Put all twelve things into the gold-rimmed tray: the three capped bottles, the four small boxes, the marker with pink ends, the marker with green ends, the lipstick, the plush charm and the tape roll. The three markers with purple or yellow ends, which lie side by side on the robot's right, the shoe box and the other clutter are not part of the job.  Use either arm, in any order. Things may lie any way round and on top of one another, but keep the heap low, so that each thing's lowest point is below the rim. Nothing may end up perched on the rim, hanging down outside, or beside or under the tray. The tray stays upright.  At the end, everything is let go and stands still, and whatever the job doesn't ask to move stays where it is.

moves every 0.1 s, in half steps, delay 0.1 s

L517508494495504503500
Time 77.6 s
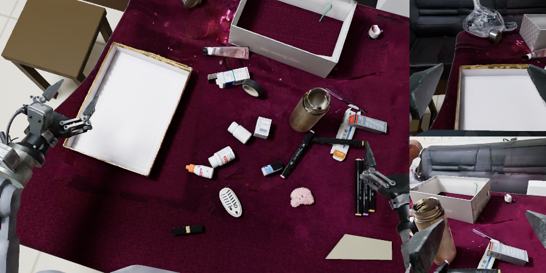C575 R593702301493525597600499508089e574715146 L429706330541527587591498458089e390714180

L536518489489510505500
L556522484487516507471e436454518
L563526480486518510471e424440525
L566534475483518513478
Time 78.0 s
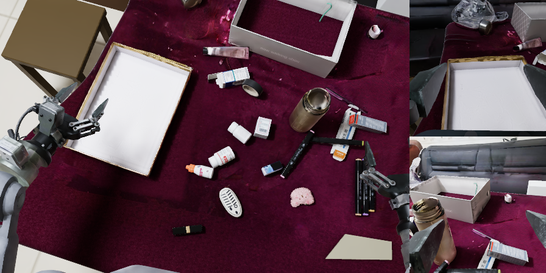C575 R593702301493525597600499508089e574715146 L437710328547537580587498450066e382708185

L566532477483518513494
L567526479484518512500e429440561
L567526479484518512500e413410571
L566534473483520515500
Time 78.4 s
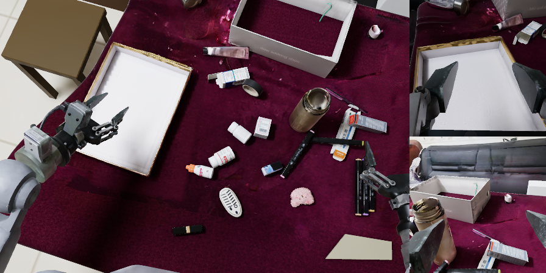C575 R593702301493525597600499508089e574715146 L450716324552551569581499441060e369697196

L564534474485520514500
L564530476485518514500e446410604
L564530476483516515500e452392621
L562528474486516518500
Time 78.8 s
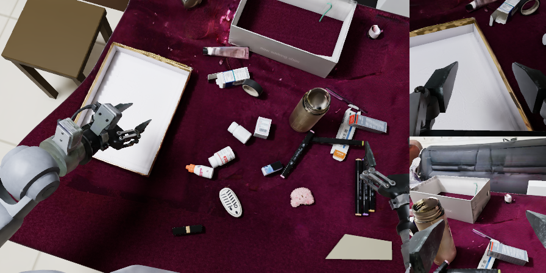C575 R593702301493525597600499508089e574715146 L465723319554565554572498431060e357678218

L561528472486516520500
L559528471484516520500e511450627
L569526470481516523500e527430658
L570530468479518530500e547398690
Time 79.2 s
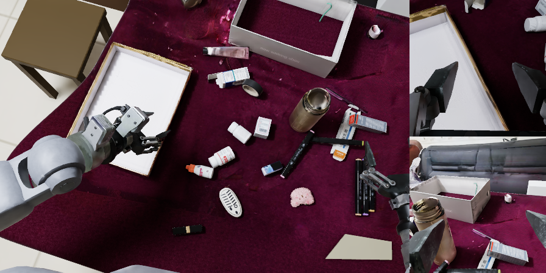C575 R593702301493525597600499508089e574715146 L474726315553571546567497426060e357669237

L573540463475520539500e574356723
L572548459473524550500e605334746
L564556457474526562500e638306754
L547560464477526572500e669282748
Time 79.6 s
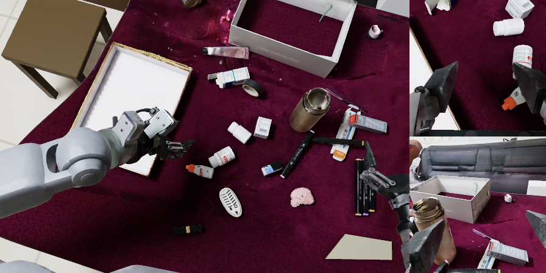C575 R593702301493525597600499508089e574715146 L492728307556577531560488421060e367661260

L525560475482524575500e690274716
L488544503493514562500e652304637
L488524519500508543500e622362577
L515514509498506523500
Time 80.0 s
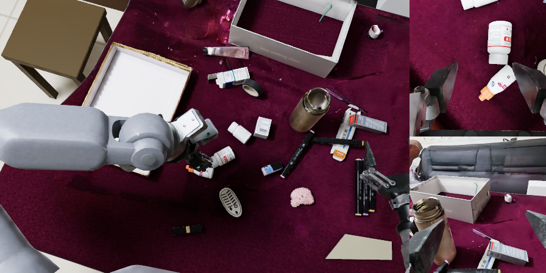C575 R593702301493525597600499508089e574715146 L498736302528595516551499414060e392636289

L530512495493506514500
L520508497494504510500e565454521
L518506500498504507500e561444512
L513506501498504509500
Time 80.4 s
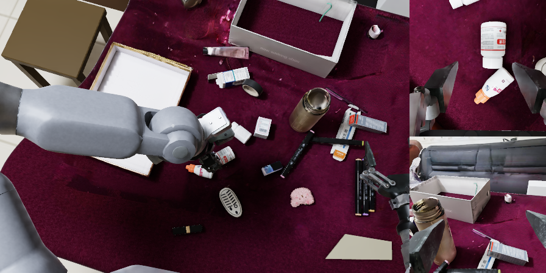C575 R593702301493525597600499508089e574715146 L503738300523597511548499412060e405627294

L510506500498502507500
L512504499498502507500e548460502
L512504497498502507500e555448499
L509502504500502506500
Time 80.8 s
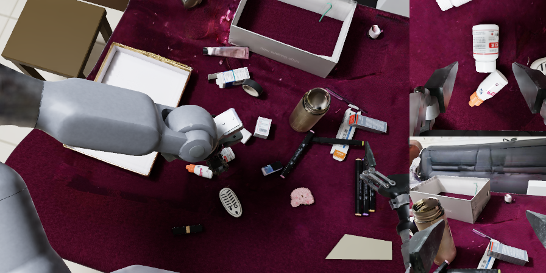C575 R593702301493525597600499508089e574715146 L506739298518598508546499411060e414620295

L509504502497502505500
L506504500e539462492
Le530462488
L494498508
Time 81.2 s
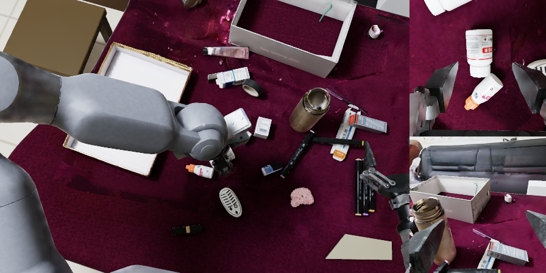C575 R593702301493525597600499508089e574715146 L507740298516598506545498411060e421615295

hold
hold
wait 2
L505516503500494500500
L508534508500490500500
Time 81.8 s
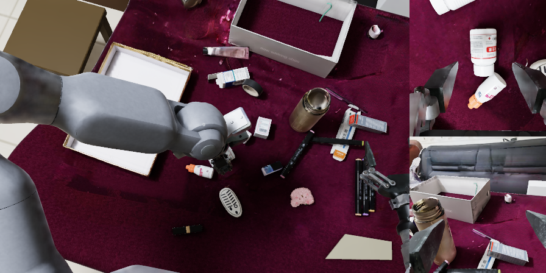C575 R593702301493525597600499508089e574715146 L507740299516598507547499412060e423613295

L506542507500492502500e540504511
L503536505e536500505
L501528506
L501522506
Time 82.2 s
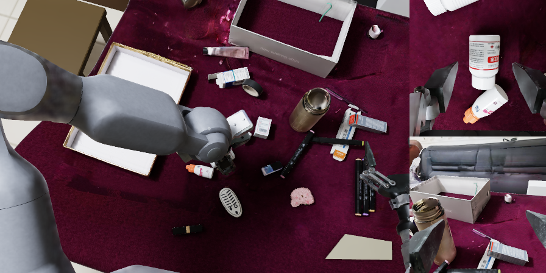C575 R593702301493525597600499508089e574715146 L509747300515598508550499413060e429615296

L502516501
L502514501
L502514501e513500503
L500516502e515500502
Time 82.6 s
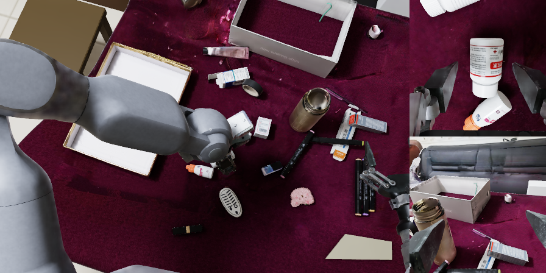C575 R593702301493525597600499508089e574715146 L509751300516598508550499413060e431616297

L501516504
L501512504
L500506500500500500460
L500504502500500500460
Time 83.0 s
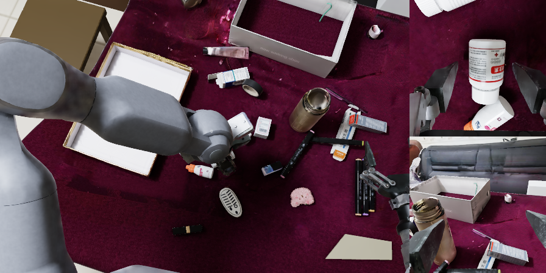C575 R593702301493525597600499508089e574715146 L509753300515598508550499413050e432617298

L500502502500500500460
L500502500500500500465
L500502500500500500465
L500502500500500500465
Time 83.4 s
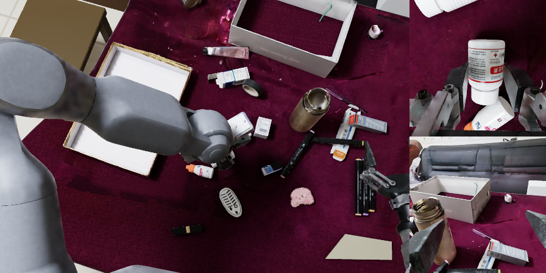C575 R593702301493525597600499508089e574715146 L509753300515598508550499413035e432616298

L496482501
L492464502500502500490
L479448505500508498490
L465444507500514498490
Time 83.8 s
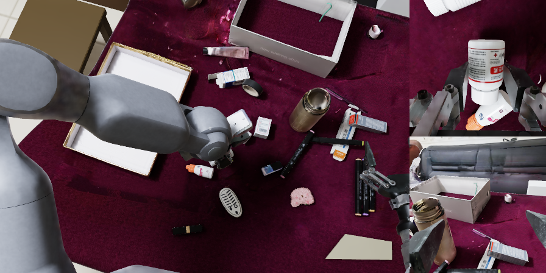C575 R593702301493525597600499508089e574715146 L506745301516598507546498411035e427612294

L449452511500516500490e451450461
L443462510500518500490e456450457
L431472513502518501490
L429478514500518502490
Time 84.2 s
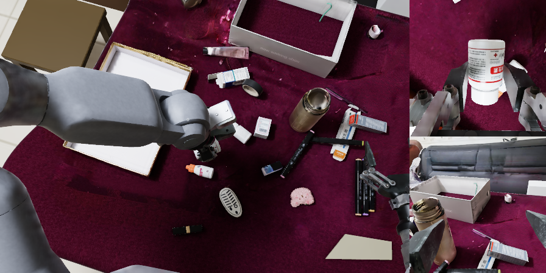C575 R593702301493525597600499508089e574715146 L494738304517598505533499406035e416605287

L430488509498520500490e452476465
L433492513500518500490e464472462
L427494512500518502490
L429494512500518500490
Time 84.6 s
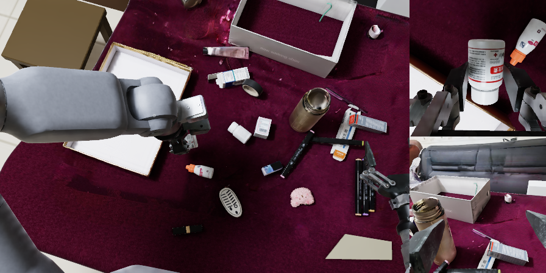C575 R593702301493525597600499508089e574715146 L482737306517598503520499402035e408601281

L429496514500518500490e477476465
L431498513500518500490e491468465
L426498516500518502490
L426500518500518502490
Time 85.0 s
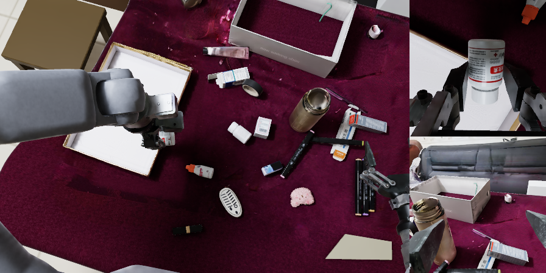C575 R593702301493525597600499508089e574715146 L468736309517598500505499400035e402598275

L429500520500518500490
L430502517500518500490
L431504519502516500490
L432504517502516500490
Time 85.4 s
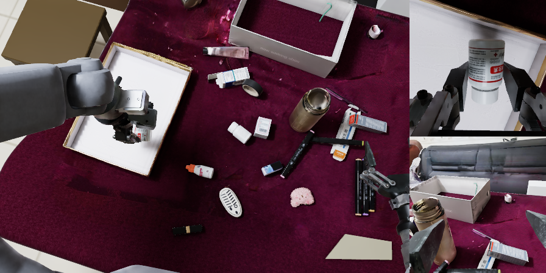C575 R593702301493525597600499508089e574715146 L454737312517599497489499401035e397598270

L430508517500518500490
L431512519500518500490
L433522519500516500490
L442526516500514500490e471528499
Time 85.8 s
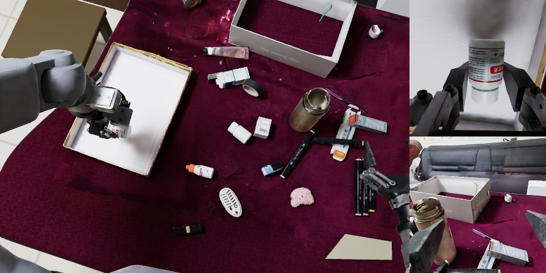C575 R593702301493525597600499508089e574715146 L441740315517598495475499403035e392600268

L463520509500508500490e475524500
L477522506500506500490
L481526505500506500490
L479528505500504500490
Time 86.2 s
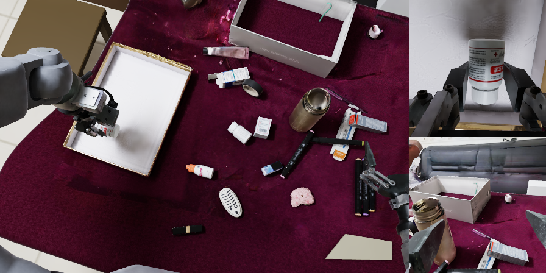C575 R593702301493525597600499508089e574715146 L434745316516599494469499405035e389603269

L483522504500504500490
L488514503
L495512503
L497514503
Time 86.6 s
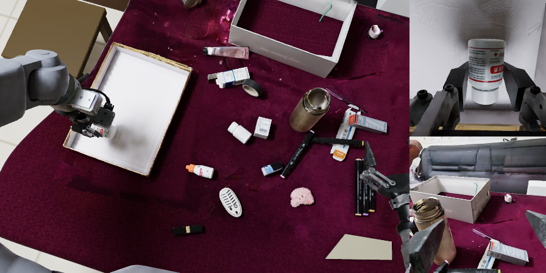C575 R593702301493525597600499508089e574715146 L432748317516599493467499406035e389606271

L499516502
L499514502
L499514502500502498490
L499508502
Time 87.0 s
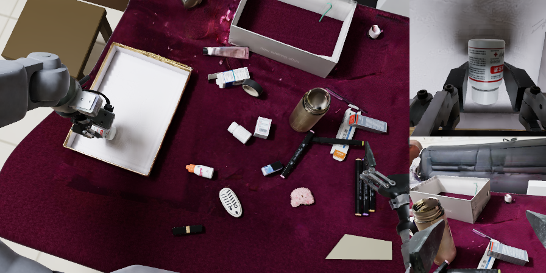C575 R593702301493525597600499508089e574715146 L431751316516598493466499406035e389607272

L500504502502500500514
L501502504502500500514
L502502500500500500512
hold
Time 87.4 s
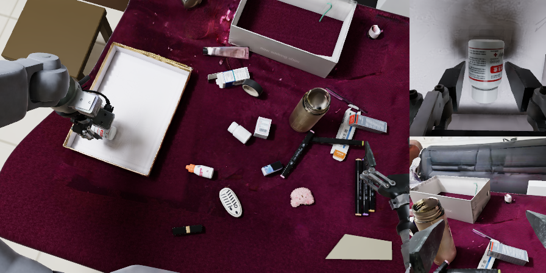C575 R593702301493525597600499508089e574715146 L431752317516598493466499406048e389608272

hold
hold
hold
L506480499
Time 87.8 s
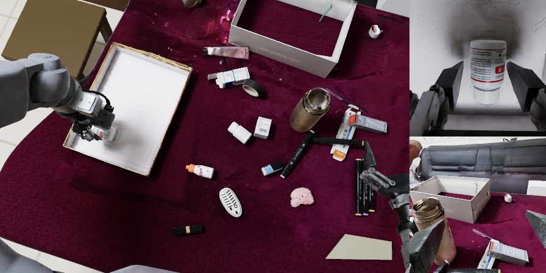C575 R593702301493525597600499508089e574715146 L431752317516599493466499406048e389607272

L509460496500500498500
L529450491499500494500
L545454483498500492500
L558464477498502492500
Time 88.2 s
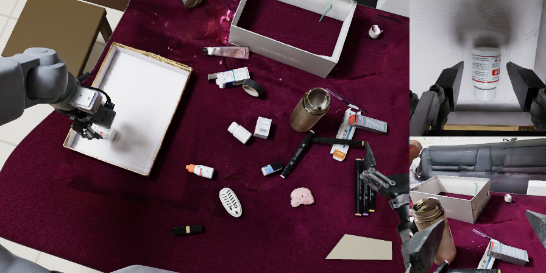C575 R593702301493525597600499508089e574715146 L436743315519598492467499406048e388604269

L566472473498502490500
L567480473496500491500e491508496
L567484471496500491500e490512500
L572492468497500488500
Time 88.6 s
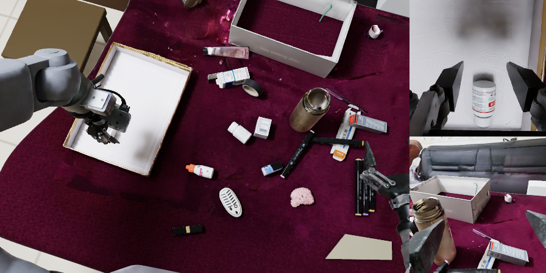C575 R593702301493525597600499508089e574715146 L451738310526596490467499406048e388604268

L570496468497500488500
L567500465495500489500
L568500467496500491500
L567502465496500491500e497524519
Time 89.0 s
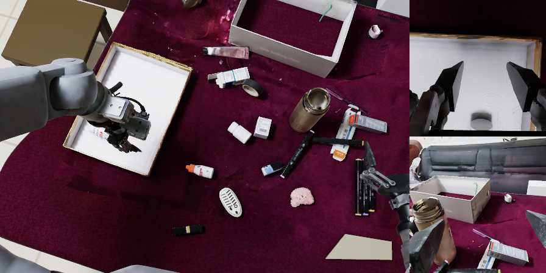C575 R593702301493525597600499508089e574715146 L463738305533594488468499405048e388606270

L567504465495502489500e495530520
L569506464495500487500
L566506467495500489500
L540504478497500495500
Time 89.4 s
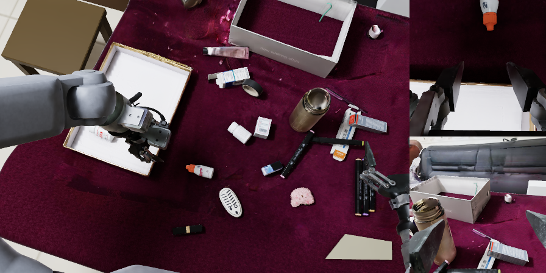C575 R593702301493525597600499508089e574715146 L477739299540590486469499405048e388610274

L533504482499500494500
L536506481499500494500e500522515
L537506476497502495500e502522516
L529504485
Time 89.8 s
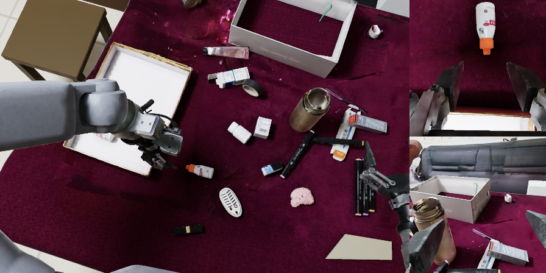C575 R593702301493525597600499508089e574715146 L484740295544589485469499405048e390613278

L522504488499500496500
L520504489
L517504487499500496500
L516502490
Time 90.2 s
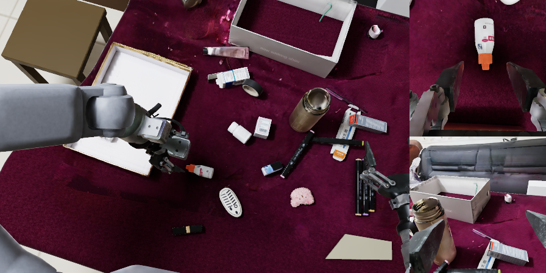C575 R593702301493525597600499508089e574715146 L488741294546588485469499405048e391615280

L516502488497500497500
L516502490
L515504492
L509502496
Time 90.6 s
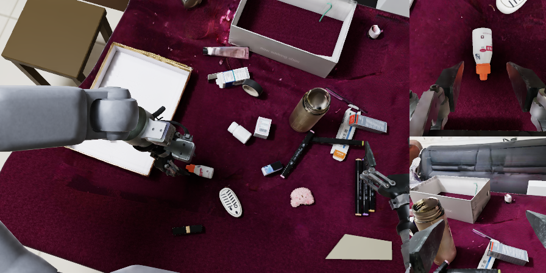C575 R593702301493525597600499508089e574715146 L490741292547587484469499405048e391616281

L503500497e494508500
Le491508498
hold
hold
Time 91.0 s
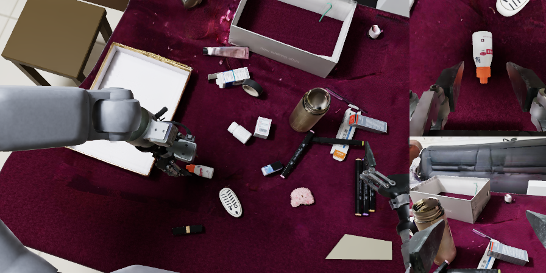C575 R593702301493525597600499508089e574715146 L491742292547587484469499405048e391617282

hold
L509514496500496498500
L517530496500490498500
L518536489498494500500
L518530489500498500500
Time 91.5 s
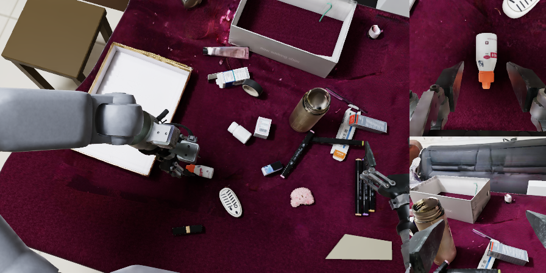C575 R593702301493525597600499508089e574715146 L493746292548587486473499404048e392620284

L516524496e509524518
L511520495
L508514500
L507512502
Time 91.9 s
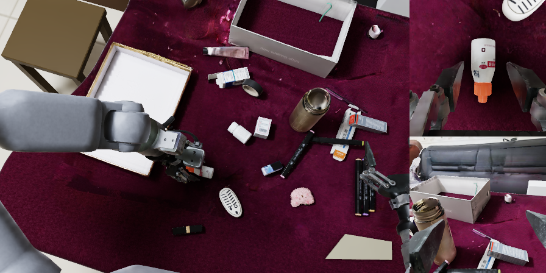C575 R593702301493525597600499508089e574715146 L496750290548586486474499403048e395623287

L507512502
L508512500
L508512500
L507510502
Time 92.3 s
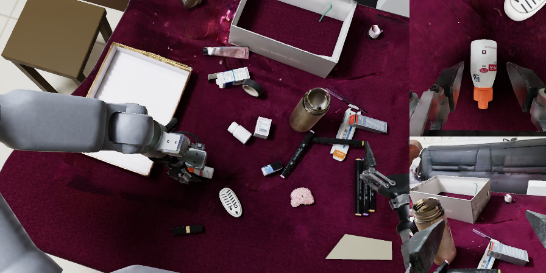C575 R593702301493525597600499508089e574715146 L497753290548587486474499403048e396625289

L503506503500500500460
L503502503500500500460
L503500503500500500462
L502500501500500500474
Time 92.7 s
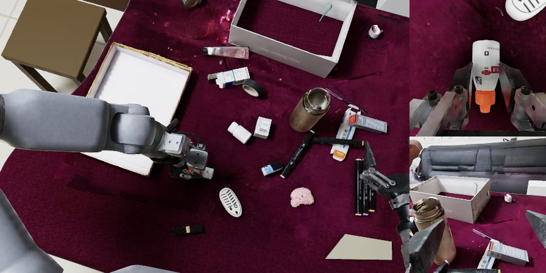C575 R593702301493525597600499508089e574715146 L497753290548587486474499403027e397625289

L500500502500500500474
L500500502500500500474
L500480506
L497462513
L491448531
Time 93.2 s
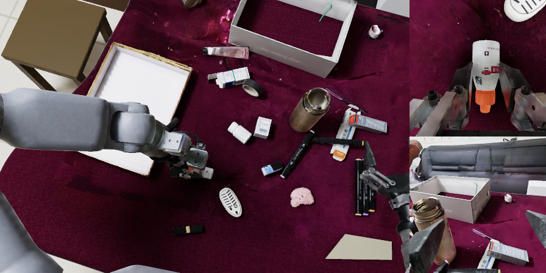C575 R593702301493525597600499508089e574715146 L497749291548587485473498404027e395623287

L486446543
L482452560e471488474
L480458567e472498478
L476466570
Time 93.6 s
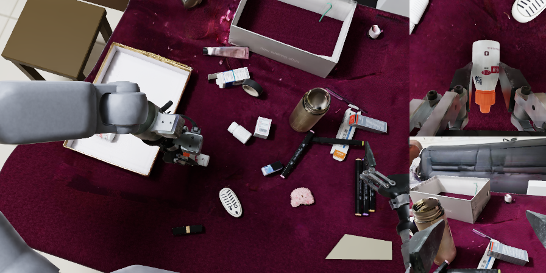C575 R593702301493525597600499508089e574715146 L493741299547587484473498404027e392620284

L475468574
L474476577502502500490
L472482577
L470486578502502500490e497512505
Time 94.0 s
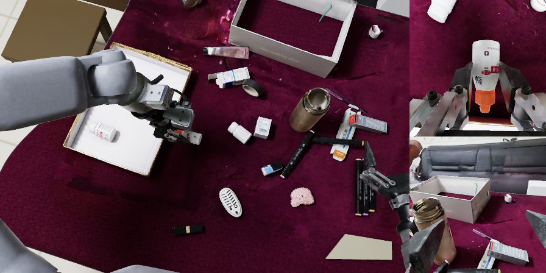C575 R593702301493525597600499508089e574715146 L488735313548586484471498404027e390620282

L469490576e498518507
L474490577502500500490
L474492577502502500490
L474498577
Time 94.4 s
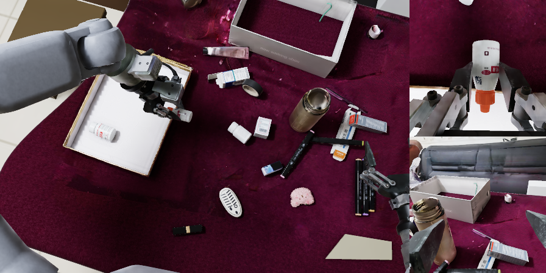C575 R593702301493525597600499508089e574715146 L482734326547586482469498405027e391623284

L470504578502502500490
L471512575e514532523
L474516577502502501490e516538525
L482528568
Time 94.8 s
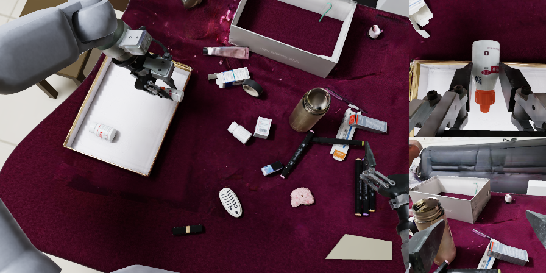C575 R593702301493525597600499508089e574715146 L476736340547586481466498406027e395627289

L488536561
L491528537
L497528521
L503530514
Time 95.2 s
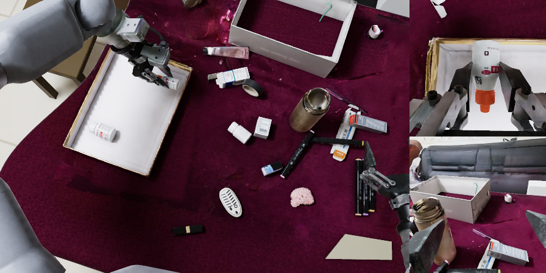C575 R593702301493525597600499508089e574715146 L475742348547587482466499406027e399633293

L504534507
L502526508
L502516508
L500514506
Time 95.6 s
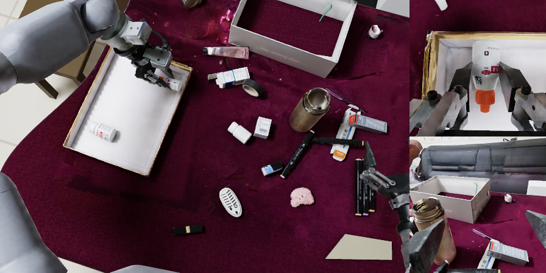C575 R593702301493525597600499508089e574715146 L475748349547586482467498406027e400637295

L501514504e499518502
L500516502e499518502
L503512503
L499514504
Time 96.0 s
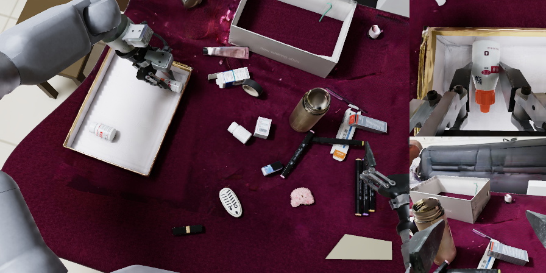C575 R593702301493525597600499508089e574715146 L475751349547587482466498406027e401638295

L501508504
L503504503500502500514
L501502504502502500514
L501502504502500500512
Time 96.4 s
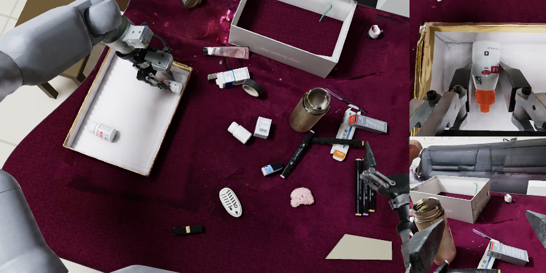C575 R593702301493525597600499508089e574715146 L475752349547587482466499406036e401639296

L500500502500500500505
hold
hold
hold
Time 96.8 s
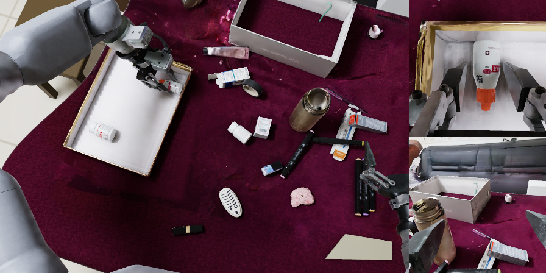C575 R593702301493525597600499508089e574715146 L475752349547587482466499406040e401639295

hold
L500480502
L499460502500496500500
L514442505503488503500
L527438501504482507500
L551448498502478508517
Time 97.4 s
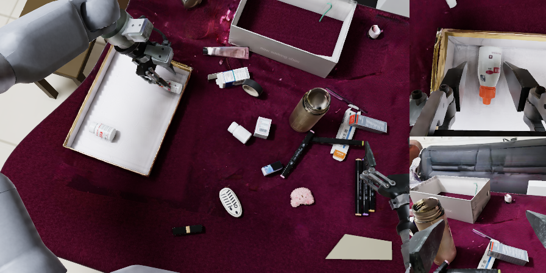C575 R593702301493525597600499508089e574715146 L477743351545588487474499403040e400634294

L561460497500474508517e506482499
L571478497500476508512e516496508
L578488499501476506500
L574502498500476506500
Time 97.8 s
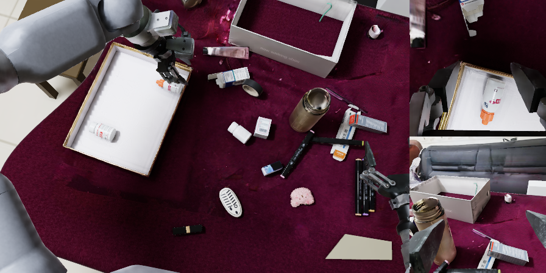C575 R593702301493525597600499508089e574715146 L490737352541591497495499400056e403631295

L568506502500478506500
L543504500499488504500
L537504499501490504500
L535506508501484504500
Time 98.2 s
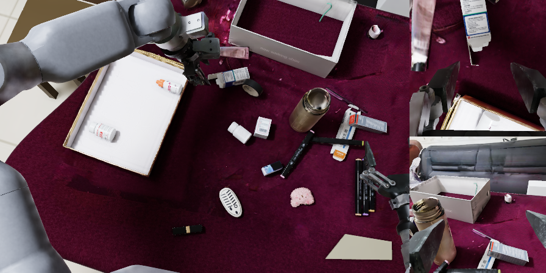C575 R593702301493525597600499508089e574715146 L500738353538593502509499400056e411630298

L541506500499486504500e546482511
L528504503501490504500e545470505
L515504509503494503500
L511504510500492502500
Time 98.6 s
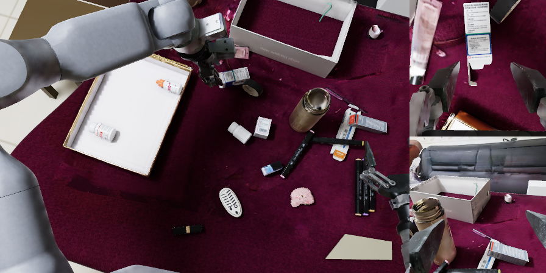C575 R593702301493525597600499508089e574715146 L508739353536593505516499401056e418628299

L514504505500492502500e533478502
L515502502500494502500e539470501
L506502507501496506500
L508504506501494504500
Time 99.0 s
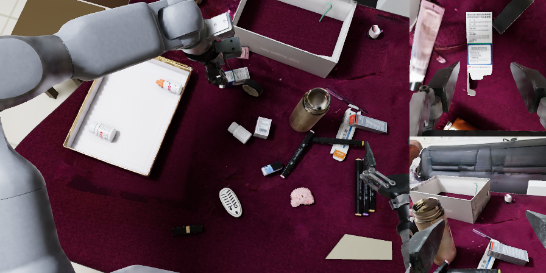C575 R593702301493525597600499508089e574715146 L511740353535594506521498402056e423625300

L512502505500494502500
L509502502e530476497
L503500503e526474496
L490498509
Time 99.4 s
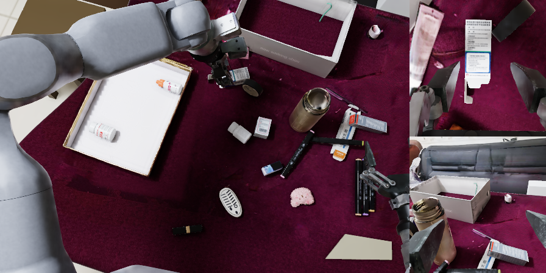C575 R593702301493525597600499508089e574715146 L513740353534594506523498403056e427623300

L493500506
hold
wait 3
L506514507
L515528511502502500500
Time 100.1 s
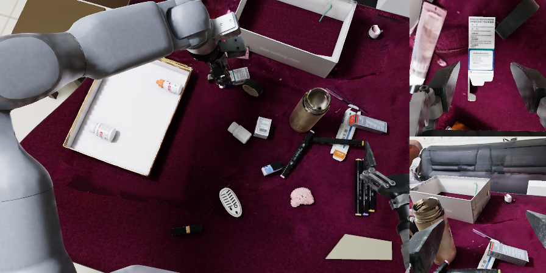C575 R593702301493525597600499508089e574715146 L513741355534594507523499403056e429623300

L518538506
L514536505
L509528504e524512506
L507522504e522508505
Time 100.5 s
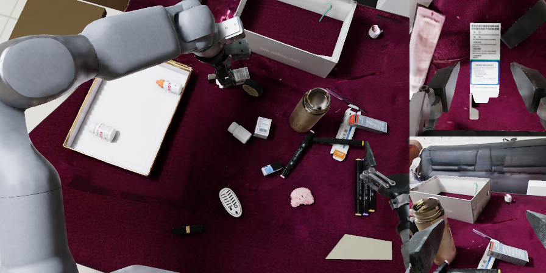C575 R593702301493525597600499508089e574715146 L516747355534594507522499403056e432627302

L503516503
L502514501
L504514499
L506516499
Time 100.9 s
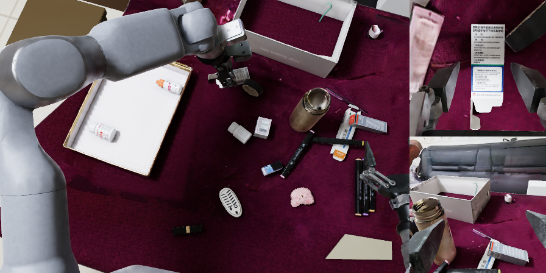C575 R593702301493525597600499508089e574715146 L517750356534594507522499403056e435628302

L506516500
L504514501
L502508500500502500460
L502504500500502500460
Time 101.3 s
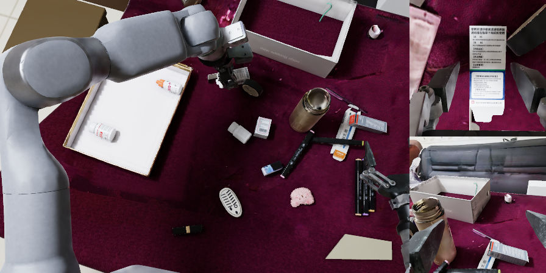C575 R593702301493525597600499508089e574715146 L518752356534594507522499402047e436630303

L502502500500500500460
L500502498500500500472
L500502498498500500474
L501502498498500500474
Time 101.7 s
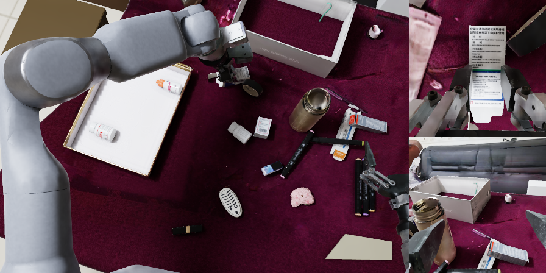C575 R593702301493525597600499508089e574715146 L518752356534594507522499402027e436630303

L500502500500500502474
hold
hold
L499502496
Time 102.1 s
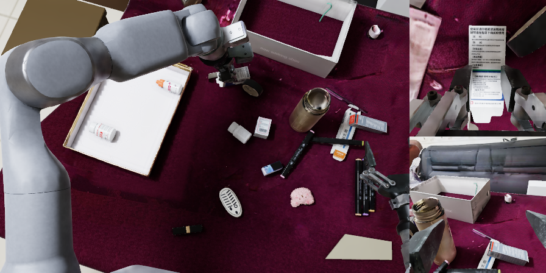C575 R593702301493525597600499508089e574715146 L518752356534594507522500402027e436630303

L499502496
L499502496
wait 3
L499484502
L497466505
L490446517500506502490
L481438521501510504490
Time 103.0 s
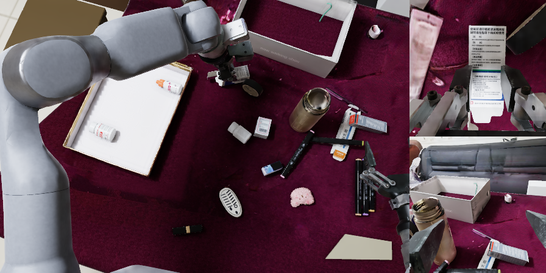C575 R593702301493525597600499508089e574715146 L517747356533594504519498402027e436627302

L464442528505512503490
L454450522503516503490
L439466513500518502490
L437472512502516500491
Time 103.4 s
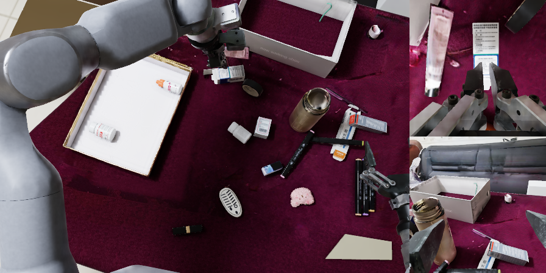C575 R593702301493525597600499508089e574715146 L508738359531595502507499400000e433621300

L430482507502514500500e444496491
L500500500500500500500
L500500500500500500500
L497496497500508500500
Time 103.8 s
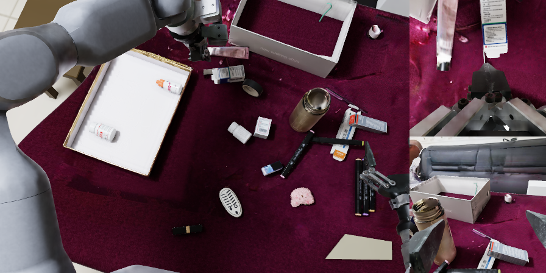C575 R593702301493525597600499508089e574715146 L501737359530595500501500400000e427620299

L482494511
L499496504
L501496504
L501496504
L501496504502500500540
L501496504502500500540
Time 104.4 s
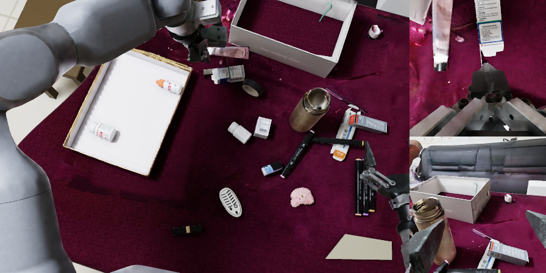C575 R593702301493525597600499508089e574715146 L500736359530596501502500400006e427620299

L500498502502500500540
L500498502500500500531
L500496502500500498518
L501496506501500498509
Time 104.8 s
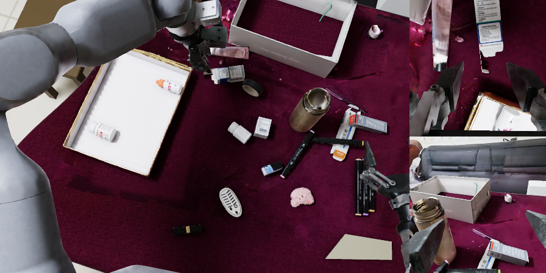C575 R593702301493525597600499508089e574715146 L500736359529596500501500400055e427620298

L501498506
L501498504
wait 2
L517504496500494498500
L535512491497488497500
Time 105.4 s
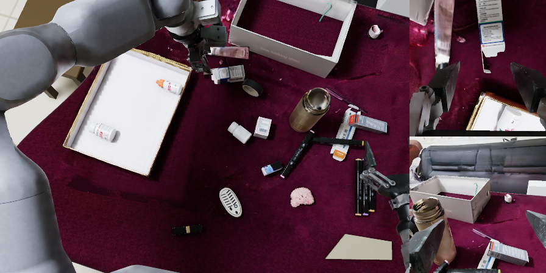C575 R593702301493525597600499508089e574715146 L501736360531595502504501400056e427621299

L548528486497486495500
L549538488499484494500
L530528488499490496500
L519528493
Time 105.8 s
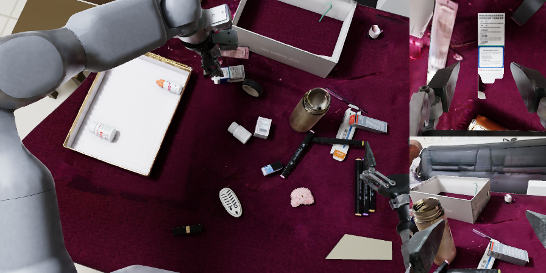C575 R593702301493525597600499508089e574715146 L509742358534594504514499401056e429625301

L515530500
L513530501
L511522503
L508514506
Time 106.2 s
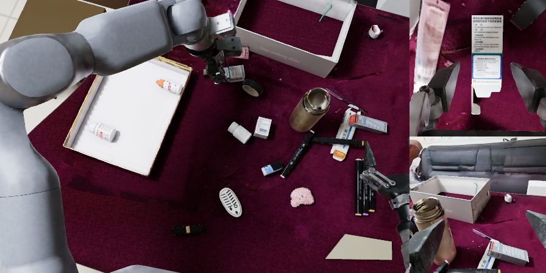C575 R593702301493525597600499508089e574715146 L511748358534594504514499401056e431628302

L507512504
L507510504
L509512502
L509514502
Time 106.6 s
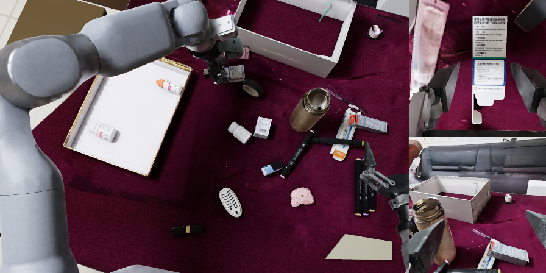C575 R593702301493525597600499508089e574715146 L512750358534594504514499401056e432630303

L507512502
L505506503501498498460
L503502503501498498460
L501502498500500500460
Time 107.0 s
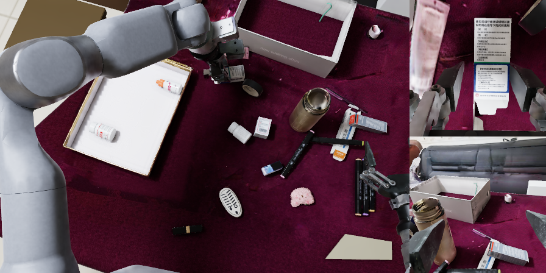C575 R593702301493525597600499508089e574715146 L513752359534594505514500401028e433632303

L501500498500500500472
L501500498500500500474
L501502498500500500474
L501500498498500500474
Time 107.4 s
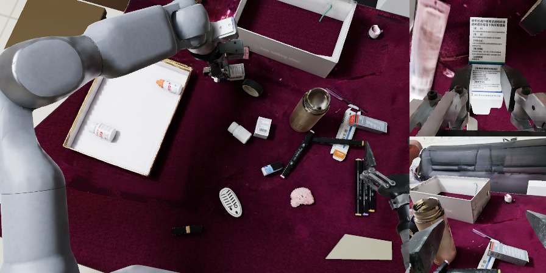C575 R593702301493525597600499508089e574715146 L513752359534594505514500401027e432631303

L501480498
L500460500500502502490
L498438507501508504490
L491430506500514506490
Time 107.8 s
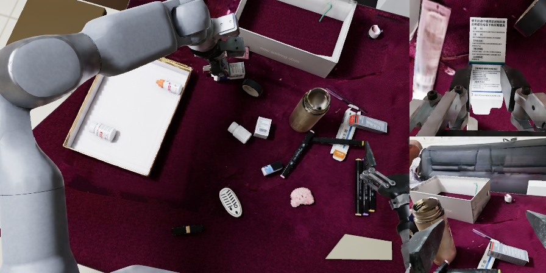C575 R593702301493525597600499508089e574715146 L512746358533594503512499401027e432628302

L472436511502516508490
L453446512503518505490
L437464505502518501490e458484488
L430476501500516500490e444494489
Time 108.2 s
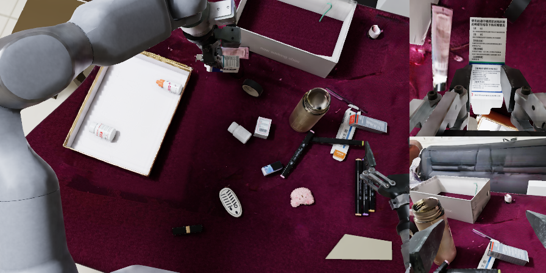C575 R593702301493525597600499508089e574715146 L502734360530596499497500400027e428621299

L435488494498516499490
L436490493500516498490
L428498493500514498490
L426502494500514498490
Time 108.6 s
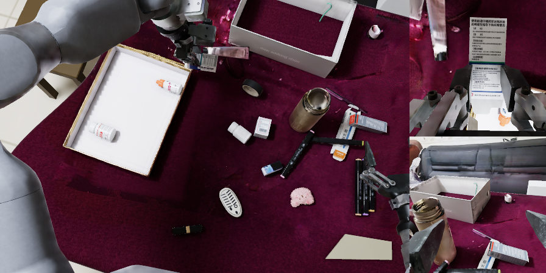C575 R593702301493525597600499508089e574715146 L490733358531595495486500401027e419621297

L428506493498514499490e448514488
L431508495498514499490e446520489
L435510496499512496490
L434508498499512496490
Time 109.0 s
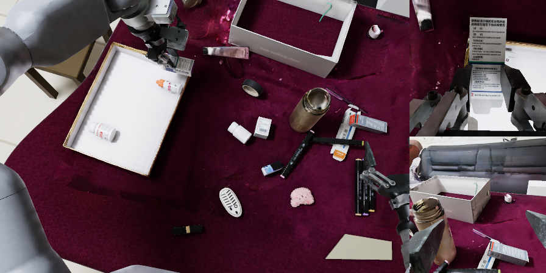C575 R593702301493525597600499508089e574715146 L476735357532594491475499403027e410623295

L429514497500510498490
L429520503500508498490
L433528502498506499490
L438532507500504500490
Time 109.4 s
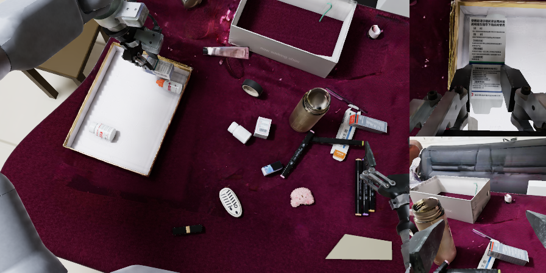C575 R593702301493525597600499508089e574715146 L462738357533594488468499405027e403626293

L460522506e479524497
L472522505e484524500
L483524506
L481526505500502500490
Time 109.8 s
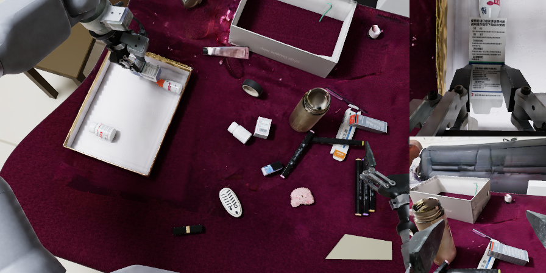C575 R593702301493525597600499508089e574715146 L455744357532594488467499406027e400630293

L481522505
L487514505
L491512504
L495514503
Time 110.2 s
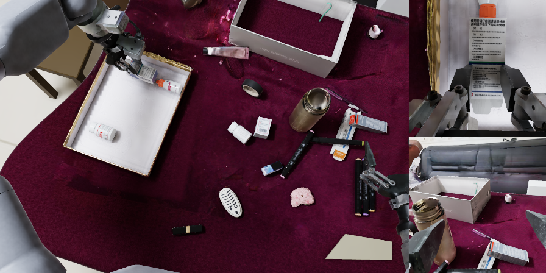C575 R593702301493525597600499508089e574715146 L453747358532594487466499406027e400633293

L494516501
L494516501
L495514503
L497510503
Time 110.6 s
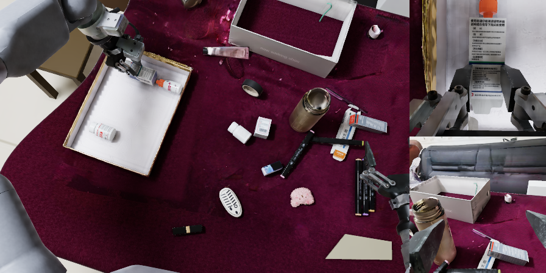C575 R593702301493525597600499508089e574715146 L452750358532594487466499406027e400634294

L499504502500500500520
L499502502500500500520
L499502502500500500517
L500500502500500500506
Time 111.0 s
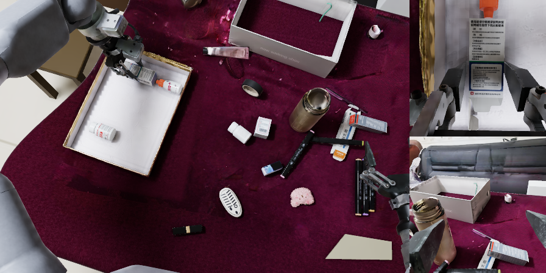C575 R593702301493525597600499508089e574715146 L452751358532594487466499406045e400634294

hold
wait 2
L500480502
L500460500
L517446496
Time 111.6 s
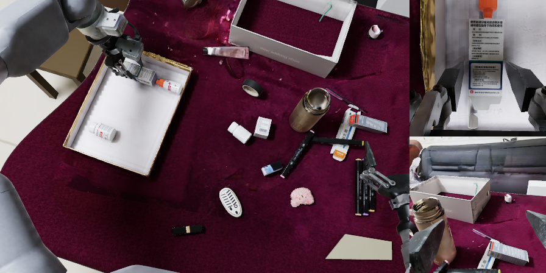C575 R593702301493525597600499508089e574715146 L452747358532594487466499406045e400633293

L534444487501502498500
L551454475501508496511
L556464468499508496511
L561478462497510497508e498498499
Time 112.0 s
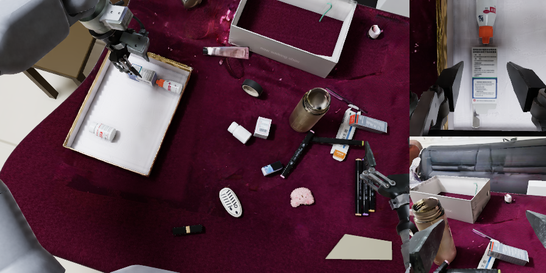C575 R593702301493525597600499508089e574715146 L460738354533593486464499407054e399628292

L564484459497512495500e498506500
L566490457496512493500
L561496456497512495500
L564500457499512496500
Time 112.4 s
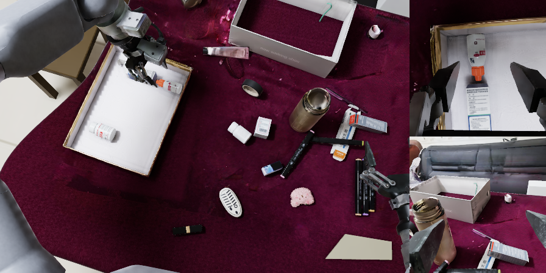C575 R593702301493525597600499508089e574715146 L472736347535592482456499410056e400628292

L564500457499512496500
L564500457497512497500e513514511
L564502459497512495500e514520513
L566506459497512495500
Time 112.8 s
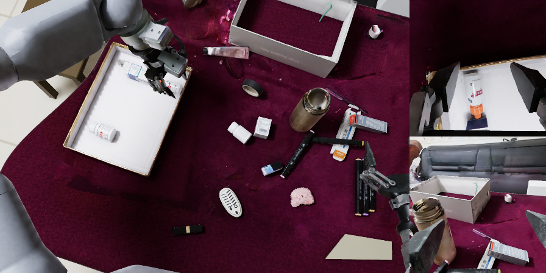C575 R593702301493525597600499508089e574715146 L485736339536591478449499414056e404629294

L564506459497512497500
L566506459497510497500
L562508460497510495500
L562510460497510495500e522524515
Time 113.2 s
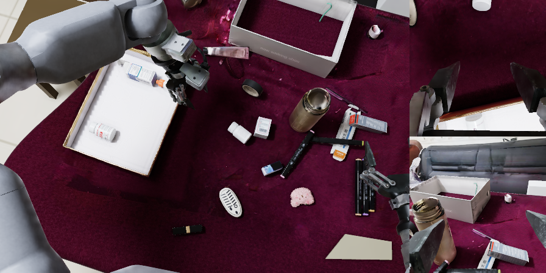C575 R593702301493525597600499508089e574715146 L498737332537589474443499418056e409631297

L561510462497510497500e522528515
L541506473497506497500
L533504477498506499500
L532506480500506498500
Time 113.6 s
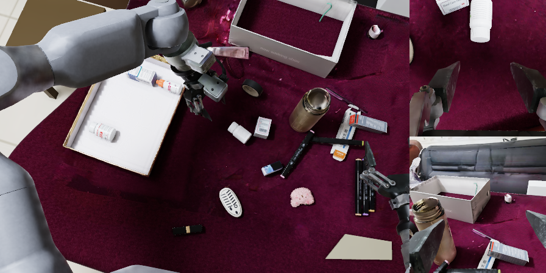C575 R593702301493525597600499508089e574715146 L506739326537588470439499421056e413634299

L538506478499506496500
L525506484
L521504486498504499500
L517502487
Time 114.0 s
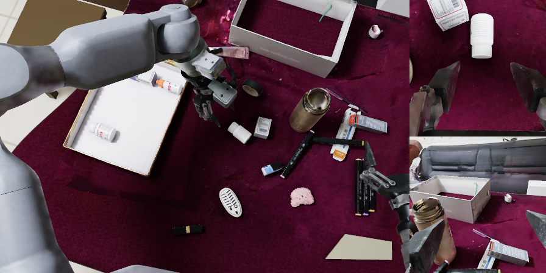C575 R593702301493525597600499508089e574715146 L512740323538587468436499423056e416635301

L516502492
L515502492500502500500
L516504490
L515504492500502498500e503514503
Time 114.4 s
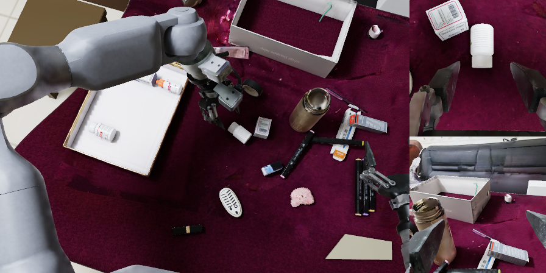C575 R593702301493525597600499508089e574715146 L515741321537587468435499424056e418636301

L513502493e503514503
L507500496
hold
hold
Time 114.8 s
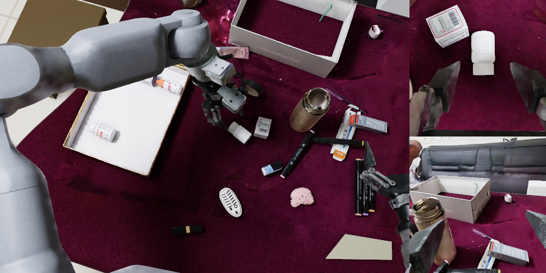C575 R593702301493525597600499508089e574715146 L517741320538587467435500424056e418638302

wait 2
L507516494
L514530488500496500500
L515538484
L512534483
L509528487499498502500
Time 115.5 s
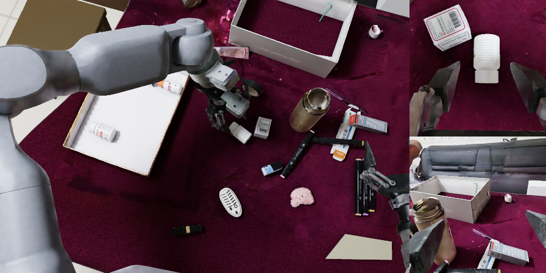C575 R593702301493525597600499508089e574715146 L520747318539587468437500423056e420640303

L506522490
L504514493
L502512493
L505514495e499516502
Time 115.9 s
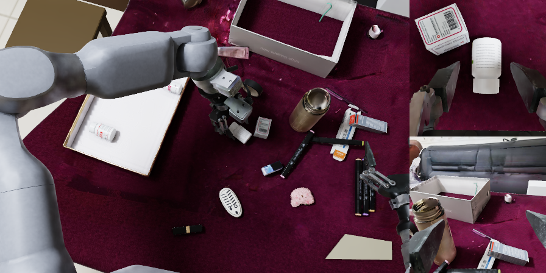C575 R593702301493525597600499508089e574715146 L521750317539587468437499422056e421642303

L505516495e499518502
L507512494
L504508499
L502506500500500500460
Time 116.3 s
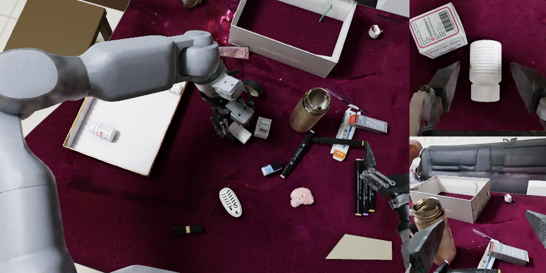C575 R593702301493525597600499508089e574715146 L522752316538587468437499422056e422645304

L500504500500500500460
L500502502500500500460
L500502502502500500468
L500502502502500500468
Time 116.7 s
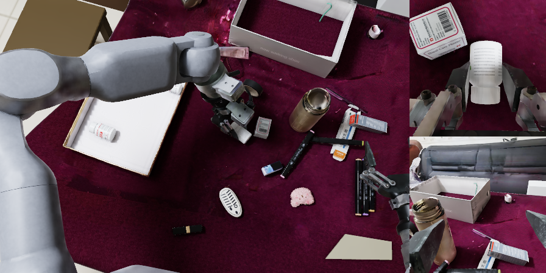C575 R593702301493525597600499508089e574715146 L522753316539587468437499422032e422645304

L498500499500500500468
hold
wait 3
L494482500
L490462502
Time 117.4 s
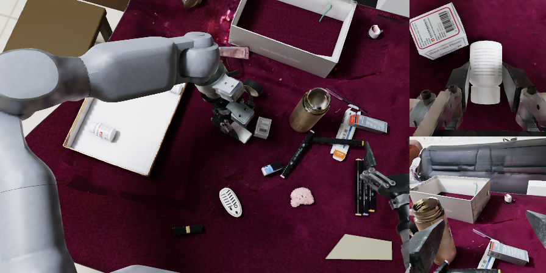C575 R593702301493525597600499508089e574715146 L521751315538587468437499422032e420643303

L477448508
L465444507
L451452508500496500490
L445460510500494500490e436490477
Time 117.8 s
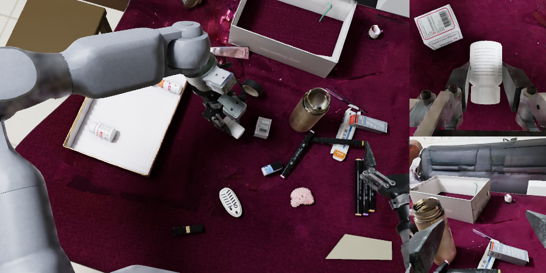C575 R593702301493525597600499508089e574715146 L515742317539587468438499421032e413640300

L438470509500494500490e434500473
L440476507500494498490
L436484508501492498490
L433488511502490500490
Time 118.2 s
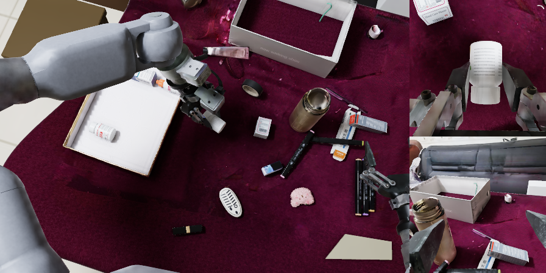C575 R593702301493525597600499508089e574715146 L501737319541587471443499418032e401638295

L432494509500490500490
L432494509500492500490
L430496509500490500490e443516463
L433496511500490500490e443520463
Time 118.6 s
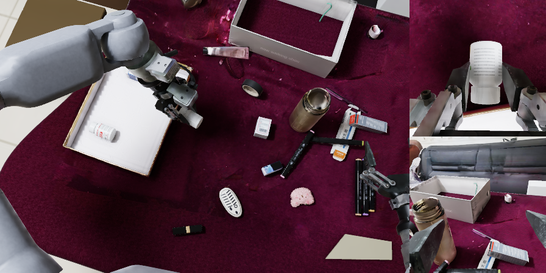C575 R593702301493525597600499508089e574715146 L486736322542587474449499414032e389638288

L436498510500490498490
L435500510500490498490
L433504511500488500490
L433506513500488500490
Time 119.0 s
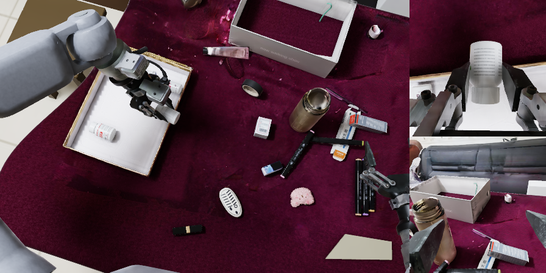C575 R593702301493525597600499508089e574715146 L471737324545587478457499410032e378642279

L433510511500490500490
L431516513500492500490e464524464
L434524515500492500490e469528468
L446528514500492500490
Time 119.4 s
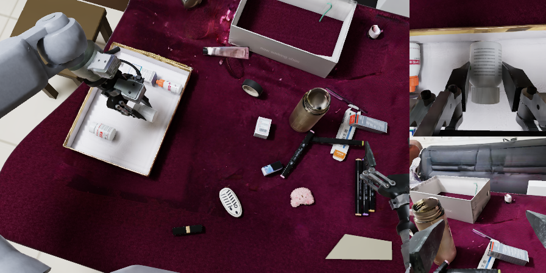C575 R593702301493525597600499508089e574715146 L458740326546587480462499408032e373644273

L465520509
L473522507500496500490
L475526506
L474528504
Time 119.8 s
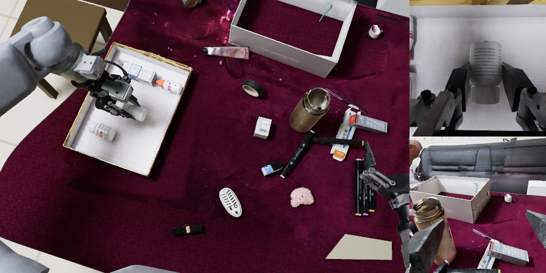C575 R593702301493525597600499508089e574715146 L452744327546587481464499407032e370646271

L481522505500496500490
L487514505
L491514504
L495514503
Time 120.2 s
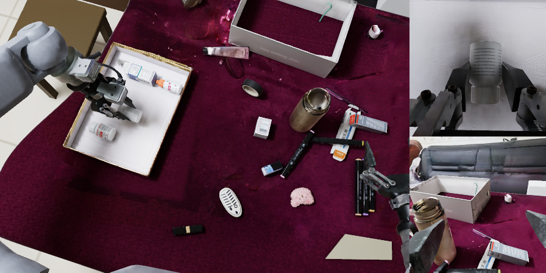C575 R593702301493525597600499508089e574715146 L450748327547586482465499406032e370648270

L494516501
L497516503
L497516503
L497512503
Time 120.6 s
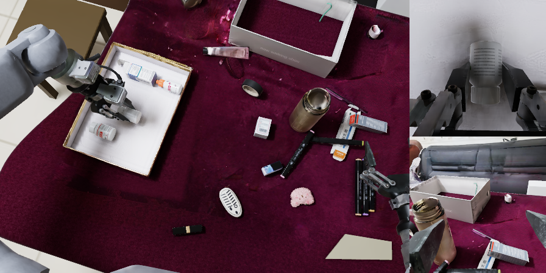C575 R593702301493525597600499508089e574715146 L449751327547586482466499406032e370648270

L497506503500500500514
L499504502502500500514
L500502502502500500512
L500502500500500500505
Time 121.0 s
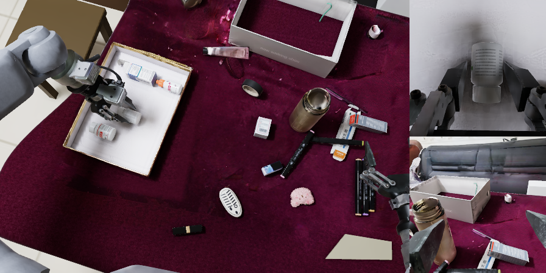C575 R593702301493525597600499508089e574715146 L449751328547586482466499406044e370648271

hold
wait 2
L502482500
L506462500
L529450499500500502500
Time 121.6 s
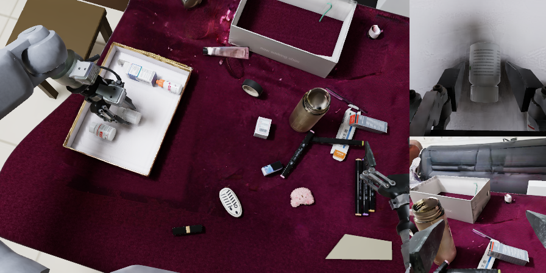C575 R593702301493525597600499508089e574715146 L449749327547587482466498406045e370648271

L546450495
L563456488
L567464487502502501500
L569474487503502503524e515502519
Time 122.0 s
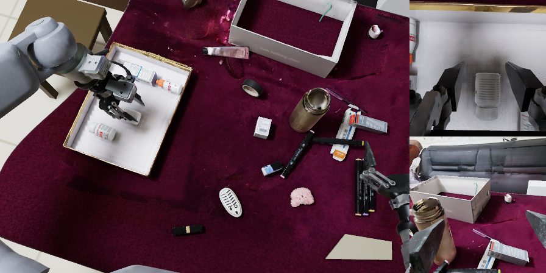C575 R593702301493525597600499508089e574715146 L461740325545588482467498406048e372645273

L571478488502500501525e518508522
L576486489502500501518
L574490490502502501505
L574494490500502502500
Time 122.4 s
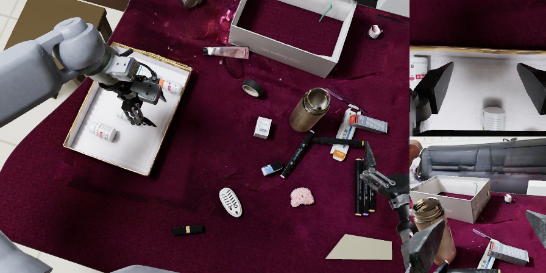C575 R593702301493525597600499508089e574715146 L475737324543589484467499405070e378645279

L572500492501498504500
L573502494
L573502494503500503500e542514537
L571504497e545514538
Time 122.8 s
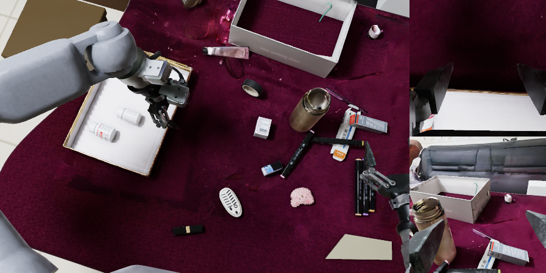C575 R593702301493525597600499508089e574715146 L488738323541590485469499405070e385645286

L575502494501500504500
L571504497501498506500
L572502501
L570502499503498503500
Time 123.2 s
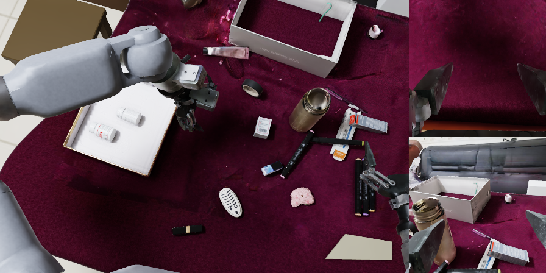C575 R593702301493525597600499508089e574715146 L503739322538591486470499405070e396647294

L568502502503496503500
L572502499501498504500
L568504502501498504500e571478530
L544500503e549466517
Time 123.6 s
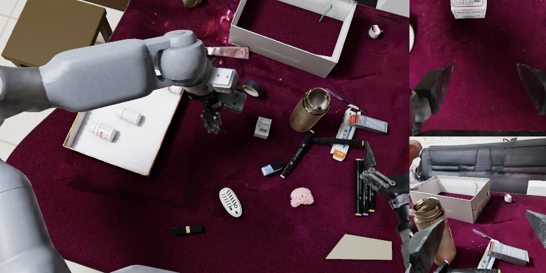C575 R593702301493525597600499508089e574715146 L518740320536592487472498404070e407646299

L529500507503498503500
L533502508503496503500
L541500500
L529500501500500502500e541466506
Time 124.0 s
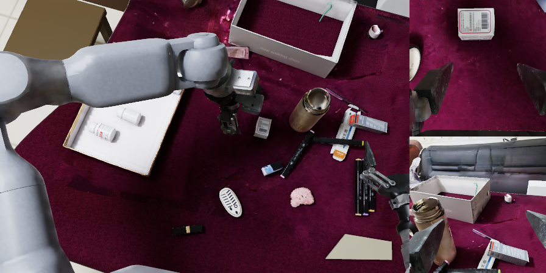C575 R593702301493525597600499508089e574715146 L525740320535593488473498404070e417642302

L523500502e542456504
L515500511505498503500
L513500509
L515500502e531470501
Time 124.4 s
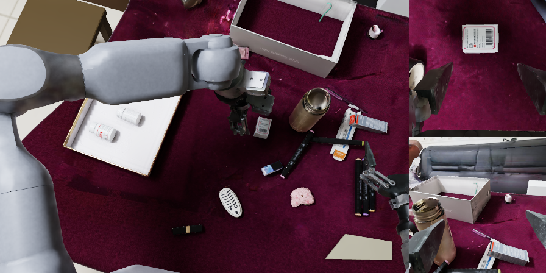C575 R593702301493525597600499508089e574715146 L529740320534593489473499404070e424637303

L517500502e537462499
L510500508503500503500
L510500508
L509498504
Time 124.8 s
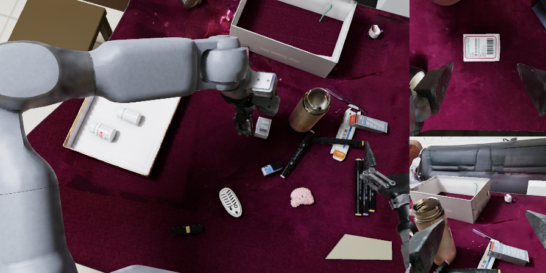C575 R593702301493525597600499508089e574715146 L531741321533594490473499404070e427633303

L503498503e516478496
Le514478497
L498500507
L499500504
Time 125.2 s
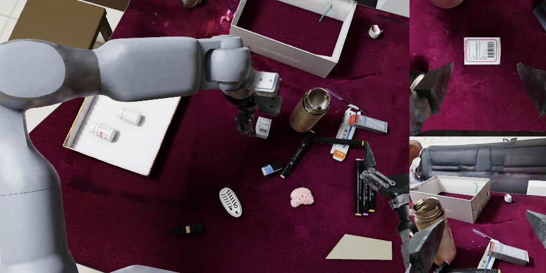C575 R593702301493525597600499508089e574715146 L531740321533594490474499404070e430632303

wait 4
L509514502
L515530500
L513540495
L509536496e528504503
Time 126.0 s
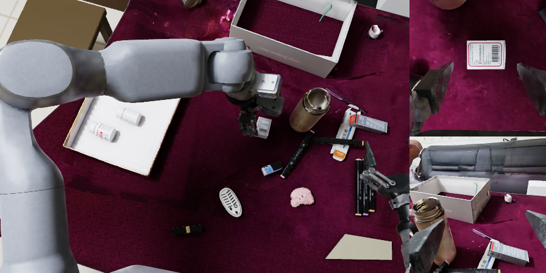C575 R593702301493525597600499508089e574715146 L534745321533594490474499404070e432633303

L507528496e527498501
L504522501
L502514501
L503514497
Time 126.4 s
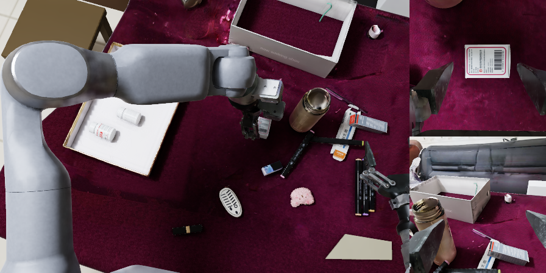C575 R593702301493525597600499508089e574715146 L535749321533594490474499404070e436634304

L504514499
L505516497e516500500
L505516497e516500500
L502512500
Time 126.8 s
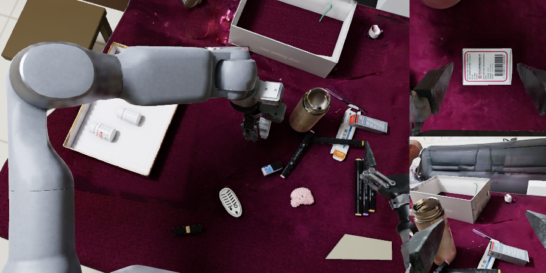C575 R593702301493525597600499508089e574715146 L536752320533594490474499404070e438634304

L500506502500500502460
L500504500500500502460
L500502498500500500460
L500502498500500500460
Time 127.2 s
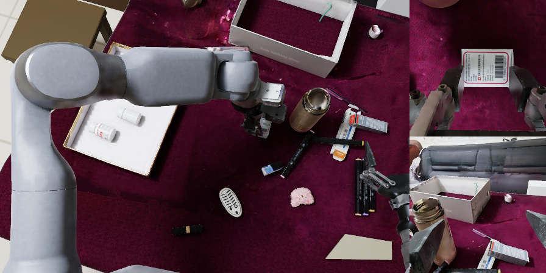C575 R593702301493525597600499508089e574715146 L536753320533594490474499404040e439635304

L500502498500500500461
L500502498498500500461
L499502496498500500461
hold
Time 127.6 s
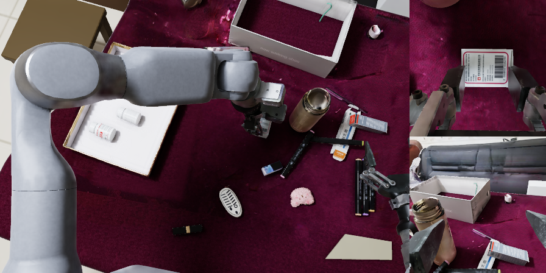C575 R593702301493525597600499508089e574715146 L536753320533594490474499404040e438634304

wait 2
L495482497
L492464500
L477448506
L463444507
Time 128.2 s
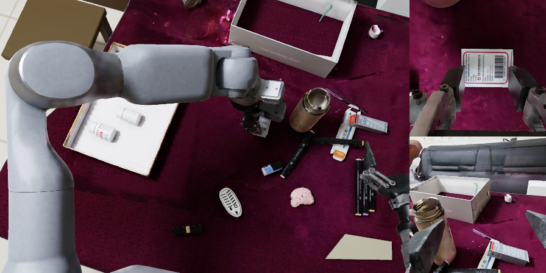C575 R593702301493525597600499508089e574715146 L534747321532594490474499404040e435631303

L449452509
L443460510
L436470510500502500490
L435476510500504500490
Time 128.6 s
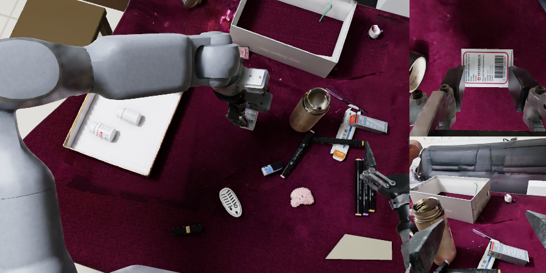C575 R593702301493525597600499508089e574715146 L523739323533594490473499404040e426624300

L433482511
L433484511500504500490e455474478
L431486511e457478478
L429488514502502501490
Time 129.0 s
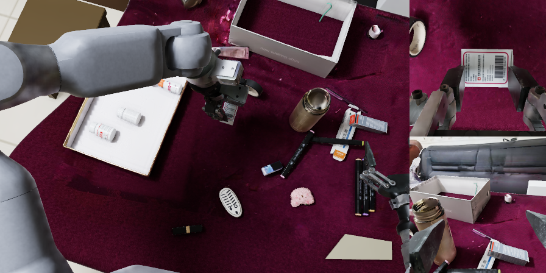C575 R593702301493525597600499508089e574715146 L509736325532594489470499404040e416620296

L431488513500502502490
L432488509500504500490
L431490513
L431494511e445510479
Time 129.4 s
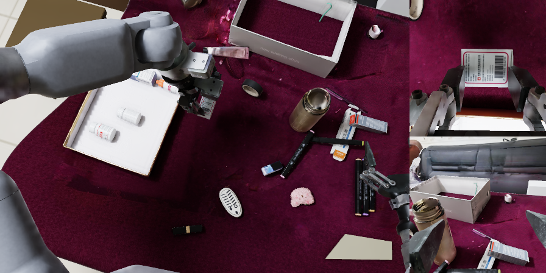C575 R593702301493525597600499508089e574715146 L493734329532594489469499405040e405619291

L433500511500502500490e448518480
L436504510
L436512510498502500490
L433518513
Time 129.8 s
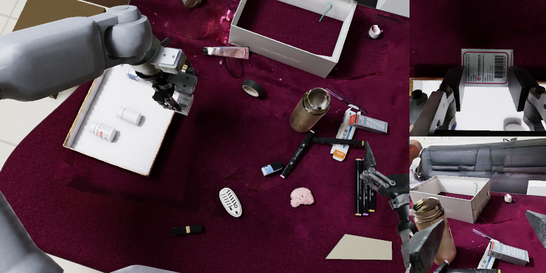C575 R593702301493525597600499508089e574715146 L481735330531594488467499406040e397621288

L440530515500502500490e464528488
L449538511e467534492
L472528503
L488526503
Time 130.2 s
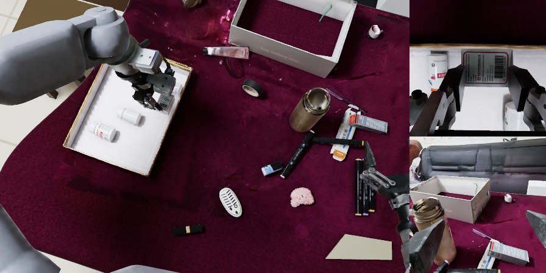C575 R593702301493525597600499508089e574715146 L471741332531594487466498406040e392626286

L495530503
L494534501
L498528500
L498518500
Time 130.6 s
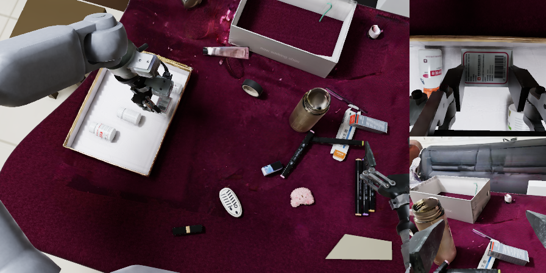C575 R593702301493525597600499508089e574715146 L471747332531594487466499406040e392628287

L498514500
L499514502
L500516500
L500514502
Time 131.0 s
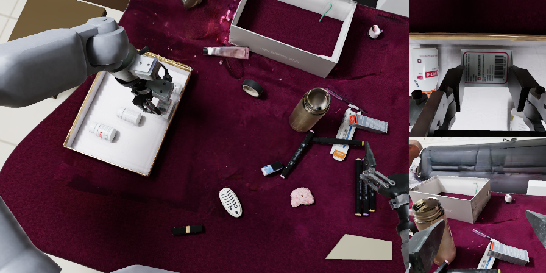C575 R593702301493525597600499508089e574715146 L471750332531594487466499406040e393630288

L500514502
L499510502500500500520e494512501
L498506500500500500520e494510500
L500500502501498498517
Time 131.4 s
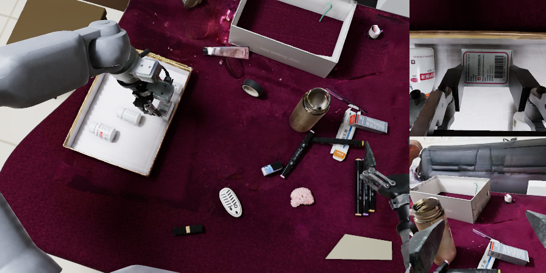C575 R593702301493525597600499508089e574715146 L471752332531594487466498406053e393631289

L499498502502500500506
L500500500
hold
hold
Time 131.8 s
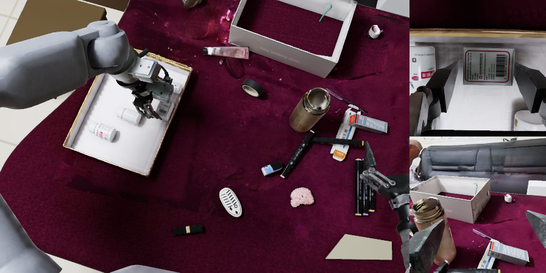C575 R593702301493525597600499508089e574715146 L471752332532594488466499406058e392631288

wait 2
L500478500
L500460500
L516444500
L528440497
L547448499500504498485
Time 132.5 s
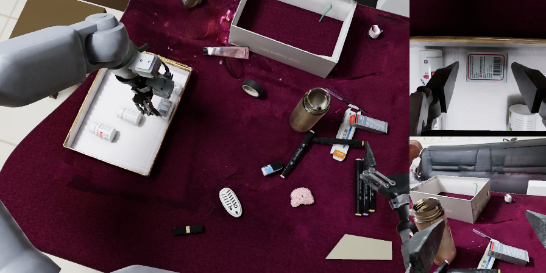C575 R593702301493525597600499508089e574715146 L473743332531594488466499406058e393628288

L559460504500506500485e527498516
L563472513500506500488e537506526
L567480520500508498500
L564488525500508500500
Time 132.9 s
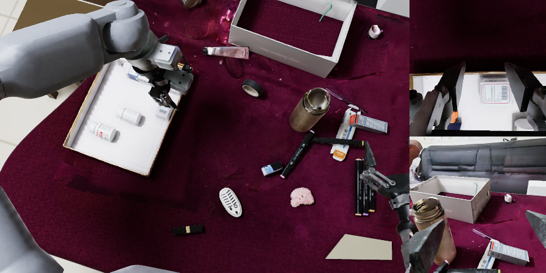C575 R593702301493525597600499508089e574715146 L486736333531594485461498408043e400627292

L563492530502508500500
L563494530502510500500
L563496530500510500500
L565496531500508500500e559526529
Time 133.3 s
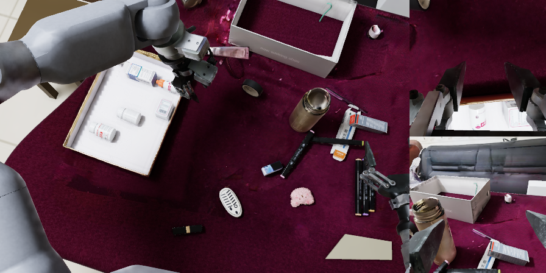C575 R593702301493525597600499508089e574715146 L500735339529594483453498412043e414629298

L564496534502508500500e558530525
L565496531500508498500
L563498530500508498500
L536498522
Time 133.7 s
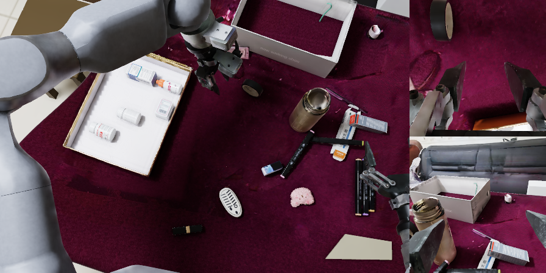C575 R593702301493525597600499508089e574715146 L513735344528594481448498415043e426633302

L530498519502502500500
L533498518500504500500
L539500515500506500500e537526509
L525500517e520524507
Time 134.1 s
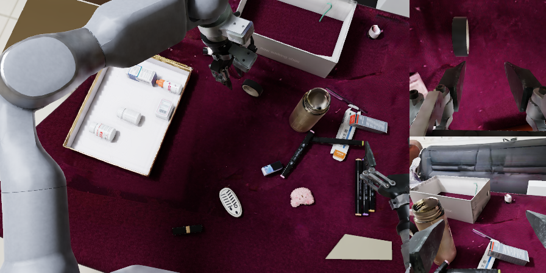C575 R593702301493525597600499508089e574715146 L518735346527594480445498417043e433635304

L522498513500500498500
L519498510500502498500
L516500508
L515500509502502500500
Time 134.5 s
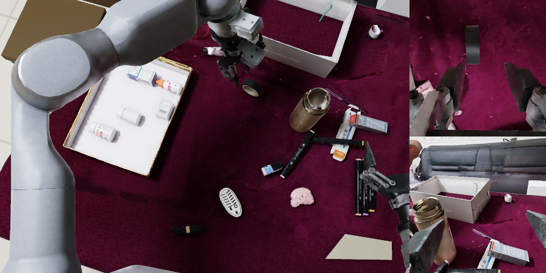C575 R593702301493525597600499508089e574715146 L522735348527594480444498417043e437638305

L514498507
L514498507
L512500507500502500500
L508500506
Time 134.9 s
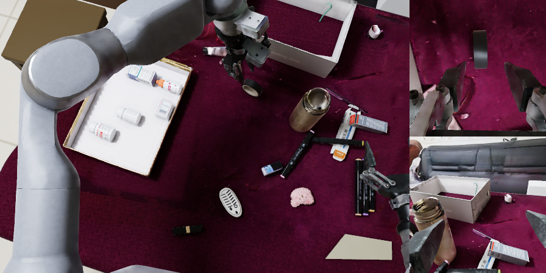C575 R593702301493525597600499508089e574715146 L525735349527594480442499418043e440639305

L503500503
hold
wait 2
L504516499500494500500
L509532496500488500500
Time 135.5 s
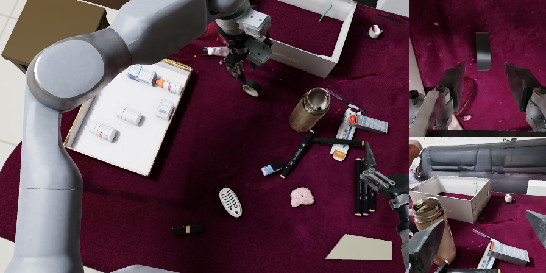C575 R593702301493525597600499508089e574715146 L526735350528594481444500417043e441640305

L509540487498490499500
L507534488
L504528493
L505524495e499528502
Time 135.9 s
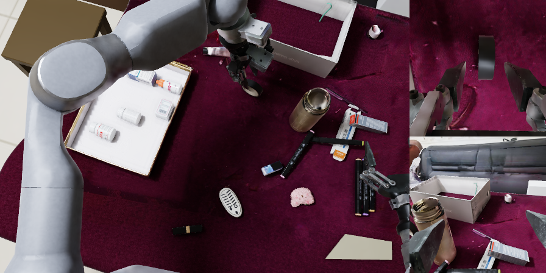C575 R593702301493525597600499508089e574715146 L528742348529594481448499415043e441644306

L503516497e497526503
L505510497
L502510501
L502514500
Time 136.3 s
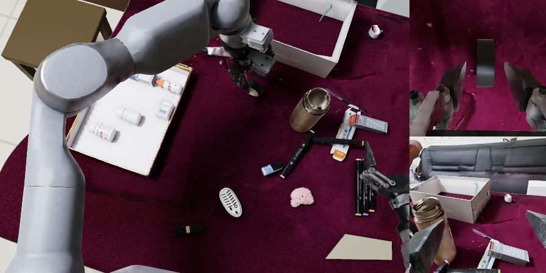C575 R593702301493525597600499508089e574715146 L529746347529594481447499415043e441647306

L504514499
L504512499
L500508500500498502460e496516501
L498504500500498502460e494516501
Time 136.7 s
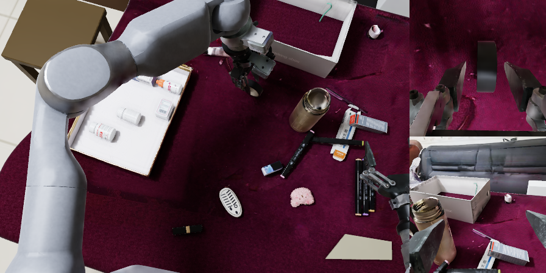C575 R593702301493525597600499508089e574715146 L529748347528594482448499415032e442649306

L503500497500498498468
L500500498500500498482
L498500499500500500482
L498500500500500500482
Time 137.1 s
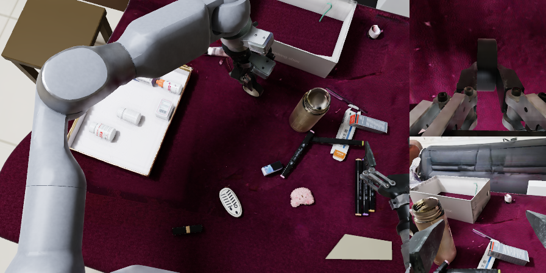C575 R593702301493525597600499508089e574715146 L530748347529594482448499414018e440649306

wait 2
L495480497
L491460496
L477446491
L464444486
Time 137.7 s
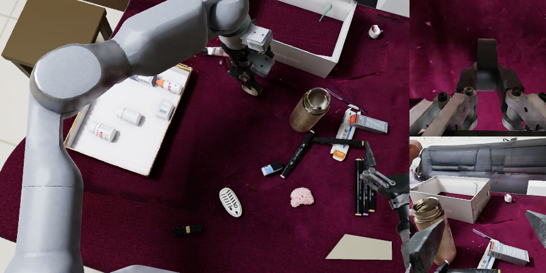C575 R593702301493525597600499508089e574715146 L527742346529594482449499414018e436647306

L452452479
L448460474e434480490
L443470471498498500490e429486487
L443474469
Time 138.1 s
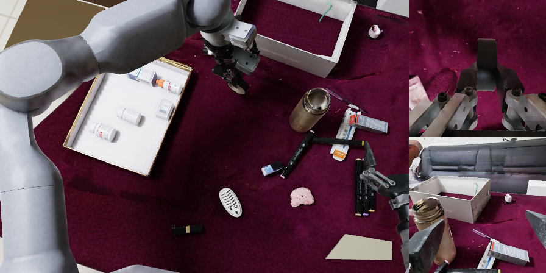C575 R593702301493525597600499508089e574715146 L516734343529594482450499414018e423641303

L439480470500496500490
L437484470
L436490468500494500490
L436492468500494500490
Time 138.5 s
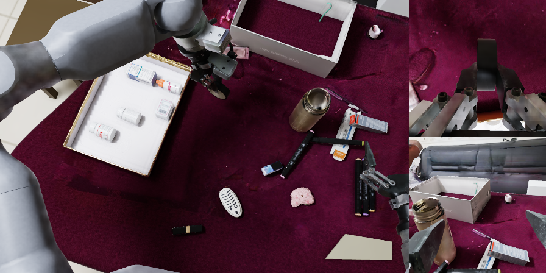C575 R593702301493525597600499508089e574715146 L501730337530594484454499411018e407639298

L434494467498494500490
L435494471500492500490
L435496471500492502490
L435498469500494502490
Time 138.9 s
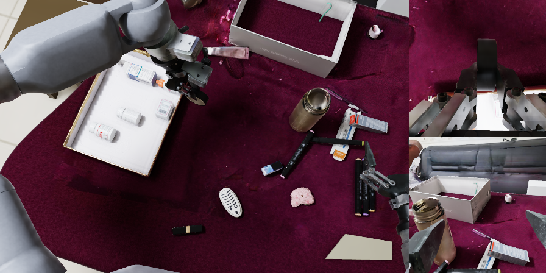C575 R593702301493525597600499508089e574715146 L489729332531594485459499409018e395638292

L436502468500494500490e438510458
L435504469498494500490e437514456
L438510468498494500490
L441514471500494500490
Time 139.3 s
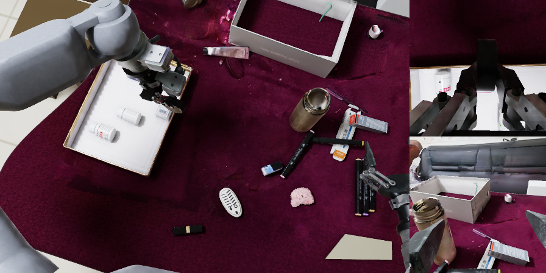C575 R593702301493525597600499508089e574715146 L476730327531594486463499407018e383639283

L442528473
L451534477500496498490
L471526483
L483528488
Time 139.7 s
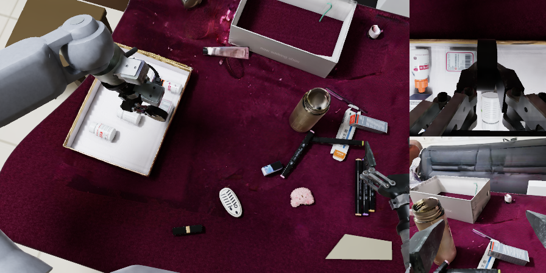C575 R593702301493525597600499508089e574715146 L466735323532594487466499406018e376642277

L488532493
L485536491
L490528494
L495518495
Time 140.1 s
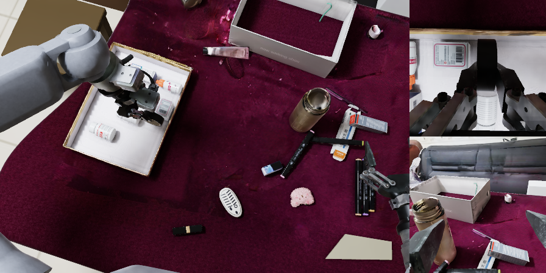C575 R593702301493525597600499508089e574715146 L464741322532594487466499406018e374644275

L495514497
L496516499
L498518499
L496518499
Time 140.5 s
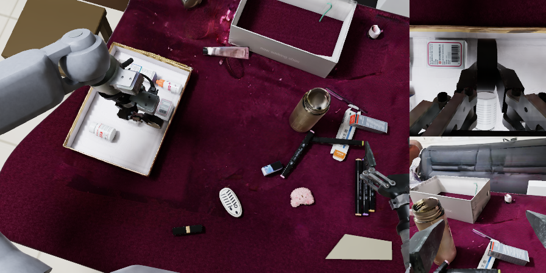C575 R593702301493525597600499508089e574715146 L464744322532594487466499406018e374645275

L498516500
L498510500
L498506500500500500514
L498504500500500500514
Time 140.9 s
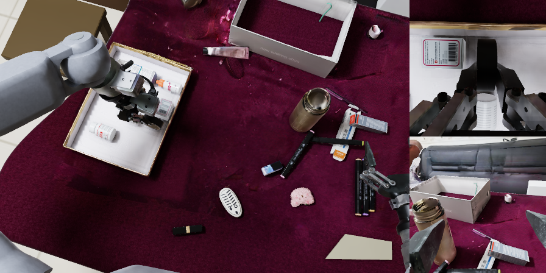C575 R593702301493525597600499508089e574715146 L464746322532594487466499406019e374645276

L498504500500500502512
L498502500500500502505
Le498510500
Le498510499
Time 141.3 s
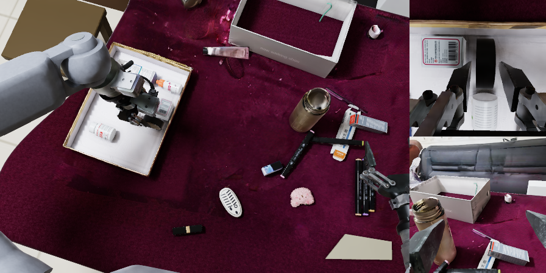C575 R593702301493525597600499508089e574715146 L463746322531594488466499406031e374646276

hold
hold
L500482498
L501462498
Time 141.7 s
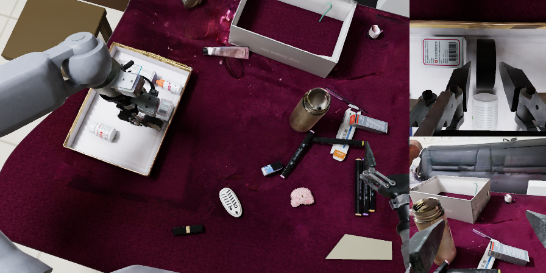C575 R593702301493525597600499508089e574715146 L463745322531594487466498406031e374646276

L521446495500500498500
L536444489
L553456481501498498500
L560466475
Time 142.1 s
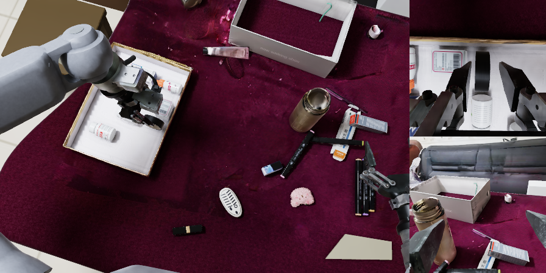C575 R593702301493525597600499508089e574715146 L469735320532594488468499405031e375644276

L562478468500498498537
L565484469500496498537
L566494465500494498527
L565500461499494496509
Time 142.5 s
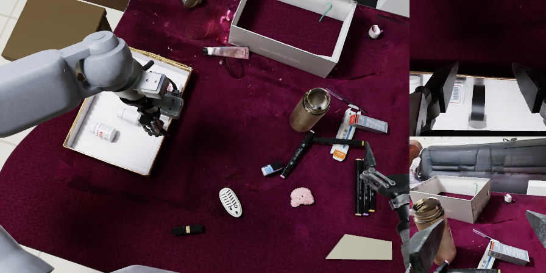C575 R593702301493525597600499508089e574715146 L482732314534593489472499404067e379644280

L562504460499494496500
L560506460499492496500
L562506458499492496500
L562508458499492496500e544444528
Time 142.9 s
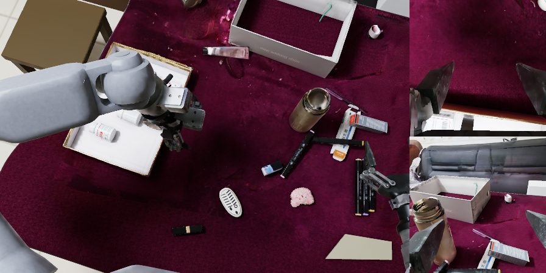C575 R593702301493525597600499508089e574715146 L495733307538592491480499402068e384643284

L557510463500494500500e550438529
L553510464500494500500
L555508464500492498500
L556510461500492498500e552472526
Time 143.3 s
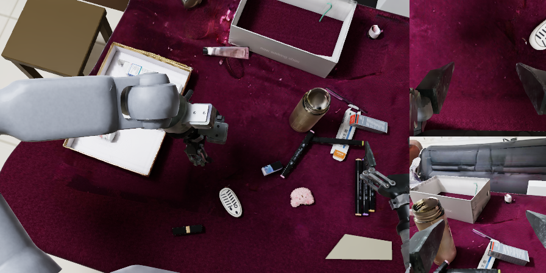C575 R593702301493525597600499508089e574715146 L509734299541591494487499401068e394635291

L555510464500492498500e556476527
L555510464500492498500
L557508463501492498500
L560508460499492496500
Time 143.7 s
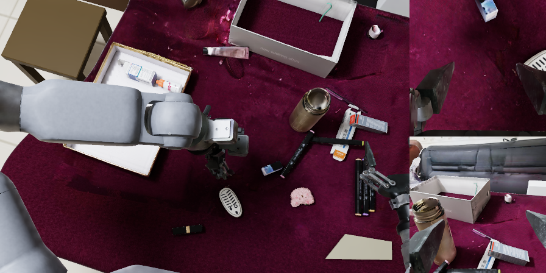C575 R593702301493525597600499508089e574715146 L519736294543590497494499400068e404634296

L560508460499492496500e564490525
L561508462499490496500e572482523
L557508465501492498500
L557510465501492498500
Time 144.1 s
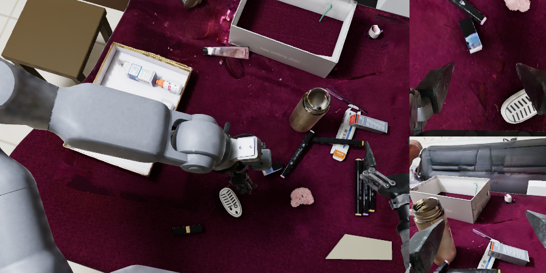C575 R593702301493525597600499508089e574715146 L531737287546589500502499400068e417634300

L561510462499492496500e576494516
L559510463499492496500e581484511
L532508486502494500500
L528508487502494500500
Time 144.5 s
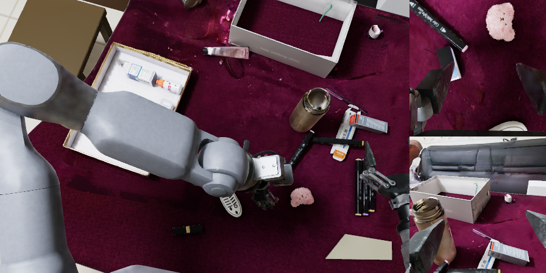C575 R593702301493525597600499508089e574715146 L543739280548588503508499400068e431633303

L534508487501492498500e548494502
L536506479e548494502
L521506493502496500500
L519504495
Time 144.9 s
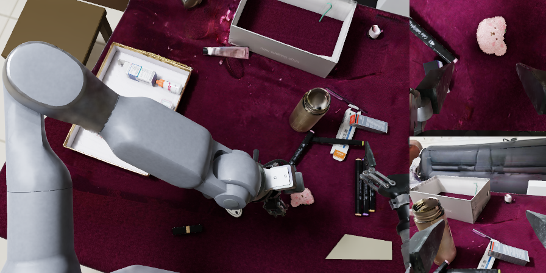C575 R593702301493525597600499508089e574715146 L548740277549587505511499401068e437633304

L518504491500496498500
L517502494
L515502492
L515502494500498498500
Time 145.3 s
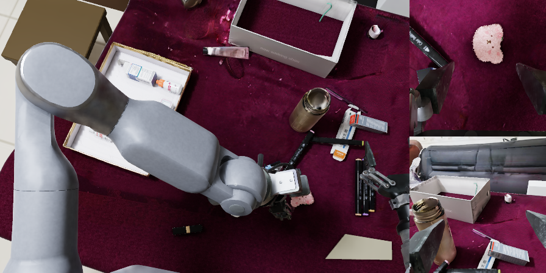C575 R593702301493525597600499508089e574715146 L551741275549587505513499401068e441635304

L515502494
L513504495500496500500
L510502498
L506500499e500512502
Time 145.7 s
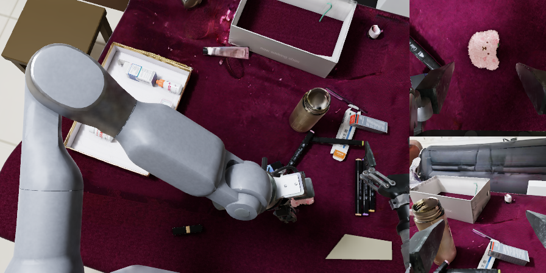C575 R593702301493525597600499508089e574715146 L553741274550587506515499401068e443636304

Le497510503
hold
L499500504
L499500504
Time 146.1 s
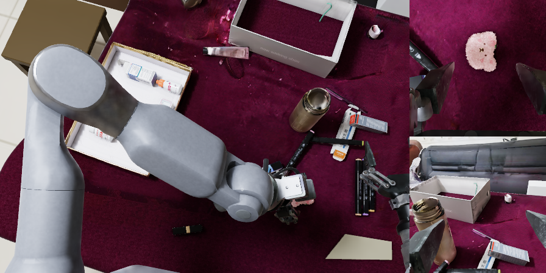C575 R593702301493525597600499508089e574715146 L553741273550587506515498401068e444637305

hold
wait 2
L509514504
L518530506500504500500
L521536501
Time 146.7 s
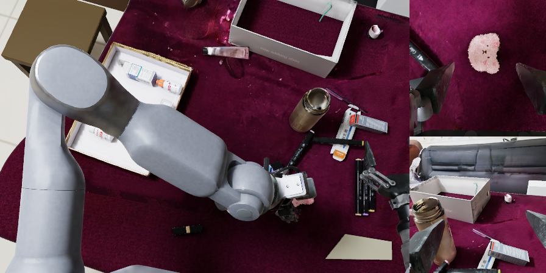C575 R593702301493525597600499508089e574715146 L555744274550586506514499401068e445639305

L515532502
L515526500e509538504
L511522501e505540505
L510514498
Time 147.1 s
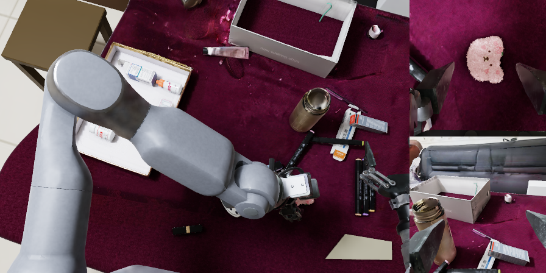C575 R593702301493525597600499508089e574715146 L558749275550587505513499401068e448644305

L508510500
L508510500
L508514500
L508516500
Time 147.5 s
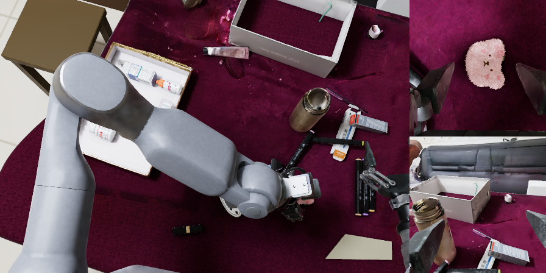C575 R593702301493525597600499508089e574715146 L559751275550586506513499401068e448648306

L506512499e502522501
L504506499500500500460e498520500
L504502499500500500460
L502500501500500500460
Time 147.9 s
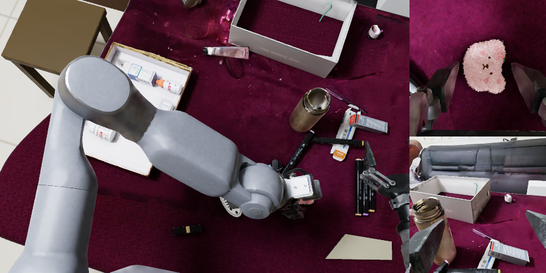C575 R593702301493525597600499508089e574715146 L560753275550587506513499401040e449650306

L502500500500500500461
L501500498500500500463
L501500498500500500463
L501500498500500500463
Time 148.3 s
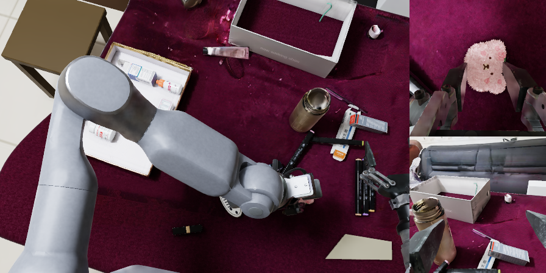C575 R593702301493525597600499508089e574715146 L560753275550587506514499401038e449650306

hold
L501498496
L501498496
L498480499
L494462500
Re525472484 L480448509
Re532462478 L464446513
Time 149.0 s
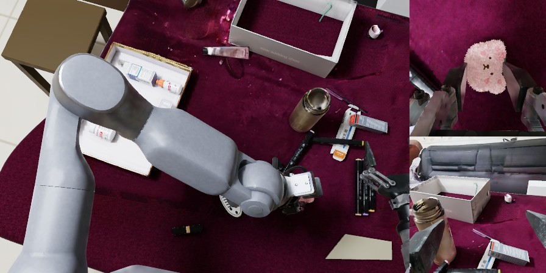C575 R593701301493524597600499507089e575714145 L558747276549587506514499401038e445646306

R498508499 L453452518500504500490
R498504499 L449460517
Re523472486 L442470523500504500490
Re529462483 L439476521500508498490e436440483
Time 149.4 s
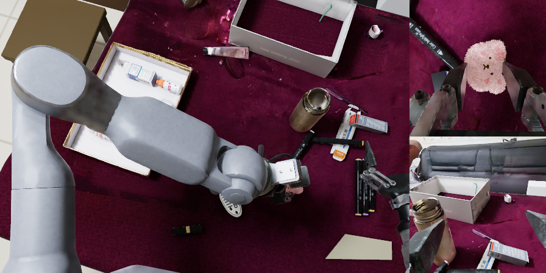C575 R593701301493524597600499507089e579709143 L548739281550587505512499401038e432638304

R498508499 L436486524500508500490e441434478
R500504498 L431490530502508501490
Re518474489 L433494527500508502490
Re524468488 L434496525500508502490e445456470
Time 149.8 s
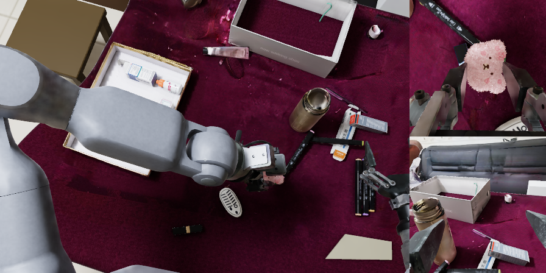C575 R593702301493524597600499508089e582705141 L535736287550586502505499400038e419629300

R500504500 L436496524500508500490e451450469
L433496527500510500490
L431498528500510500490
Re518474491 L433498529500508500490
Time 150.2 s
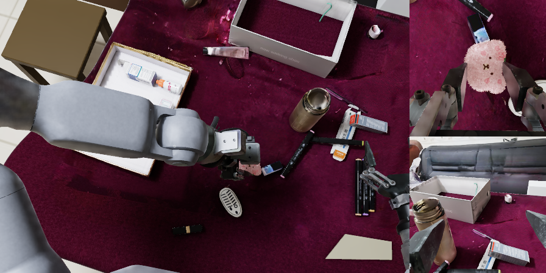C575 R593702301493525597600499508089e585701139 L522735293551586498498499400038e408623294

Re522468490 L434498527499508502490e459472467
R500506498 L437496528500508502490e463470466
L435496537502506500490
L434496533500506500490
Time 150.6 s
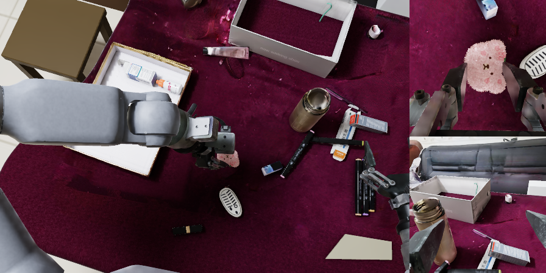C575 R593702301493525597600499508089e588697138 L509735298550586494491499400038e398620287

Re513480495 L436496532500506500490
Re515478494 L438496534500506500490
L434498535500506500490
L434496535500508500490
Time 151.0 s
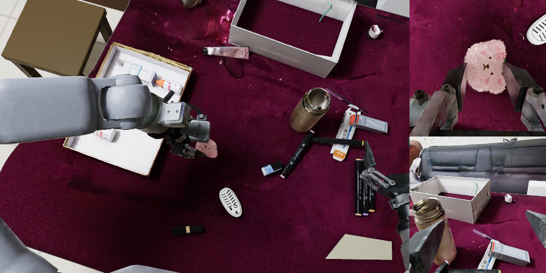C575 R593703301493525596600499508089e589695138 L496734303550586491485499401038e389620281

L434496535500506500490
L436496534500506500490e458520471
R506510507494488500500e540470511 L436496532500506500490e458524473
R511522512487478497500e570454526 L440494533500506500490
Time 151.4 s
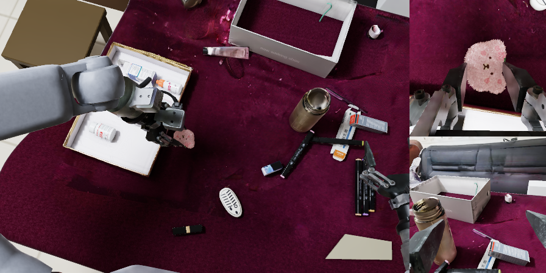C575 R592703302489526596599500512089e593693140 L482734309549586488479498402038e382621275

R523534517482472492464 L438496534500506500490
R523536519480468493464 L434498535502504500490
R526536522479468491472 L433500535502504500490e472522478
R527536524479470491490 L436498532500504500490e475524482
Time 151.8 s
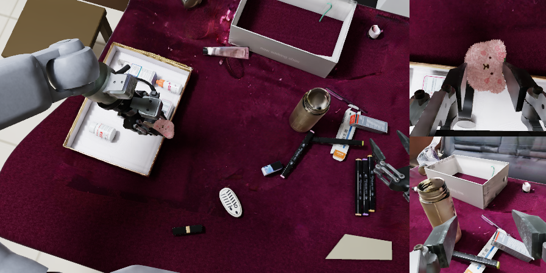C575 R595710305469540586594498534055e608682149 L469733315548586485473499404038e377624271

R526536522481468490500 L438500534500504500490
R526536522483468488500 L436500534500504500490
R526538522482468486500 L434504533500504500490
R522538523482468486500e557422595 L434506533
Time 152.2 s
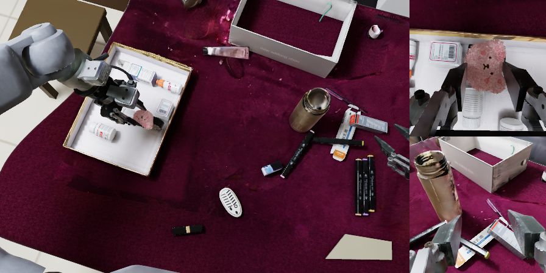C575 R598717309453553571583497556054e622669165 L456733321548586483469499405038e373628268

R524538523482468486500 L434510533500502500490e486524493
R523542519482468486500 L434512533500504500490e489528497
R523544519484468483500 L438516534
R523544517483468482500 L438520534500502502490
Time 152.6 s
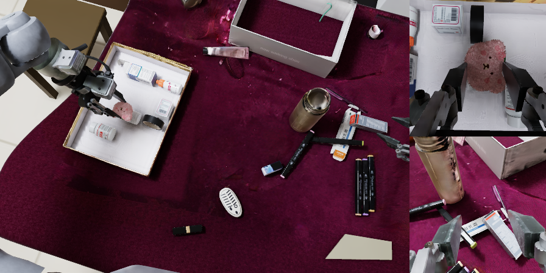C575 R602723313444564552566496575054e630654186 L444735327548586482467499406038e371631268

R523544517485468481500 L441530529
R525542518485468483500 L445540528
R524542515485470483500 L457548519
R522538513488474484500 L470548514e503528514
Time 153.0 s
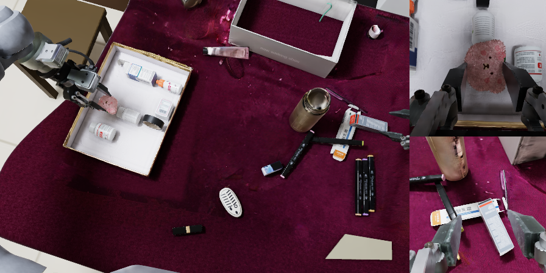C575 R605730317443575533546497589054e631642208 L433743333547586482466499406038e372635270

R516530508491480488500 L484540508e503526512
R516528508493480487500 L493528506
R515528509493480487500 L495524503
R513524509493482489500 L499520502
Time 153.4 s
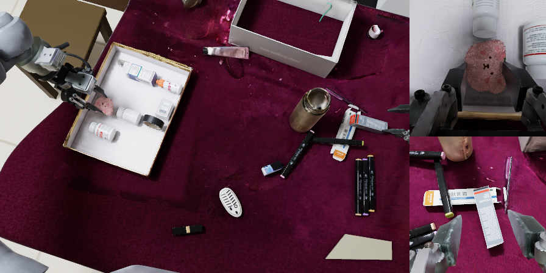C575 R608735319445581520532498595054e628638222 L431750334547587482466498406038e373638272

R512518505494488491500 L500514502
R512514505496490493500 L500508502500502500520
R509514504496488493500 L502502500500502500520
R508514506496488493500 L502500500500500500517
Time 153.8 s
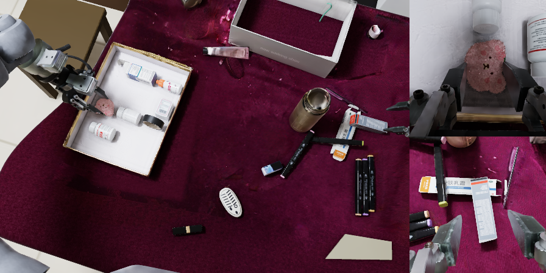C575 R610738320448584513523499597054e625638231 L430752334547587482466498406051e373639273

R508512506496488493500 L502500500500500500506
R507510504497492495500
R505506503
R502504500e494492508
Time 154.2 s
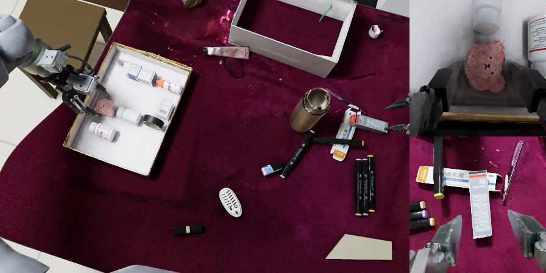C575 R610740322450586508517500599054e623637236 L430752334547587482466498406056e373639273

Re497490505
R505502497
hold
hold
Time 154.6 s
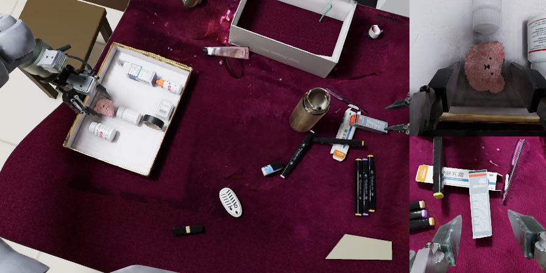C575 R611740322450586508517501599054e623637237 L431752334547587482466498406056e373639273

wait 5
R491514498500502500500 L495482503
R481528499500506500500 L491466504
R474544494 L482452509
R471554493 L474444511502498501500
R476548494 L463446515505496503500
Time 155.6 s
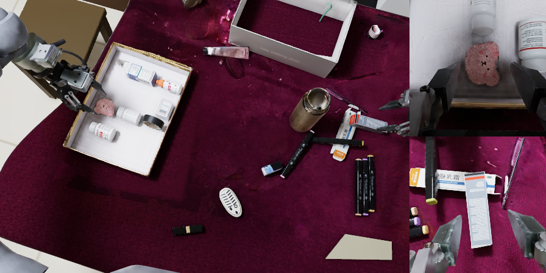C575 R607747323450586511520499598054e623638237 L427743335546587482466498406056e372637270

R476538496 L456452515505496505500
R487524497 L448462515504494507500
R493512496 L442468516502492508500
R498506499500500500460 L436474518502490508500
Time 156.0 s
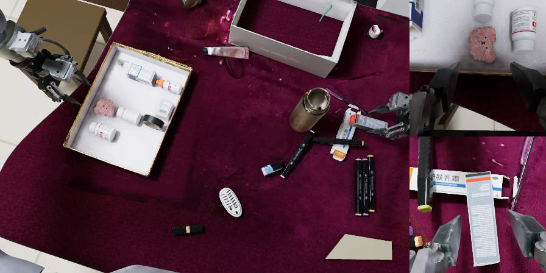C575 R604751322450586510520500598054e622640239 L418735337542589485469499405056e369634266

R498504499500500500460 L435478518502490508500
R497504497500500500460 L435482518502488508532
R499504496500500500476 L435484518502488508532
R500502498500500500481 L457490511501494504523
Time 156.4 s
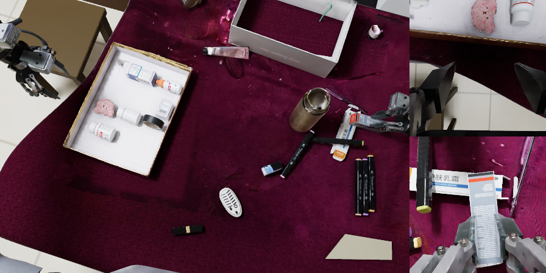C575 R604752322450586510520500598021e622640239 L406731341538592489475499403081e368634263

R500502498498500500481 L464492511501494504507
R500502498498500500481 L461494510501494504500
L459492510501492506500
L468496506501494504500
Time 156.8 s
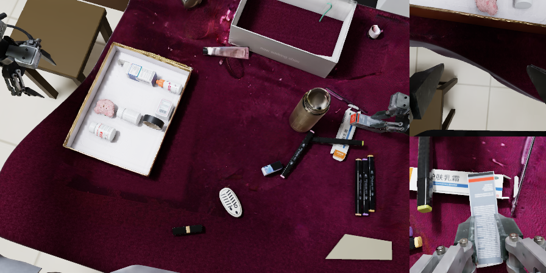C575 R604752322450586510520500598021e622640239 L399729343536593491479499402087e367633262

L476496504
L476498504500496502500e507484502
L478498503e507480504
L478496503
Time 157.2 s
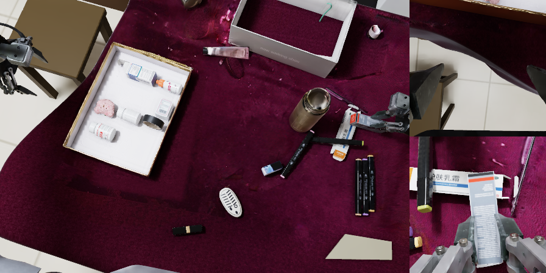C575 R604752322450586510520501598021e622640239 L395728343535593492481499402087e368632262

L481496505500496502500
L483498504
L484498504500498502500
L488500501e505490505
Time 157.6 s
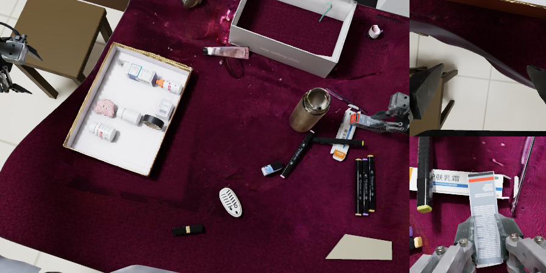C575 R604752322450586510520501598021e622640239 L393728344534594493482499402087e368630263

L494500500e505490503
L494500500
hold
hold
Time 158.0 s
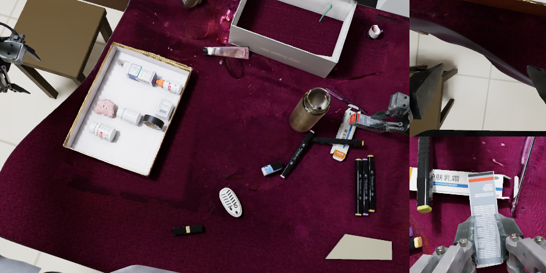C575 R604752322450586510520501598021e623639238 L392728344534594493482499402087e369629263

R497482495
R494462491
R481438482
R470426472
R447426460
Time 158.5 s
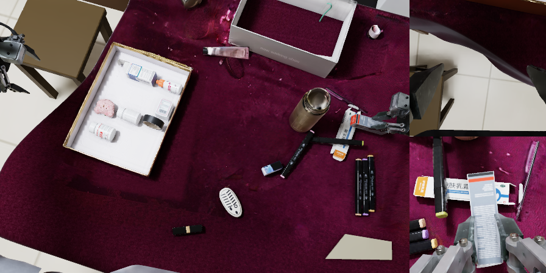C575 R601743318451587509520502598021e625636231 L392728344534594493482499402087e369629263

R432430451504500501490
R427448454
R431462462
R436474465502500501490
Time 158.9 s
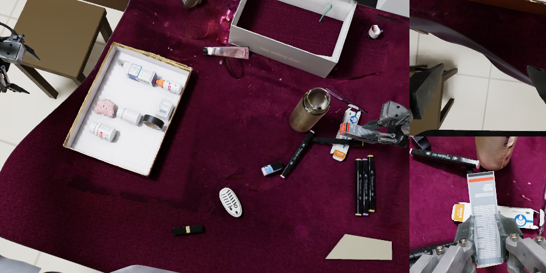C575 R588734309451587510521501598021e628632218 L392728344534594493482499402087e369629263

R435480469
R429486472502502501490
R430490474
R428492477
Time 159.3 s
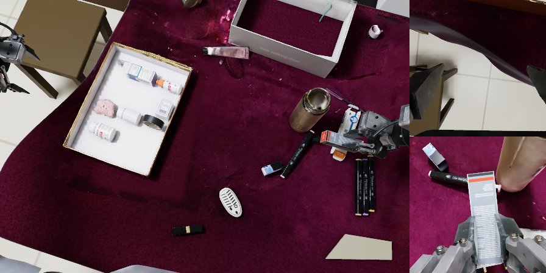C575 R573732303451587512523500597021e629633212 L392728344534594493482499402087e369629263

R427494481500502502490
R426494483
R425492490502500500490
R423492497502502500490
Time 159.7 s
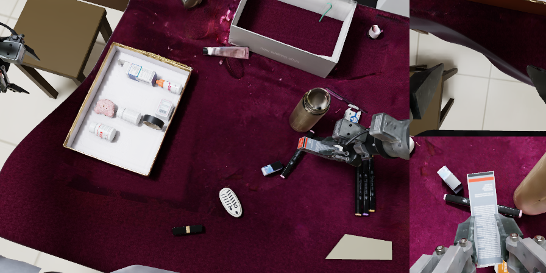C575 R561732300452587513525500597021e629632213 L392728344534594493482499402087e369629263

R422494495
R425494498
R424492502500500500490
R425492506500502500490
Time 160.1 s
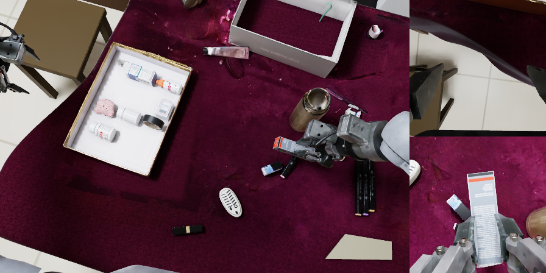C575 R544731301452587514528500596021e626629221 L392728344534594493482499402087e369629263

R425494506
R426494508
R426494510502500500490
R426494510
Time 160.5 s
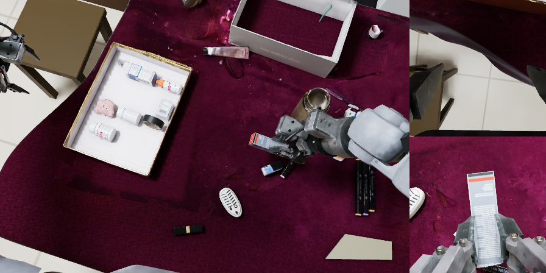C575 R531731303452587515529499596021e622626230 L392728344534594493482499402087e369629263

R423496507e460466562
R426496508500500500490e452460564
R432498509
R431498511
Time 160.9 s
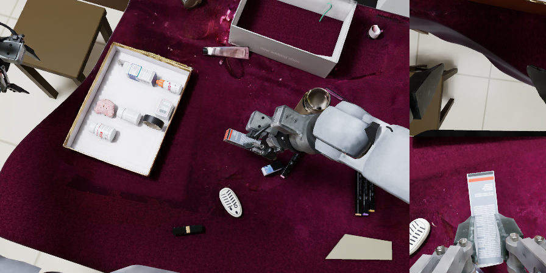C575 R517731304453587516530499595021e615621242 L392728344534594493482499402087e369629263

R427498512
R427498514e440470558
R425496514e432464556
R434498515501500498490
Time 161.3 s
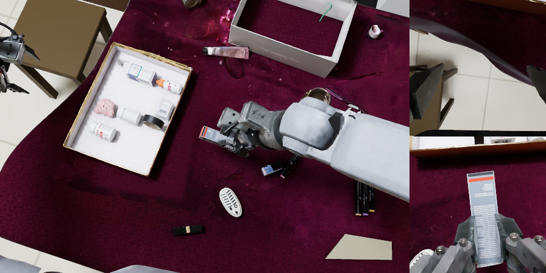C575 R501731306452587515530500595021e604618254 L392728344534594493482499402087e369629263

R432496517
R426496516500502502490e433480546
R426496516e426474543
R432498517
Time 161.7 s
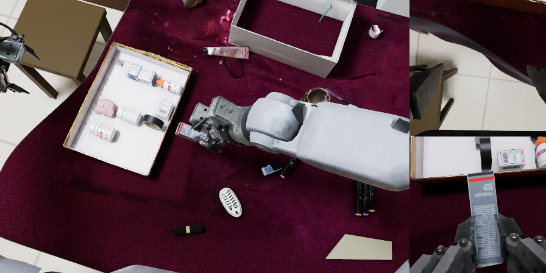C575 R487731308452586515531501595021e592615264 L392728344534594493482499402087e369629263

R431498519502502500490
R426498516
R425502514500502500490e432496533
R426504516e430500532
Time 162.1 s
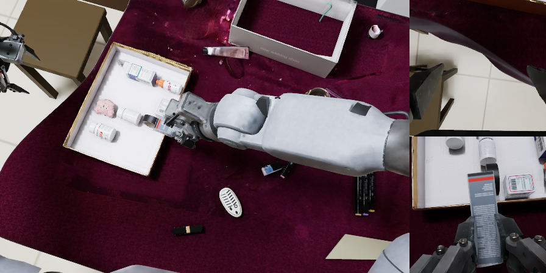C575 R473732311453587516533501594021e579615271 L392728344534594493482499402087e369629263

R428504518
R432518515502502501490
R435532512
R440536509
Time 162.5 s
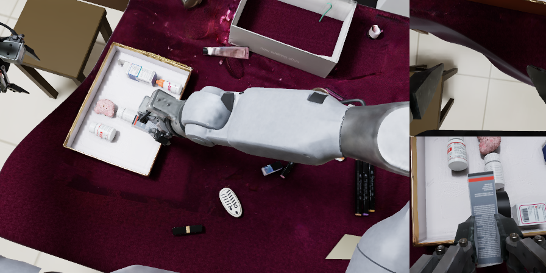C575 R460737313453587517534500594021e568618277 L392728344534594493482499402087e369629263

R465516509
R481518507e498536515
R485526508e502544516
R486530501
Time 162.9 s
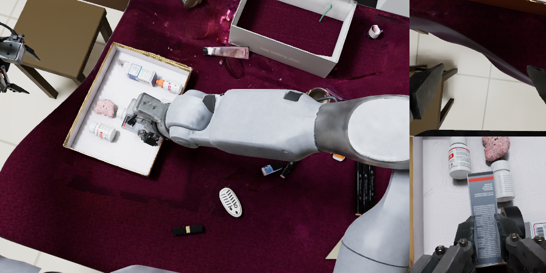C575 R455743314453587517534500594021e563624281 L392728344534594493482499402087e369629263

R489524505
R491516506
R498514507e506526507
R498512507e510528506
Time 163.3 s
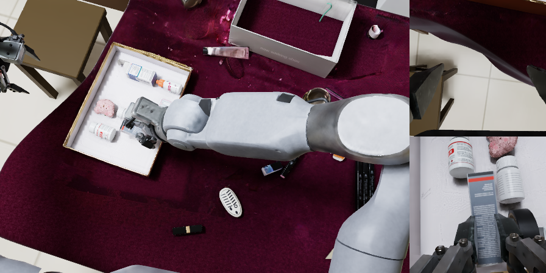C575 R453747314453587517534500594021e562629283 L392728344534594493482499402087e369629263

R497510505
R498508507
R498510509
R500506508
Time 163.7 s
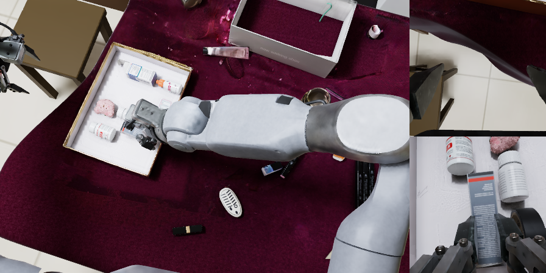C575 R453750313453587517534500594021e563634284 L392728344534594493482499402087e369629263

R501502506500502500521
R502500508500502500521e509514502
R501498506500502500518e508512500
R498496507500502502507
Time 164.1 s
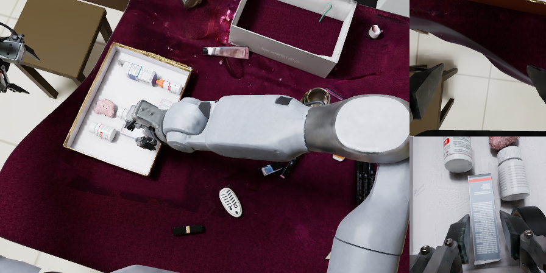C575 R453751313453587517534500594041e563635284 L392728344534594493482499402088e369629263

R498494507
R500494506
R500494506
R500494506
R500496506
R499496504
R501496504
R501498504
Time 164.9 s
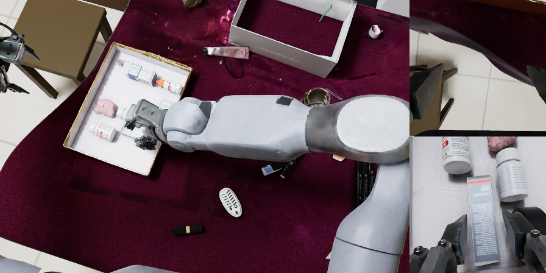C575 R453751314453587517535500594041e564635284 L392728344534594493482499402088e369629263

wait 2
R505480497
R510460491
R518450473
R522452457
R527466442500494500500
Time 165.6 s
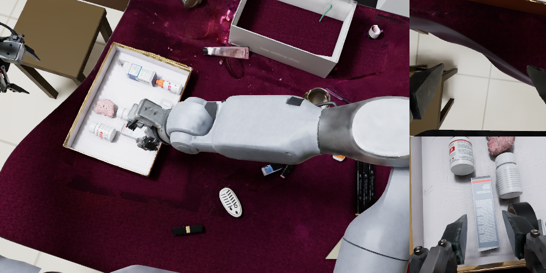C575 R456743310453586518536500593041e569630281 L392728344534594493482499402088e369629263

R530476437500490500500
R535484436500490500500
R540490436500488500500e531462474
R544496437500486498500e529460474
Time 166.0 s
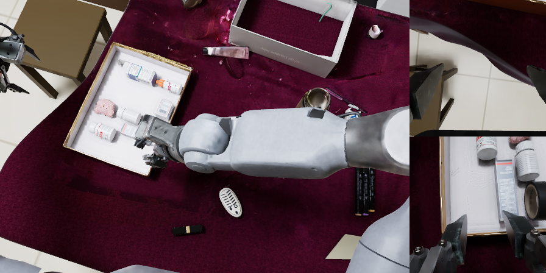C575 R462738297451586514528500596041e576625277 L392728344534594493482499402088e369629263

R549500438500486498500
R547502439500486498500
R546504437498486499500
R544504436498484500500
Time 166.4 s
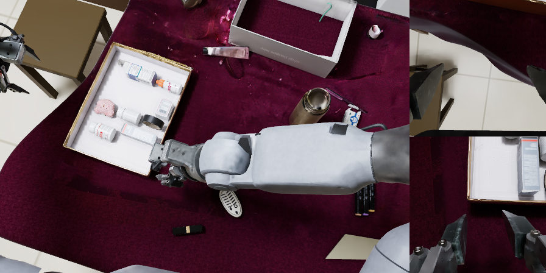C575 R471738285450586509518500598041e583620272 L392728344534594493482499402088e369629263

R546504437500484498500e522468472
R546506437500484498500e517466471
R547506439500484498500
R548508436498486499500
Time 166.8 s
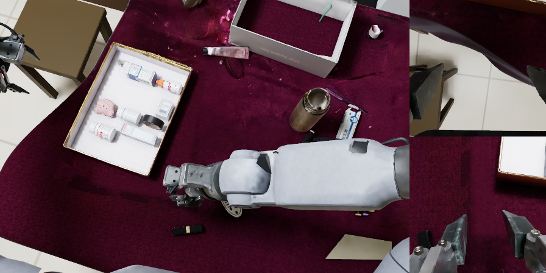C575 R479739273449586503506500600041e588616267 L392728344534594493482499402088e369629263

R545508439498484499500
R530506462498490499500
R525506469500494500500
R526508465500492500500
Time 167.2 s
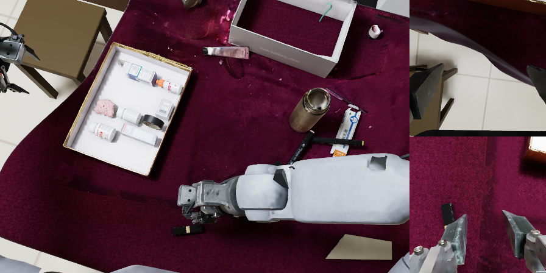C575 R485740265449586499497499600041e593614263 L392728344534594493482499402088e369629263

R527510460498492499500
R520506474500494498500
R516506480500496500500
R514506480498496500500
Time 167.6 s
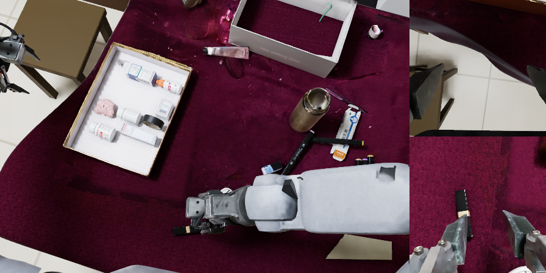C575 R489741260450586497492499600041e595614261 L392728344534594493482499402088e369629263

R514506480498496499500
R513504484
R511504485500496500500
R511506485
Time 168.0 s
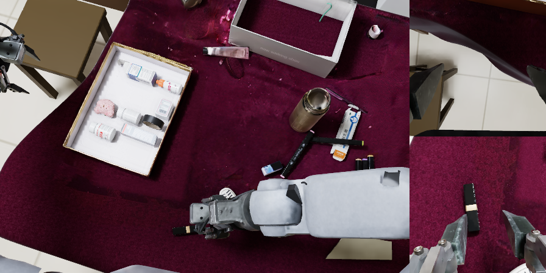C575 R491742257450586495490499599041e596614260 L392728344534594493482499402088e369629263

R513506484498496499500
R508504490
R503502497
hold
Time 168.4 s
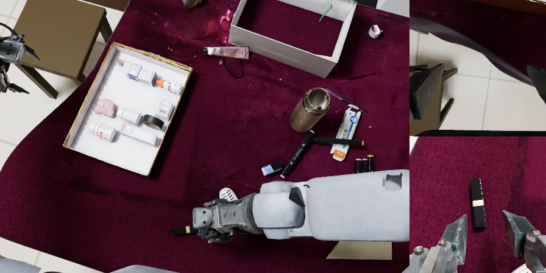C575 R492742255450586494488500599041e596615260 L392728344534594493482499402088e369629263

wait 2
R493516496
R484530492
R479536489
R479532491
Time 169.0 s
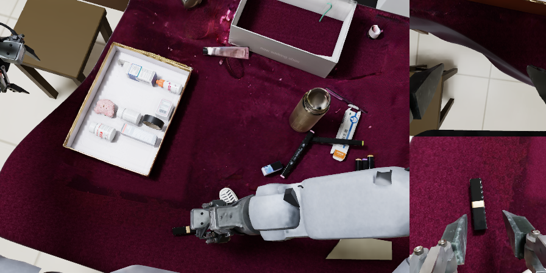C575 R490747254451587494488500599041e594617264 L392728344534594493482499402088e369629263

R482526492
R486520493
R491514496
R491512498
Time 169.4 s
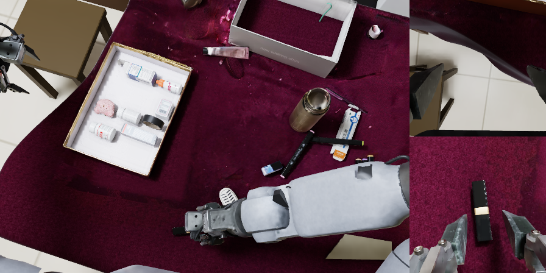C575 R488751253451587493488501599041e590622269 L392728344534594493482499402088e369629263

R489512499
R489512499
R489512499e499522511
R492510500e500520508
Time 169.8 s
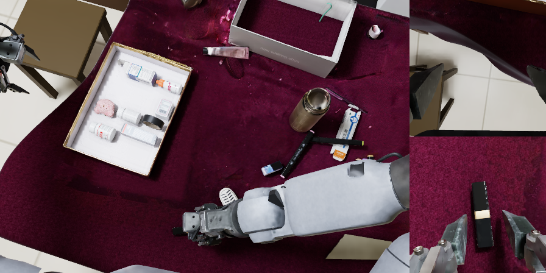C575 R486754253451587494488500599041e589624271 L392728344534594493482499402088e369629263

R494506500500500502460
R496504501502500501460
R498502499500500500470
R500500498500500500485
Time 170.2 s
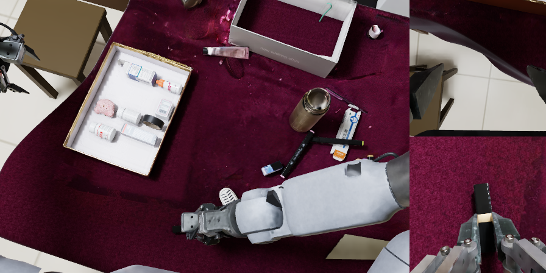C575 R485755253450586494488500599017e589626271 L392728344534594493482499402088e369629263

R500502498500500500484
R500502498500500500484
R498482500
R497462503500502500490
R484446520500506500490
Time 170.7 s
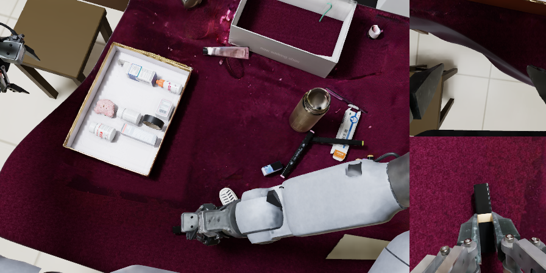C575 R485752253450587494489500599017e589624270 L392728344534594493482499402088e369629263

R475442533500508500490
R466448548502510501490
R465456556502512501490
R461466559502512501490
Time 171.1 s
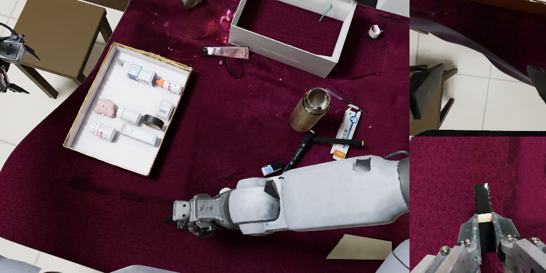C575 R479741262450587498498502600017e588619269 L392728344534594493482499402088e369629263

R459470560502514501490
R458476562502514501490
R458480562502514500490e458482515
R458484562502514500490e454484515
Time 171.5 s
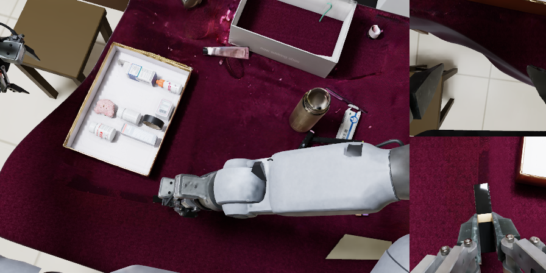C575 R473738272450587502508502600017e584617270 L392728344534594493482499402088e369629263

R458486564504514499490
R458490564502516500490
R455492561500514500490
R457496560500514500490
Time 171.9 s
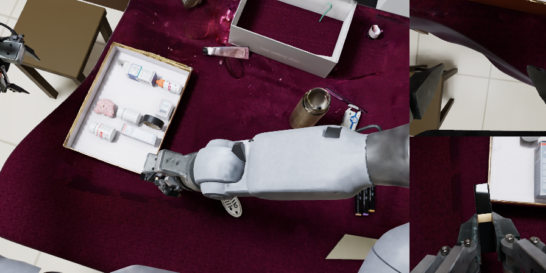C575 R465736285452587508519501598017e576617274 L392728344534594493482499402088e369629263

R458500562502514500490
R459508560500514500490
R459514558500514502490
R466530554500514502490
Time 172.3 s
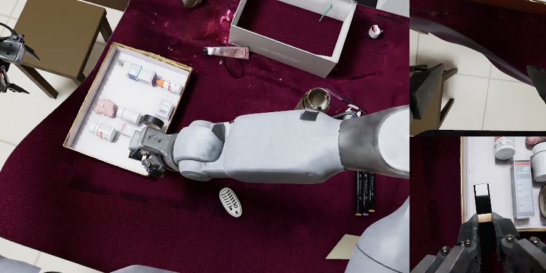C575 R457737297453587514529500596017e569620278 L392728344534594493482499402088e369629263

R471538542500512502490
R483530525500506500490
R495532512
R498534509500502500490e505544513
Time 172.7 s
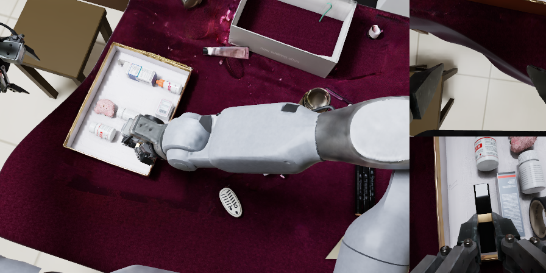C575 R453743304453586517533500594017e564626281 L392728344534594493482499402088e369629263

R499536504e509550512
R494528501
R495516505
R499514502
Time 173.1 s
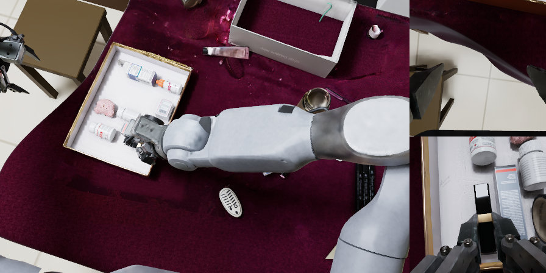C575 R453749305453587517534500594017e564633283 L392728344534594493482499402088e369629263

R500516498
R500518498e509528504
R500516500e511532503
R498514499
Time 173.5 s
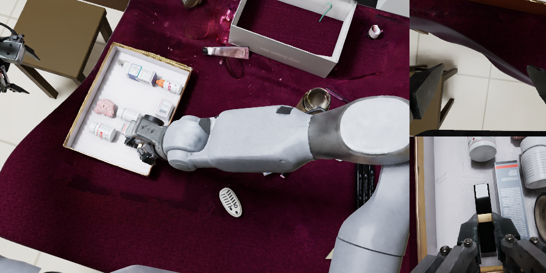C575 R454752305453587517534500594017e565635284 L392728344534594493482499402088e369629263

R498508500500502502515
R498504500500502502515
R500502500498500500513
R500502498498500500505
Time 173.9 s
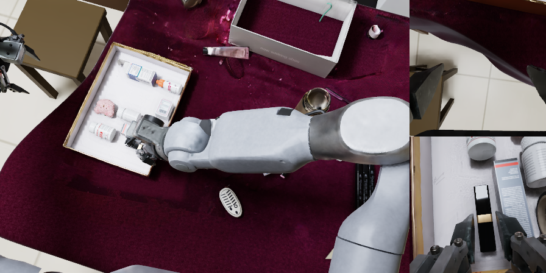C575 R453753305453586517535500594030e565638284 L392728344534594493482499402088e369629263

hold
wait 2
R505482497
R511462493502504500500
R517444485502512500500
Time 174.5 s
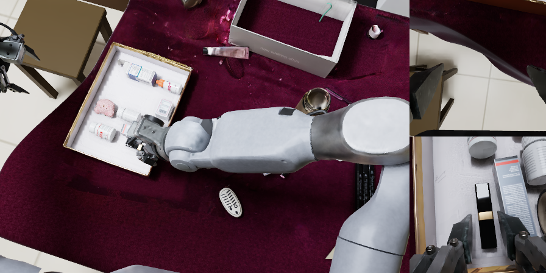C575 R455750305453587518537500593030e567636283 L392728344534594493482499402088e369629263

R521438476502518501500
R535448475502526501509
R545458472500532502509
R556470476500534500507
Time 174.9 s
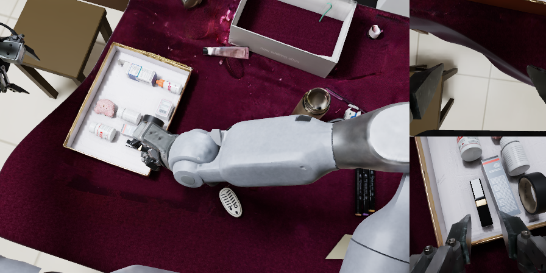C575 R464740301459586530558499582038e575631280 L392728344534594493482499402088e369629263

R562478483500532500500
R565486486500532500500
R565490490500532502500e547512482
R565494490499530502500e549516480
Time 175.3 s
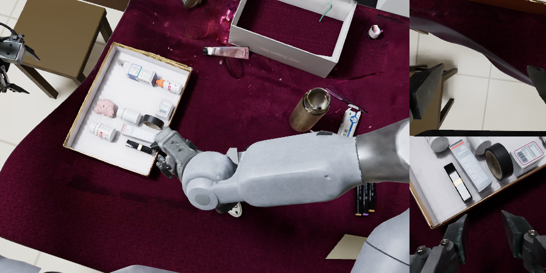C575 R476737300467586539574498567039e582630276 L392728344534594493482499402088e369629263

R565498490496530501500
R566498494498530500500
R567498496500528500500
R571502495500530500500
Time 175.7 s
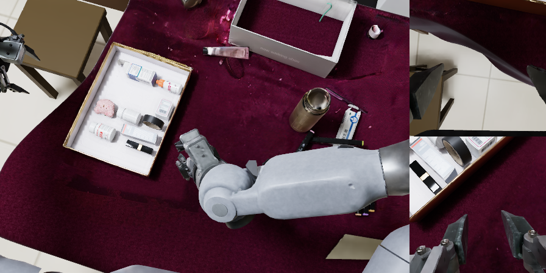C575 R490737300475586545587500549039e590632272 L392728344534594493482499402088e369629263

R571502495498530500500
R570504493498530500500
R571504495500532500500
R570506491498532499500
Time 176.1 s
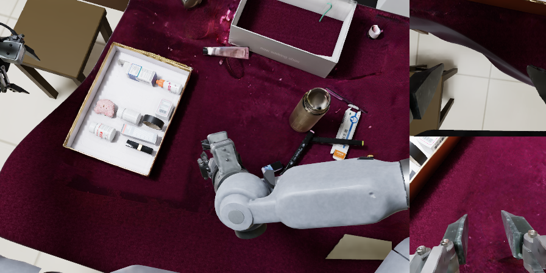C575 R504737300486586550596500527039e597633268 L392728344534594493482499402088e369629263

R570506491498532499500
R568504493498532500500
R568506491498532500500
R570506493500532500500
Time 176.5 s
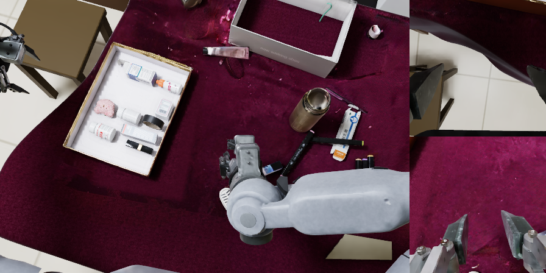C575 R519737299498586551600500503039e603634263 L392728344534594493482499402088e369629263

R570506493498532500500
R570508493498532500500e519486477
R569508495500532500500e514482480
R571508495500532498500
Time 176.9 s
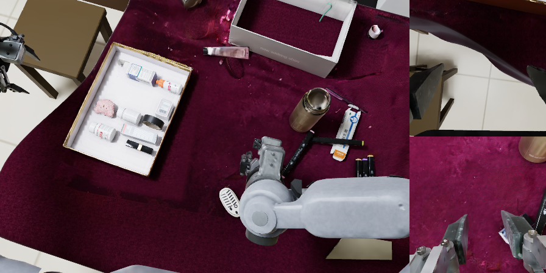C575 R533739299510586550598501479039e607634259 L392728344534594493482499402088e369629263

R569510495500532498500
R541506498500518500500
R534508498498514500500
R538508497498518500500e507492488
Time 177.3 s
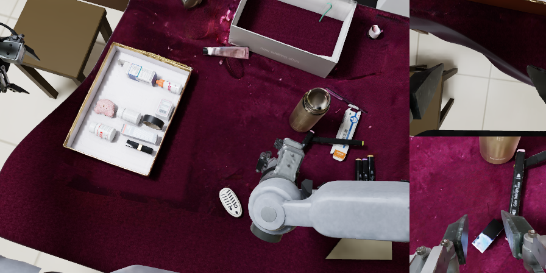C575 R544740298519587547593500462039e610634255 L392728344534594493482499402088e369629263

R541510498500520500500e506490490
R530504503502512500500
R523504501500510500500
R521504501500510500500
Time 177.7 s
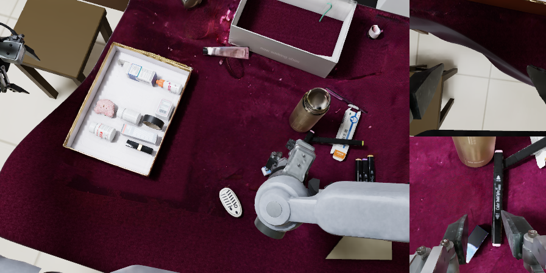C575 R549741297523586545589501454039e612633253 L392728344534594493482499402088e369629263

R520504499500508500500
R518504498500508500500
R516504498500508500500
R516504500500508498500
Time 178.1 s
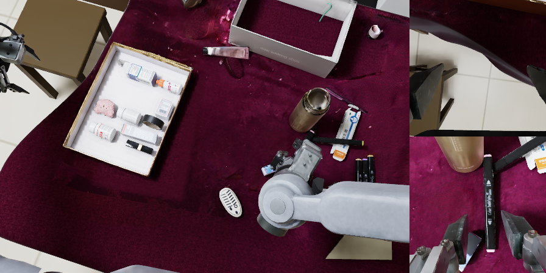C575 R553742298525586544586501449039e613634252 L392728344534594493482499402088e369629263

R516506498500506498500
R508504498
R504502499
hold
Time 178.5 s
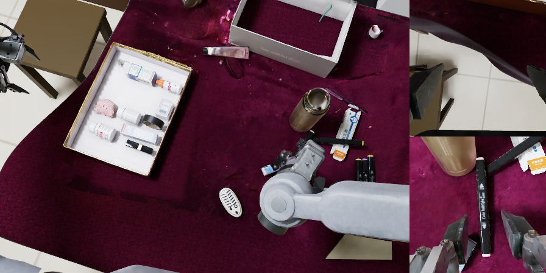C575 R555742297527586543585500447039e613634252 L392728344534594493482499402088e369629263

hold
R503518505498504500500
R509534510498508500500
R509538512
R509534510
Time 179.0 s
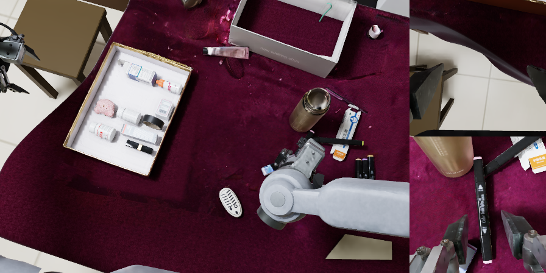C575 R556747299528586542583500444039e613636253 L392728344534594493482499402088e369629263

R508528508
R506522507
R503514505
R503512505
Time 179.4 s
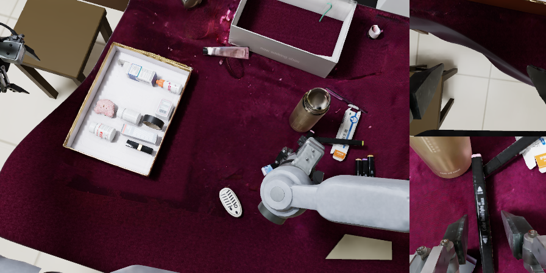C575 R557751301528586541583500444039e612639254 L392728344534594493482499402088e369629263

R503514505
R503516505
R503514505e502518500
R501510504e504516499
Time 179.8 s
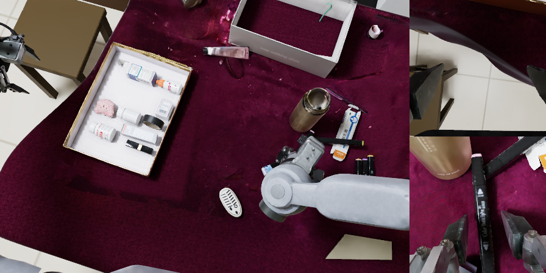C575 R558754302528586542583500444039e612640255 L392728344534594493482499402088e369629263

R500506500500502500462
R499502502500500500462
R499500502500500502472
R497500503500500502487
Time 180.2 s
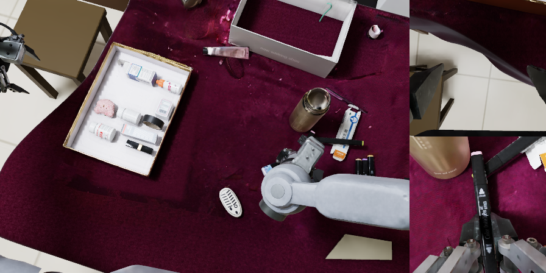C575 R559755302528587541582500443014e613641254 L392728344534594493482499402088e369629263

R498500500500500500487
R498500500500500500487
hold
R499482494
R500464485500498500490
R490446476500492502490
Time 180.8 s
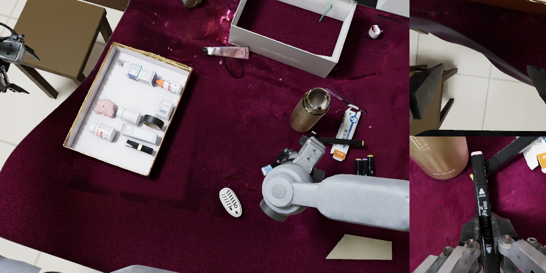C575 R559752301529587541583499444014e614640253 L392728344534594493482499402088e369629263

R482440469499486502490
R465444474499478502490
R451452483500474502490
R438462499500470502490
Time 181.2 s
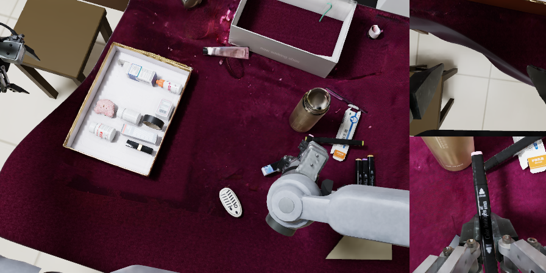C575 R553742295522588543589499455014e616635249 L392728344534594493482499402088e369629263

R433470511500468502490
R431474521500470502490e472472528
R430480524500470500490e467474533
R432480533504470499490
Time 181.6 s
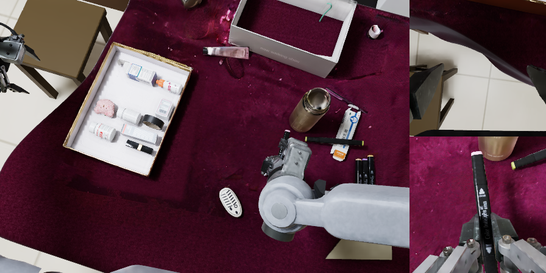C575 R538737298511588546598500479014e611630253 L392728344534594493482499402088e369629263

R434484533502470500490
R434488535502470500490
R435488539502472501490
R438490540502472501490
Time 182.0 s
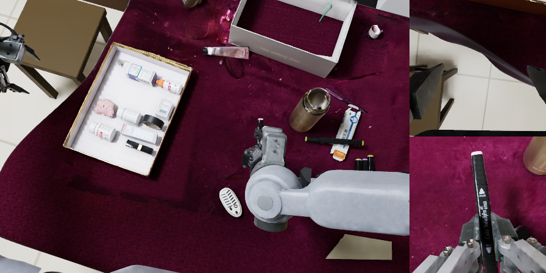C575 R527736304501588547600500497014e607629258 L392728344534594493482499402088e369629263

R438492542502470500490e483512523
R438494542500470500490e481514523
R436496541500472502490
R438494542502472501490
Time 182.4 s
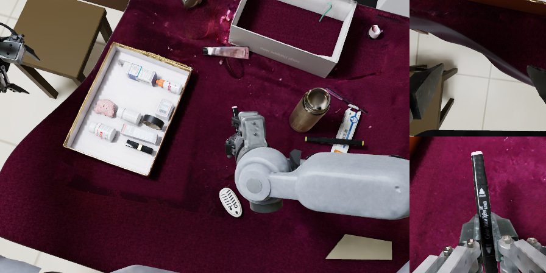C575 R513735313490588547598500522014e602629263 L392728344534594493482499402088e369629263

R440496540500472500490
R440496542500472500490
R438494542502470501490
R440494540502472501490
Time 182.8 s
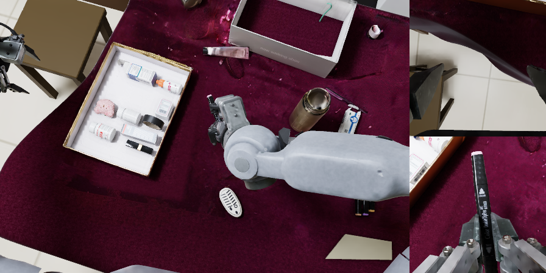C575 R502734320481588544592500540014e597629267 L392728344534594493482499402088e369629263

R440494540500472500490
R438494540500472500490
R438494542502472501490
R438498540502472501490
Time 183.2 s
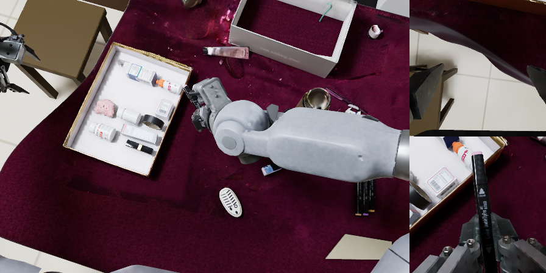C575 R490733327471587539581500559014e589628271 L392728344534594493482499402088e369629263

R440500540500472500490e442476525
R440502540500472500490e434468525
R448504548503472497490
R448508546503472497490
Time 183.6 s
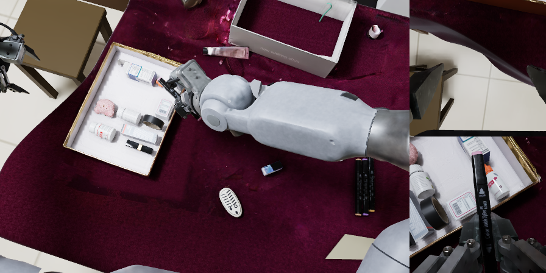C575 R477734334463587533566500575014e579626276 L392728344534594493482499402088e369629263

R445512543502472500490
R444518539500472500490e428496524
R446524538500472498490e421498524
R454532538503472497490
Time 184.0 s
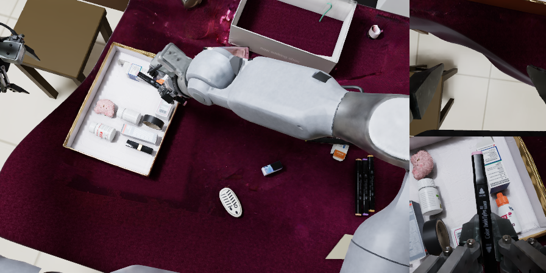C575 R465737341457587524548500588014e568628281 L392728344534594493482499402088e369629263

R461538532500476502490
R477534516498486500490
R490532511
R490534502500496502490
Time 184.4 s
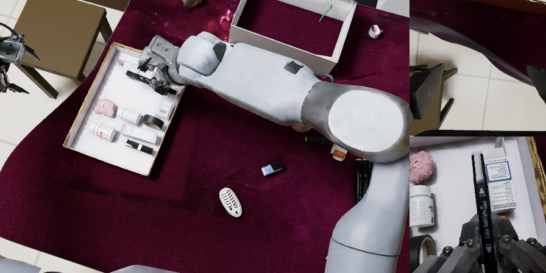C575 R460743346454587519538499593014e559632284 L392728344534594493482499402088e369629263

R493536498
R496530499498496500490
R494518500
R496516501e505526505
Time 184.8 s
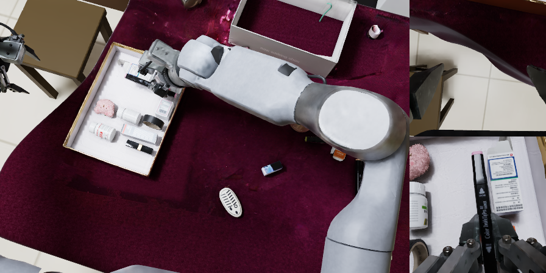C575 R459748346453586518535500594014e558636285 L392728344534594493482499402088e369629263

R498516499e509528504
R495514497
R498512499
R496512501
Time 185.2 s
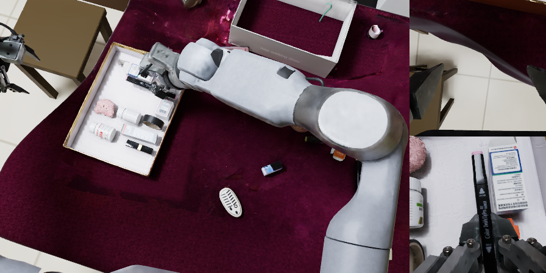C575 R459752346453586517535500594014e558640286 L392728344534594493482499402088e369629263

R498510500500500500515
R498506499500498500515
R498502499500498500513
R498502499500500500505e504510501
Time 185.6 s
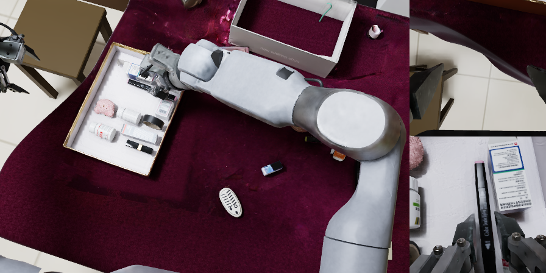C575 R459753346453586518535500594027e559641286 L392728344534594493482499402088e369629263

Re506510500
R495500497
hold
hold
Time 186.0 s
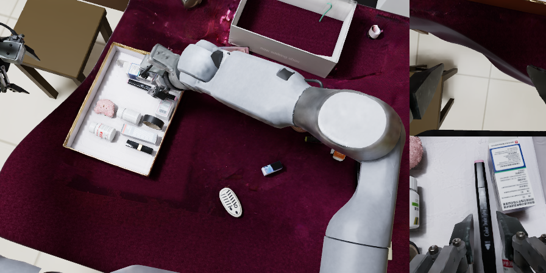C575 R459753345453586517535500594028e560640286 L392728344534594493482499402088e369629263

hold
R505480495
R513460493
R524444490
R535440483
R547450474500500500512
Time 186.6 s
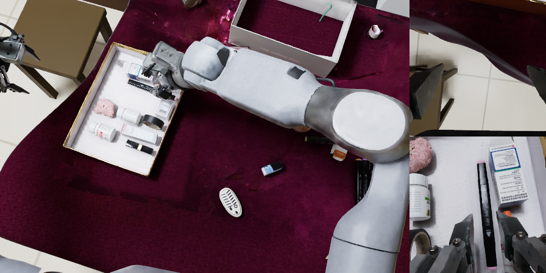C575 R465743342453587517535500594029e567635283 L392728344534594493482499402088e369629263

R552460469500500502512
R557474463500500502509
R561482464e550458469
R565492463e544458469
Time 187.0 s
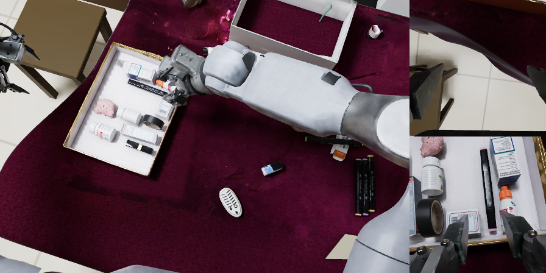C575 R474738336451586517535501594039e577629278 L392728344534594493482499402088e369629263

R569494464
R569498462
R565498463
R565500463e540470463
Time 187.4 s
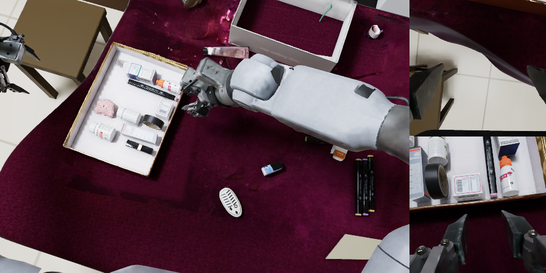C575 R489738328452586518535500594039e587622270 L392728344534594493482499402088e369629263

R565500463e536466462
R569502462
R569502462
R567502463
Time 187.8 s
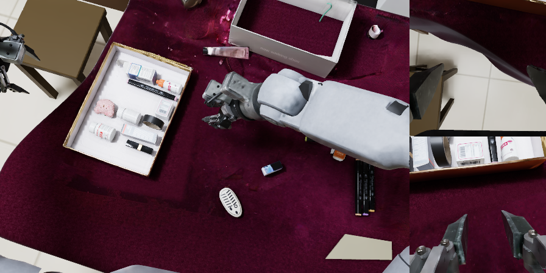C575 R500738322452586518535500594039e595619263 L392728344534594493482499402088e369629263

R565502463
R565502463502502500500
R565502461
R565502461
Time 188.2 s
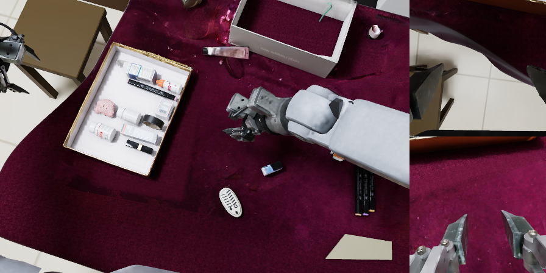C575 R513738315453586519535499594039e605618253 L392728344534594493482499402088e369629263

R565502463502502501500
R566502465
R565502463502502501500
R566500467
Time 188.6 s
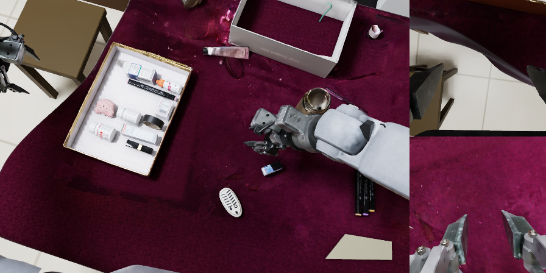C575 R528739307452585521535497593039e615619239 L392728344534594493482499402088e369629263

R566500467502504501500
R568500475
R568500475502502501500
R571498486502500500500
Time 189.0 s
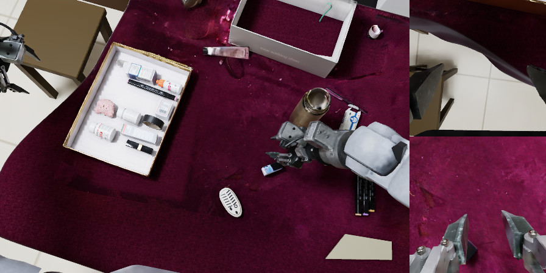C575 R540739302452585523536495593039e621620228 L392728344534594493482499402088e369629263

R572498490
R576500506500496500500e519522454
R577502510500494500500e515522469
R577502520498492500500
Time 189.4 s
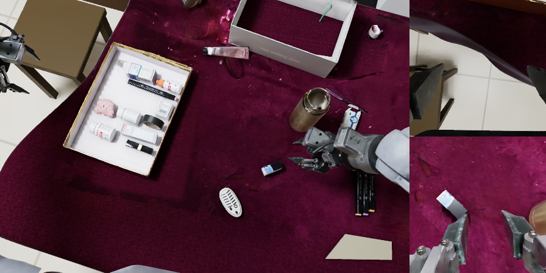C575 R554739301451585521532495595039e625623220 L392728344534594493482499402088e369629263

R578504522498488499500
R579508528497488497500
R574510525495488497500
R549508517498492499500
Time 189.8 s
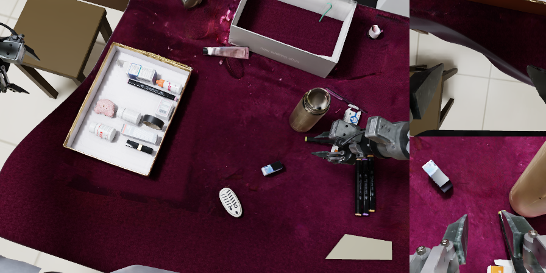C575 R568740304449585513522498598039e625623221 L392728344534594493482499402088e369629263

R542506518500494498500
R539504515498490499500
R542504518498490499500
R531504515500494498500
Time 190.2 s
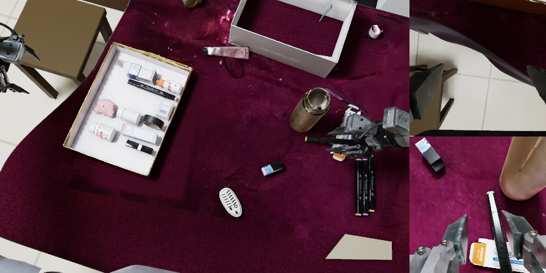C575 R575741307449586509516499599039e623624226 L392728344534594493482499402088e369629263

R526504512500496498500
R521502509500494498500
R519500510
R516500508498496499500
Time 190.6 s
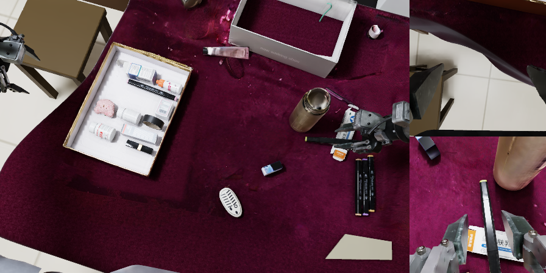C575 R580742309450586507512500599039e622624229 L392728344534594493482499402088e369629263

R514500507
R515502509500496500500e500508508
R514502507
R510500508
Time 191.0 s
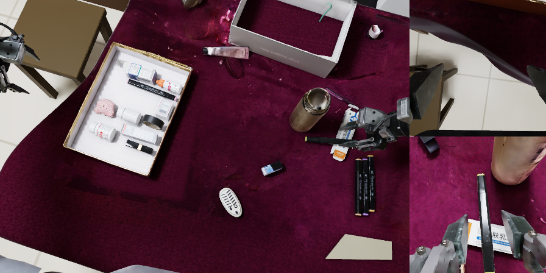C575 R582742310450586505510500599039e622625231 L392728344534594493482499402088e369629263

R505500503
hold
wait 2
R492512500
R482528500500504500500
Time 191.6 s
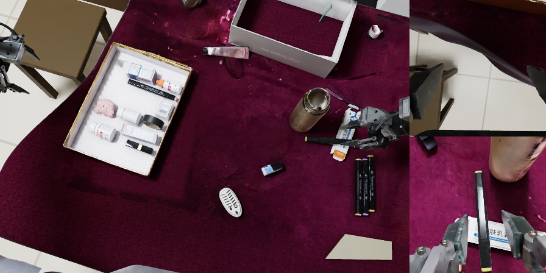C575 R582744311450586506511500599039e622626232 L392728344534594493482499402088e369629263

R477536498
R478532495
R481524499498502500500
R484520500
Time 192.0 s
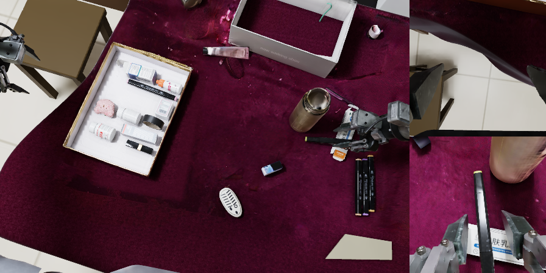C575 R579749311450586507513500599039e622627234 L392728344534594493482499402088e369629263

R489512499
R492510500
R490512502
R490514500
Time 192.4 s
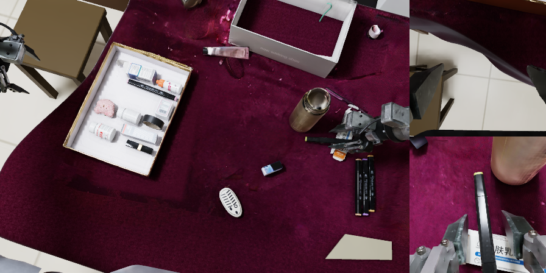C575 R577752311450586506513500599039e621628236 L392728344534594493482499402088e369629263

R490512500
R492508500
R494504501500500500461
R496502501500500500461
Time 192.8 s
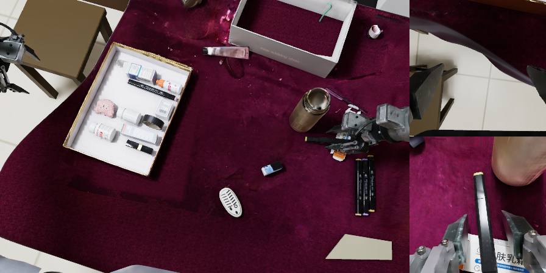C575 R576754311450586506513500599029e621629237 L392728344534594493482499402088e369629263

R496502501500498500472
R496500501500498500487
R498500500500500500487
R500500500500500500487
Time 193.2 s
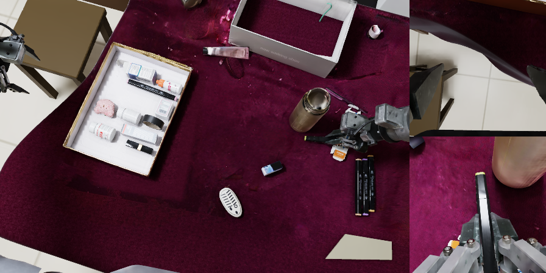C575 R576754311450586506513500599014e621628236 L392728344534594493482499402088e369629263

hold
R496482493
R492464485500502502490
R478452479503504505490
R467450473504504507490
R453454470504506509490
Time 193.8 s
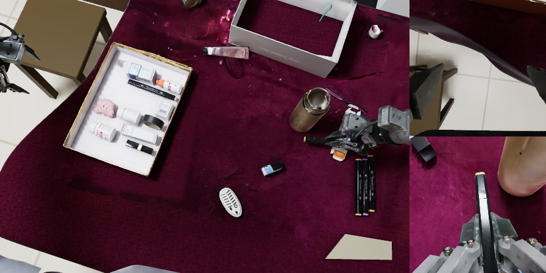C575 R572746307447585508515500599014e623627229 L392728344534594493482499402088e369629263

R446458472504508509490
R437468472502508510490
R433474478502508508490
R431482480501508506490
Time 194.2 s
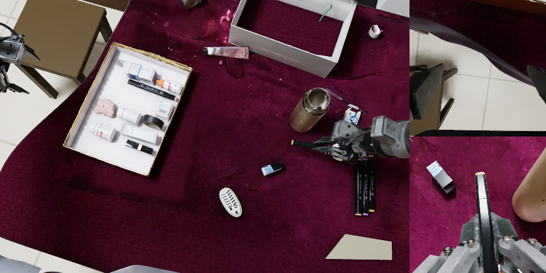C575 R560739303444581514522498598014e626626221 L392728344534594493482499402088e369629263

R430486482501508504490
R428490485499506502490
R425490488500506502490e500506506
R425494490500506502490e498506515
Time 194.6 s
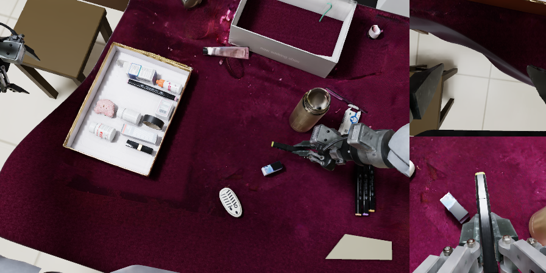C575 R547738301444581518528498596014e626626220 L392728344534594493482499402088e369629263

R423496488499504502490
R426500492498502500490
R424498494498502500490
R424500494
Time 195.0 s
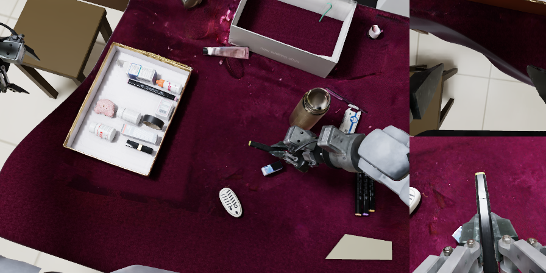C575 R533737300444580521533499594014e624625227 L392728344534594493482499402088e369629263

R424500494498500499490
R427500496
R425498498e476502553
R426500500e474506554
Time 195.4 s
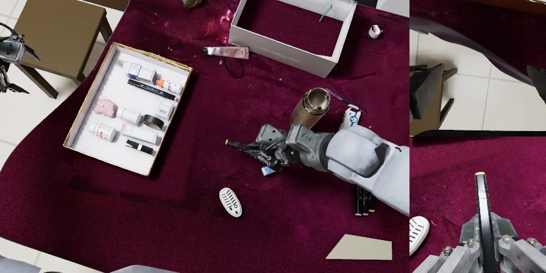C575 R519737301445581521534499594014e619624237 L392728344534594493482499402088e369629263

R423498498
R425500498
R427500498
R428500499
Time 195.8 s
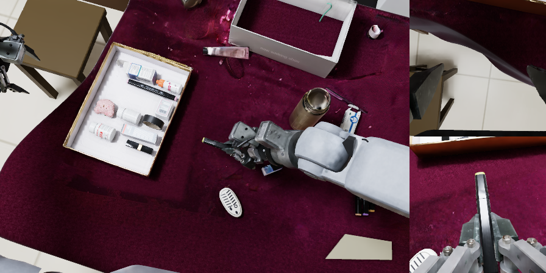C575 R504736302444580520534500594014e612624249 L392728344534594493482499402088e369629263

R426500500
R426500502
R428500501
R429498503
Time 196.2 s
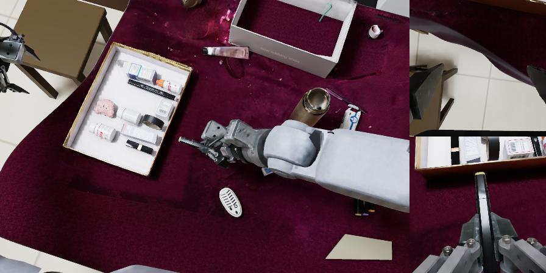C575 R490736302444580520534500594014e603625259 L392728344534594493482499402088e369629263

R427498504
R427500504
R427500504
R429500503500500500490
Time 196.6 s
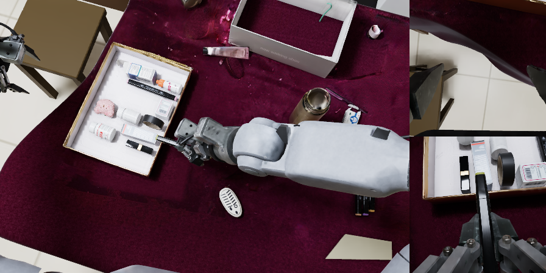C575 R475736303444581520534500594014e592626269 L392728344534594493482499402088e369629263

R427500506e432496540
R427502504e431498538
R430502507500500498490
R429504505
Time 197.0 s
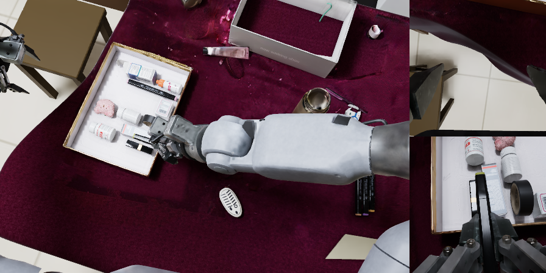C575 R462737304445581520534501594014e580627276 L392728344534594493482499402088e369629263

R427506506
R427512504500500502490
R429514503e451544527
R433526502501500506490e461560526
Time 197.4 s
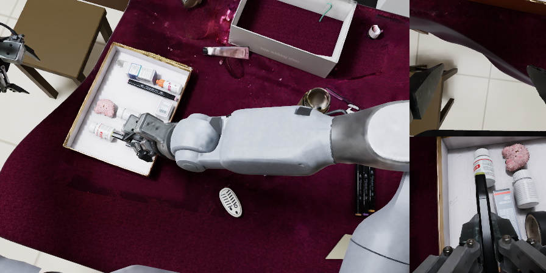C575 R448739305445581520535500594014e569632282 L392728344534594493482499402088e369629263

R438530501502500508490
R464526497
R479526497501500504490e494548508
R484530502e503556505
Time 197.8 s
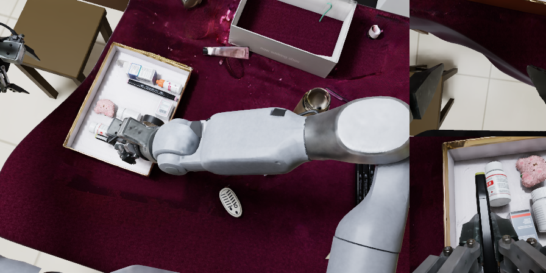C575 R439743306441578522534499594014e564641285 L392728344534594493482499402088e369629263

R487534497499500504490
R488524501
R493518498
R497518497e504536501
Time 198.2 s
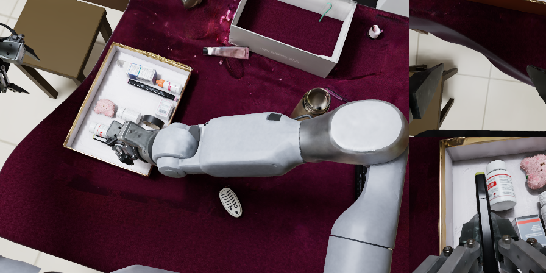C575 R437748305440577522535501594014e564649286 L392728344534594493482499402088e369629263

R498518500e508540500
R498516500
R499514502
R499514502
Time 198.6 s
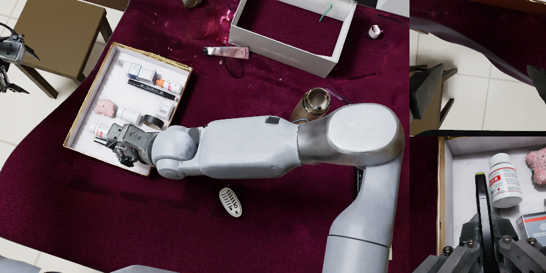C575 R436751305440577522534501594014e564653286 L392728344534594493482499402088e369629263

R500512500500500502516
R500508498500500500516
R503506497500500500513
R502504500500500500505e504508499
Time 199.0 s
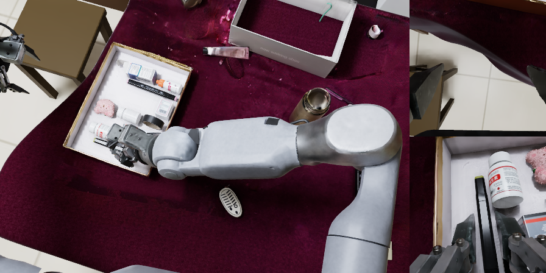C575 R436752306439576522535501594028e564655286 L392728344534594493482499402088e369629263

R502504500
hold
hold
hold
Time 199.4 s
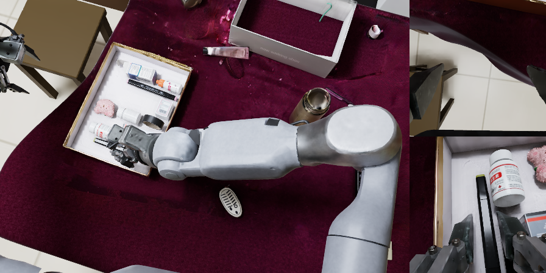C575 R436753305439576522534501594028e566655285 L392728344534594493482499402088e369629263

hold
R510482500
R518464498502502500500
R531448499502506500500
R540444496500510500500
R554452501500514500500
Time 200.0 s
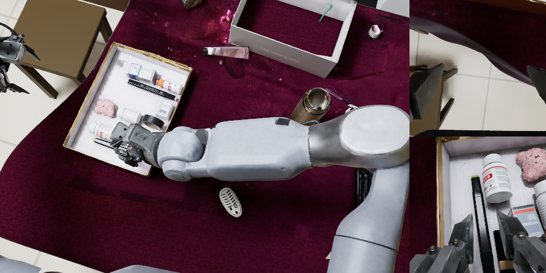C575 R442745306441577525539500592028e571651284 L392728344534594493482499402088e369629263

R560462502500516500500
R567474498500518500530
R569480497500520500530
R569488495500520500522
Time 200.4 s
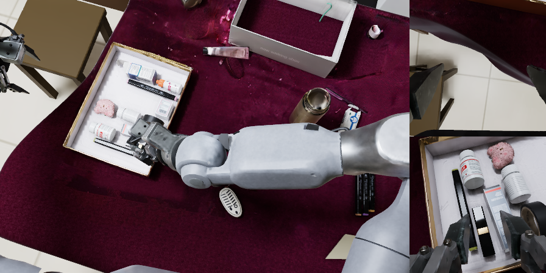C575 R458739307446577534553500585055e583647279 L392728344534594493482499402088e369629263

R569490495500520500507e547480474
R571494495500520500500e547480472
R573496496500520500500
R573500494498520500500
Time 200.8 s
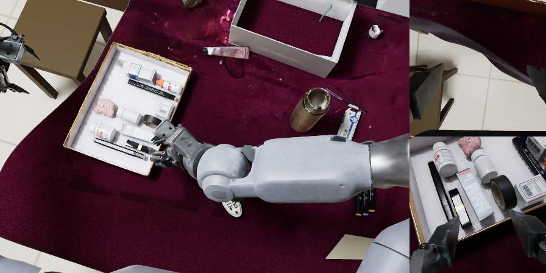C575 R470737307450576542564500577058e592645274 L392728344534594493482499402088e369629263

R573500494498520499500
R575500494500522498500
R573498496500522500500
R572502492498520500500
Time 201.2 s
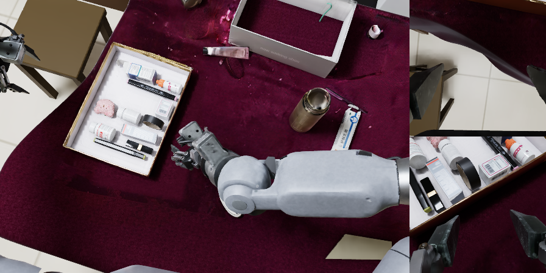C575 R485737307458576549575500566058e602645266 L392728344534594493482499402088e369629263

R573500496498520500500
R573502496498520500500
R573502496500522498500
R573502496498522499500
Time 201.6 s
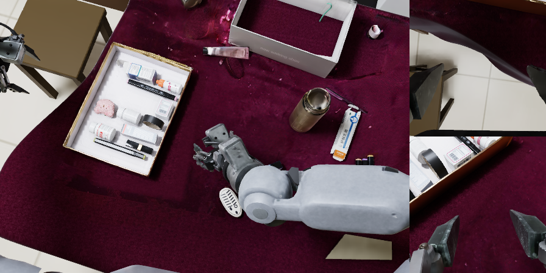C575 R500737308466576555585500553058e610645258 L392728344534594493482499402088e369629263

R571500495498520500500
R574500498500522500500
R573502496498522500500
R571502495498522500500
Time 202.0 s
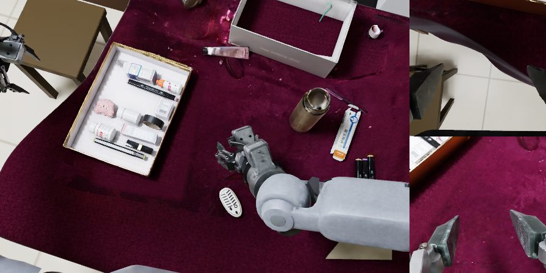C575 R517737308476577559593500538058e618646247 L392728344534594493482499402088e369629263

R574502498500522498500
R573502494498520499500
R573500494498522500500
R573496496500522500500
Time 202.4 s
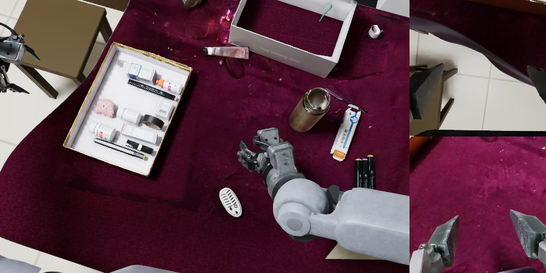C575 R530737308484577562597500525058e623646238 L392728344534594493482499402088e369629263

R571498495498522500500
R571496497498522500500
R571494497500522500500
R573496496500522500500
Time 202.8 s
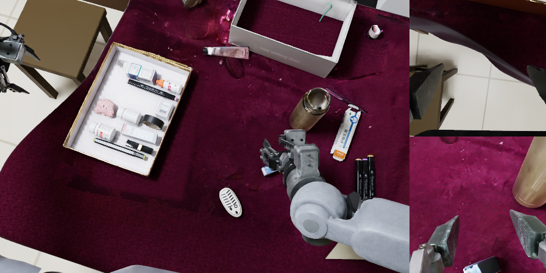C575 R547736308495577563600500507058e628646226 L392728344534594493482499402088e369629263

R571498495500522500500
R571500497500522500500
R571502497500522500500
R574508500500522500500
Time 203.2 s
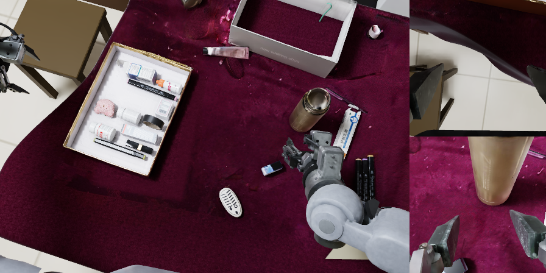C575 R559736308504577563600500494058e631647217 L392728344534594493482499402088e369629263

R573510502500522500500
R573516504500524500500
R571520503500524500500
R543516500500514500500
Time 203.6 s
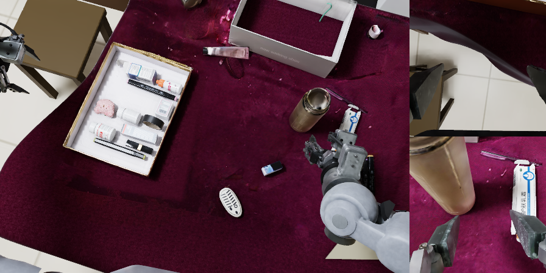C575 R574738309514577563598500478058e632648211 L392728344534594493482499402088e369629263

R535516500500510500500
R537516501500512500500
R539518501500514500500
R529514501500510500500
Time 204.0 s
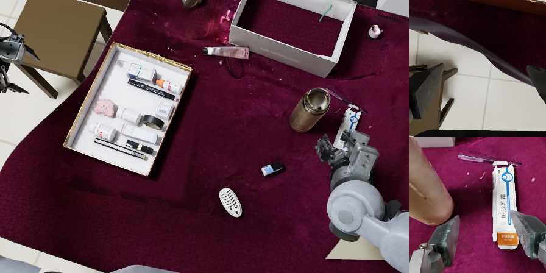C575 R581740310519576562595500470058e632649209 L392728344534594493482499402088e369629263

R522512499498506500500
R520510499498506500500
R518510500500506500500
R516510500
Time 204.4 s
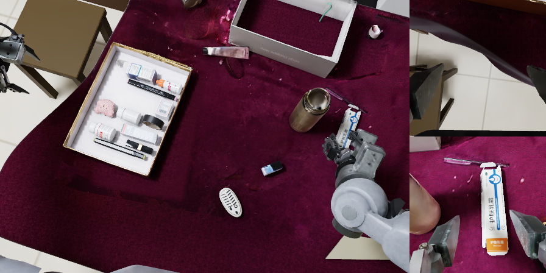C575 R585742310522576561594500466058e632649208 L392728344534594493482499402088e369629263

R514510499498504500500
R514510499498506500500
R515508500
R508506500500502500500
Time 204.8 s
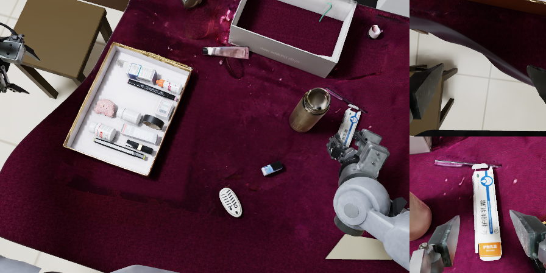C575 R588743311523576560593500464058e632650208 L392728344534594493482499402088e369629263

R503504497
R499504496
R499504496
R499504496
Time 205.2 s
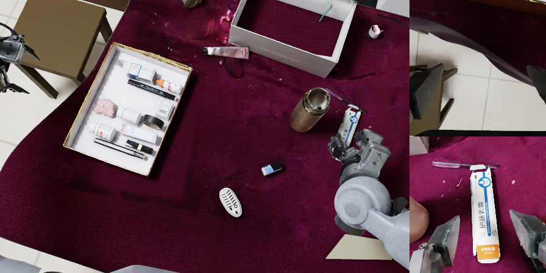C575 R588743310524576560593500463058e632650208 L392728344534594493482499402088e369629263

hold
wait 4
R501514504500504500500
R502530510500508500500
R506536515
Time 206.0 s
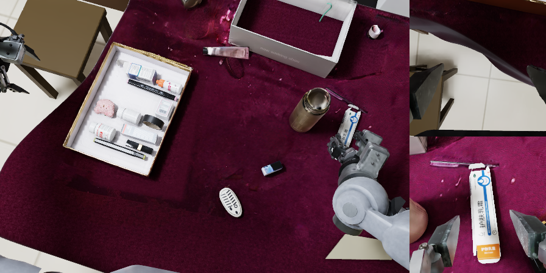C575 R589746311525576560592501460058e632650211 L392728344534594493482499402088e369629263

R508532515
R510524514
R507518513
R504512509
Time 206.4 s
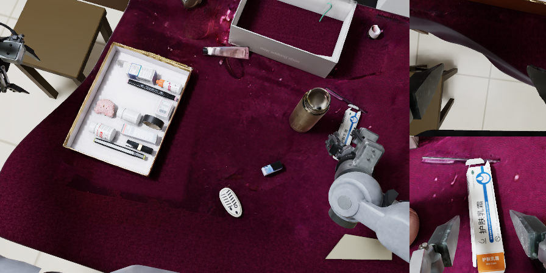C575 R590751314526576559592501460058e631650216 L392728344534594493482499402088e369629263

R504510509
R504512509
R505512511
R504512509
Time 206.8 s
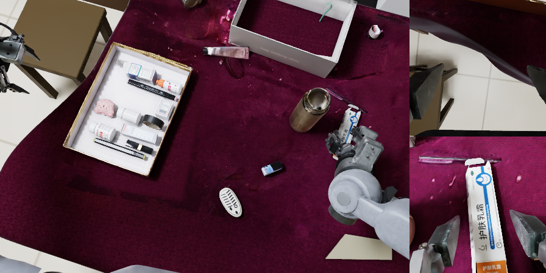C575 R590753315526576559592501460058e631651218 L392728344534594493482499402088e369629263

R504508507
R503504503500502500460
R501502504500502500460
R500502502500500500460
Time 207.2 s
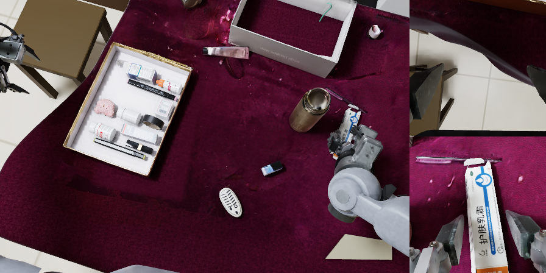C575 R591754316526576559591500459030e631651219 L392728344534594493482499402088e369629263

R500500502500500500471
R502500501500500500474
R502500501500500500474
R502500501500500500475
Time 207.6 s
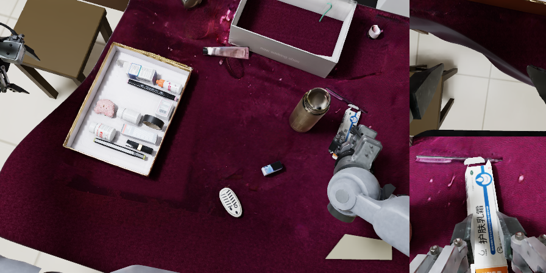C575 R591754316526576559591501459026e631651218 L392728344534594493482499402088e369629263

hold
R500480498
R497462495498498500490
R481440482497496503490
R472430470495494503490
R457430453491490504490
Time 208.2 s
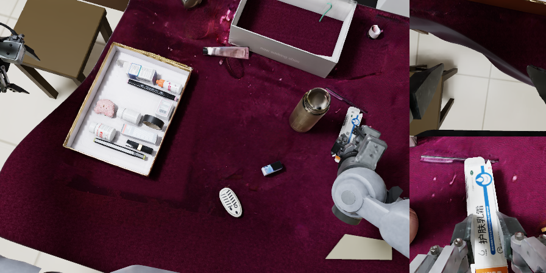C575 R587745309523580555593499463026e632649211 L392728344534594493482499402088e369629263

R448432441489488507490
R445448444487488507490
R447462453487488505490
R451472461486488503490
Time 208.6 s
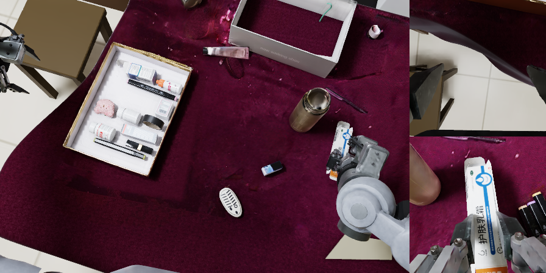C575 R578738298516587547595499469026e632648205 L392728344534594493482499402088e369629263

R445480468486484503490
R434484475488480503490
R436488481488482501490
R431490495492480500490e490472566
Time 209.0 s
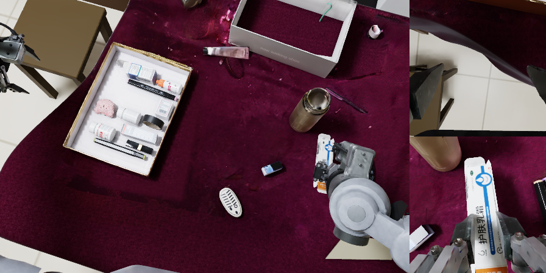C575 R565735291508592538598499482026e631645212 L392728344534594493482499402088e369629263

R427492512498476500490
R429496512498478500490
R432498517500478500490
R429496528504478501490
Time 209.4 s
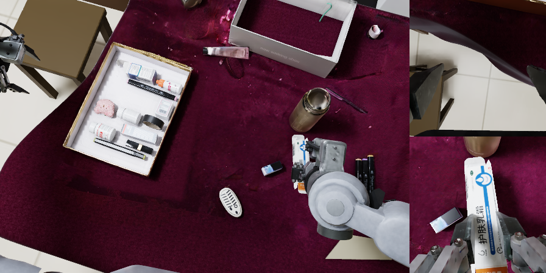C575 R552735293503592538600499496026e628641224 L392728344534594493482499402088e369629263

R433496527504478501490
R433496529504478501490
R432496533504478501490e468480564
R434496533504478501490e467482560
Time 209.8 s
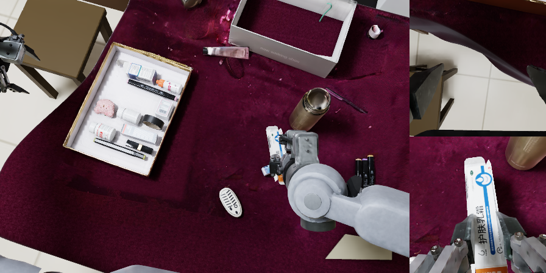C575 R537734299495591541599500513026e622638238 L392728344534594493482499402088e369629263

R438496534506478500490
R437498536507478502490
R436498534505480503490
R436498534504480501490
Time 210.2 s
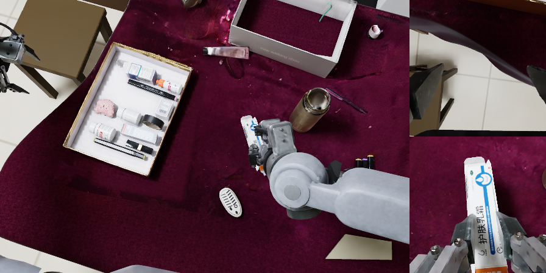C575 R524734306487590543596500528026e616637248 L392728344534594493482499402088e369629263

R433496535505478503490
R434496533505480503490
R436498534505480503490
R433498535505478503490
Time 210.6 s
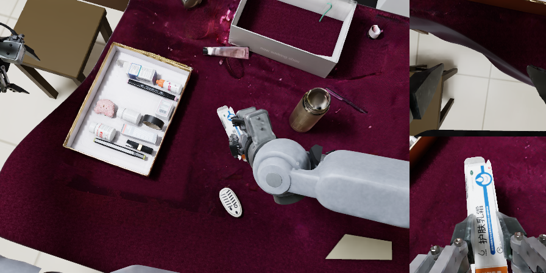C575 R511734312479588543590501543026e609636257 L392728344534594493482499402088e369629263

R436498534504480501490e457482542
R434498533504478501490e452476541
R436498534506478500490
R440500533504480501490
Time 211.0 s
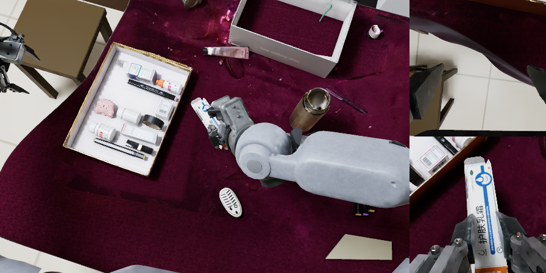C575 R499734318472586542584501555026e602634264 L392728344534594493482499402088e369629263

R436502532503480503490
R433500535505480503490e447478536
R434500533505480503490e442470533
R438500534504478501490
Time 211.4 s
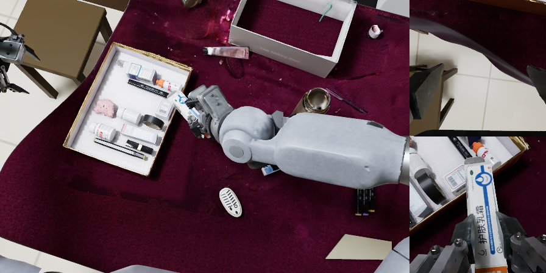C575 R484734324462584538573501569026e592633271 L392728344534594493482499402088e369629263

R439500536504480501490
R438502534504482501490
R434502531503480503490e441484527
R432502531503478503490e436482526
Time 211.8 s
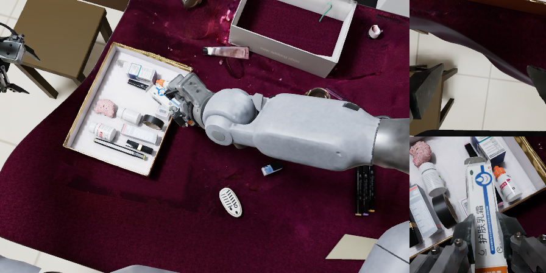C575 R471735330455583533561501579026e582632277 L392728344534594493482499402088e369629263

R441502537506480500490
R439506536505482503490
R436512532503480503490
R435512531503480503490
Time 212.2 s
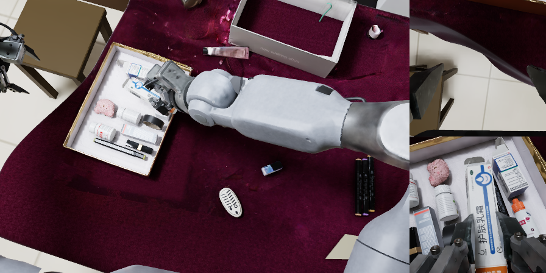C575 R460736336449581529550500587026e573632281 L392728344534594493482499402088e369629263

R437520530503482505490
R439530528502484508490
R446536524501486506490
R470522514503492503490
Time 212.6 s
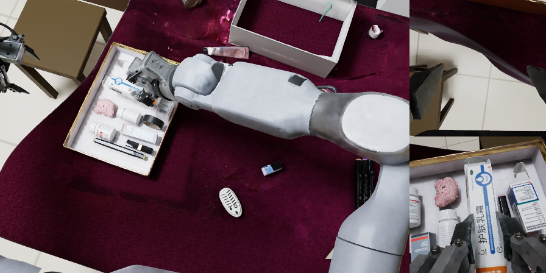C575 R448741341442578524538500592026e564638284 L392728344534594493482499402088e369629263

R483524506500496502490e495536505
R488532503500496502490e500546506
R484532502499498504490
R486524501499498504490
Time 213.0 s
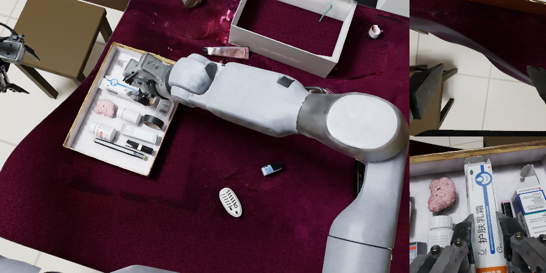C575 R446746342441577523536500593026e561645286 L392728344534594493482499402088e369629263

R488516501
R494516500e504530501
R496514499e508532500
R494512500
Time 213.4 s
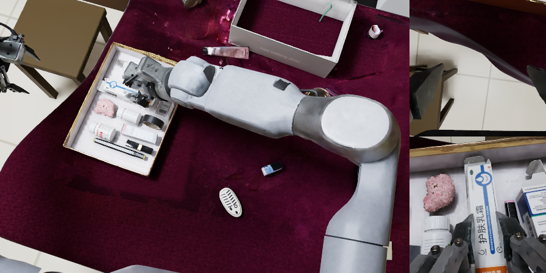C575 R444751342440577522535500594026e561650286 L392728344534594493482499402088e369629263

R496510501
R496512501502500501490
R496508501
R498506499500500502523e506516499
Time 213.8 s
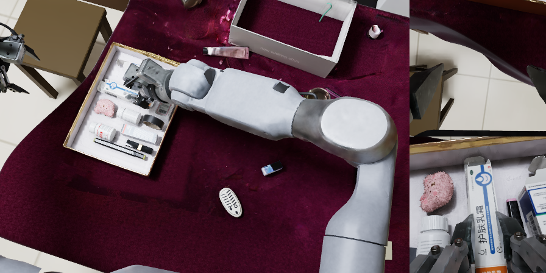C575 R444752342440577523535500594026e562652286 L392728344534594493482499402088e369629263

R498500500500500502523e506516499
R498498500498500500519
R496498501500500500507
R496496501
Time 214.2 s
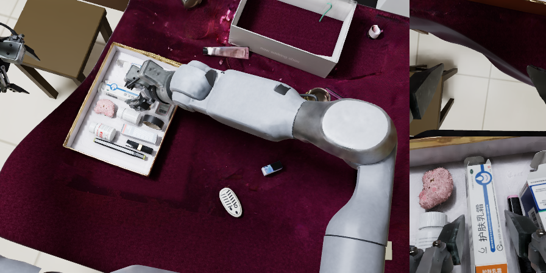C575 R445753342440577523535500594047e562654286 L392728344534594493482499402088e369629263

R494496500
R493496498
R494496500
R494496500
R494496500
R494496500
R494496500
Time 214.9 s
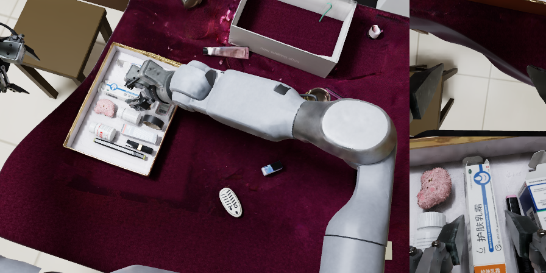C575 R444753342440577523535500594047e562654286 L392728344534594493482499402088e369629263

R496496499
hold
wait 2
R505480497
R513462495
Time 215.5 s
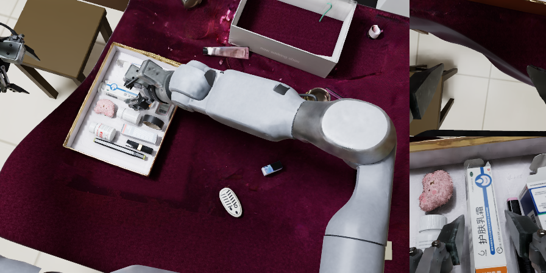C575 R444752341440577522535500594047e563652286 L392728344534594493482499402088e369629263

R522440497
R526430496
R525426494500500500540
R523426492500500500540
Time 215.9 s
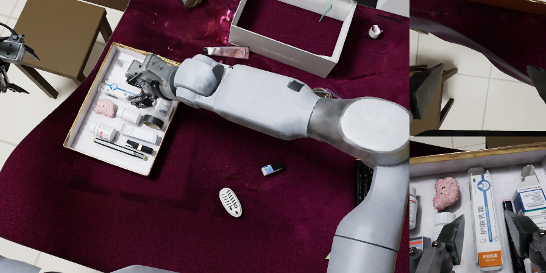C575 R448740340440577522535500594057e569646284 L392728344534594493482499402088e369629263

R521432493500500502531
R521438493500500502513
R514464497e510464491
R504484499e499476496
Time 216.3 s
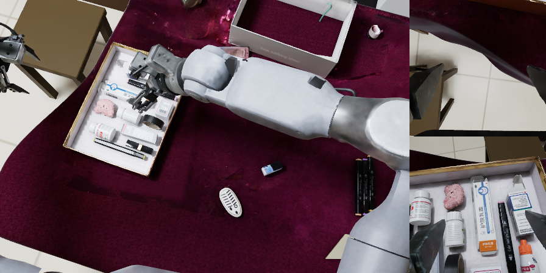C575 R452728339439576523536501593088e573639282 L392728344534594493482499402088e369629263

R504502499
R503504497
R501502498
hold
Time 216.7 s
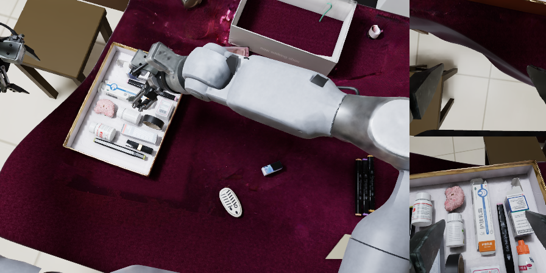C575 R452728339439576523535500594088e573637282 L392728344534594493482499402088e369629263

hold
hold
hold
hold
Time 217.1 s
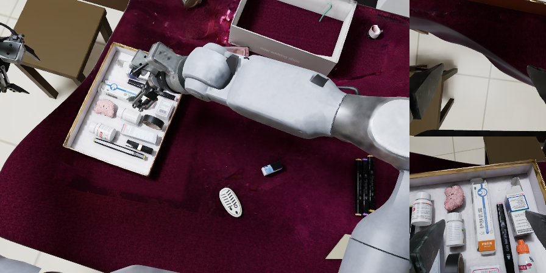C575 R452728339439576523535500594088e573637282 L392728344534594493482499402088e369629263

hold
hold
hold
hold
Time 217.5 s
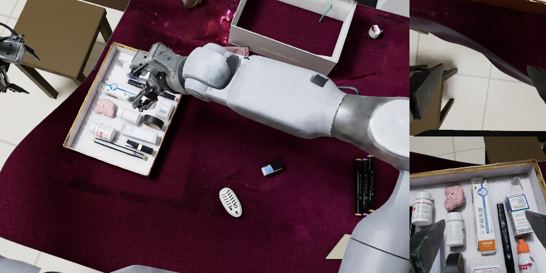C575 R452728339439576523535500594088e573637282 L392728344534594493482499402088e369629263

hold
hold
hold
hold
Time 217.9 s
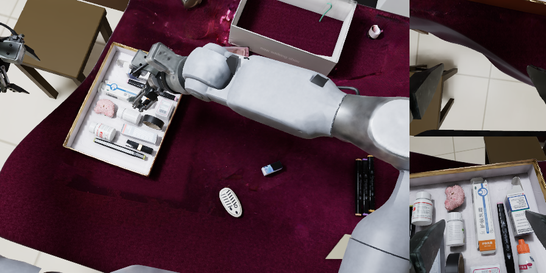C575 R452728339439576523535500594088e573637282 L392728344534594493482499402088e369629263

done
